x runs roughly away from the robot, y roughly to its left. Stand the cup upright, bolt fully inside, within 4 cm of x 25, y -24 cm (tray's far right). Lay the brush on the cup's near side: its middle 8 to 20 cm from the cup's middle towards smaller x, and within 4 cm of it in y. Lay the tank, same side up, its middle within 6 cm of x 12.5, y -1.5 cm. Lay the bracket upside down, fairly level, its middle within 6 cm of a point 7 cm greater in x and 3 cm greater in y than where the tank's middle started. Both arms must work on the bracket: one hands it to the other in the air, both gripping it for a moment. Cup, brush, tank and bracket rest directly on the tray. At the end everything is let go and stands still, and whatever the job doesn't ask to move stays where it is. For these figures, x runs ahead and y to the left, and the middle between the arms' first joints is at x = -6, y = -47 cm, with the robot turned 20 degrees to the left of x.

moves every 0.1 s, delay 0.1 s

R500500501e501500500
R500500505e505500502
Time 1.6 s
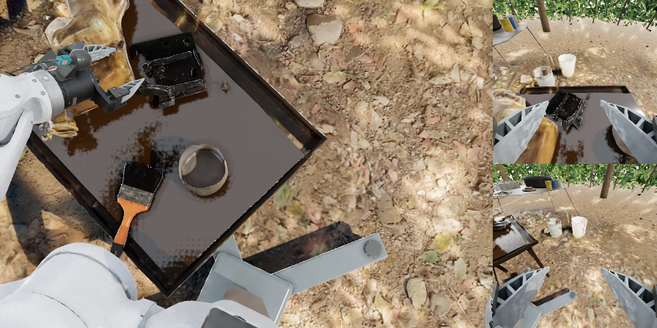C579 R615702232504557582600500495082e565635126 L444703338560558556569498428083e390661226

R500499511501499501500e511499504
R499499517501497501500e518499507
R499499522500496501500e523498510
R498499528500496501500e527497513
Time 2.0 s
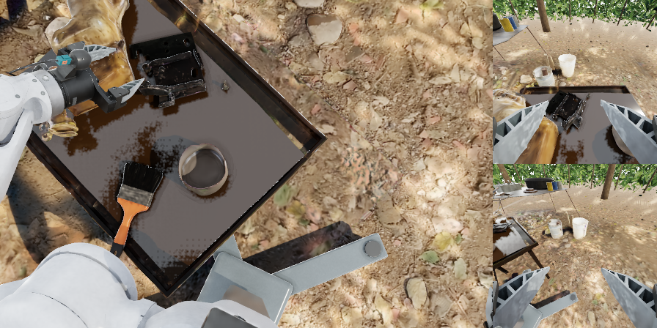C579 R615701237502556583600501497082e570635128 L444703338560558556569498428083e390661226

R497499533501496501500e531497516
R494500536501495502500e534496520
R490501540500494503500e537496525
R487502544499493503500e539496530
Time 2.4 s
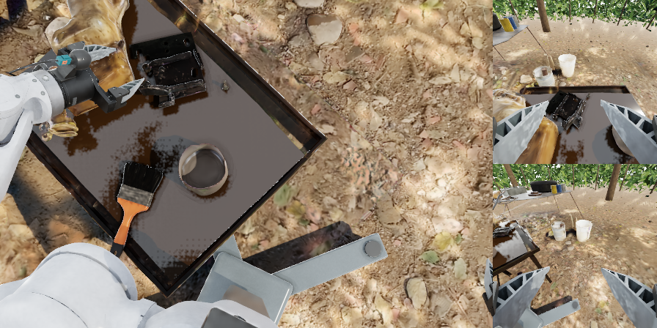C579 R615701250497555584600504501082e582634134 L444703338560558556569498428083e390661226

R483503548499493502500e540495536
R480503551499493502500e539495541
R473505551498492503500e538495546
R469507552497492502500e535495551
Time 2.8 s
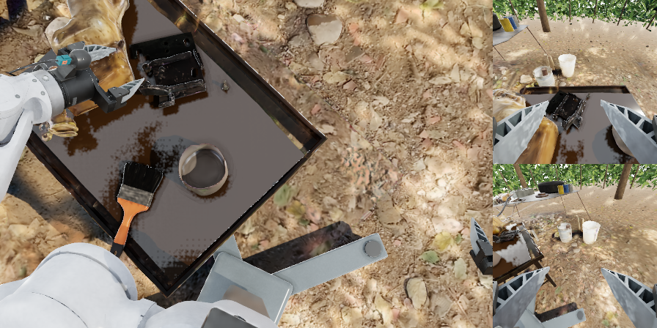C579 R609701269489555583599508509082e597632148 L444703338560558556569498428083e390661226

R463508552496492502500e532494556
R457510551495491502500e528494561
R451513549494491502500e523495565
R446515546494491501500e517495568
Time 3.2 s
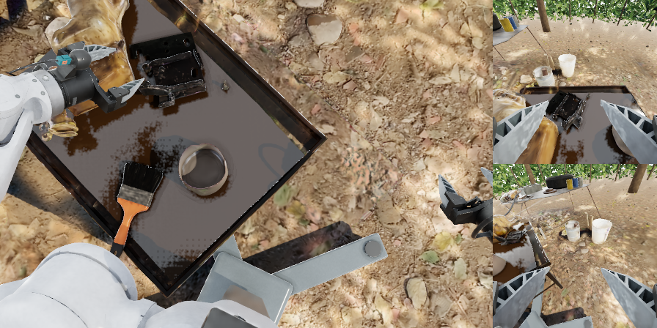C579 R596705289480559578598512517082e609630170 L444703338560558556569498428083e390661226

R443512544494490499500e510494570
R438513540494490499500e504495570
R434516534493491499500e497495571
R431518527492490498500e490496570
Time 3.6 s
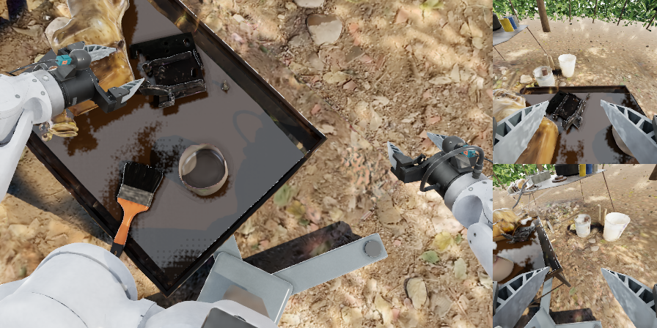C579 R575710306472566570596514525082e612628197 L444703338560558556569498428083e390661226

R429519521492490497500e484497568
R429519517493490496500e478497566
R428521509493490495500e472498563
R430521503493491495500e468498558
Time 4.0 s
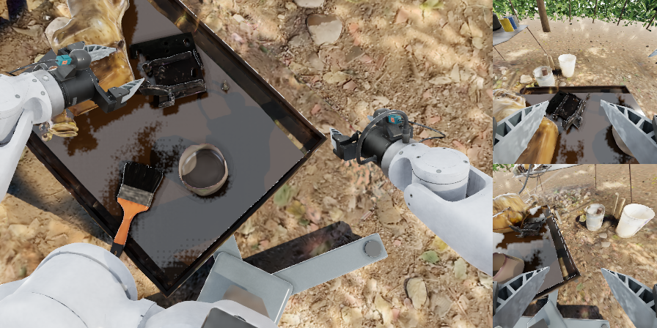C579 R549717314468574559593513534082e606626222 L444703338560558556569498428083e390661226

R431520498493490494500e464499553
R434519494493490494500e461500548
R437518490494491494500e459500543
R442517486495492493500e458500537
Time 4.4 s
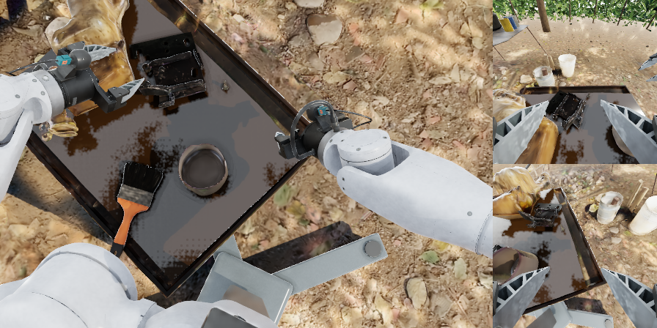C579 R523725314468581548590510543082e593626242 L444703338560558556569498428083e390661226

R446516482496492493500e459501532
R450515481496492494500e460501527
R456514481496492494500e462501522
R463512482497493495500e465501518
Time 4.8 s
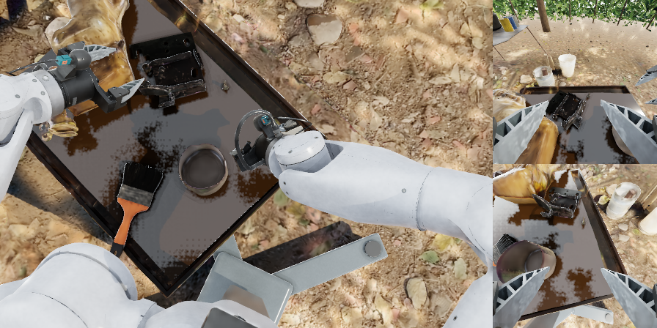C579 R504730308471587540586505550082e577626254 L444703338560558556569498428083e390661226

R468510483498494495500e469501514
R474508485498495495500e474501511
R479506487499496497500e479501508
R484504490499497498500e485501505
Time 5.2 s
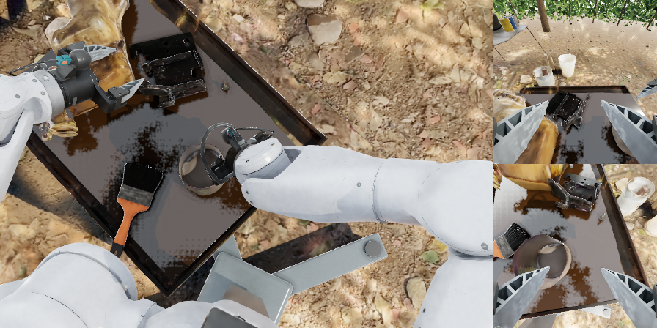C579 R493734303475590536583501556082e567626260 L444703338560558556569498428083e390661226

R491503493e490501503
R496502497e495500501
hold
hold
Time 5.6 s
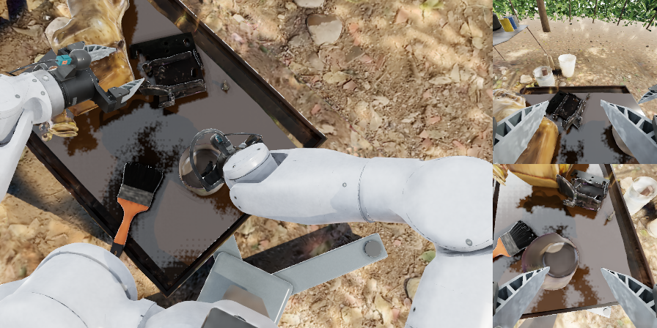C579 R489735300475591534581500558082e563626261 L444703338560558556569498428083e390661226

hold
hold
R499504505500500500473
R497507510500501500473
R498506506500500500484
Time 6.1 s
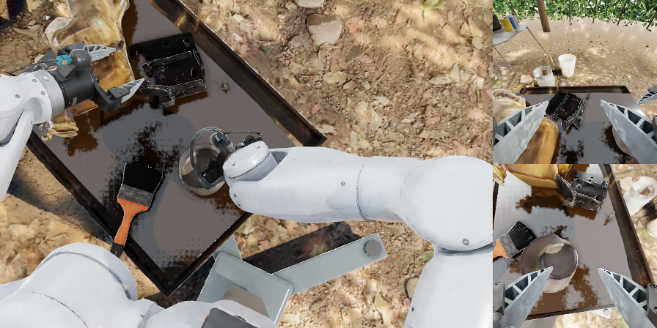C579 R489735301475591534582500558072e562626261 L444703338560558556569498428083e390661226

R497507503500500500487
R498510504500500500489
R497509503500500500494
R497509502
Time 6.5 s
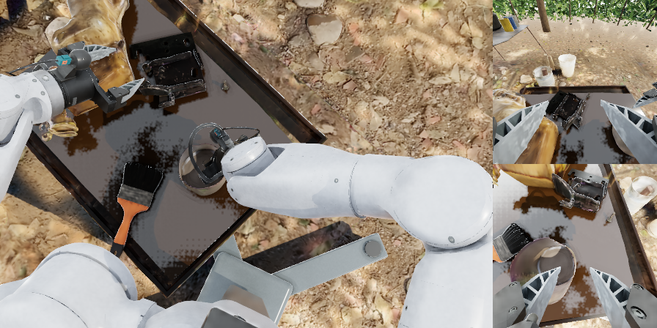C579 R488738304475590535582500557046e560629262 L444703338560558556569498428083e390661226

R497509502
R498507501
R498505500
R498505501
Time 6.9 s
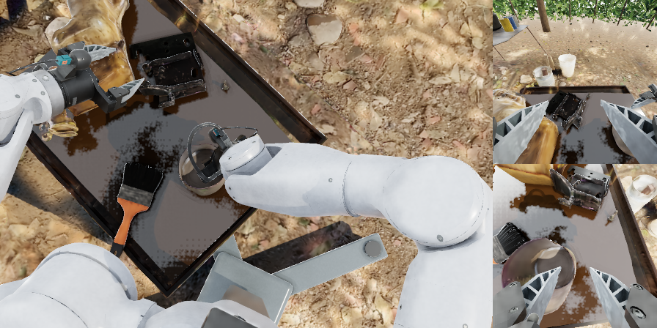C579 R487741305475590535582500557046e559631262 L444703338560558556569498428083e390661226

R498506501
R498505501
R499503500500499500460
R500501499500499500460
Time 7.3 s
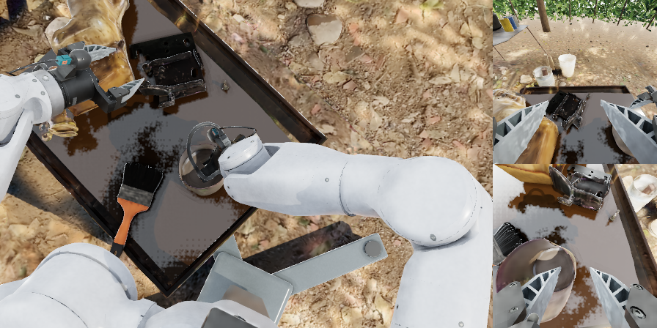C579 R487743306475590535582500557039e558633262 L444703338560558556569498428083e390661226

R500501499500500500468
R500501499500500500487
hold
hold
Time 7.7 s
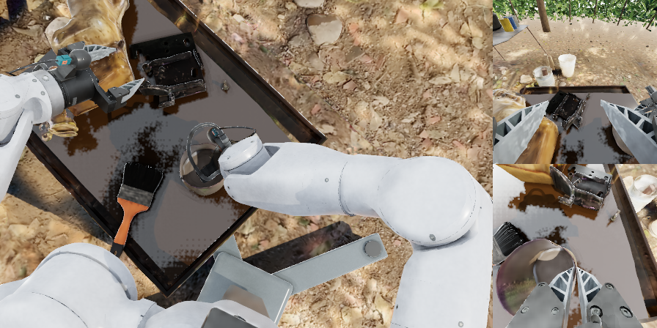C579 R487743306475590535582500558004e558633262 L444703338560558556569498428083e390661226

hold
R500495500
R500490500
R500484501
R501479503
R501485503
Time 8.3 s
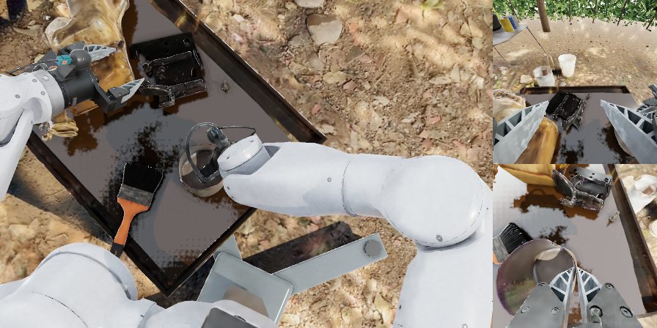C579 R487740305475591534582501558004e559631262 L444703338560558556569498428083e390661226

R501493504
R500498502
R500498502
R500498502
R500498502
R500498502
R500498502
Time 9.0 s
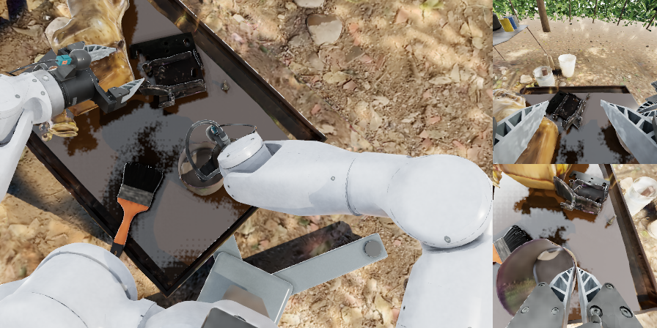C579 R487737305475590535582500558004e559629262 L444703338560558556569498428083e390661226

hold
hold
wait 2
R509501505e505499499
R533503516e517496495
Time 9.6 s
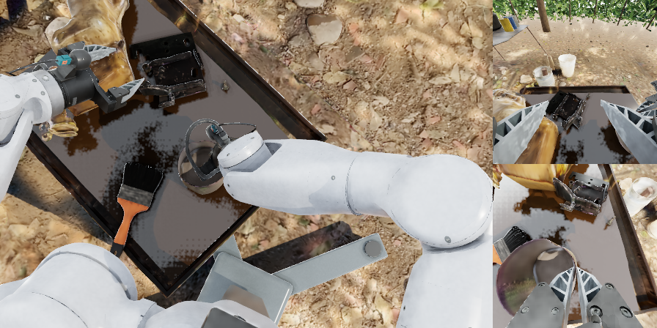C579 R487737306475590534582501558004e561628262 L444703338560558556569498428083e390661226

R563505526e531492490
R583505528e539490485
R582504521e537490484
R559503511e525493488
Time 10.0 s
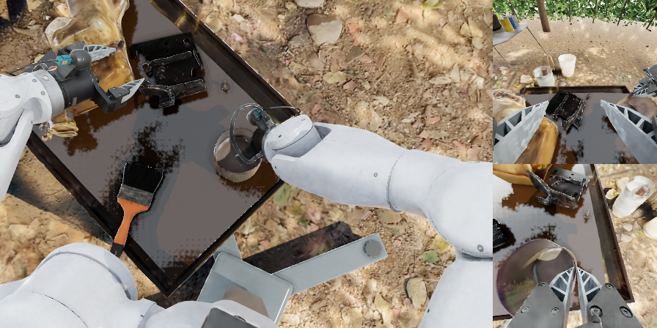C579 R509738313474590534581501559004e570626258 L444703338560558556569498428083e390661226

R528501504e511497494
R507500501
hold
hold
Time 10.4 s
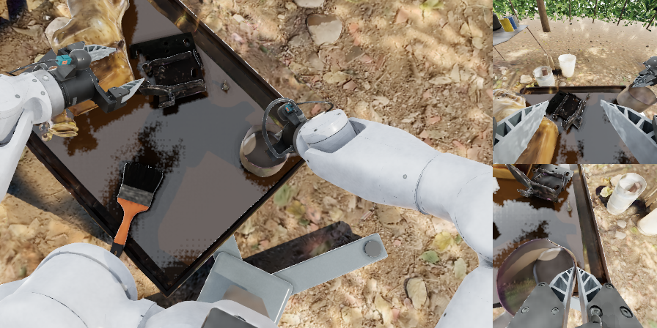C579 R520739315475590535582501557004e576624255 L444703338560558556569498428083e390661226

hold
R500503500
R500504499
R499506498
R499507498
R499507498
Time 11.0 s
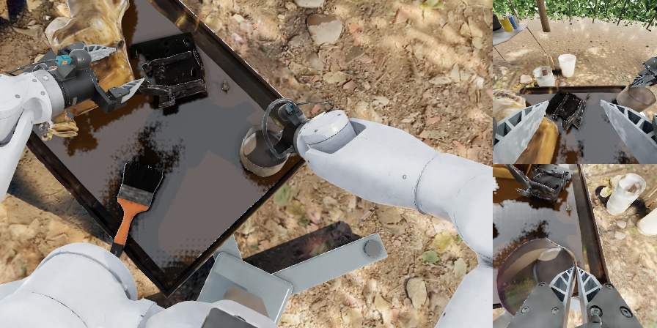C579 R521739316475590535582500557004e576625256 L444703338560558556569498428083e390661226

R499506498
R498505498
R498506498
R498506498
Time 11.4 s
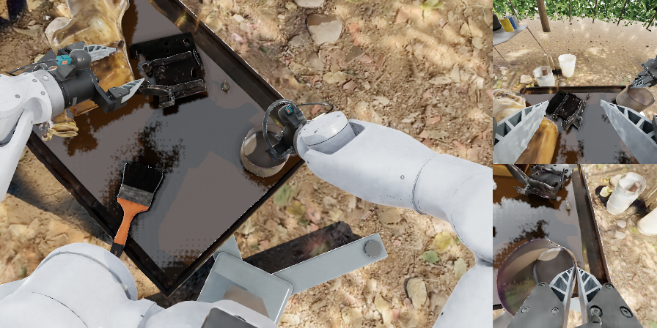C579 R521741316475590535582500557004e575626256 L444703338560558556569498428083e390661226

R499507498
R499505498
R499504498
R498502498
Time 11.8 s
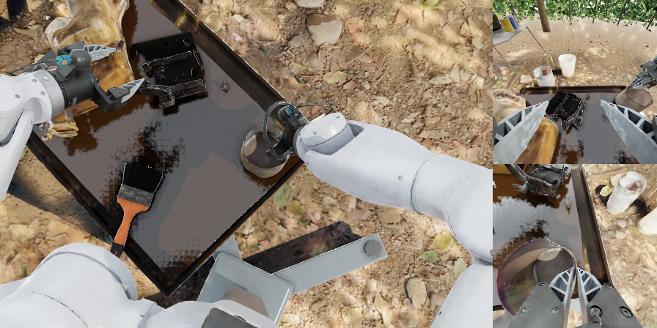C579 R521743316475590535582500557004e575627256 L444703338560558556569498428083e390661226

R498502498
R498502498
R498502498
R499501499
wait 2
R500501499500500499529
R500501499500500499529
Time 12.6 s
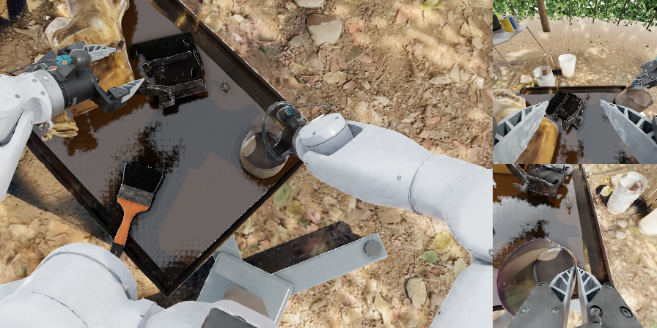C579 R520743315475590535582500557007e575627256 L444703338560558556569498428083e390661226

R500501499499500500521
R500500500499500500505
hold
hold
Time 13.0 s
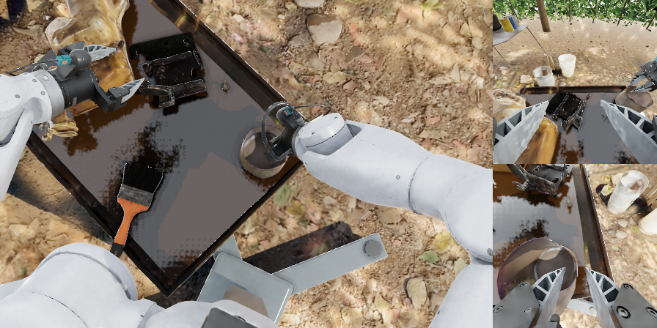C579 R520743315475591534582500558031e575627256 L444703338560558556569498428083e390661226

hold
R500491500
R500482500
R502471501502498500500
R504466500503497499500
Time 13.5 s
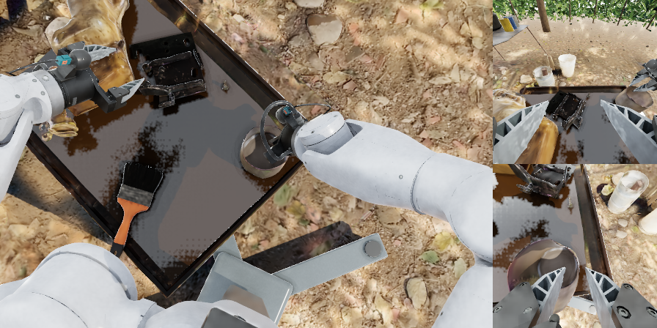C579 R520741314476591534582501558031e575625256 L444703338560558556569498428083e390661226

R509464493506492498500
R512465488508486497500
R517471484508485496500
R517474484509485496500
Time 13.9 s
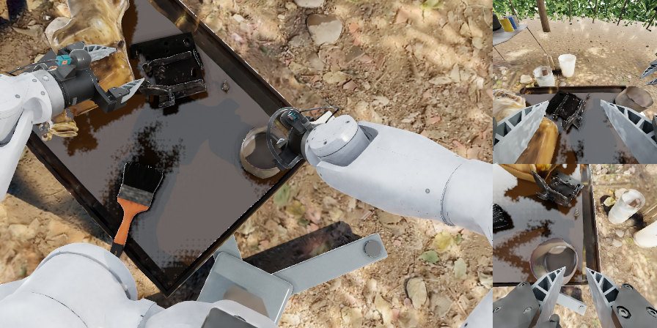C579 R523727310473589537571492570031e580613251 L444703338560558556569498428083e390661226

R516476482509485496500
R516477482509484496500
R516477483509484496500
R517477483509485496500
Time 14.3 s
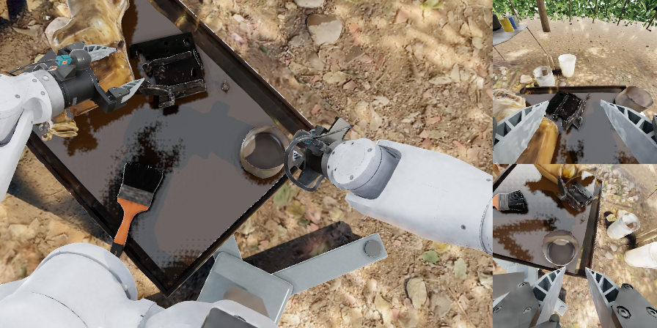C579 R527719304469586541555480581031e585603244 L444703338560558556569498428083e390661226

R516476482509485496500
R516477482509485496500
R516477483509485496505
R516477483509485496505
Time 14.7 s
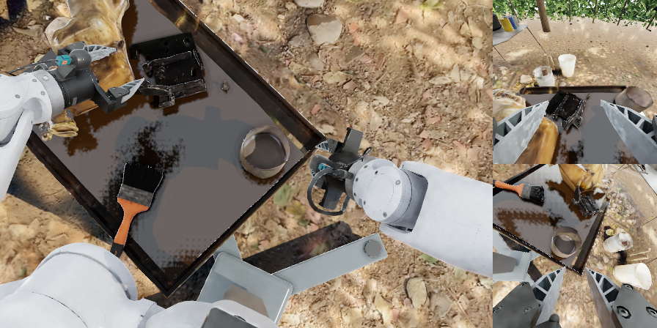C579 R534709295464582545530465589032e589593233 L444703338560558556569498428083e390661226

R515476483509485496500
R515477483509485496500
R514478484508487496500
R513480486507488497500
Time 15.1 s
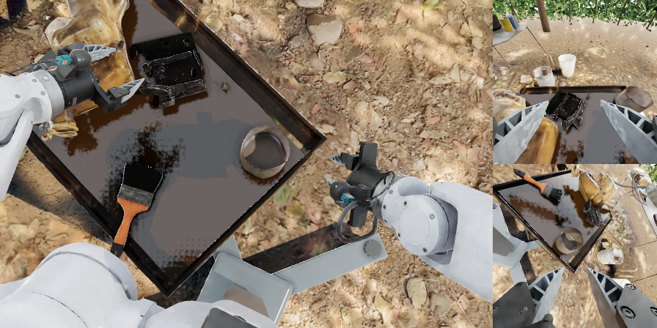C579 R539701288458579545506453588036e591586223 L444703338560558556569498428083e390661226

R511483489506490498500
R510486491506492498500
R505491495503496499500
R502496499
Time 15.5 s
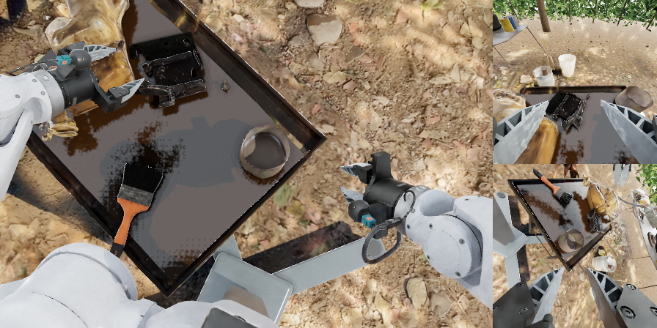C579 R542695283454577545492446584036e592582214 L444703338560558556569498428083e390661226

hold
hold
hold
L506506502498500502500
L511511503495500505500
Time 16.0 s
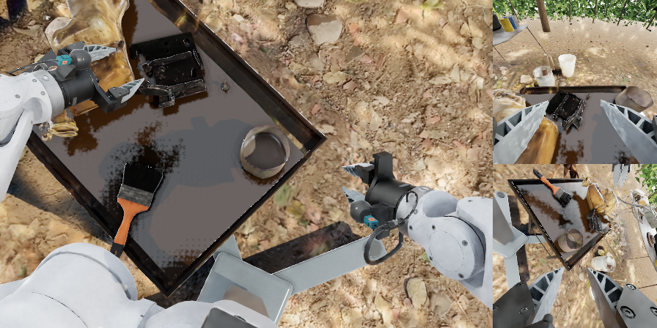C579 R543695283454576545492446584036e592581213 L444703338560558556569498428083e390661226

L519516504493501507500
L524519506492501508500
L527522506491501510491
L528523507491501510491
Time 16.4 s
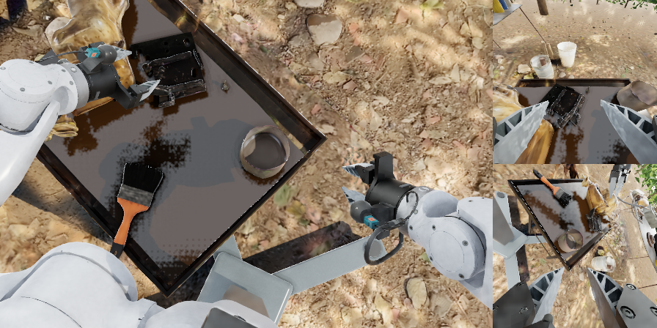C579 R543694283454576546493446584036e592581213 L451711340552570549570498429081e389660236

L523518506493501508495
L522518507492501508482
L524522508491500510482e509491548
L522517508493501508490e509491542
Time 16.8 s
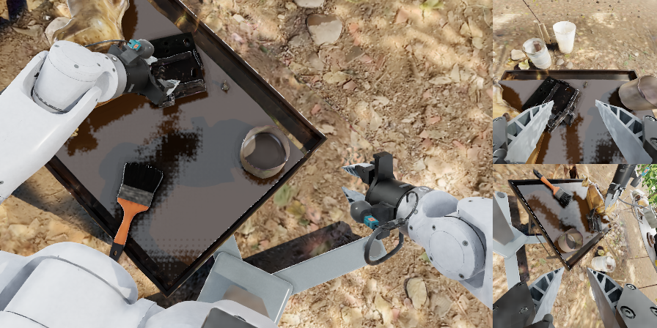C579 R543694283454576545492446584036e592581213 L461720341542582539571498429062e392660251

L519517508493501509481
L523521509491500510482
L525516509493500507489e520492542
L521516510494501509489
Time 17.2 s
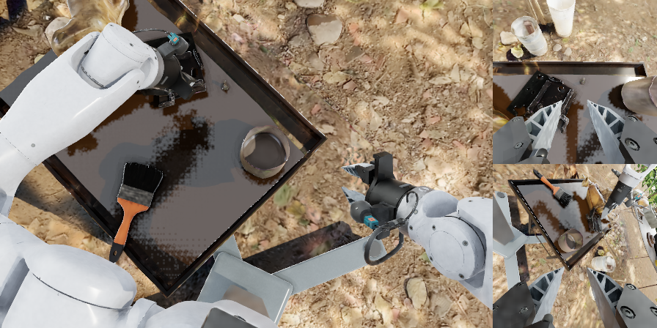C579 R543694283454576545492446584036e592581213 L468728343532590529571498429040e398660266

L521520511492500511490
L520516509493501509494
L518513511494501509500e533482539
L517514510494500508500
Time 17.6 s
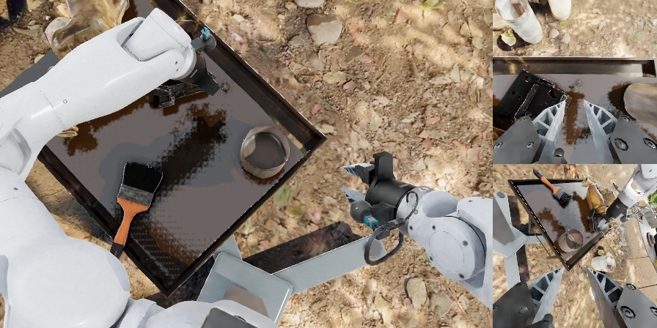C579 R543694283454576545492446584036e592581213 L477737345520597517571498429029e409653284

L515512509496501507500
L512509507497500505500
L510508505497500505500
L508507504497500504500e522491514
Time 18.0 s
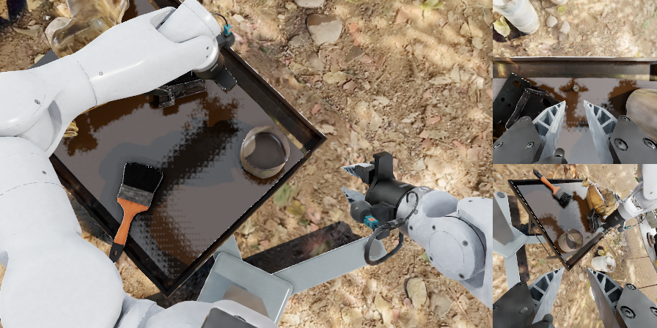C579 R543694283454576545492446584036e592581213 L483742348511599511571499430029e421649294

L506505504498501503500
L503503503
L503503502499500502500
L503504501e513491508
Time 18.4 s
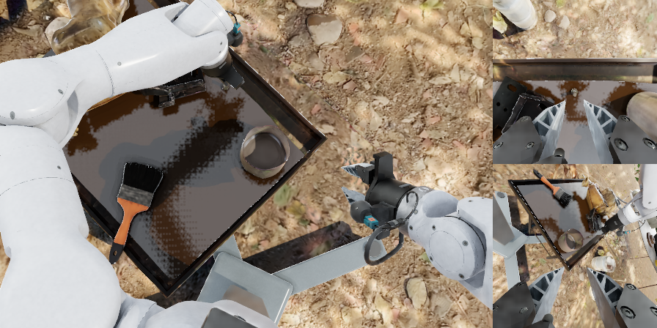C579 R543694283454576545492446584036e592581213 L485744349508599508571500429029e427647298

L504503502498500502500e514489508
L502502503499500503500
L504503502499500502500
L503503500
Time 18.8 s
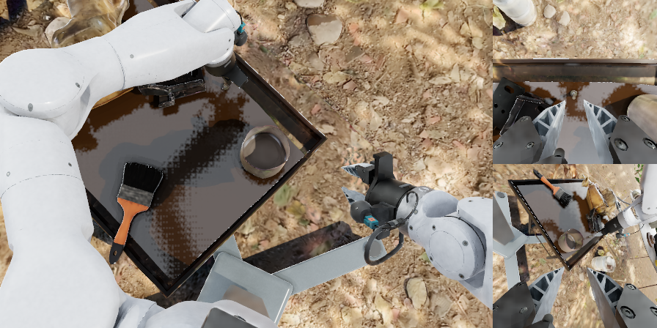C579 R543694283454576545492446584036e592581213 L487745349506600506571500430029e431645300

Le507491504
Le505491504
L498499502
hold
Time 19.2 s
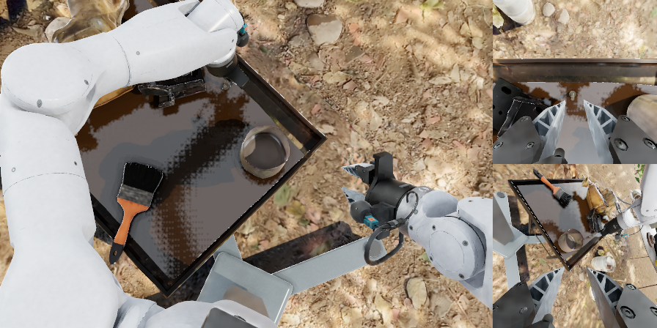C579 R543694283454576545492446584036e592581213 L487746349505600505571500429029e434643301

hold
hold
hold
hold
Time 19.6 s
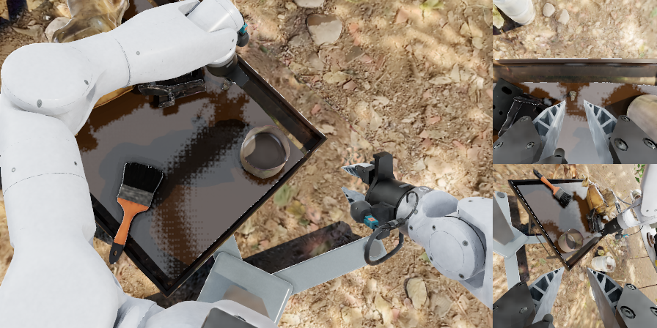C579 R543694283454576545492446584036e592581213 L487746349505600505571500429029e434643301

hold
hold
L497507500
L495514499
L494512498
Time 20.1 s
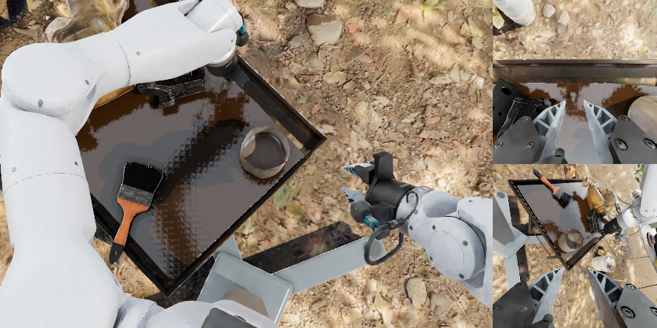C579 R543694283454576545492446584036e592581213 L487747349505600505571500429029e434643301

L498512498e510497503
L500512500e513496504
L498511501
L499509501
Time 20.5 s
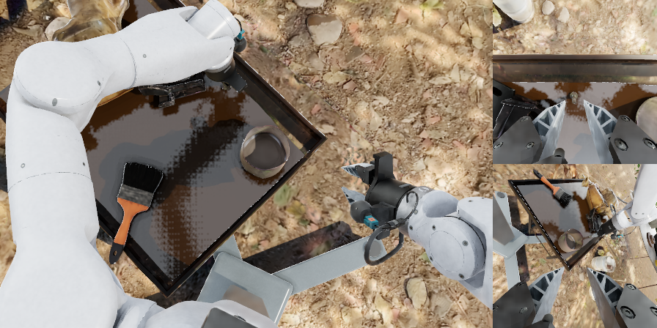C579 R543694283454576545492446584036e592581213 L486752349505600505571500430029e436643302

L499507500
L499506499
L500506500e510496503
L500507500e512495503
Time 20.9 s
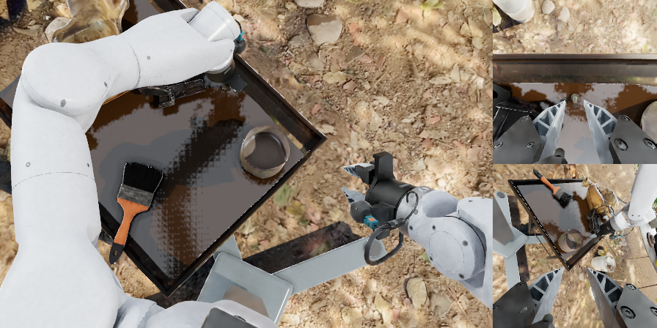C579 R543694283454576545492446584036e592581213 L486754349505600505571500430029e438644302

L498505502
L499505501
L500503500
L500502499499500501471
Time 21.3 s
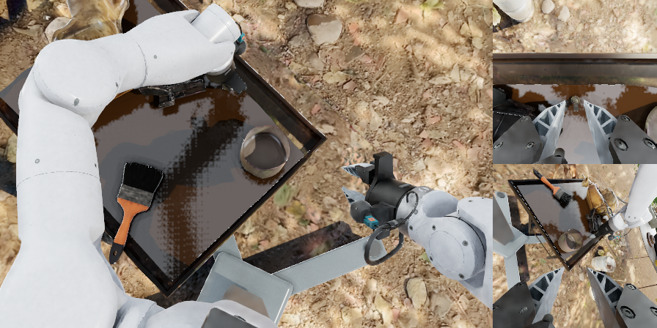C579 R543694283454576545492446584036e592581213 L486757349505600505571500430029e441643303

L500501499499500501471
L500501499500500500485
L499501498500500500494
L499501498500500500494
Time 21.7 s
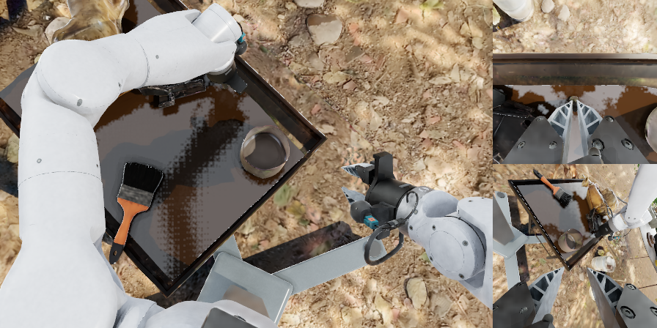C579 R543694283454576545492446584036e592581213 L486757350505600505571500430007e442643303

L499501499499500500494
hold
hold
hold
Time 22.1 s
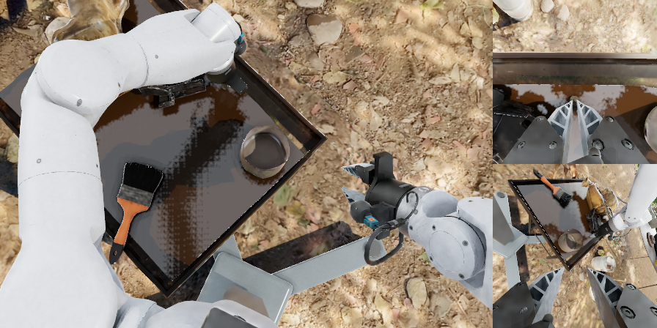C579 R543694283454576545492446584036e592581213 L486757349505600504571499430007e441643303

hold
L500492498
L501483497
L509470491
L515462484
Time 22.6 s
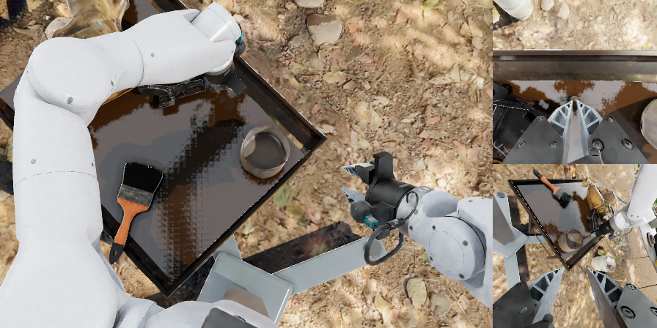C579 R543694283454576545492446584036e592581213 L485755348504600504571500429006e440642303

L523460473500501499494
L526461467e492473500
L529463462e497474501
L526465463500501500494
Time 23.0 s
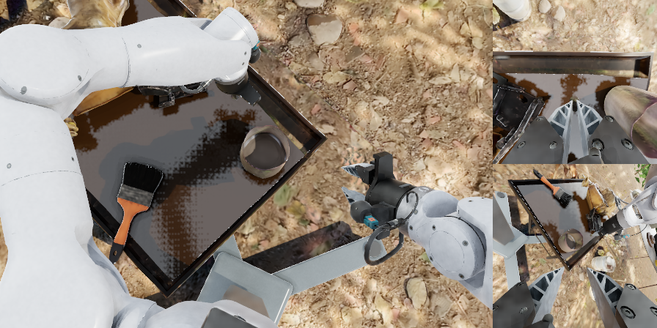C579 R543694283454576545492446584036e592581213 L494739335503600504571501430006e434632303

L527466461
L529466461500501500494
L527468464
L525470469499501500494
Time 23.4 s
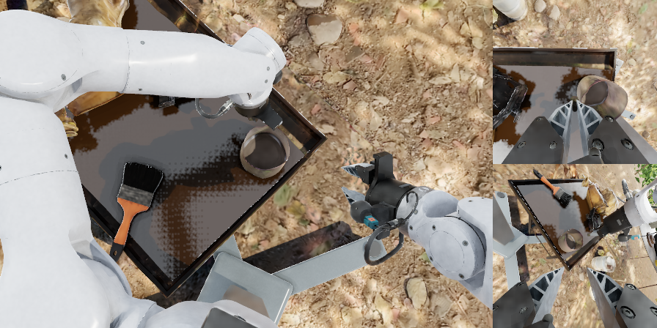C579 R543694283454576545492446584036e592581213 L503727319501600503571501430006e435624303

L518479479
L514487489
L509493492
L508494494
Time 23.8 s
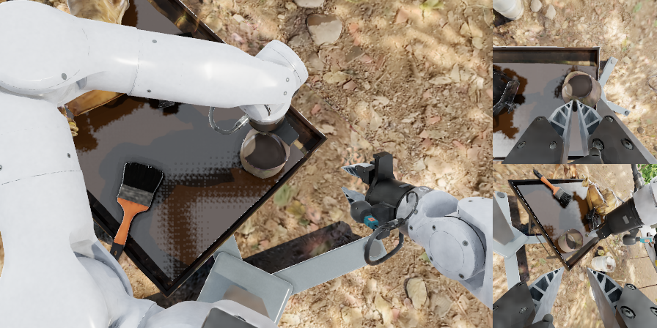C579 R543694283454576545492446584036e592581213 L508720311501600502571501430006e438620303

L506494495
L505496498
L505499499
L505501499
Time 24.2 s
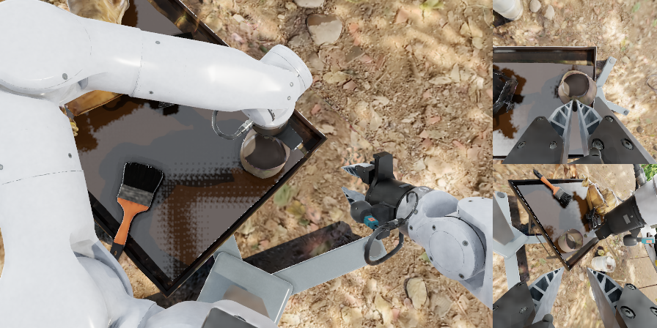C579 R543694283454576545492446584036e592581213 L509719309501600502571501429006e439619303

L504503498
L504503499
L503502499
L503500500
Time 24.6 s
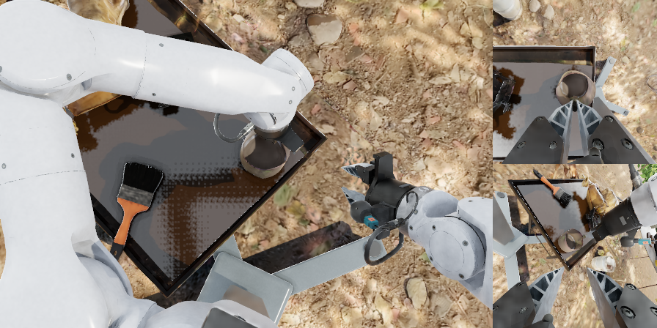C579 R543694283454576545492446584036e592581213 L510720308501600502571501429006e440620304

L503499501
L503499501
L502499501
L502499501
L502499501
L501499501
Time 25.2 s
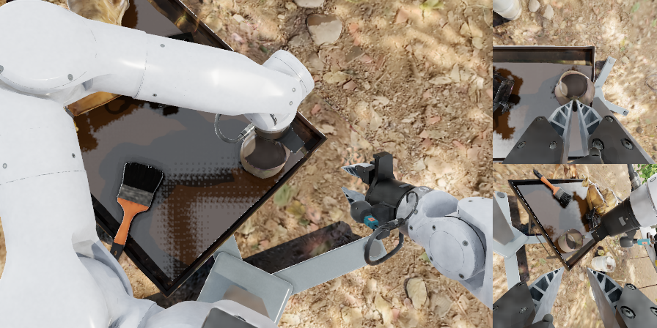C579 R543694283454576545492446584036e592581213 L510721308501600502571501429006e440620304

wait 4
L500507500
L499515500
L498527498
L497534497
L496538496
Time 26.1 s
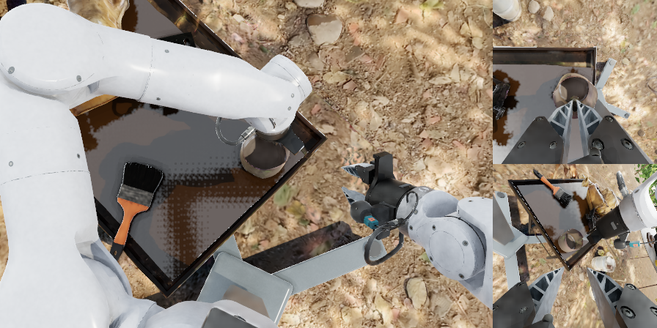C579 R543694283454576545492446584036e592581213 L511725309502600503571500430006e441623304

L496539497
L496534497e503526499
L497531497e502525499
L499527497
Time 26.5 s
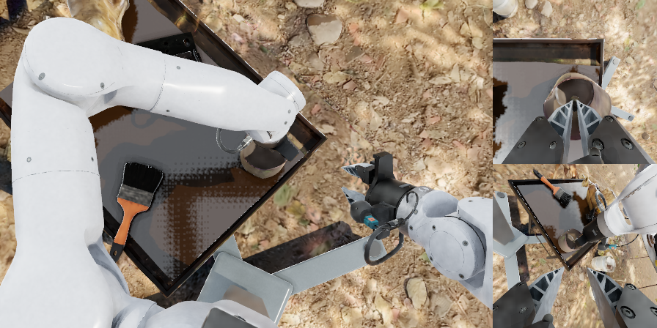C579 R543694283454576545492446584036e592581213 L510741309502600503571501429006e444633304

L499524497
L499515498
L498512498
L499512499
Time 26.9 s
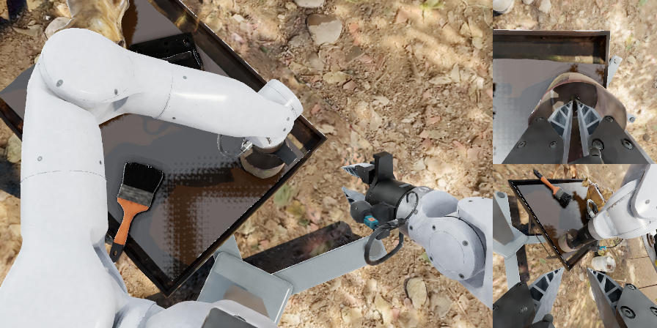C579 R543694283454576545492446584036e592581213 L510748308502600502571500430006e446638304

L498512498
L498510498
L499507498
L499507498
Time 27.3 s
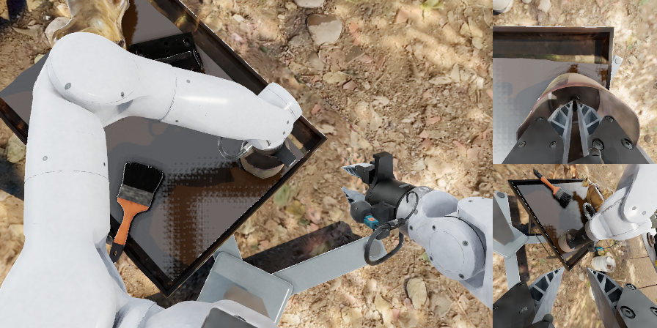C579 R543694283454576545492446584036e592581213 L510752308502600502571500430006e447640304

L499507499
L498507499
L498507499
L499506498
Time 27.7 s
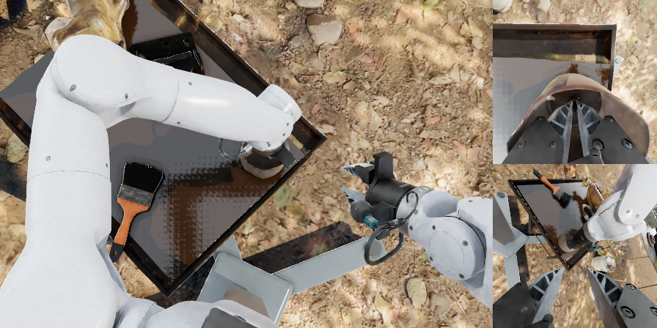C579 R543694283454576545492446584036e592581213 L510754308502600502571500430006e447641304

L499504498499500500514
L499502499499500500510
L498502500500500500506
L498501499
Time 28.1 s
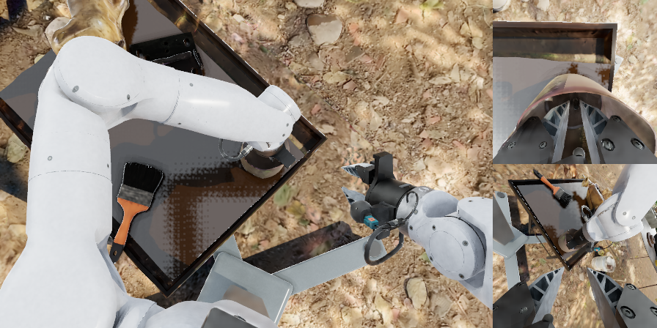C579 R543694283454576545492446584036e592581213 L511755308502600502571500430016e448642304

L498501498
L499501499
hold
hold
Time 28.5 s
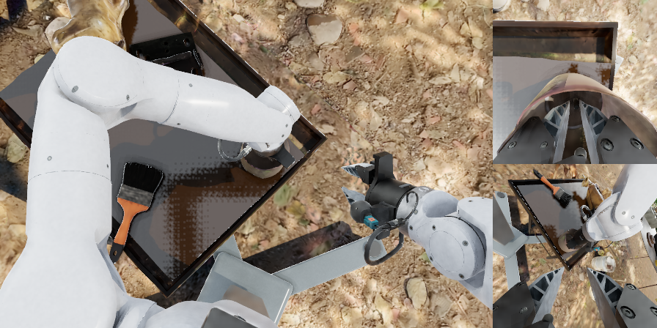C579 R543694283454576545492446584036e592581213 L510755308502600502571500430015e447642304

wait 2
L499491500
L499481500
L500466500
L501455500
L500456500
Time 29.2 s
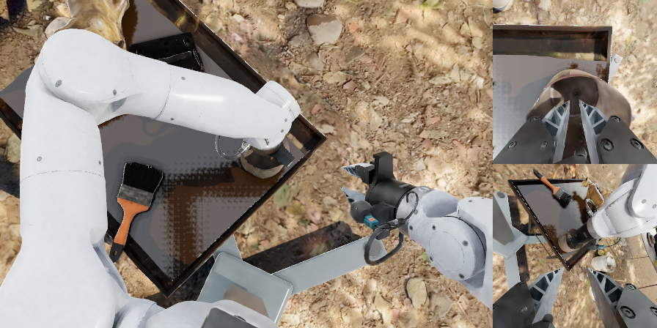C579 R543694283454576545492446584036e592581213 L509749307501600501571500430015e445638304

L498463499e482487498
L485479492501498499500e474497495
L475492486501495499500
L481499489500497500500
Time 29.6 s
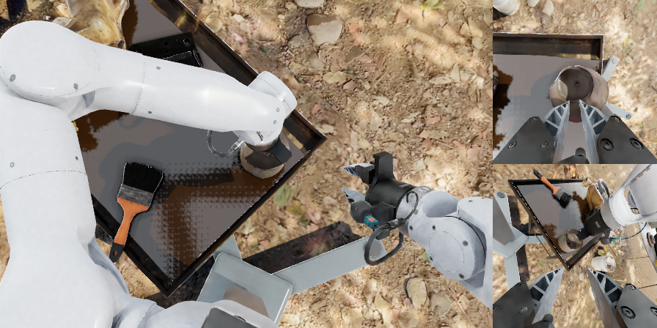C579 R543694283454576545492446584036e592581213 L505735305502600503573500432015e436632303

L480503489500498500507
L474505487501496499507
L466507482501495499500
L477504487
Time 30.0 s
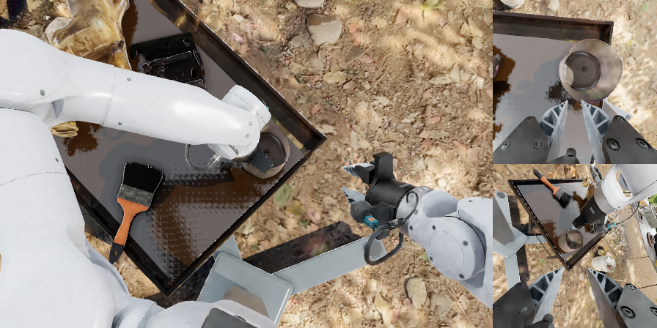C579 R543694283454576545492446584036e592581213 L495736301503600504576500435022e426633300

L478504487500497500507e477507487
L474505487501496499507e471508483
L468508482500495499500
L479505487500496500500
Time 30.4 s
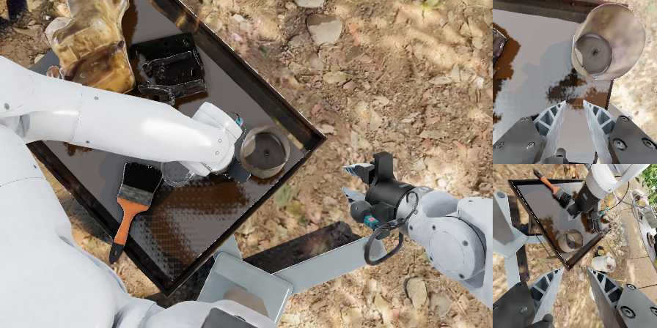C579 R543694283454576545492446584036e592581213 L485738296503600506579501439028e415634294

L478505486500496500507
L473505486501496499507
L467507481500495499500
L479504487500497500500
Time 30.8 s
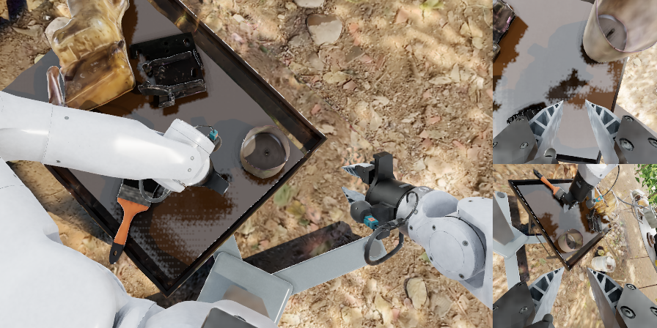C579 R543694283454576545492446584036e592581213 L474741291504600507583501444035e406635287

L478505487500497500506
L473506486501496499506e476500472
L466507480500494499500
L478504486500496500500
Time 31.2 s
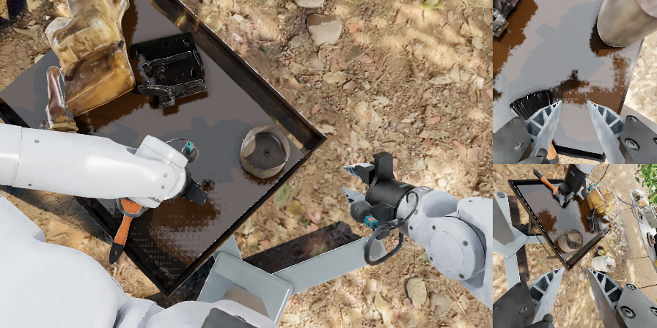C579 R543694283454576545492446584036e592581213 L466743286504600508585501447040e398634280

L478504487500496500500
L474505486501496499500
L466507481501495500500
L478505487500496500500
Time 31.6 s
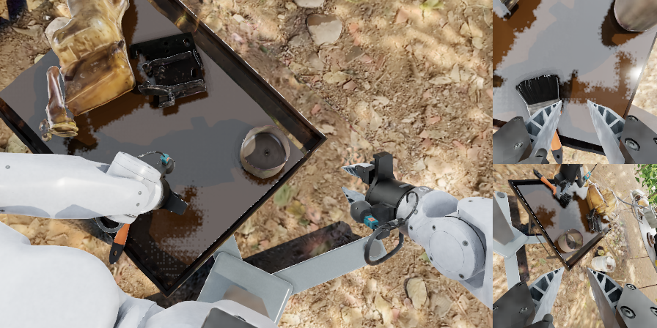C579 R543694283454576545492446584036e592581213 L454745280504599510588501453040e390632268

L478505487500496500500
L476505488501496499500
L473506484500495500500
L481504490500497500500
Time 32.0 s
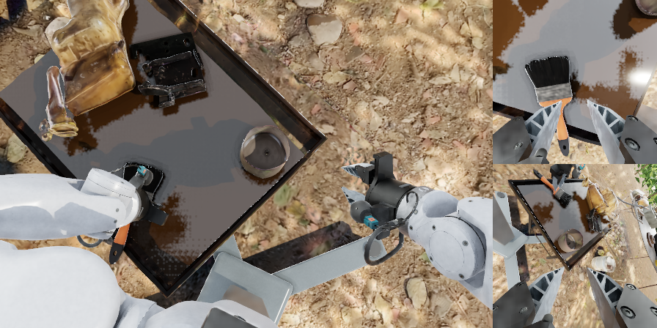C579 R543694283454576545492446584036e592581213 L444748275505599511591501458040e386629259

L484503492500498500500
L485502493501498500500
L486503493
L489503494500498500500e500493498
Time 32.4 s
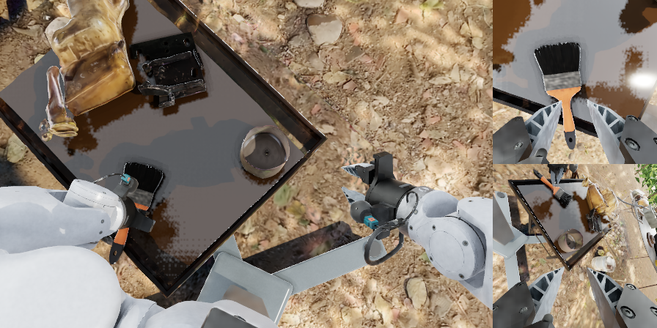C579 R543694283454576545492446584036e592581213 L439749272505599512592501460040e384626254

L492502497e500494501
L494501497
L495501498500499500500
L495501499
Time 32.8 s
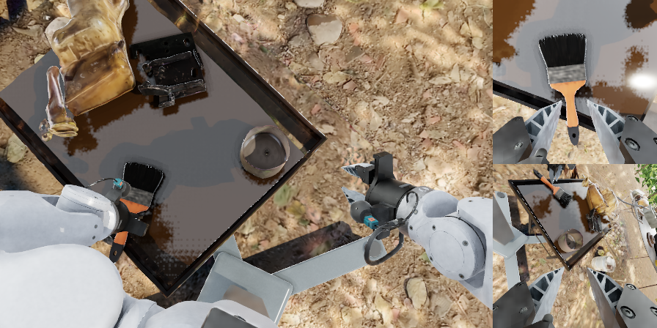C579 R543694283454576545492446584036e592581213 L435750270504599512592500461040e384624253

L495501499
L495501498501499500500
L495500498
L497500498
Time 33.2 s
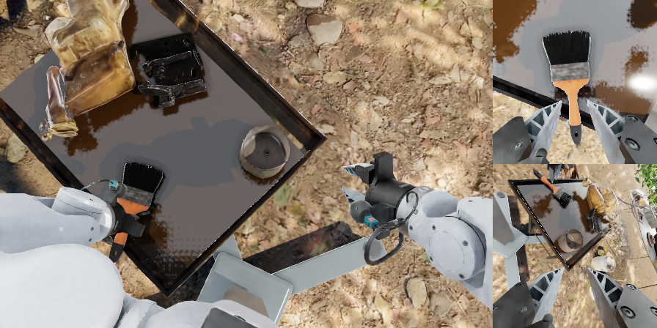C579 R543694283454576545492446584036e592581213 L433750270504599512593500463040e384623252

hold
hold
hold
L500507501
L499514502500499499500
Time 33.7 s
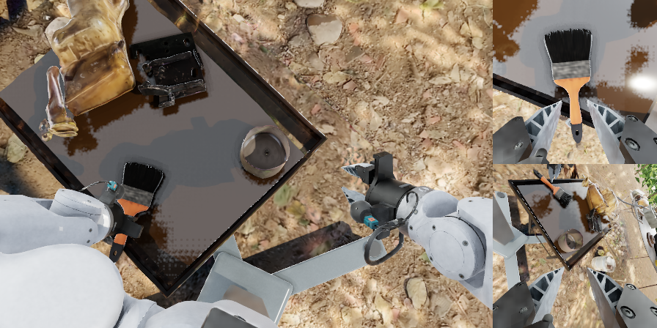C579 R543694283454576545492446584036e592581213 L433750269504599513593501463040e384623252

L499511501
L499509501
L501510501
L501510501
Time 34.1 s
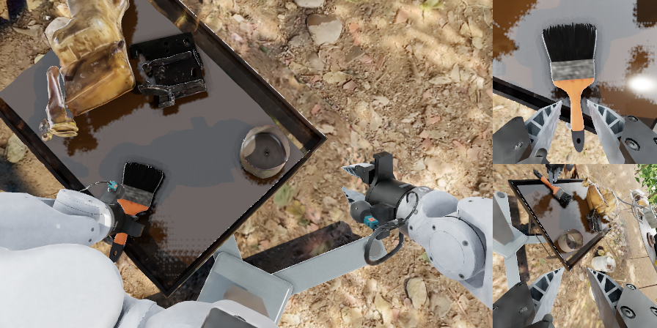C579 R543694283454576545492446584036e592581213 L432755270505599513593500464040e385626255

L501508501
L501505500
L501505500
L501506500
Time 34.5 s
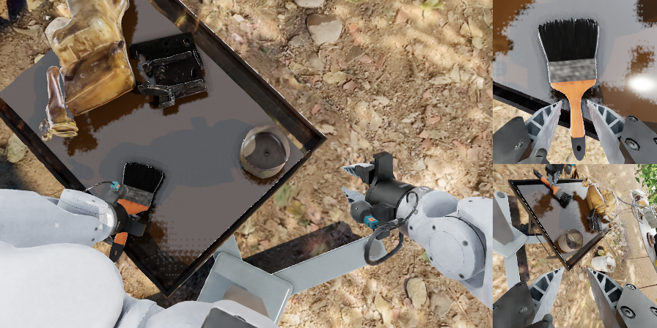C579 R543694283454576545492446584036e592581213 L432757270505599513593500464040e386628258

L500506501
L500505500
L500504500
L501503500500500500460
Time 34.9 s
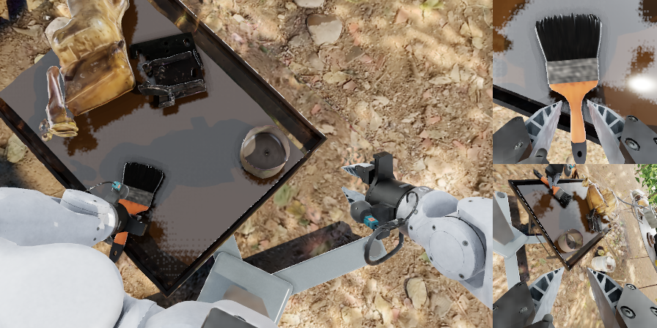C579 R543694283454576545492446584036e592581213 L432760271505599513593500464040e386629261

L501501500500500500460
L500500500500500500474
L500500500500500500478
L500500499500500500478
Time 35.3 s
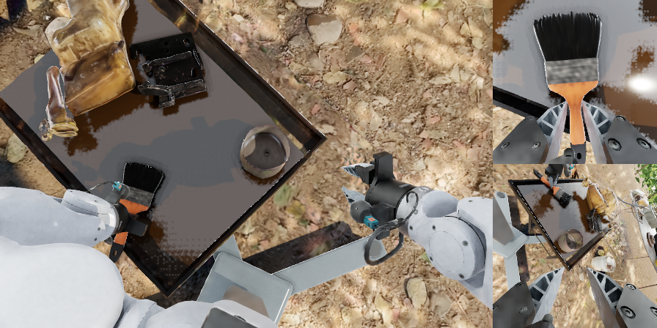C579 R543694283454576545492446584036e592581213 L433760271505599513593500464023e387629261

L500500500500500500478
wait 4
L501494500
L502488500
L514486504501499500490
L524488507
L536492508501498499490
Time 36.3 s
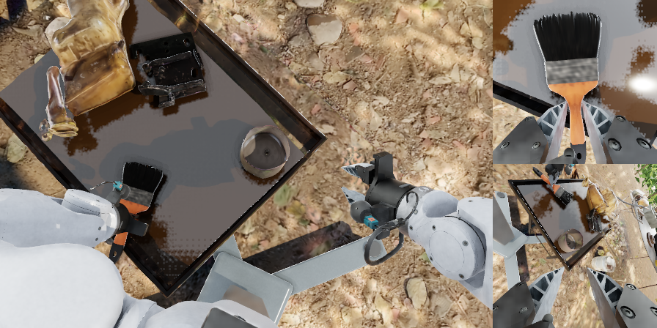C579 R543694283454576545492446584036e592581213 L435756270503599512594501465023e386629260

L539496509
L542498509500499498490
L542499509500499498490
L542499509501499499490
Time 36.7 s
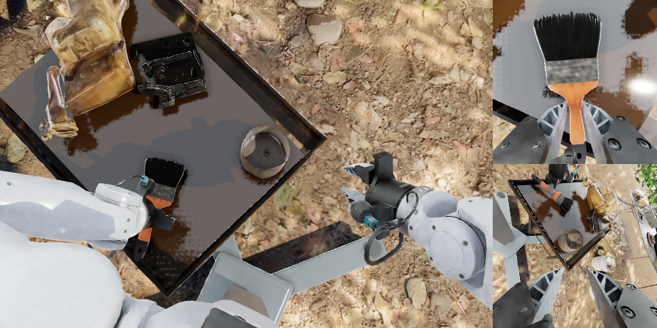C579 R543694283454576545492446584036e592581213 L448755273503599512595501469023e391635270

L541499508501499499490
L528499506e513514514
L527499507501499499490e513515512
L528501506
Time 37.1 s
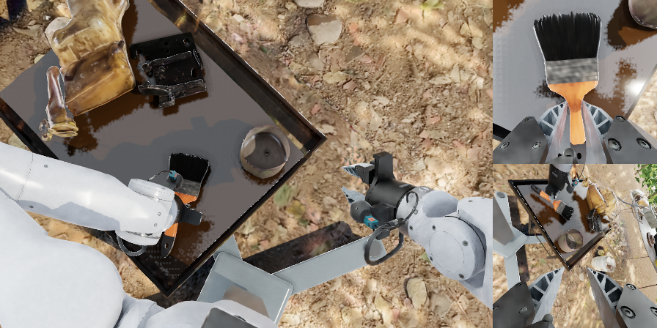C579 R543694283454576545492446584036e592581213 L461755275504599513595500470023e398641279

L532500506501499499490
L521500505
L517502504500499499490
L515504504
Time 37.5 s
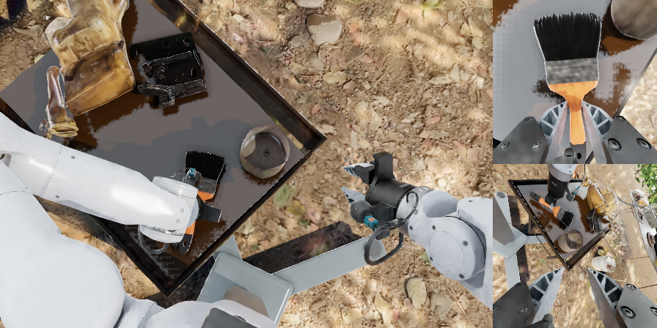C579 R543694283454576545492446584036e592581213 L471755276503599513596501472023e406646284

L514504504
L511503503
L509502503
L506503502
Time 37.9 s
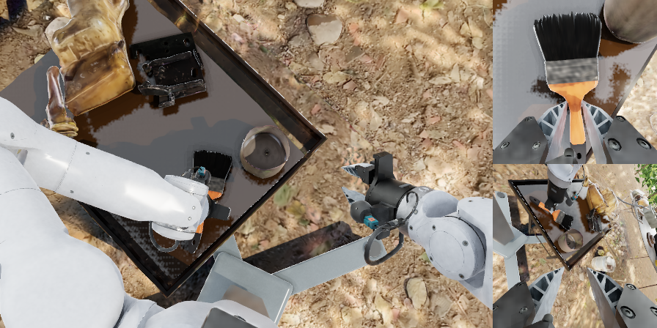C579 R543694283454576545492446584036e592581213 L475757277503599513596500473023e410649287

L504504502
L503505502
L503505501
L502505501
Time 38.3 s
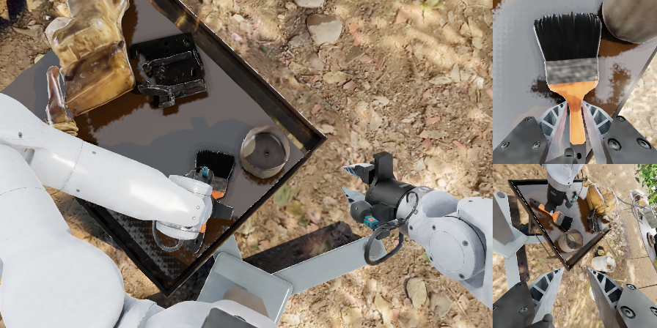C579 R543694283454576545492446584036e592581213 L476758278503599513596500473023e411650288

L502504501500499499490
L502502502501499500516
L501500501501499500516
L502499501500500499513e498502497
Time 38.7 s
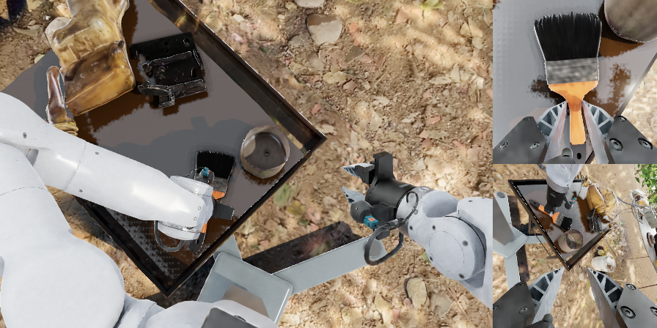C579 R543694283454576545492446584036e592581213 L476760278503599513597501474030e412651288

hold
hold
hold
hold
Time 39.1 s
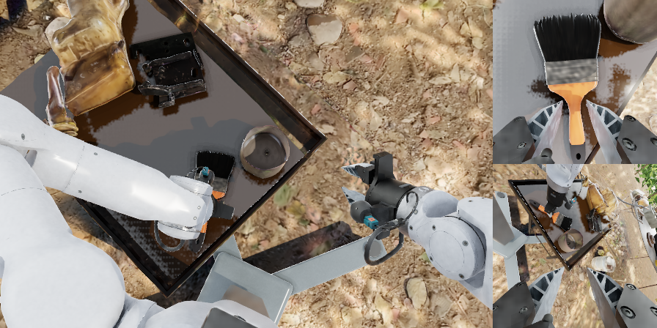C579 R543694283454576545492446584036e592581213 L477760278504599513597500474037e411651287

hold
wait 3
L499492499
L499483498
L499478503500501501500
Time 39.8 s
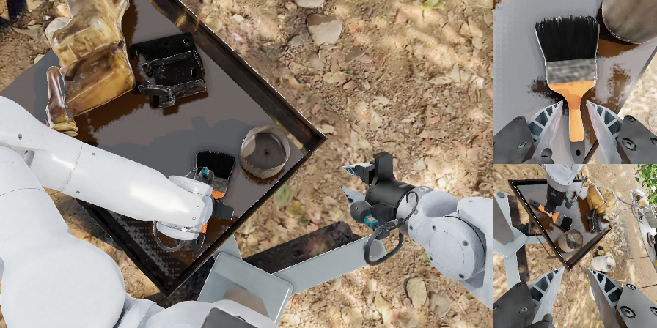C579 R543694283454576545492446584036e592581213 L477758277504599513596500474037e410650287

L498476508500503501500
L495472525499507503500
L492469538498510504500
L493468550500510504500
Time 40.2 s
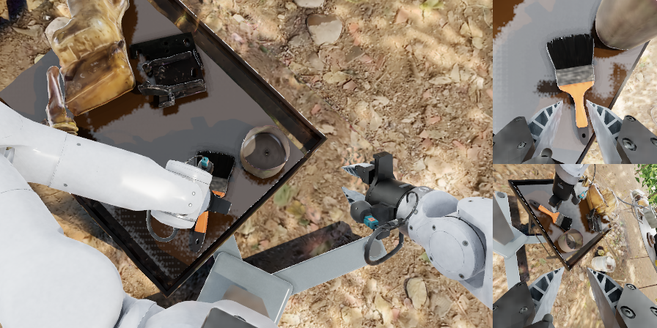C579 R543694283454576545492446584036e592581213 L475749280502599510594502467037e407645286

L492469551499510505500
L492469551499511505500e496489498
L492470551500511504500e498492499
L492479545498511504494
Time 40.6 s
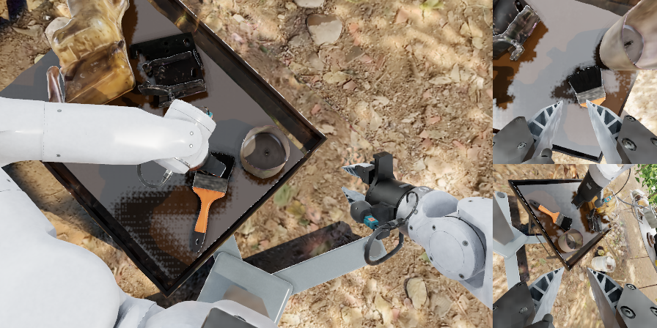C579 R543694283454576545492446584036e592581213 L472737298496600507587507451037e405638286

L493487541498512505494
L496493529499509504500
L496498529499510504500
L494502534497514506500
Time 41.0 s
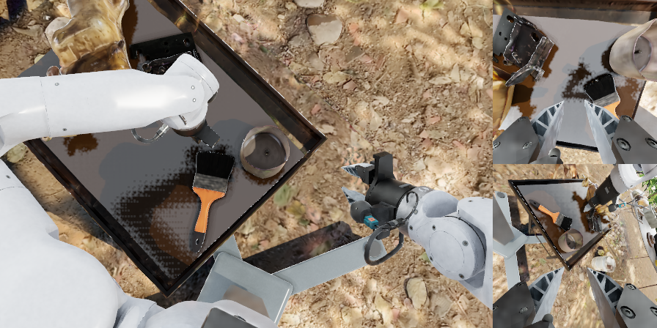C579 R543694283454576545492446584036e592581213 L469731314490599505575511435032e408635289

L494505537497515507500
L492506537498516507500
L488507539499517509500
L489508537498516509500e546478519
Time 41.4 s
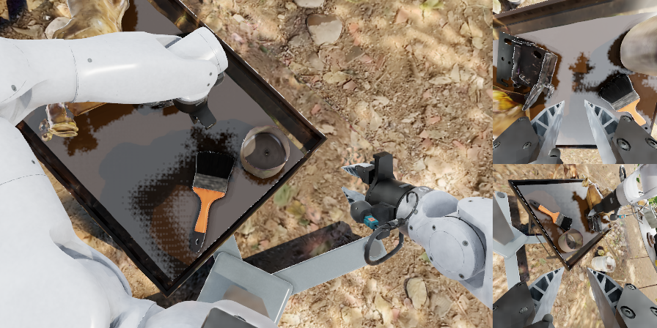C579 R543694283454576545492446584036e592581213 L467734327483599502557511419032e420626297

L493506523499509506500
L494505520500507504500
L496507518499509504500e527494507
L496507516499507504500e530491507
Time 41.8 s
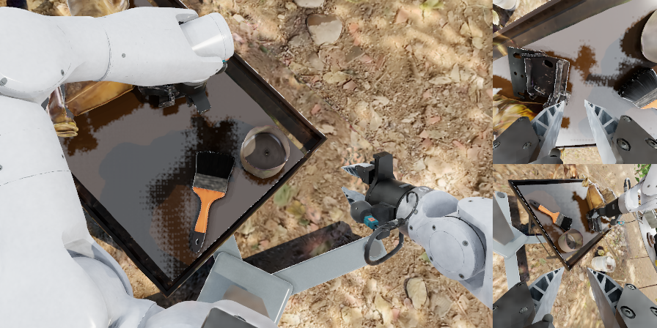C579 R543694283454576545492446584036e592581213 L465736335477597503544513411032e432621302

L496504515500507504500
L496503514500506503500
L498504511499505502500
L498503508500503502500e523493502
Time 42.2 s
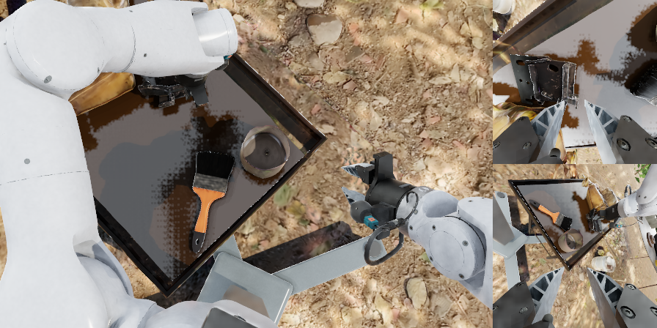C579 R543694283454576545492446584036e592581213 L464739341473596503534513407032e442620304

L498502507500503501500e524491502
L497500509500504502500
L497501509501503502500
L498502507500503502500
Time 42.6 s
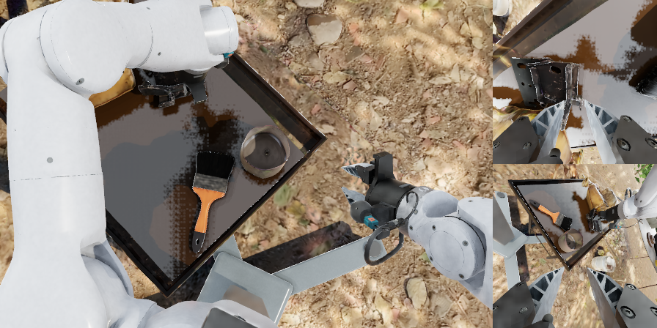C579 R543694283454576545492446584036e592581213 L463740343471596503530512405032e449618304

L498502506500503501500e517498500
L499502506e517497500
L498499505
L500499503
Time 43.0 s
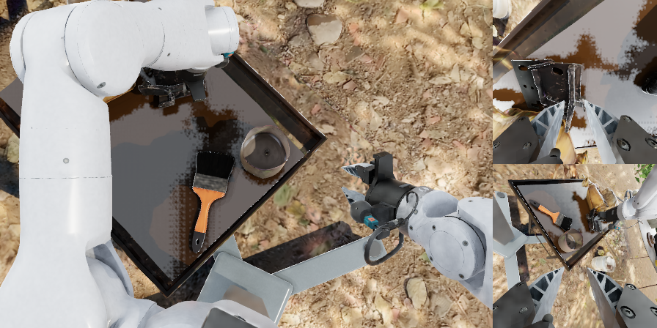C579 R543694283454576545492446584036e592581213 L463741344470595504526512404032e453618304

L501499502
hold
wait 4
L497507502499499501500
L494514504
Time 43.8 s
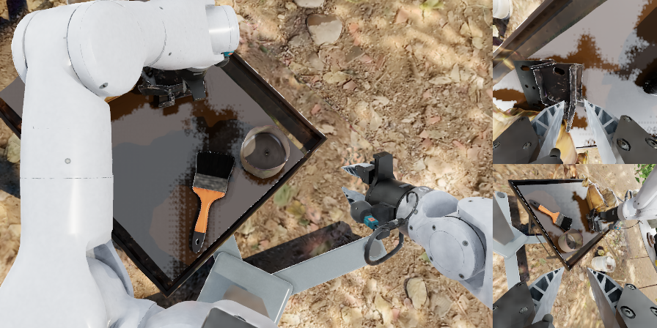C579 R543694283454576545492446584036e592581213 L463741345470595504526513404032e454617304

L495512502
L495511500
L496511500
L496512499
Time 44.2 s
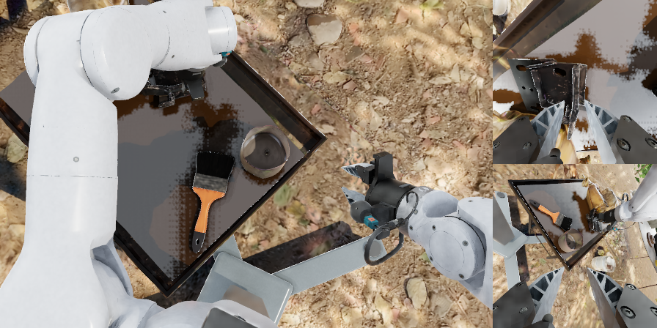C579 R543694283454576545492446584036e592581213 L461746346470595503527512405032e456622305

L497510500e507506500
L498507500e508503500
L497505500
L497505500
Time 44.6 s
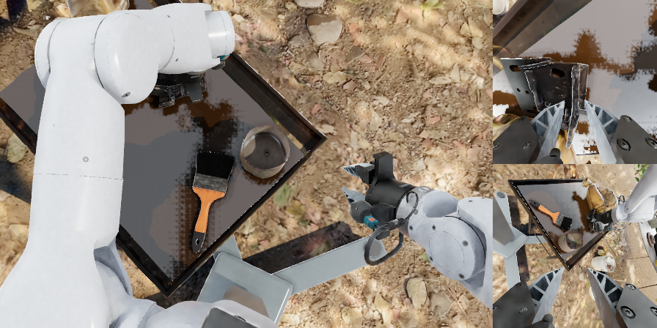C579 R543694283454576545492446584036e592581213 L460749346470595503527512405032e457624305

L497506499
L498506499
L498506499
L499504500
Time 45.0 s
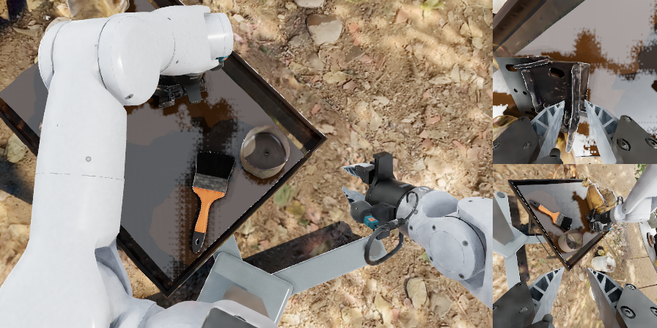C579 R543694283454576545492446584036e592581213 L460751346469595503527512405032e458626305

L499502499500500500468
L500501499500500500468
L500501499500500500482
L499501500500500500487
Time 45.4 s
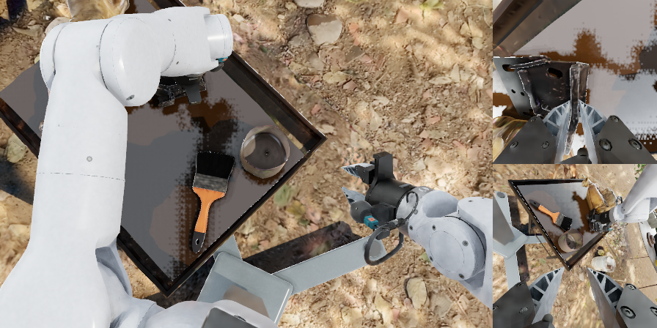C579 R543694283454576545492446584036e592581214 L459752346469595503527512405014e458626305

L499501500500500500487
L500501500500500500487
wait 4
R494498508503494497500e495498507
R474492524511480491500e483495526
R442487537519465487500e467494545
R411486534522456488500e456497555
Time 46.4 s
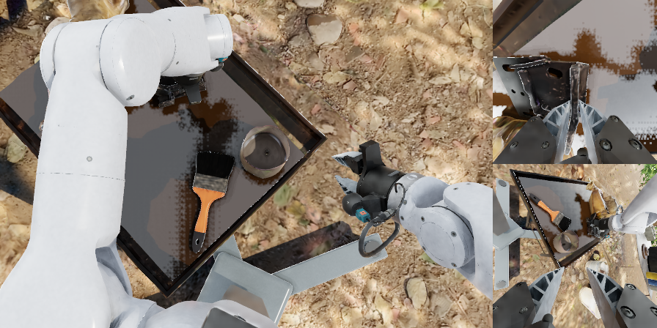C579 R536692290452575545473438574036e588581219 L459752346470595503527512405014e458626305

R401490518519457492500e455502551
R424496504511470497500e467504535
R464501498504487499500e484503516
R491502498500497500500
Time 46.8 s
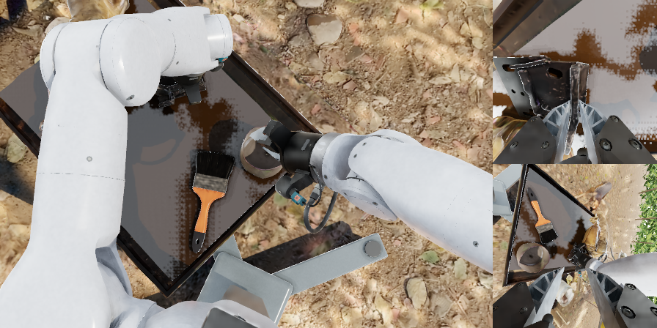C579 R505687297439571536439429536036e574580235 L459752346470595503527512405014e458626305

hold
hold
hold
hold
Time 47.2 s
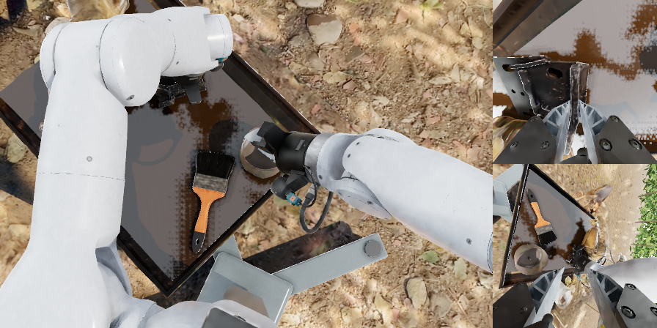C579 R503687297438571535439429535036e573581236 L459752346470595503527512405014e458626305

L500495500
L501490500
L503484499502504498490
L503480499504508497490
L504481492504511495490
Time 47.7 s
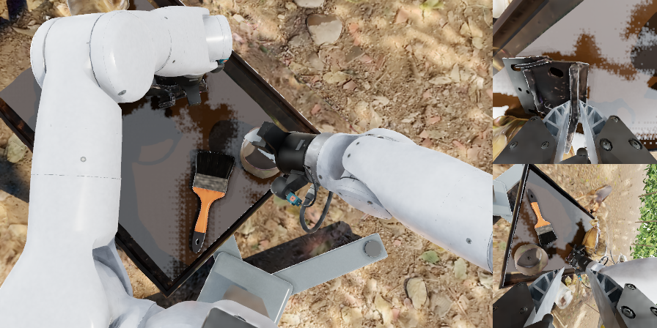C579 R503688297438571535439429535036e573581236 L460748345472596505524512404014e455622305

L505482489505513494490
L506483486506515493490
L507484485506516493490
L506487483505516493500
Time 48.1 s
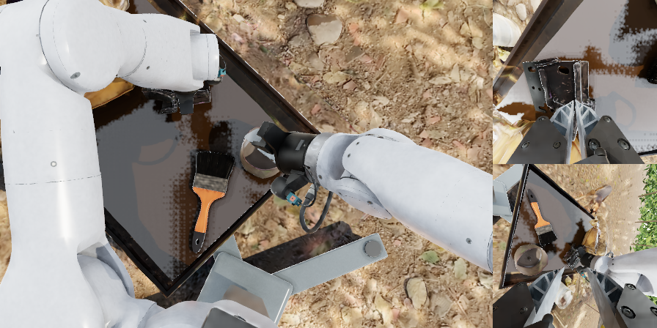C579 R503688297438571535439429535036e573581236 L463742341483597518505519402002e448611303

L504489483505517493500
L500500500500500500500
L500500500500500500500
L505498502503505498500
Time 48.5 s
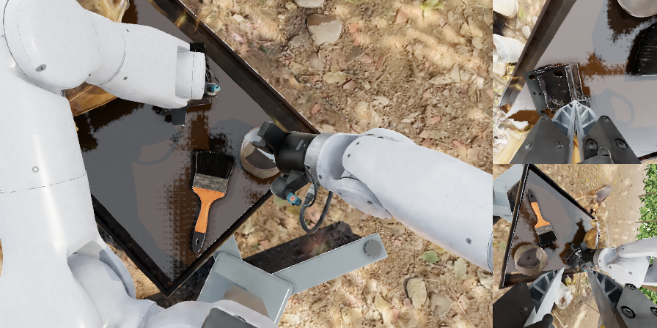C579 R503688297438571535439429535036e573581236 L464739338491597524493524403000e444606301

L499499494
hold
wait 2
L500501500498498502500
L500501500497495504500
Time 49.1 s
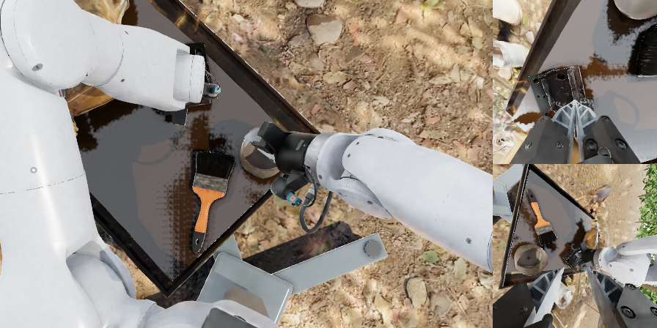C579 R503688297438571535439429535036e573581236 L465739338492596525491525403000e444606301

L503501503497493505514
L503501502496492505510
L503501503495491505521
L503502503495491506514
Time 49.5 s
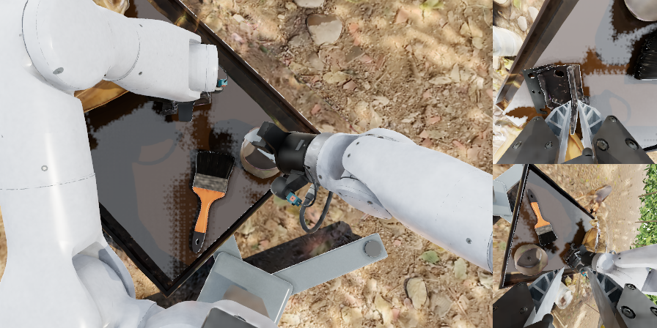C579 R503688297438571535439429535036e573581236 L465739338483597518501519402013e448608302

L503502504497492506512
L503502502497493505500
L502501502497494504500
L503501502497494504500
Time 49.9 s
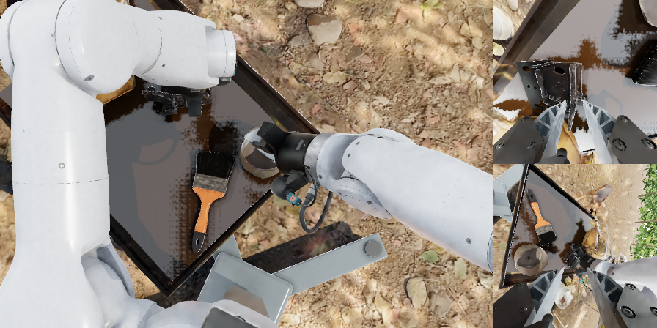C579 R503688297438571535439429535036e573581236 L465740339474596510511514402028e454611303

L502501501498496502500
L502501501
hold
hold
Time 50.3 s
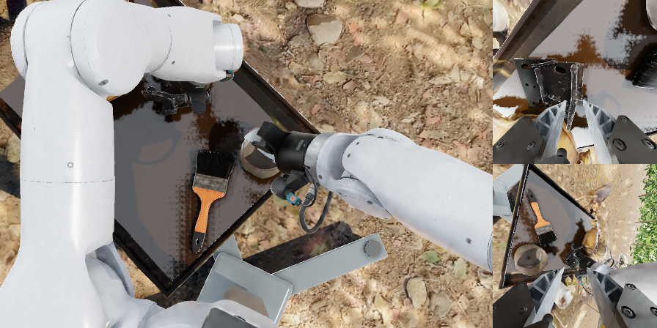C579 R503688297438571535439429535036e573581236 L465740339471595507515512402028e456613304

hold
L500502500
L500504500
L500506500
L500506500
L500506501500501500500
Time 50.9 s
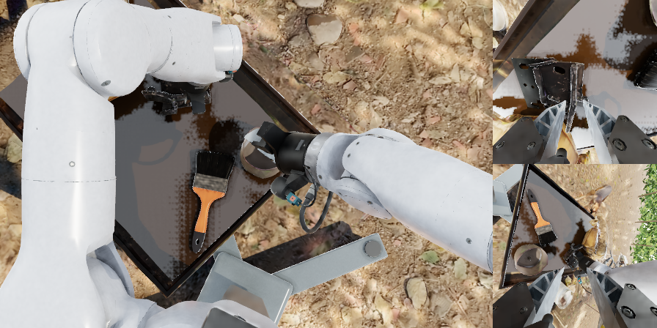C579 R503688297438571535439429535036e573581236 L465741339471595507515512402028e456614304

L500505501
L499504501
L499504501e507502500
L499505501e507503500
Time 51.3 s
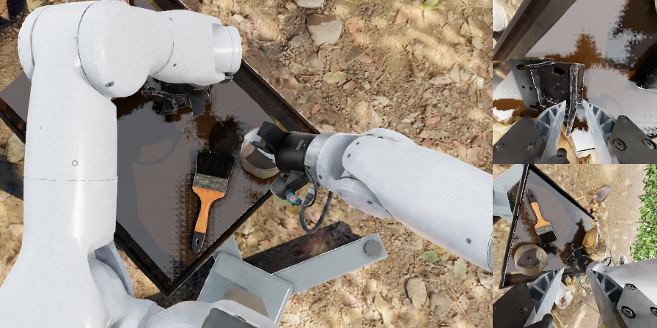C579 R503688297438571535439429535036e573581236 L465744339471596507515511402028e457616304

L498505501
L497506500
L498506500
L498506501
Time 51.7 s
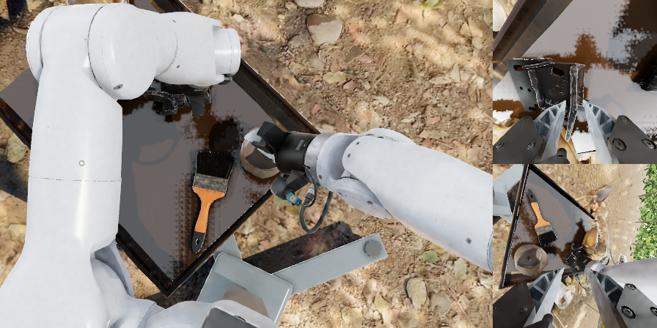C579 R503688297438571535439429535036e573581236 L464746339471595507514511402028e458617304

L498505501
L498504501
L498505501
L498505501
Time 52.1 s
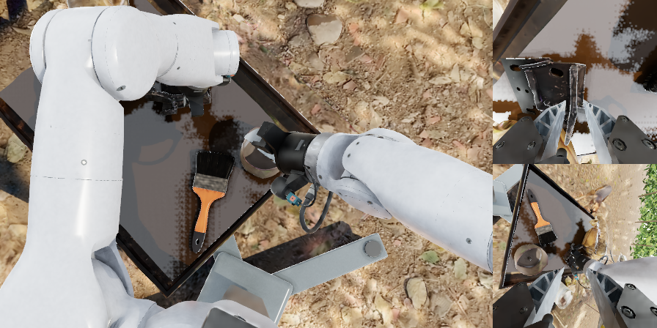C579 R503688297438571535439429535036e573581236 L464748340471595507515511402028e459619304

L498506501
L498503501
L498503501
L498504501
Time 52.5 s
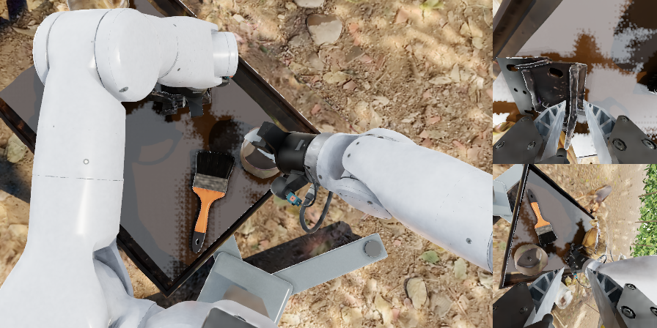C579 R503688297438571535439429535036e573581236 L463749340471595507515511402028e459620305

L498505500
L498504500
L499503501
L499503502
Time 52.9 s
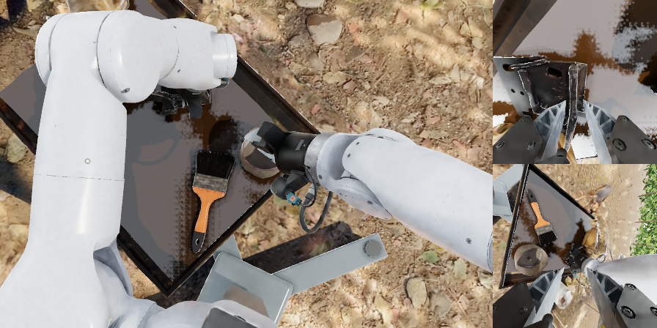C579 R503688297438571535439429535036e573581236 L463751340471595507515511402028e459621305

L499503501
L499503500
L499502500
L499502501
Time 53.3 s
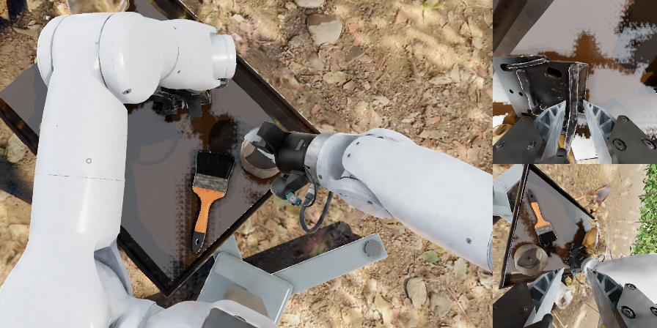C579 R503688297438571535439429535036e573581236 L462752340471595507515511402028e459622305

L499503501
L499503501
L499503501
L499503501
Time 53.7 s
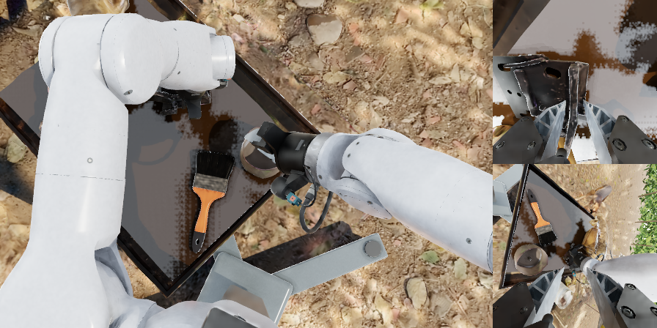C579 R503688297438571535439429535036e573581236 L462753340471595507515511402028e459623305

L499503501
L500500500
hold
L500499500
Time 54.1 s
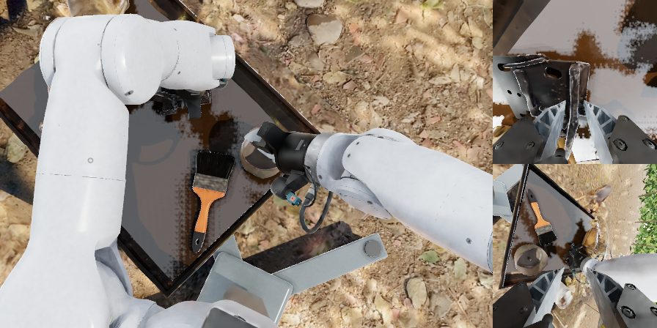C579 R503688297438571535439429535036e573581236 L462753340471595507515511402028e459623305

hold
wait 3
L500499500500500500491
L501498500500499500491
L500499500500499500475
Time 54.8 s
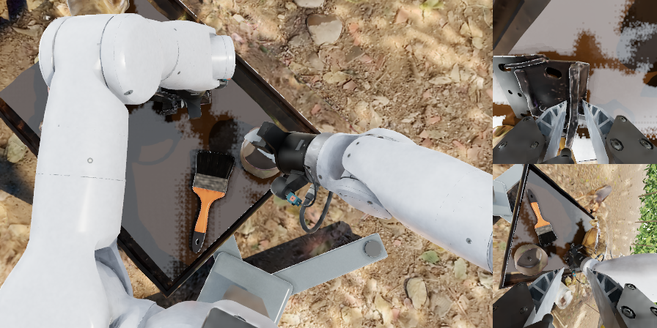C579 R503688297438571535439429535036e573581236 L462753340471595507515512402023e459623305

L500499499500500500480
L500500499500500500486
L500500500500500500486
L500500500500500500486
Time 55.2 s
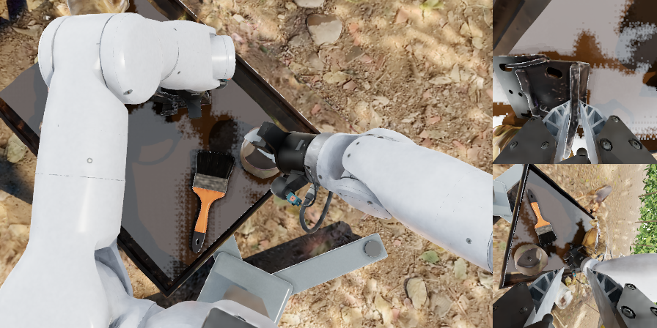C579 R503688297438571535439429535036e573581236 L462753340471595507515512402014e459623305

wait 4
L500496500
L500492500
L500489502
L499487505
L499488505
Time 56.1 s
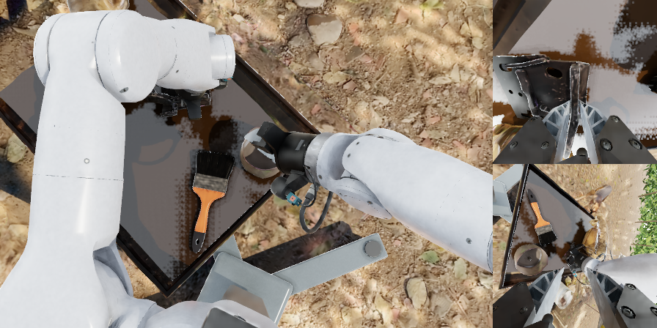C579 R503688297438571535439429535036e573581236 L462751339471596506515510402014e458621305

L499488504
L499491504
L499495504
L499497504
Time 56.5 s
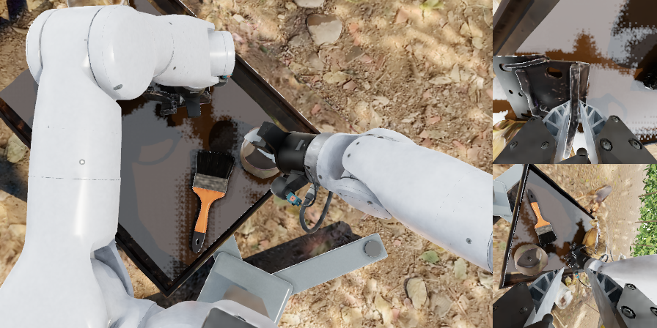C579 R503688297438571535439429535036e573581236 L462748339472596506515510402014e457618304

L499497504
L499497504
L499497504
L500498503
L500499503
L500499502
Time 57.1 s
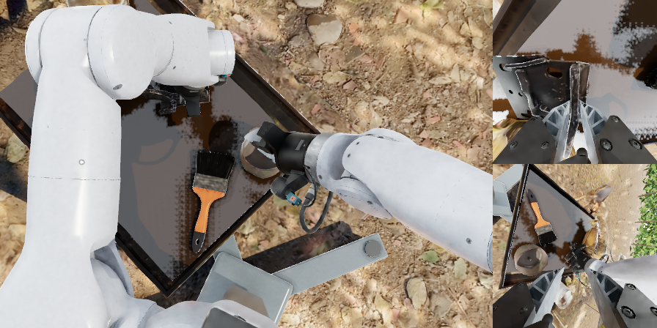C579 R503688297438571535439429535036e573581236 L462747339471596506515511402014e457618304

hold
hold
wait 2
L501499499501503499490
L501497497502506497490
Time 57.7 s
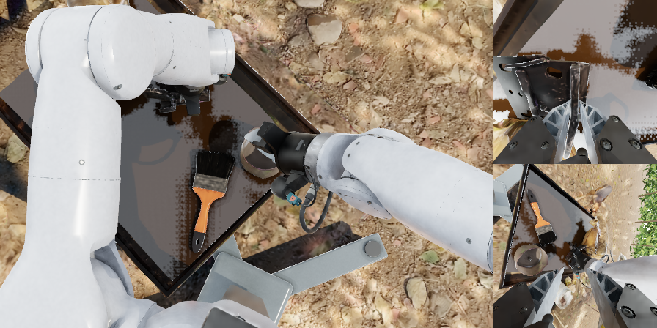C579 R503688297438571535439429535036e573581236 L462747340471595507514512402014e457617304

L502496495502508496490
L501496495502508496490
L503495494503510494490
L503493493504512493490
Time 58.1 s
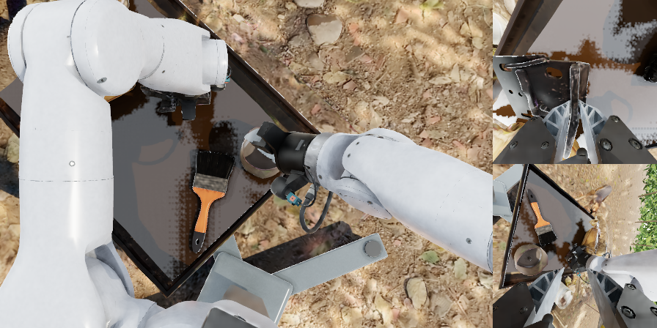C579 R503688297438571535439429535036e573581236 L462746339476596513504514401014e455614304

L503492491504513493490
L504493491504514493490
L505493490504514493490
L504492490504514492490e477490494
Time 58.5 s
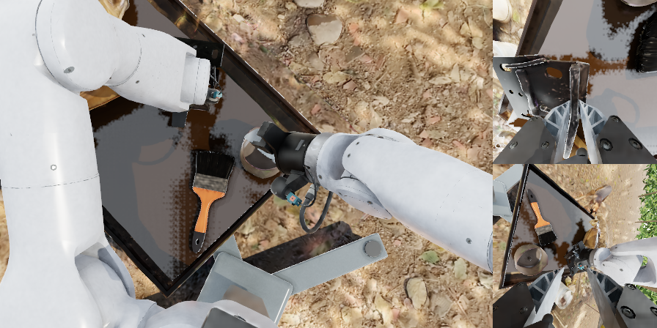C579 R503688297438571535439429535036e573581236 L464743336491597524484522404014e448607302

L504492490504514492490e476491494
L504492491504513492490
L505492491504514492490
L505492491505514492490
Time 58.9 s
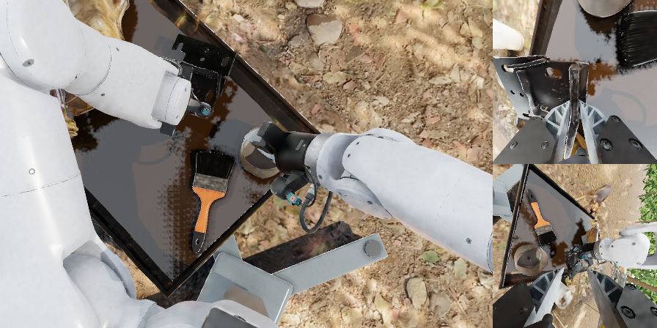C579 R503688297438571535439429535036e573581236 L465739333506595531467531411015e441604300

L505492491504514492490
L505493490504514492490
L505492491505514492490
L505492490504514493490
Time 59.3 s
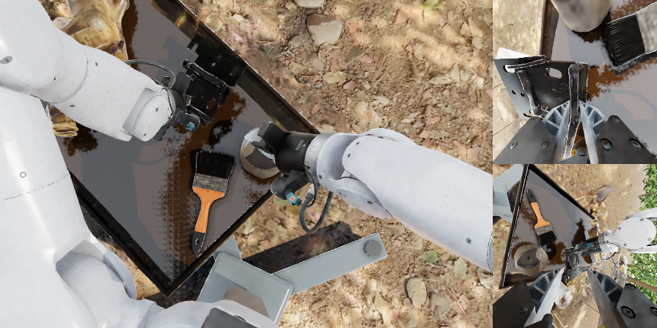C579 R503688297438571535439429535036e573581236 L467736330523591534452542423015e436601298

L505492490504514493490
L505492492504514492490e486500495
L505492491504514492490e485501496
L504492492504513492490
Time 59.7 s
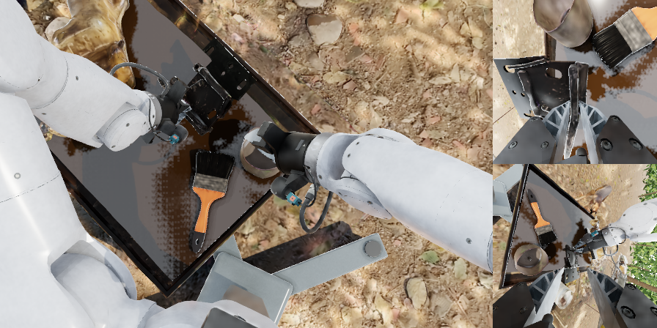C579 R503688297438571534439429535036e573581236 L469733327539586533441551438015e433600297

L505491492504514491490
L505492492504514492490
L504492493505514492490
L505492492504514492490
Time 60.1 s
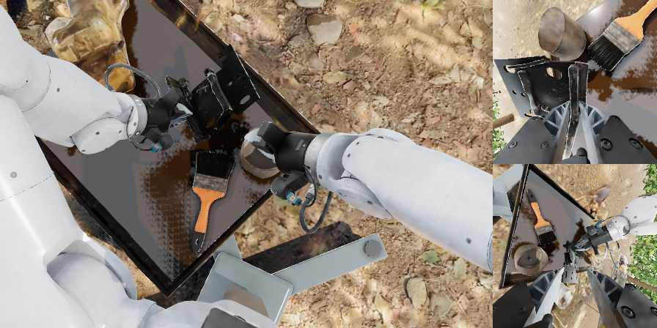C579 R503688297438571534439429535036e573581236 L470730323555579529435562456015e429601296

L504493491504513492490
L504492492504514492490
L504492491504514492490
L504492492504513492490
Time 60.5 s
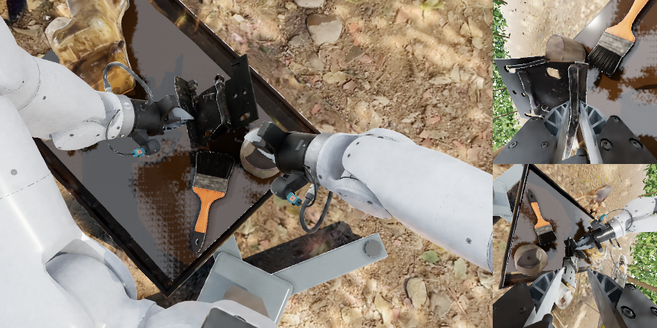C579 R503688297438571534439429535036e573581236 L472726320568570520434571475015e427602296

L505493491504514492490
L505493491504514492490
L505492492504514492490
L506491492504514492490
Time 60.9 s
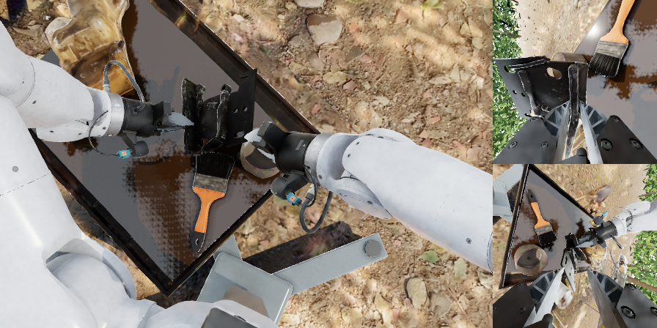C579 R503688297438571534439429535036e573581236 L473723316578562509438578494015e426605296

L506491493504514492490
L506491492504514492490
L506492493503512492490
L506493493503511493490
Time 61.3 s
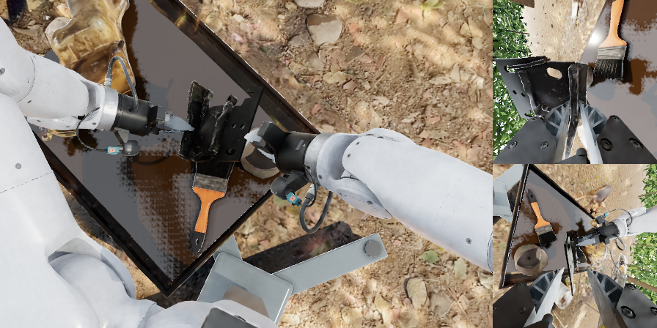C579 R503688297438571534439429535036e573581236 L474720313584554495446584512015e426608297

L505494495503509494490
L505494495502508494490
L505494495501507495490
L505494495501507495490
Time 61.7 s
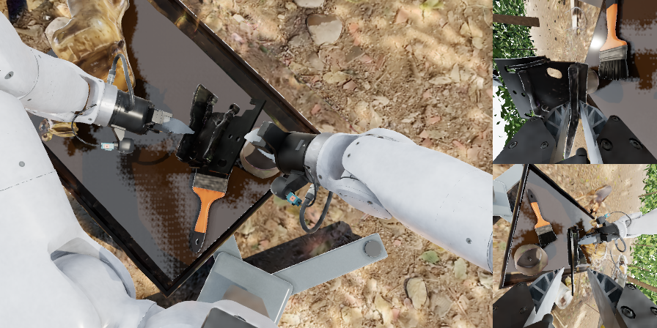C579 R503688297438571534439429535036e573581236 L474718311586549486454586523015e426611298

L505495497501504496490e494503498
L504497499e493502497
L504497500
L504497499
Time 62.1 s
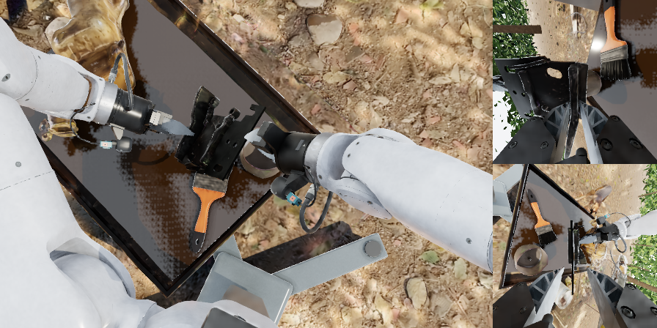C579 R503688297438571535439429535036e573581236 L474718310586547482458587527015e425612298

L504497499
L504498499
L503498499
L502499499
hold
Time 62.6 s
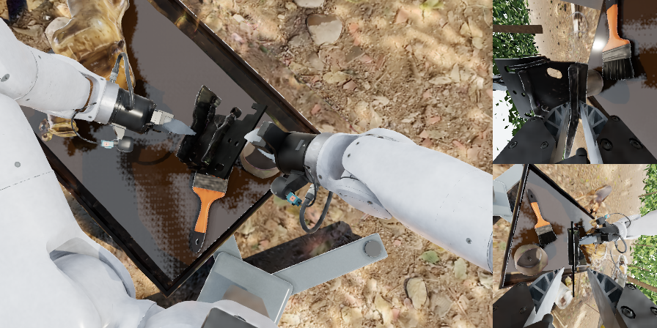C579 R503688297438571534439429535036e573581236 L475717310587546482459587526015e425612298

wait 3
L503496498499500498490
L505492496499501496490
L510487493500501496490
L513484492
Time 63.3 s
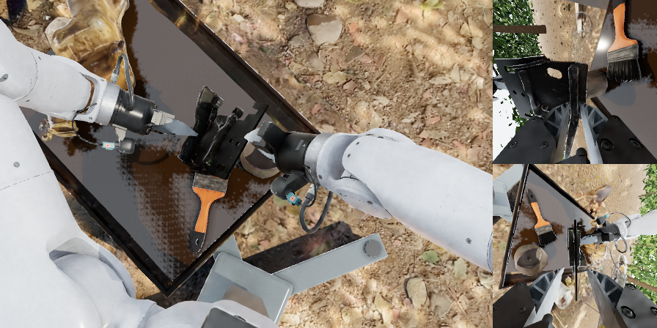C579 R503688297438571534439429535036e573581236 L477715309588543481462589525015e424612297

L515481491e495482492
L516481492e496481492
L513483494
L510487495
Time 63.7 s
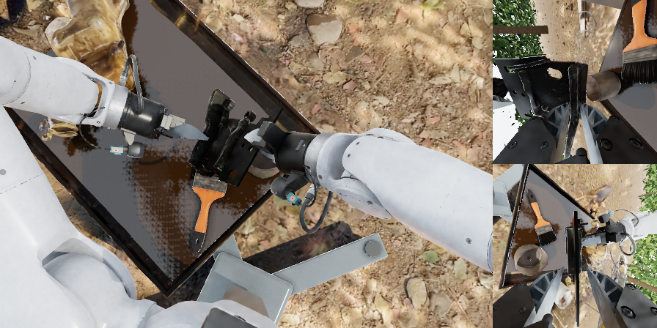C579 R503688297438571534439429535036e573581236 L483708305589542481464590525015e423605295

L506492497
L505494497
L502498499
hold
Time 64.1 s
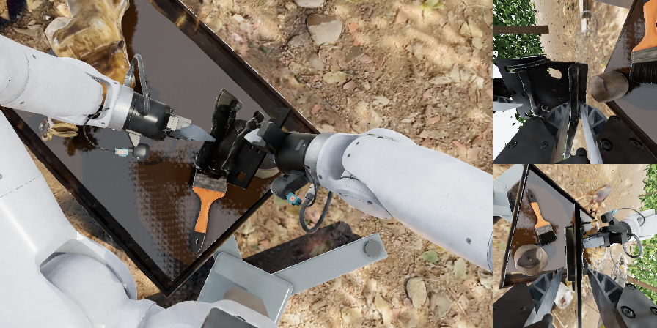C579 R503688297438571534439429535036e573581236 L486704303589541481464590525015e424602294

hold
hold
hold
R500500500500500500464
R500500500500500500464
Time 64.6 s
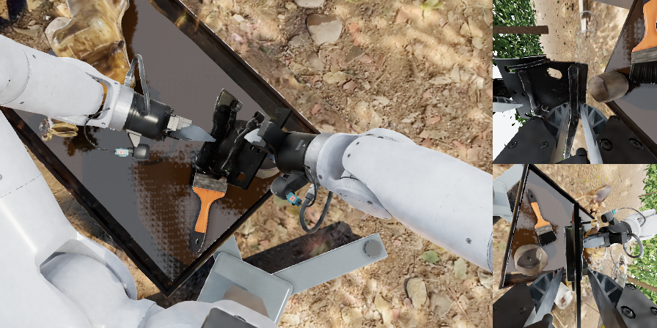C579 R503688297438571534439429535029e573581236 L486704303589542481463589526015e424602294

R500500500500500500478
hold
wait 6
L500500500500500500516
L500500500500500500516
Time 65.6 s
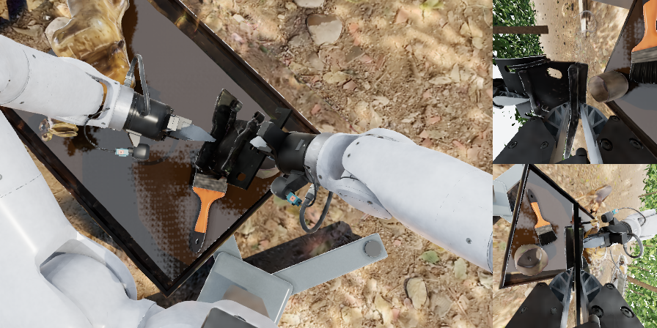C579 R503688297438571534439429536005e573581236 L486704303589542481463589526016e424602294

L500500500500500500513
R498497502 L498503500
R497496503 L498503500
R498497502 L498502500
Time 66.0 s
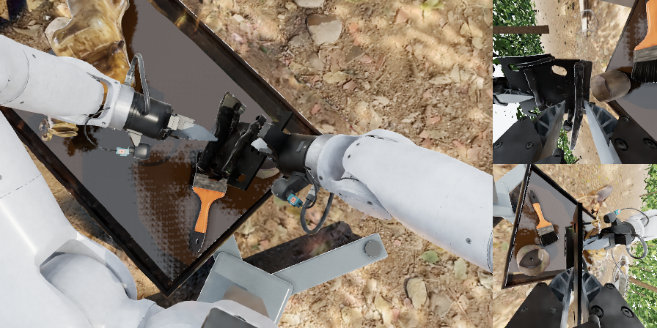C579 R504689296439572534438430536005e573581237 L487703304589541481464590526030e424601294

R498497502 L499501500
R499498501 L491497501
L483493503
L476493509497496501500
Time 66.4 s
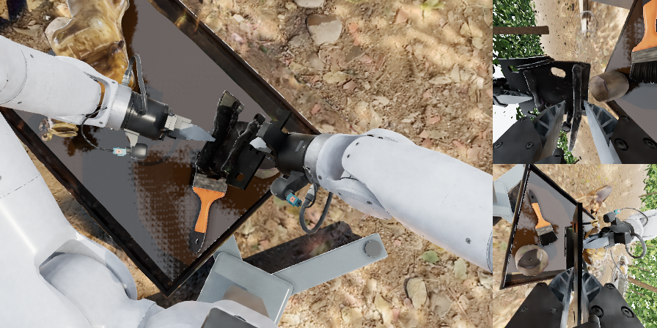C579 R503688297438571534439430536005e573581237 L484703304589541481464590526030e423601293

L473494512494492502500
L474497515492488503500
L477500517490485503500
L479502517489485503500e489500494
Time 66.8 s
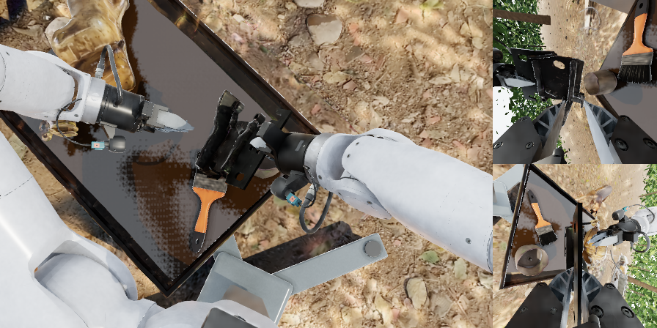C579 R503688297438571534439430536005e573581236 L475701309590543488459590512030e421599291

L480503516489485503500e490500494
L481503517489484503500
L481504516489484503500
L481504516489485503500
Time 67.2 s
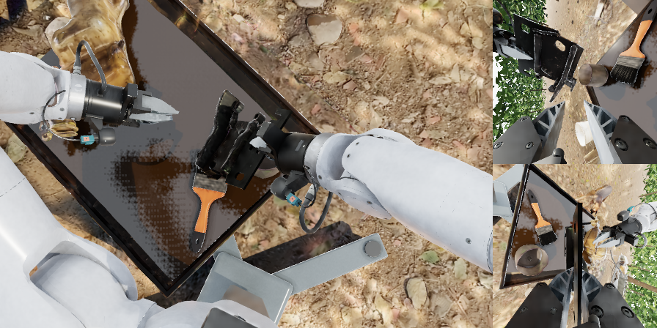C579 R503688297438571534439430536005e573581236 L467703316589546501455588487030e418599289

L481504515489485504500
L480503515489485504508
L481503514489485503508
L481504515489485503511
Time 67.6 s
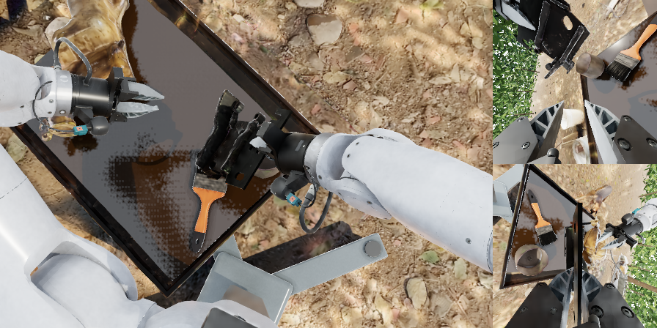C579 R503688297438571534439430536005e573581236 L459704322585551513457582463035e420598290

L481504515489486504507
L480504515488486504509
L480504515488485504506
L481505514489485504509
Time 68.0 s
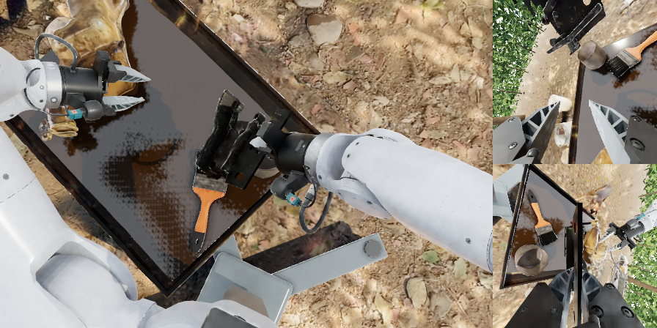C579 R503688297438571534439430536005e573581236 L452705329579557522464572441047e424596291

L481505513489486504507
L481505513489486504510
L480505514488486504507
L480505513488486504509e497496497
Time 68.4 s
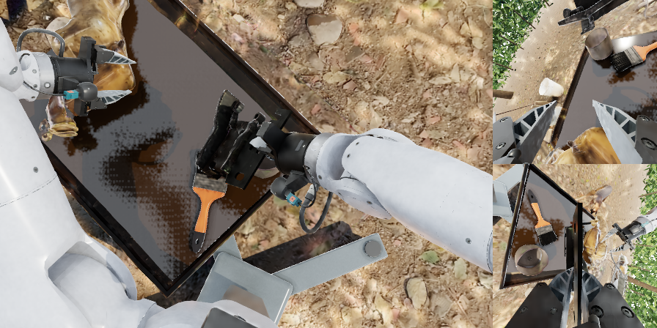C579 R503688297438571534439430536005e573581236 L445707335571564529475561425058e431597294

L480505514489486504506e481491488
L484500518490484502509
L484500519490485502507
L484502516489486503510e502499500
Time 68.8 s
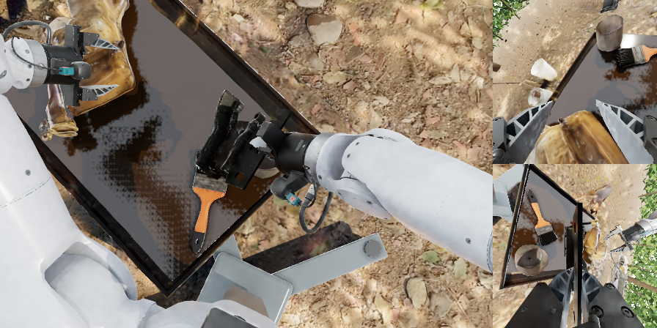C579 R503688297438571534439430536005e573581236 L436709342559574531492544410070e429595293

L483503515490486503506
L483502516490485503507
L482503516489485504505
L483502517490486503500e479501491
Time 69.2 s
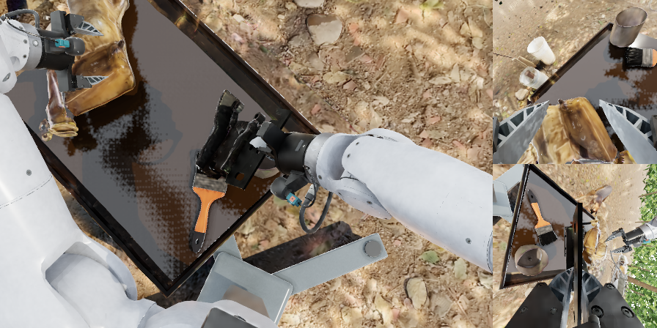C579 R503688297438571534439430536005e573581236 L429711347550581530509530405079e430595293

L483502517490485502500e479504492
L485500519491484501500
L484501518490485503500
L482503516490486503500
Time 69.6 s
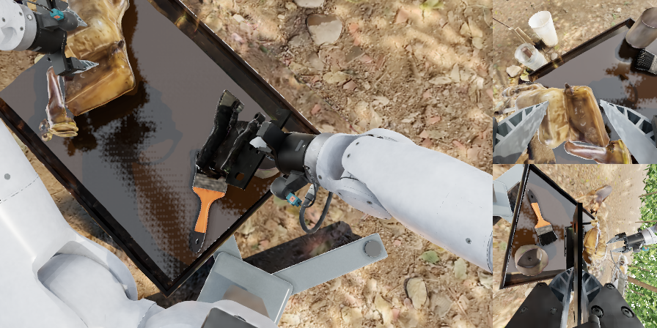C579 R503688297438571534439430536005e573581236 L421712354538589525532513406082e424598292

L482504517490486503500
L481505516489485503500
L482504517489485503500
L489503511494492502500
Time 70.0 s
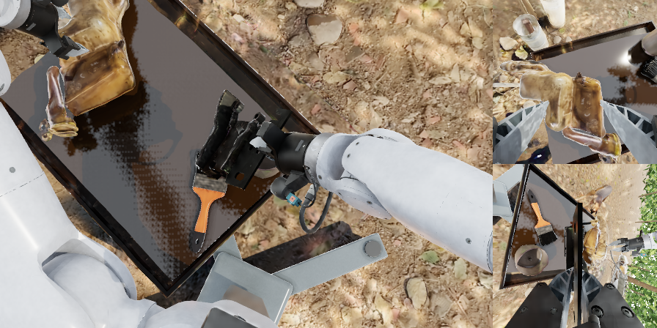C579 R503688297438571534439430536005e573581236 L413714360529594517551500414082e424604295

L491503509496493502500
L490504508494491502500
L492503508495493502500
L493505506496495501500
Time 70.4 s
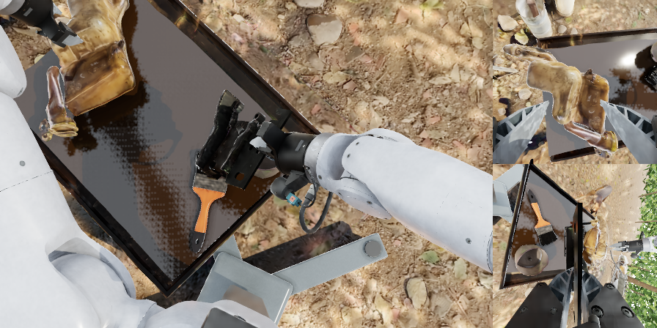C579 R503688297438571534439430536005e573581236 L409715363525596513561495421082e424611297

L493505506496495501500
L493505506497495501500
L497503504499497501500
L498504502499498501500
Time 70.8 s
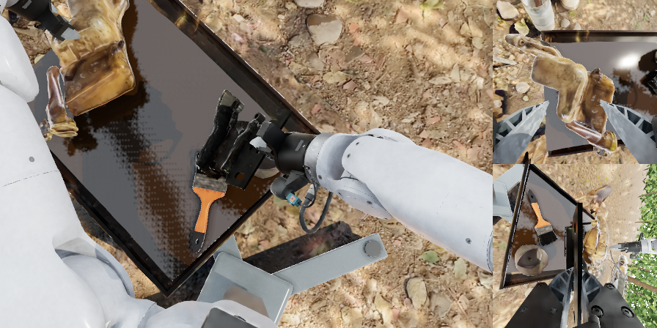C579 R503688297438571534439430536005e573581236 L407716365523597510566492426082e425618299

L499504502
L499505502499498500500
L499505502498498500500
L499506502498498500500
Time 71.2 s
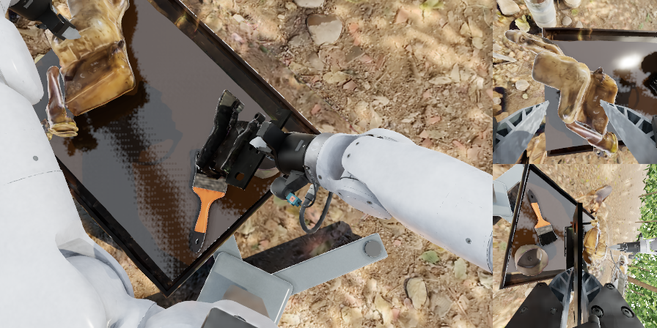C579 R503688297438571534439430536005e573581236 L407718366522597509568491427082e425620299

L499504502
hold
hold
hold
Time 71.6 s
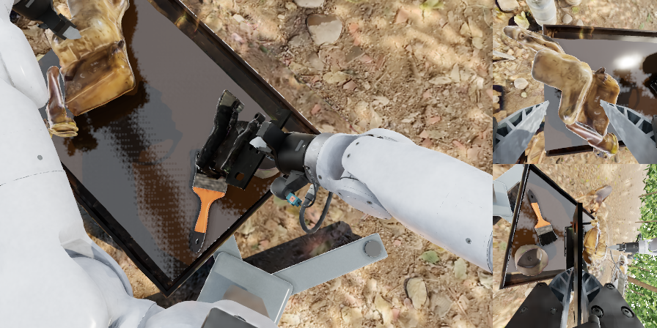C579 R503688297438571534439430536005e573581236 L406719366521597507569490429082e425624300

hold
R501499501498501496496
R501498502496502493496
R500497503495502490496
R499496503494503489496
R500495503493504487496
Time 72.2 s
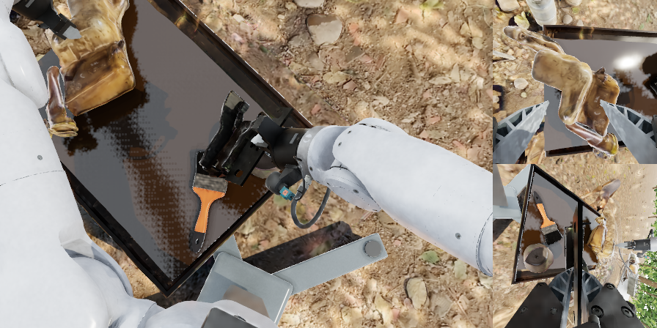C579 R504687298447579532434438543005e568577236 L406719366522597507569490429082e425624300

R500495504492504485496
R500495505491504484496
R500494506491504484496
R501494505492504485496
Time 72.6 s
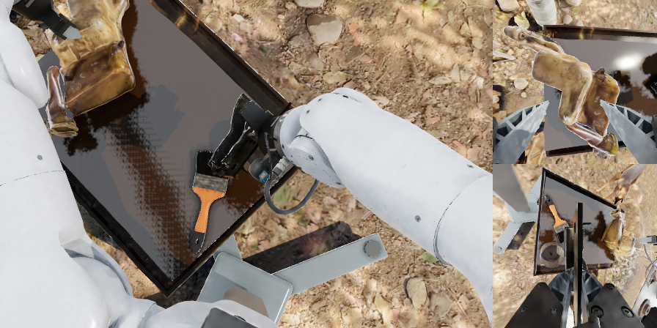C579 R504685299466591523428459556005e557573236 L406719366522597507569490429082e425624300

R501495505492504486496
R501498504501482488496
R501500503508460490496
R503502499509452490496
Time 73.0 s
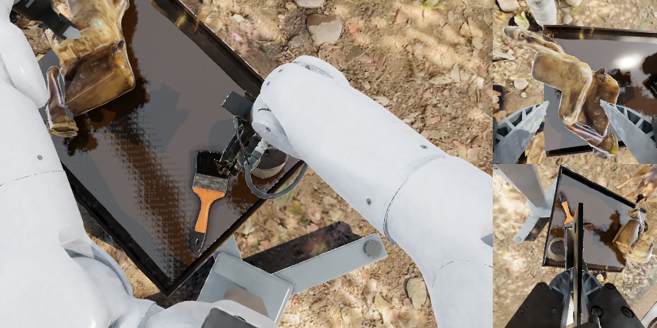C579 R503683300479596517414474543005e549572238 L406719366522597507569490429082e425624300

R504502500510450490496
R503501499511449490496
R503501499510453492496
R503502499506470495496
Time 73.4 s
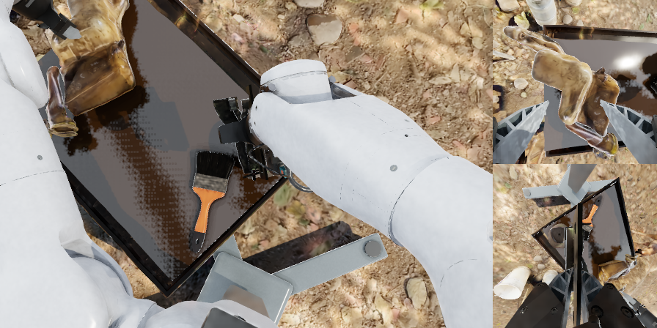C579 R504683300480596517404484477005e550573238 L406719366522597507569490429082e425624300

R502502500506468494496
R502502501510455491496
R502501502511451491497
R502501502507468494497
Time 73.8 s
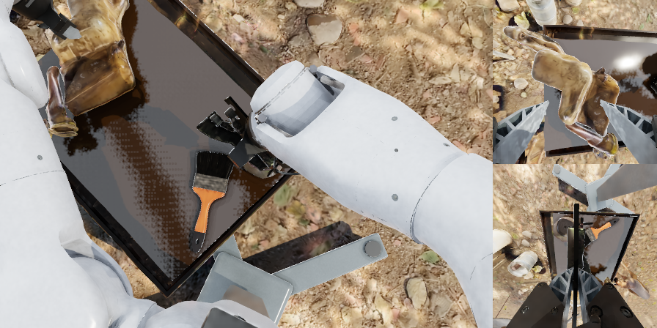C579 R504683300480597517436500423004e557576239 L406719366522597507569490429082e425624300

R502501501507465494497
R501501503511453492497
R502501504512448491497
R503501503512449491497
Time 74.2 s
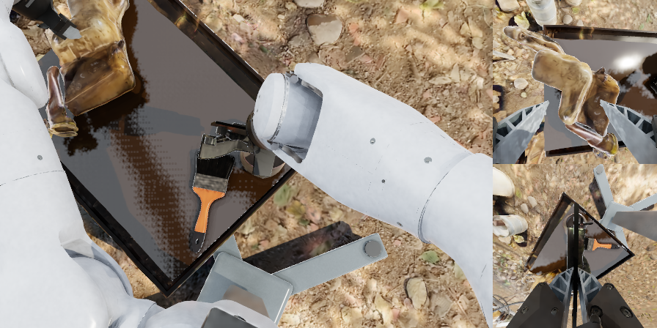C579 R503683299479597516495515401004e558576240 L406719366522597507569490429082e425624300

R503501504512449491497
R502500504512452491497
R502501504511455492497
R500498506512477500497
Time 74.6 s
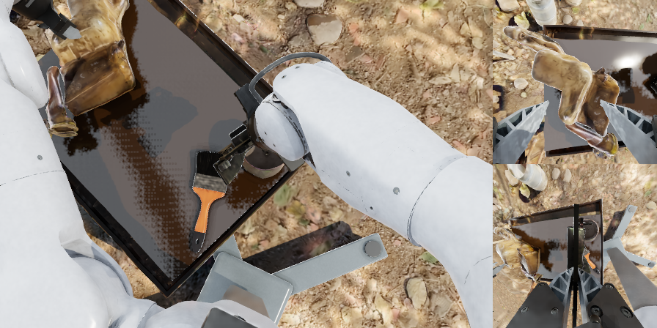C579 R504683298480597515565525428004e555574238 L406719366522597507569490429082e425624300

R499496507512499508497
R500493508512506512497
R502492508513506513497
R501492508513506514497
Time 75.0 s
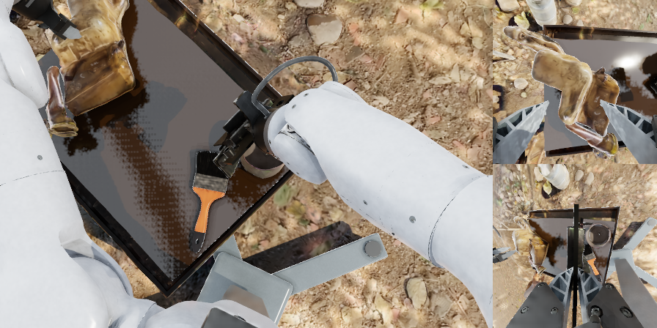C579 R503683300472592526569538438004e558573235 L406719366522597507569490429082e425624300

R501492508513506513497
R500492507512506512497
R499493506511505512497
R499495505509504510497
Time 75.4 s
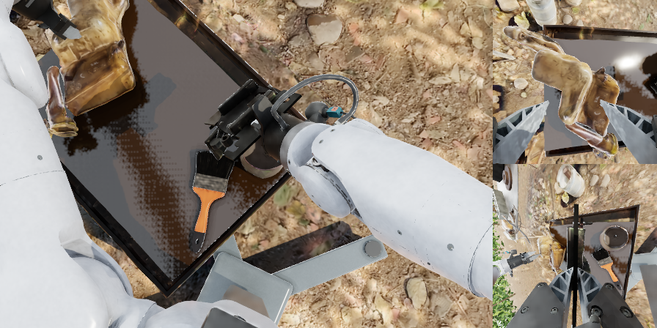C579 R504679302459579546554561442004e567573232 L406719366522597507569490429082e425624300

R500495505508503508497
R499496504505502505497
R499497504503501503497
R499497504502500502497
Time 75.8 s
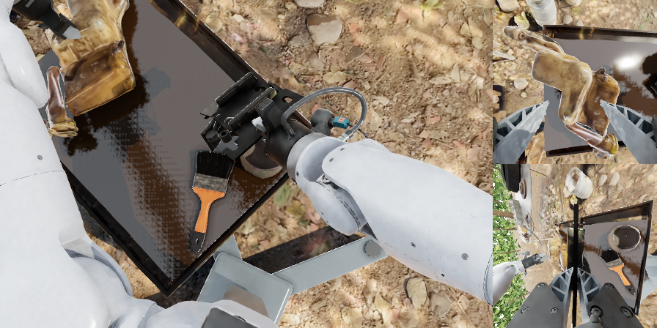C579 R504679303455573552547569445004e570575231 L406719366522597507569490429082e425624300

R499497504503500502497
R498497504503500502497
R498497504
R499498503
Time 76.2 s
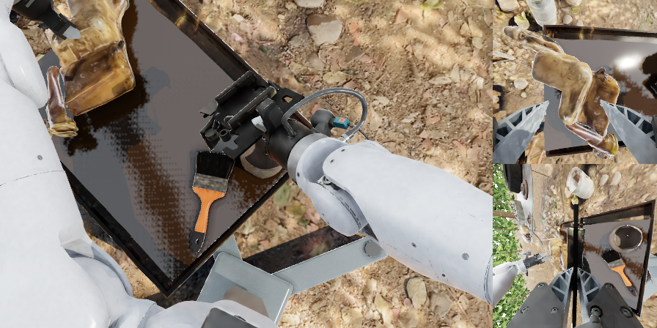C579 R504679303454571553546570445004e571575231 L406719366522597507569490429082e425624300

R500498502
R500499502
hold
hold
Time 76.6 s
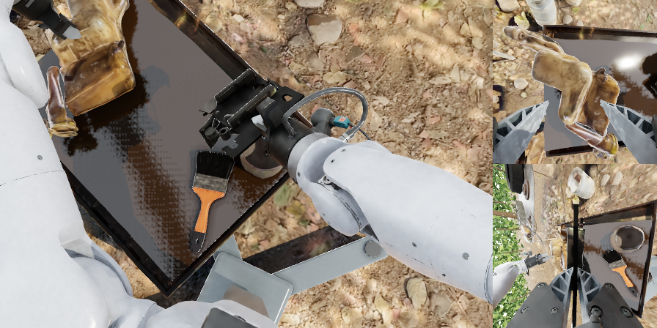C579 R504678304454571554546571446004e571575232 L406719366522597507569490429082e425624300

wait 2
L501509501503500498500
L502518502505500496500
L501516498503500497500
L502514499
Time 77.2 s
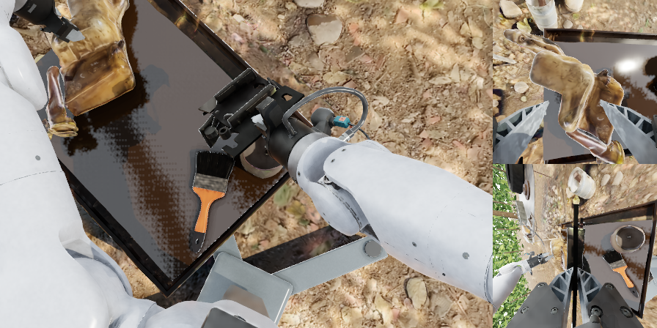C579 R504678304454570554546571446004e571575232 L407723367525596512569491428082e424626299

L504513501
L504514501
L503511502
L503508502
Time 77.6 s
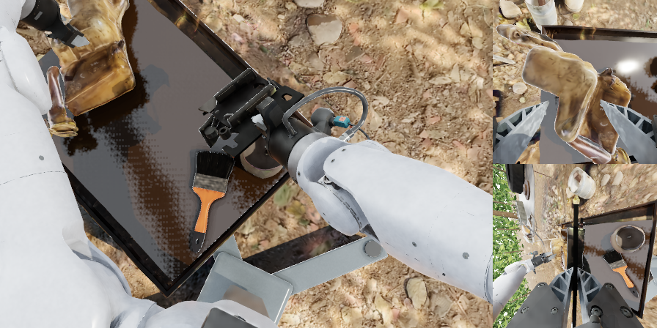C579 R504678304454570554546571446004e571575232 L408728367525596512569491428082e424630299

L503507501
L503506500
L502506501
L502505502
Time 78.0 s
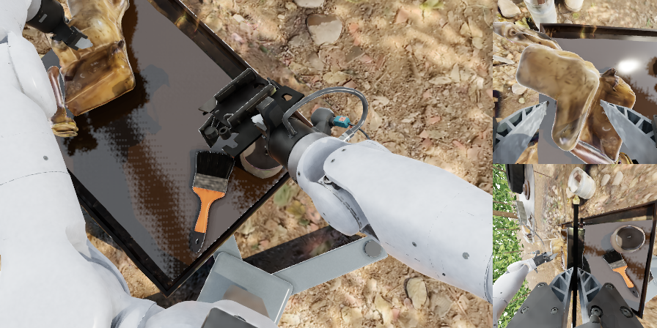C579 R504678304454570554546571446004e571575232 L408731368525596512569491428082e424632299

L502506501
L502505500
L502503500500500499460
L502501501500500499460
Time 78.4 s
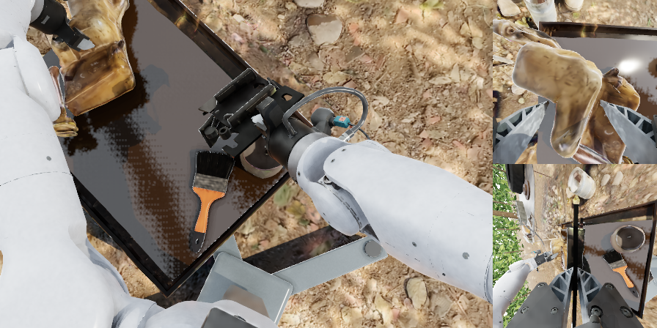C579 R504678304454570554546571446004e571575232 L409732368525596512569491428075e425635299

L500500500500500500460
L499500500500500500460
L499500500500500500460
L499500500500500500460
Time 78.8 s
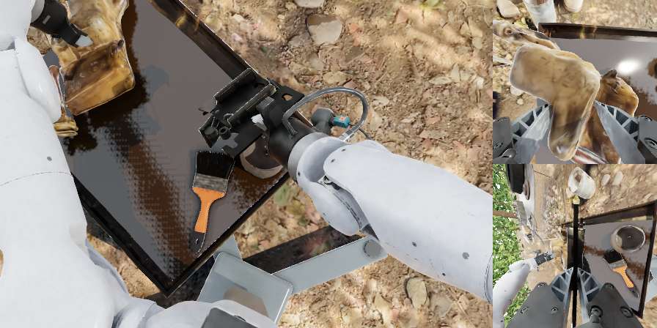C579 R504678304454570554546571446004e571575232 L409732368526596512569490428061e425636299

hold
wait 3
L500494499
L501488498
L509485492501503500490
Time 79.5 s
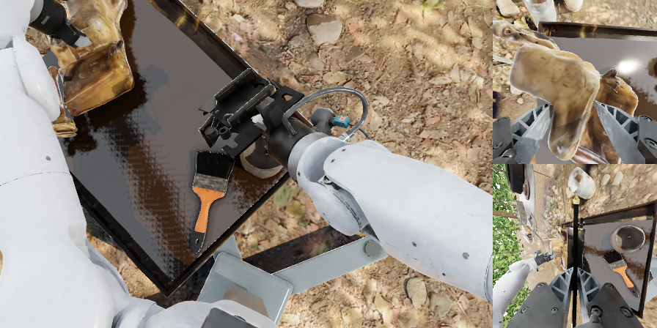C579 R504678304454570554546571446004e571575232 L409732367526596512569490429060e424635299

L517486485501505500490
L525490477500507498490
L528493475500508498490
L527495473500507499490
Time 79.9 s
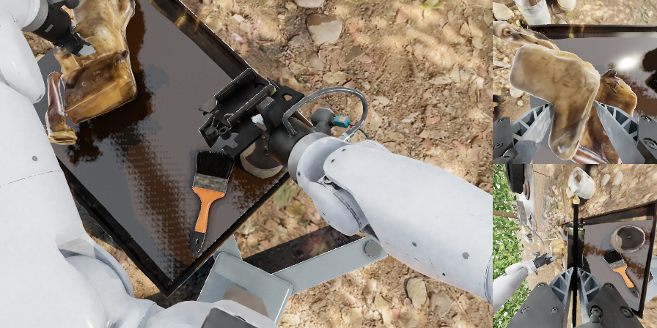C579 R504678304454570554546571446004e571575232 L414728360526596511564491424060e426618299

L527495473500507499490e499469492
L526496472500508499490e497473491
L529497473500507498490
L519497484500505499490
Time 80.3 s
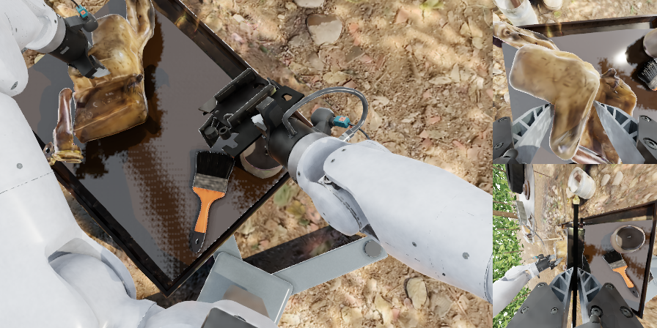C579 R504678304454570554546571446004e571575232 L424728348527596508556491418060e426607297

L517497483500505499490
L520498478501507500490
L526498470500508499490
L517497482500505499490
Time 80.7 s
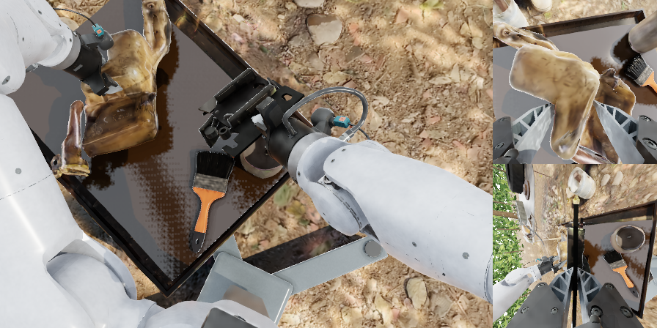C579 R504678304454570554546571446004e571575232 L431728339528596506549491413059e429601296

L516498483500505500490
L518499481500506500490
L521498477499506499490e501489495
L513498485500504500490e497492495
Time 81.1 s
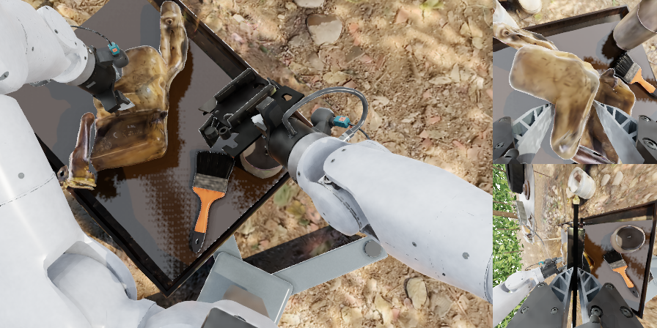C579 R504678304454570554546571446004e571575232 L437728332528596504543491410059e431597295

L513500490500503499490
L511503491500503499490
L510503491500503499490
L508502492
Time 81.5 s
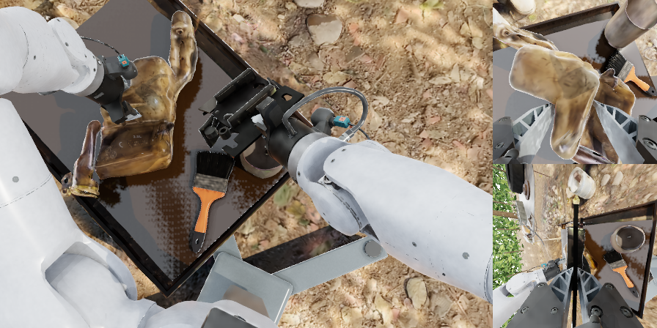C579 R504678304454570554546571446004e571575232 L441729327528596502539490408059e431596294

L507501494500502500490
L505503497
L504504499
L503504499
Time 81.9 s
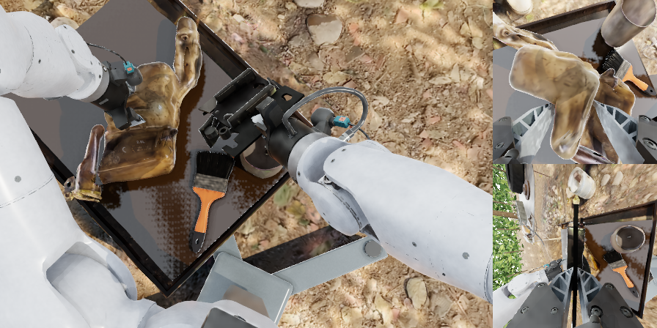C579 R504678304454570554546571446004e571575232 L443730324528596501538490408059e432596294

L503504500
L503505500
L502504499
L502502499500501499524
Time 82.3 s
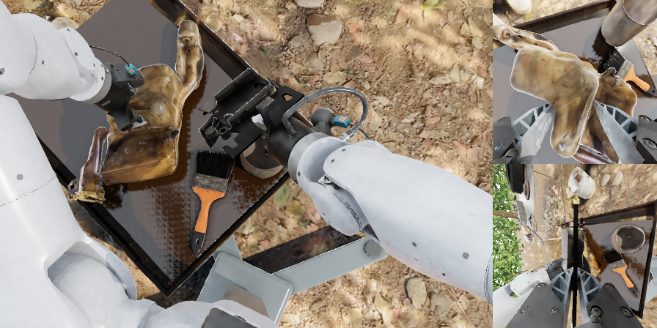C579 R504678304454570554546571446004e571575232 L443732324528596501537491408059e432597295

L501502499500501499525
L501501499500501500520
hold
hold
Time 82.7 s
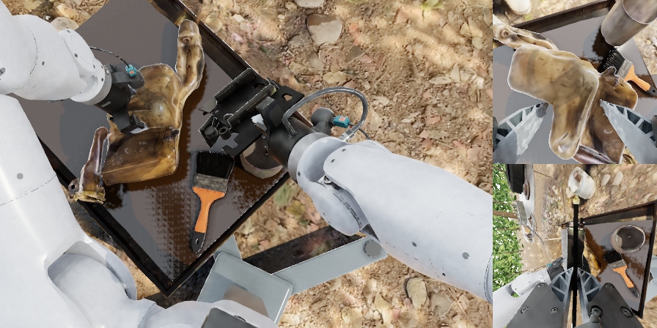C579 R504678304454570554546571446004e571575232 L443732324529596501537490407082e431597295

hold
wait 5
L497492500
L495484500
L491473500
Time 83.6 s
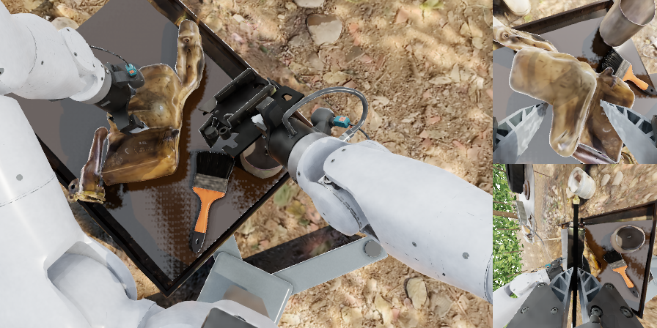C579 R504678304454570554546571446004e571575232 L443730324529596501536490407082e432596294

L489466500
L498467501499497498500
L508472501496495495500
L521474501493493492482
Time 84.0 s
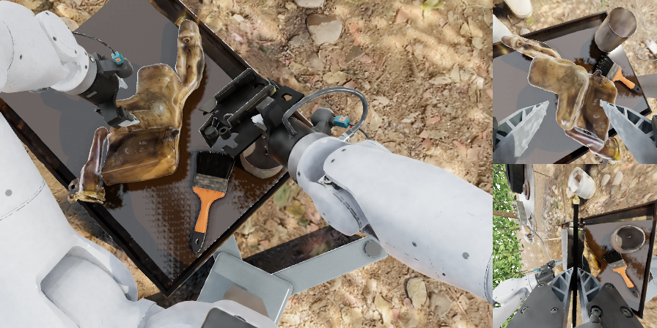C579 R504678304454570554546571446004e571575232 L442718323531595499537487408082e431588289

L529473503491491490482
L535473503490491488473
L535474503490491488482
L534475502490490488474
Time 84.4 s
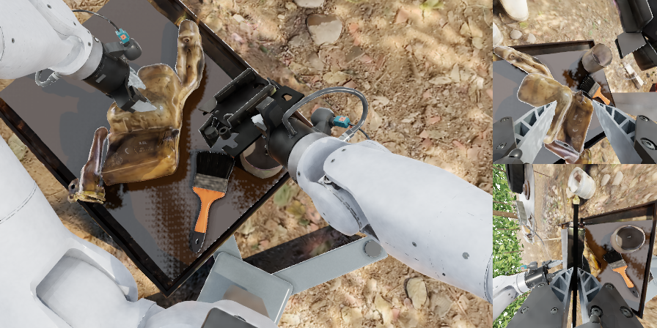C579 R504678304454570554546571446004e571575232 L455707323545589491545468417052e429585286

L534475502490490488483e489502496
L535475502490491488486
L536474502490491488494
L531477502491492489500
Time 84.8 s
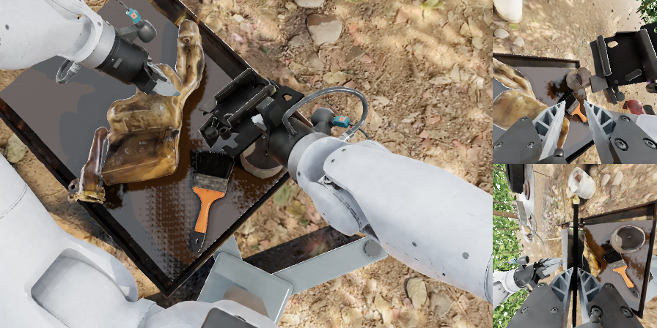C579 R504678304454570554546571446004e571575232 L469697323561578485549448430028e426586285

L527480501492493490500
L522484501493494492500
L519486501494494494500
L515489501495495495500
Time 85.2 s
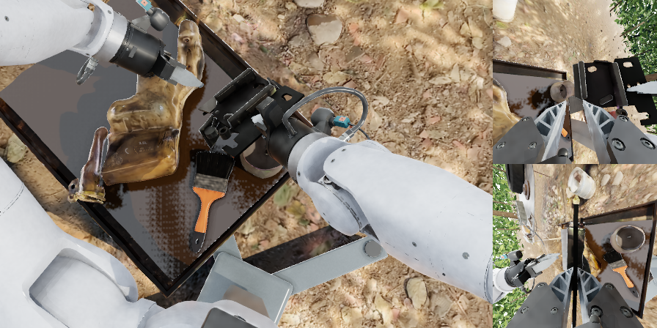C579 R504678304454570554546571446004e571575232 L479690323571568483547435440027e425586285

L513491500496497496500
L507495499498498497500
L502499499
hold
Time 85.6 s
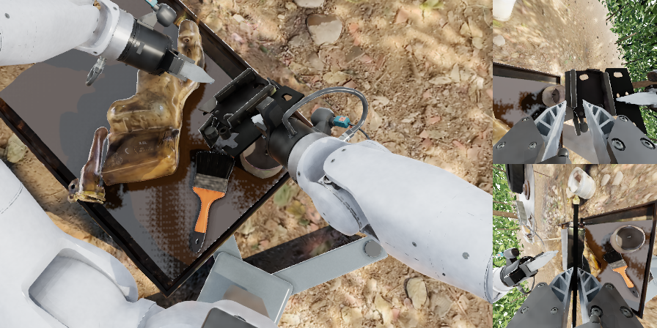C579 R504678304454570554546571446004e571575232 L484686323576563483546430446027e425586285

hold
hold
L503506498499500502500
L507511496498501503500
L506508495
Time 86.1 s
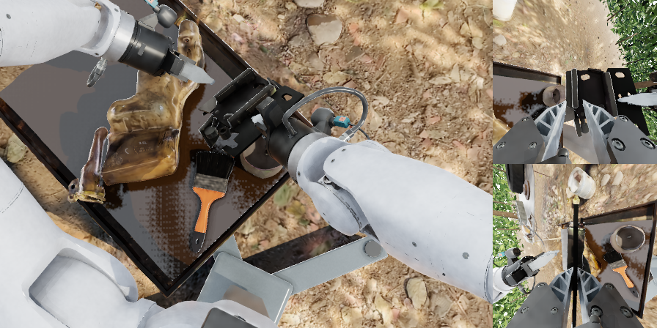C579 R504678304454570554546571446004e571575232 L485688322575564483547430446027e425587285

L506507497
L507507498
L508507497
L506505498
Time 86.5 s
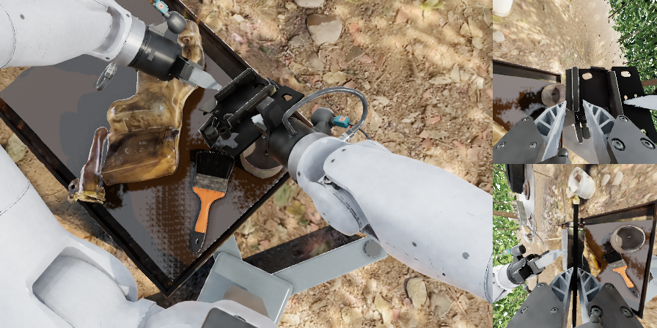C579 R504678304454570554546571446004e571575232 L487691321574565482548430447027e427588287

L504503498
L504503499
L505503499
L505504499
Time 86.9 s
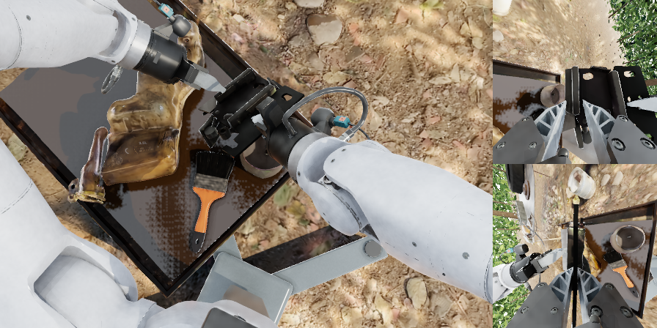C579 R504678304454570554546571446004e571575232 L489692321574564482548430447027e427589288

L505504498
L504503498
L502501499500500500473
L501500500500500500473
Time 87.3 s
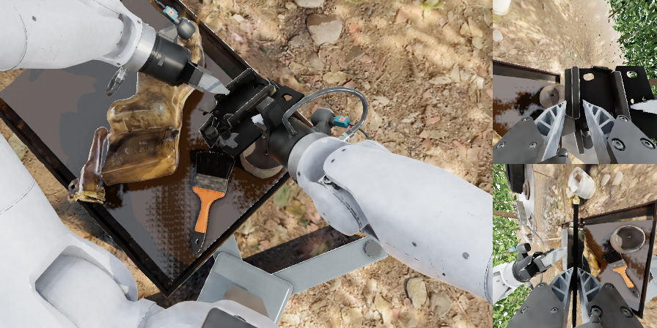C579 R504678304454570554546571446004e571575232 L490693320574564482548430447020e428589289

L500500500500500501487
L500501500500500501487
L500500500500500500487
hold
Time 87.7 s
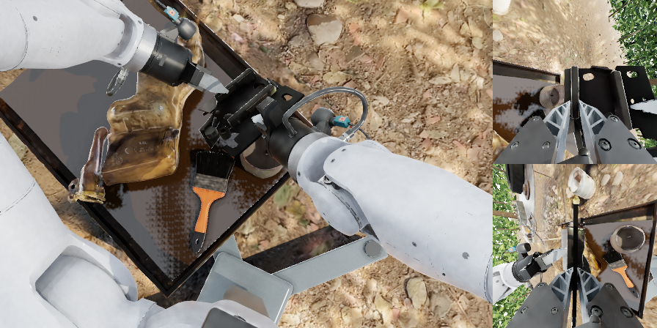C579 R504678304454570554546571446004e571575232 L491693320574565482548430447013e428589289

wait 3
L500500500500500500514
L500500500500500500507
L500500500500500500505
hold
hold
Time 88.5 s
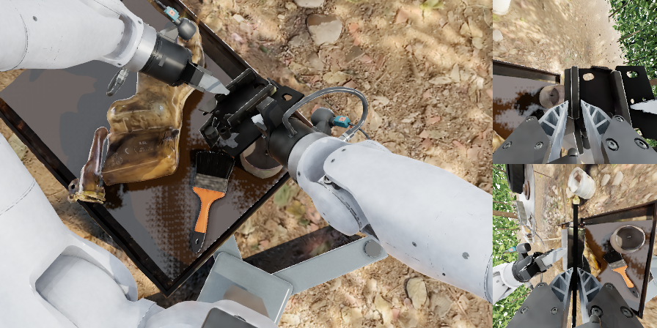C579 R504678304454570554546571446004e571575232 L491693320574565482548430447020e428589289

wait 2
L501501500
hold
L501501500
L501501500
L502502499
L502502499
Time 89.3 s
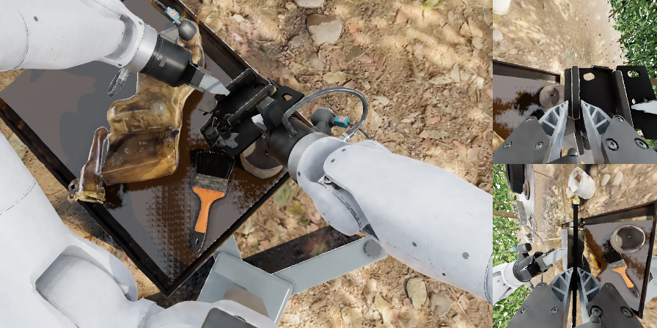C579 R504678304454570554546571446004e571575232 L491694320574565482548430447020e428589289

L502501499
L502501498
L501501498
L501501498
L500500500
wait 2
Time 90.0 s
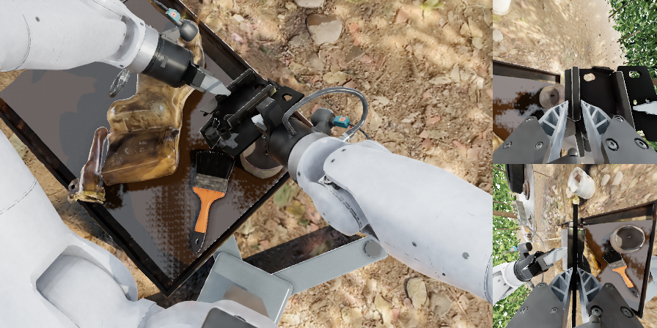C579 R504678304454570554546571446004e571575232 L491694320574565482548430447020e428589289

hold
hold
L500500500500500500480
L500500500500500500480
L499501500500500500487
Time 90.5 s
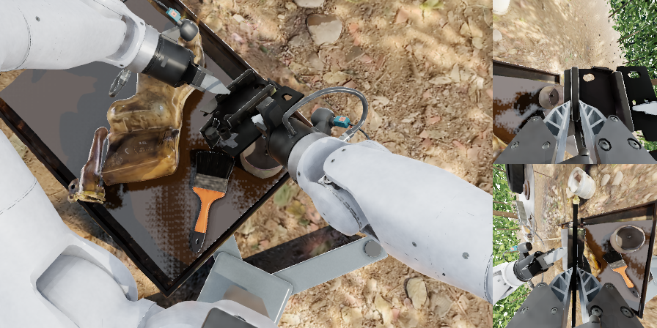C579 R504678304454570554546571446004e571575232 L491694320574564482547430447013e428590289

L499501500500500500487
L500501500500500500487
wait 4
R500499500500500500533
R500499500500500500533
R501502499499500499523 L501497500
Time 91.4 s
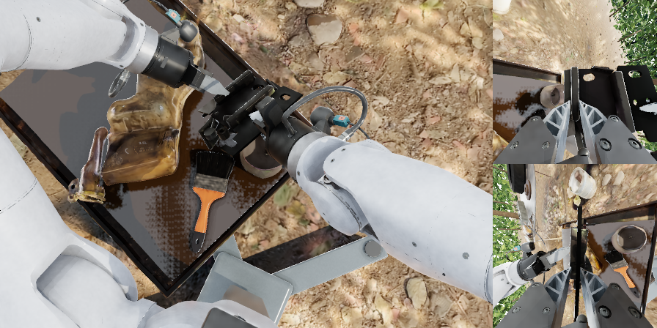C579 R503677305453569555545572447022e571575232 L490695320573565482549431447013e428590289

R502505496498500499505 L503495501
R502505496 L503495501
R501505496 L502497501
R501504498 L502497501
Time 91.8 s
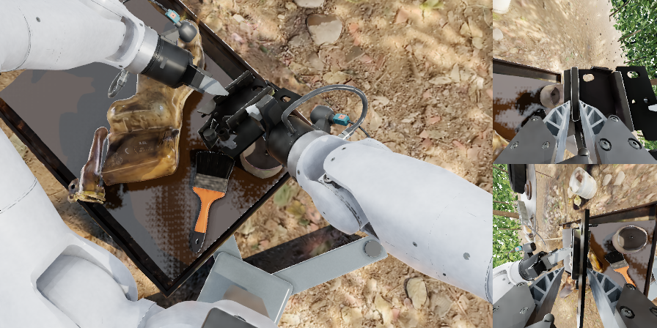C579 R503677305453570554545572447035e571575231 L491695320574565482548430447014e428590289

R505497496 L502498500
R510491494
R516481493
R520476491
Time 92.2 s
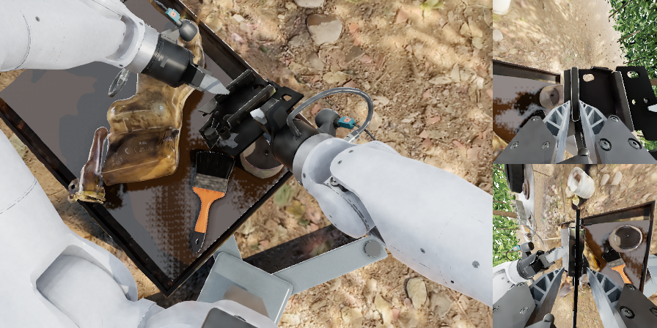C579 R506676302453571553546571446035e572574228 L491694320574565482548430447014e428590289

R520474492
R518476493
R511485497
R504493500
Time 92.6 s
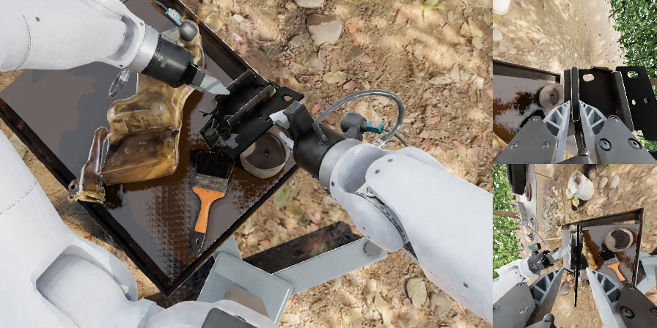C579 R512668299454571553546571446035e576570217 L491694320574565482548430447014e428590289

hold
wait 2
L494502506501496502490
L489503512502493503490
L482505518502489504490
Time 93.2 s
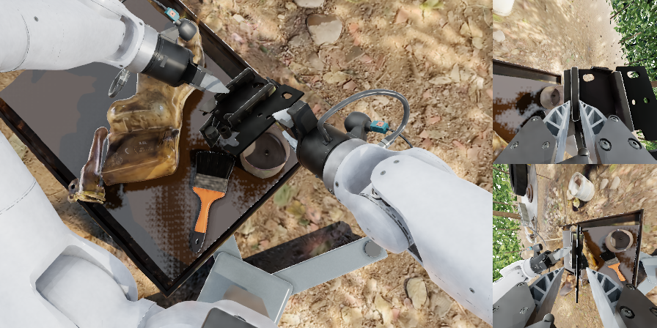C579 R513667299454570554546571446035e577570216 L490695322574566485550431448014e428589289

L480505520502487505490
L475506523502485506490
L473506525502484507490
L481505517501489505490
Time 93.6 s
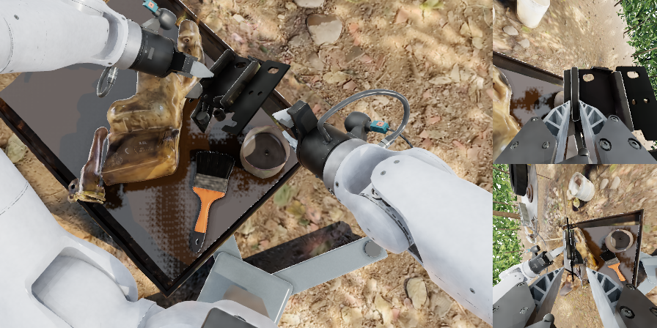C579 R513666299454570554546571446035e577570215 L484696329571570498562436455014e426588287

L481504515501490505490e492499495
L476506521501486506490e491499494
L480504517501489504490
L481504516500490505490
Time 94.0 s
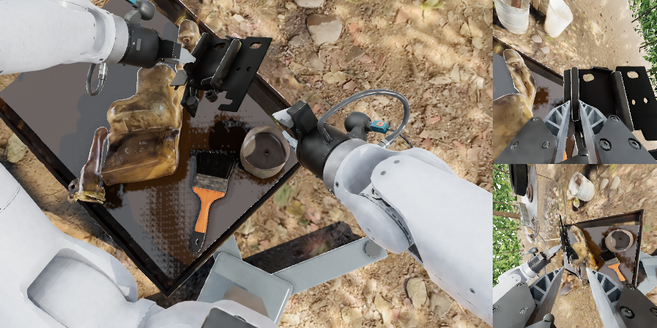C579 R513666299454570554546571446035e577570215 L474698338564576514575442468014e423587284

L474506522500486507490
L478505517501489506490
L479504516501489505490
L474505521500486506490
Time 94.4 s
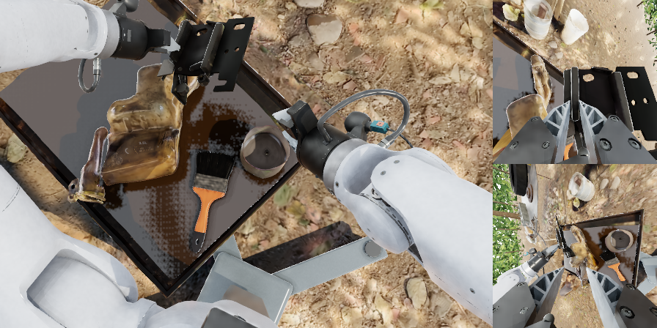C579 R513666299454570554546571446035e577570215 L467700344556580522583447479014e423586284

L478504517500490506490
L477504516499490506490e489504497
L472506518498486507490e485507496
L478502517500489504490
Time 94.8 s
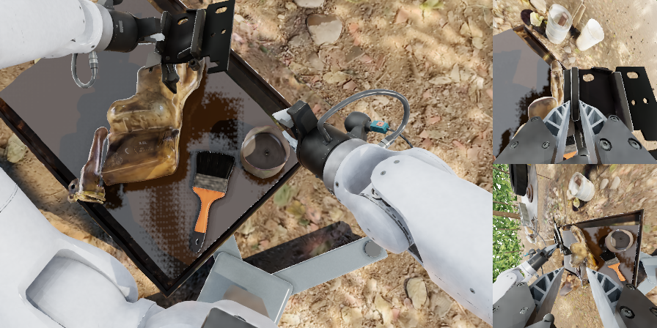C579 R513666299454570554546571446035e577570215 L457703351543585531589455497014e422586284

L480501516500490504490
L471504517499486506490
L473504514500490506490e481511495
L473505512499490505490e475515493
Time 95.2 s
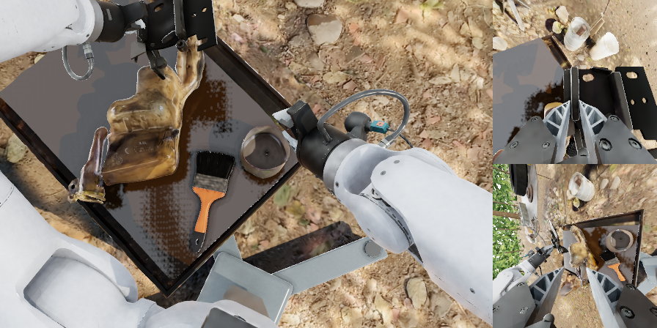C579 R513666299454570554546571446035e577570215 L450704357534587536591459512014e421588284

L472504515498486504490
L475501515499489504490
L474506513499490505490e486515499
L469510514497487506490e483521500
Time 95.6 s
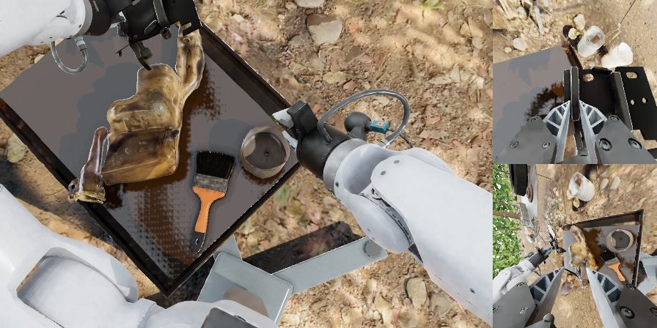C579 R513666299454570554546571446035e577570215 L439706361523590538590466528014e415592283

L473508513498488504490
L474509514498489504490
L470514513497488505490e484530502
L471515512497489504490e485530501
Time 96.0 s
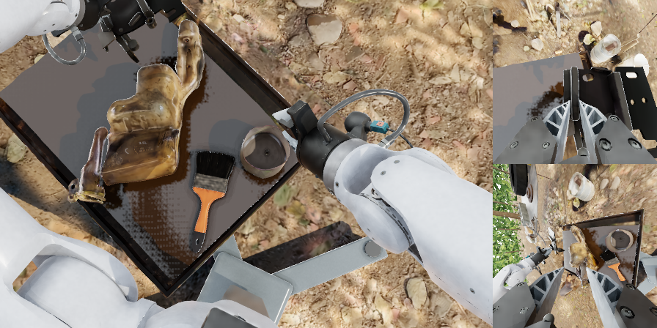C579 R513666299454570554546571446035e577570215 L428710366509593536585474546014e409600284

L475518511498489503490
L474522512497489504490
L470526511496488505490
L474530509497490503490
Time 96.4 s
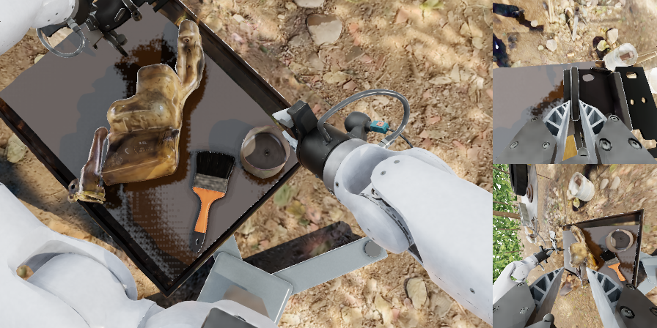C579 R513666299454570554546571446035e577570215 L418718370499594533578480560014e407612286

L478533507498492503490
L478535505497492503490
L484523502497495503490
L489524501498497502490
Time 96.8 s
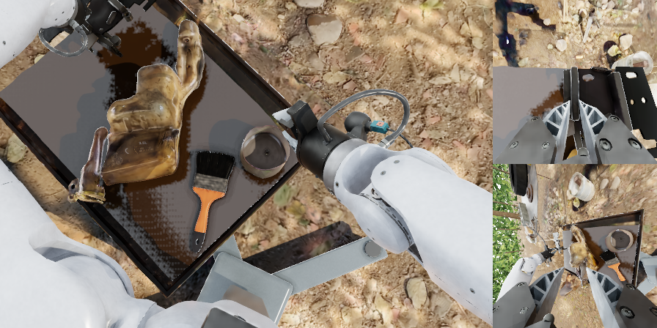C579 R513666299454570554546571446035e577570215 L411730374494595529571484569014e409624290

L491527502499497502490e509525506
L490529501498497502490
L490521499498498502490
L493516499
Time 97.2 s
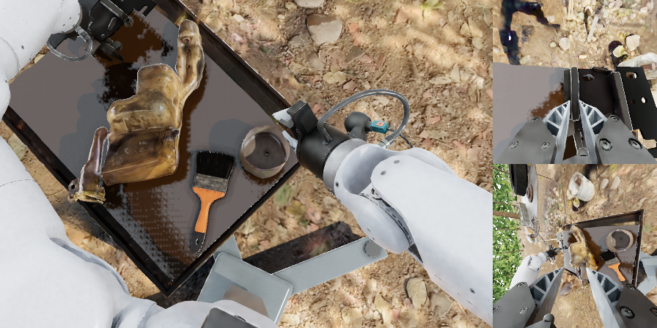C579 R513666299454570554546571446035e577570215 L409740374492596527568485572014e412633292

L494514500
L494514499
L494511499e500515498
L494508499e498514496
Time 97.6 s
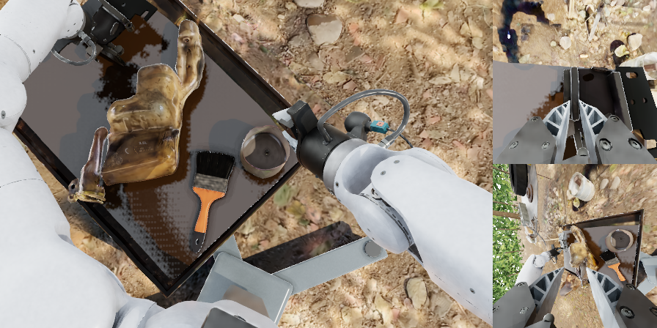C579 R513666299454570554546571446035e577570215 L409745375492596527568485572014e414637293

L494507499
L492506498
L493506498
L495505499
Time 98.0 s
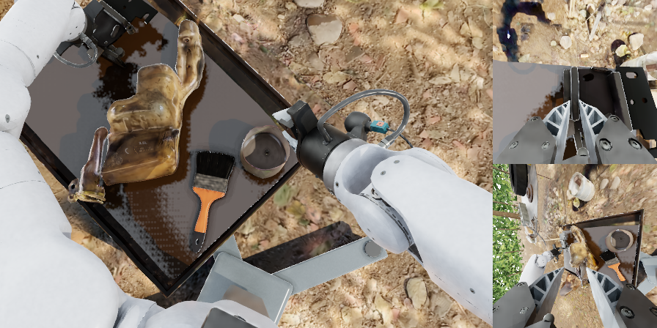C579 R513666299454570554546571446035e577570215 L409748375492596527568485572014e414641293

L495505499e498512496
L494504499e497512495
L495503498
L492501497
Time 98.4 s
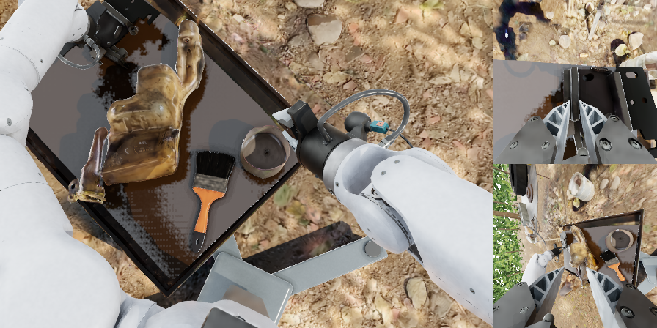C579 R513666299454570554546571446035e577570215 L410750375492596527568485572014e414644292

L492500498
L492500498
L492500498
L494500499
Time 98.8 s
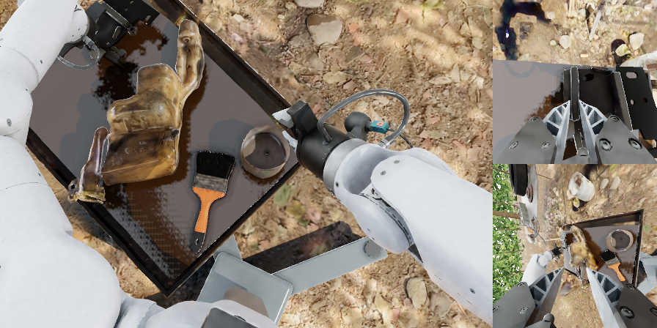C579 R513666299454570554546571446035e577570215 L409750375492596527568485572014e414645292

L496500499
hold
hold
hold
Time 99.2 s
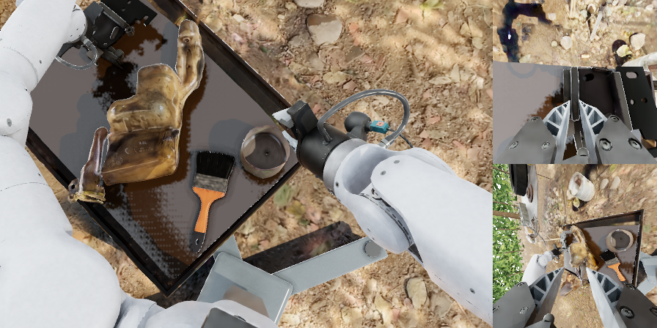C579 R513666299454570554546571446035e577570215 L408750375491596527568486572014e414645292

L500500500500500501515
L500500500500500501515
L501501499500500500512
L501503497
L500502498
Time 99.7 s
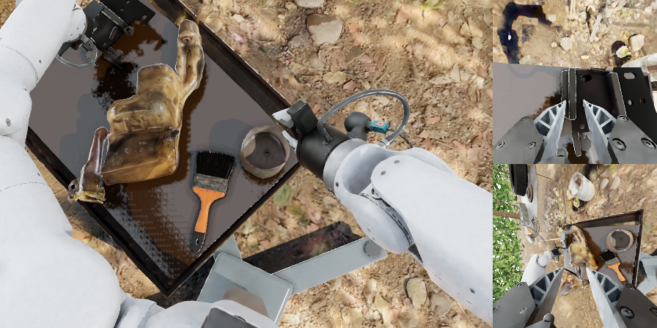C579 R513666299454570554546571446035e577570215 L408749375490596528568486572027e414644292

hold
hold
L501492496
L502483494
L502466493
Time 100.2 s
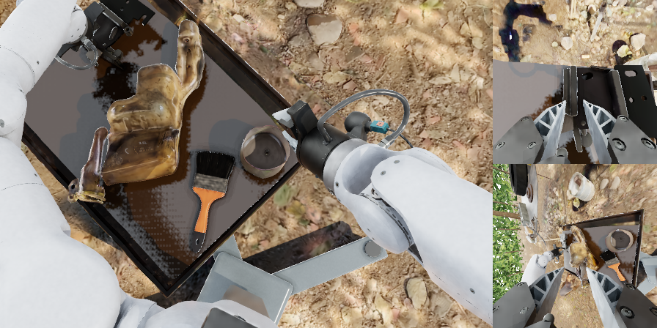C579 R513666299454570554546571446035e577570215 L408748374490596527568487572027e412643290

L503455493
L503446497e474484479
L503443501e478489480
L503452502
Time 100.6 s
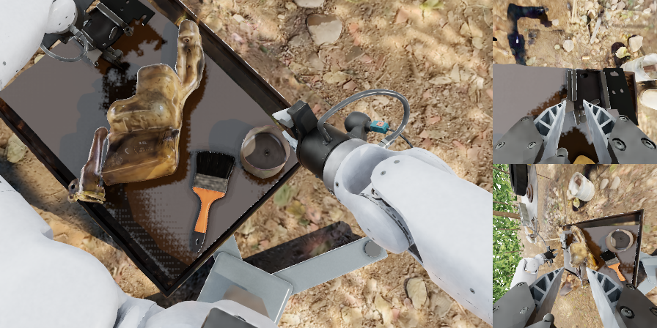C579 R513666299454570554546571446035e577570215 L408733371489596526568488572027e403636285

L502462502
L501479502
L501492502
hold
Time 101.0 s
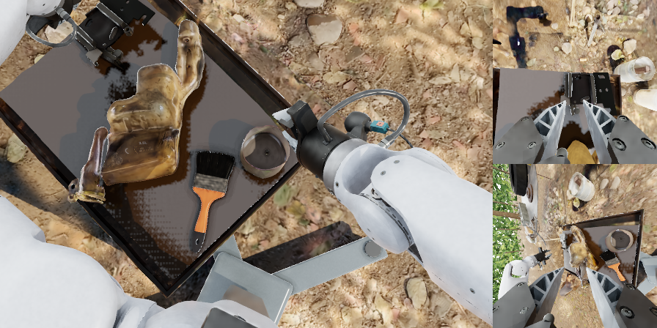C579 R513666299454570554546571446035e577570215 L409718371490596527568486572027e399632281

hold
hold
hold
hold
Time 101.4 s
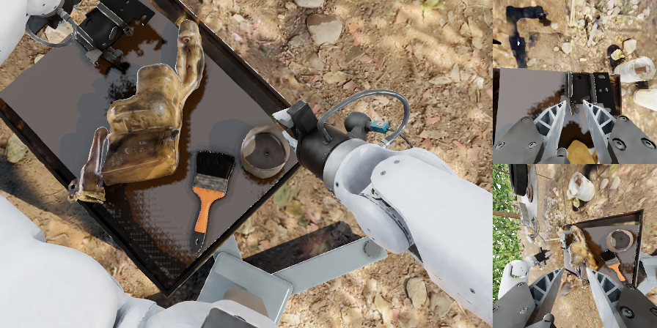C579 R513666299454570554546571446035e577570215 L409718371490596527568486572027e399632280

hold
hold
hold
hold
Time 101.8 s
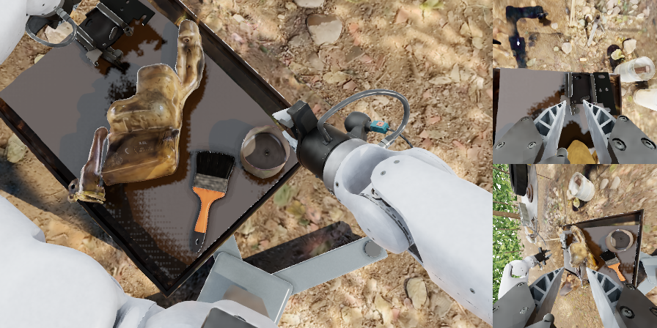C579 R513666299454570554546571446035e577570215 L409718371490596527568486572027e399632280

hold
hold
hold
hold
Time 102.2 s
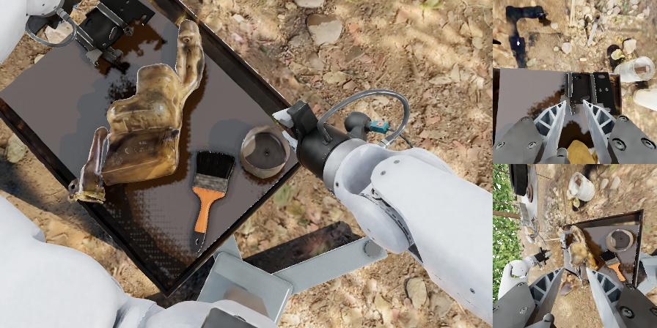C579 R513666299454570554546571446035e577570215 L409718371490596527568486572027e399632280

done
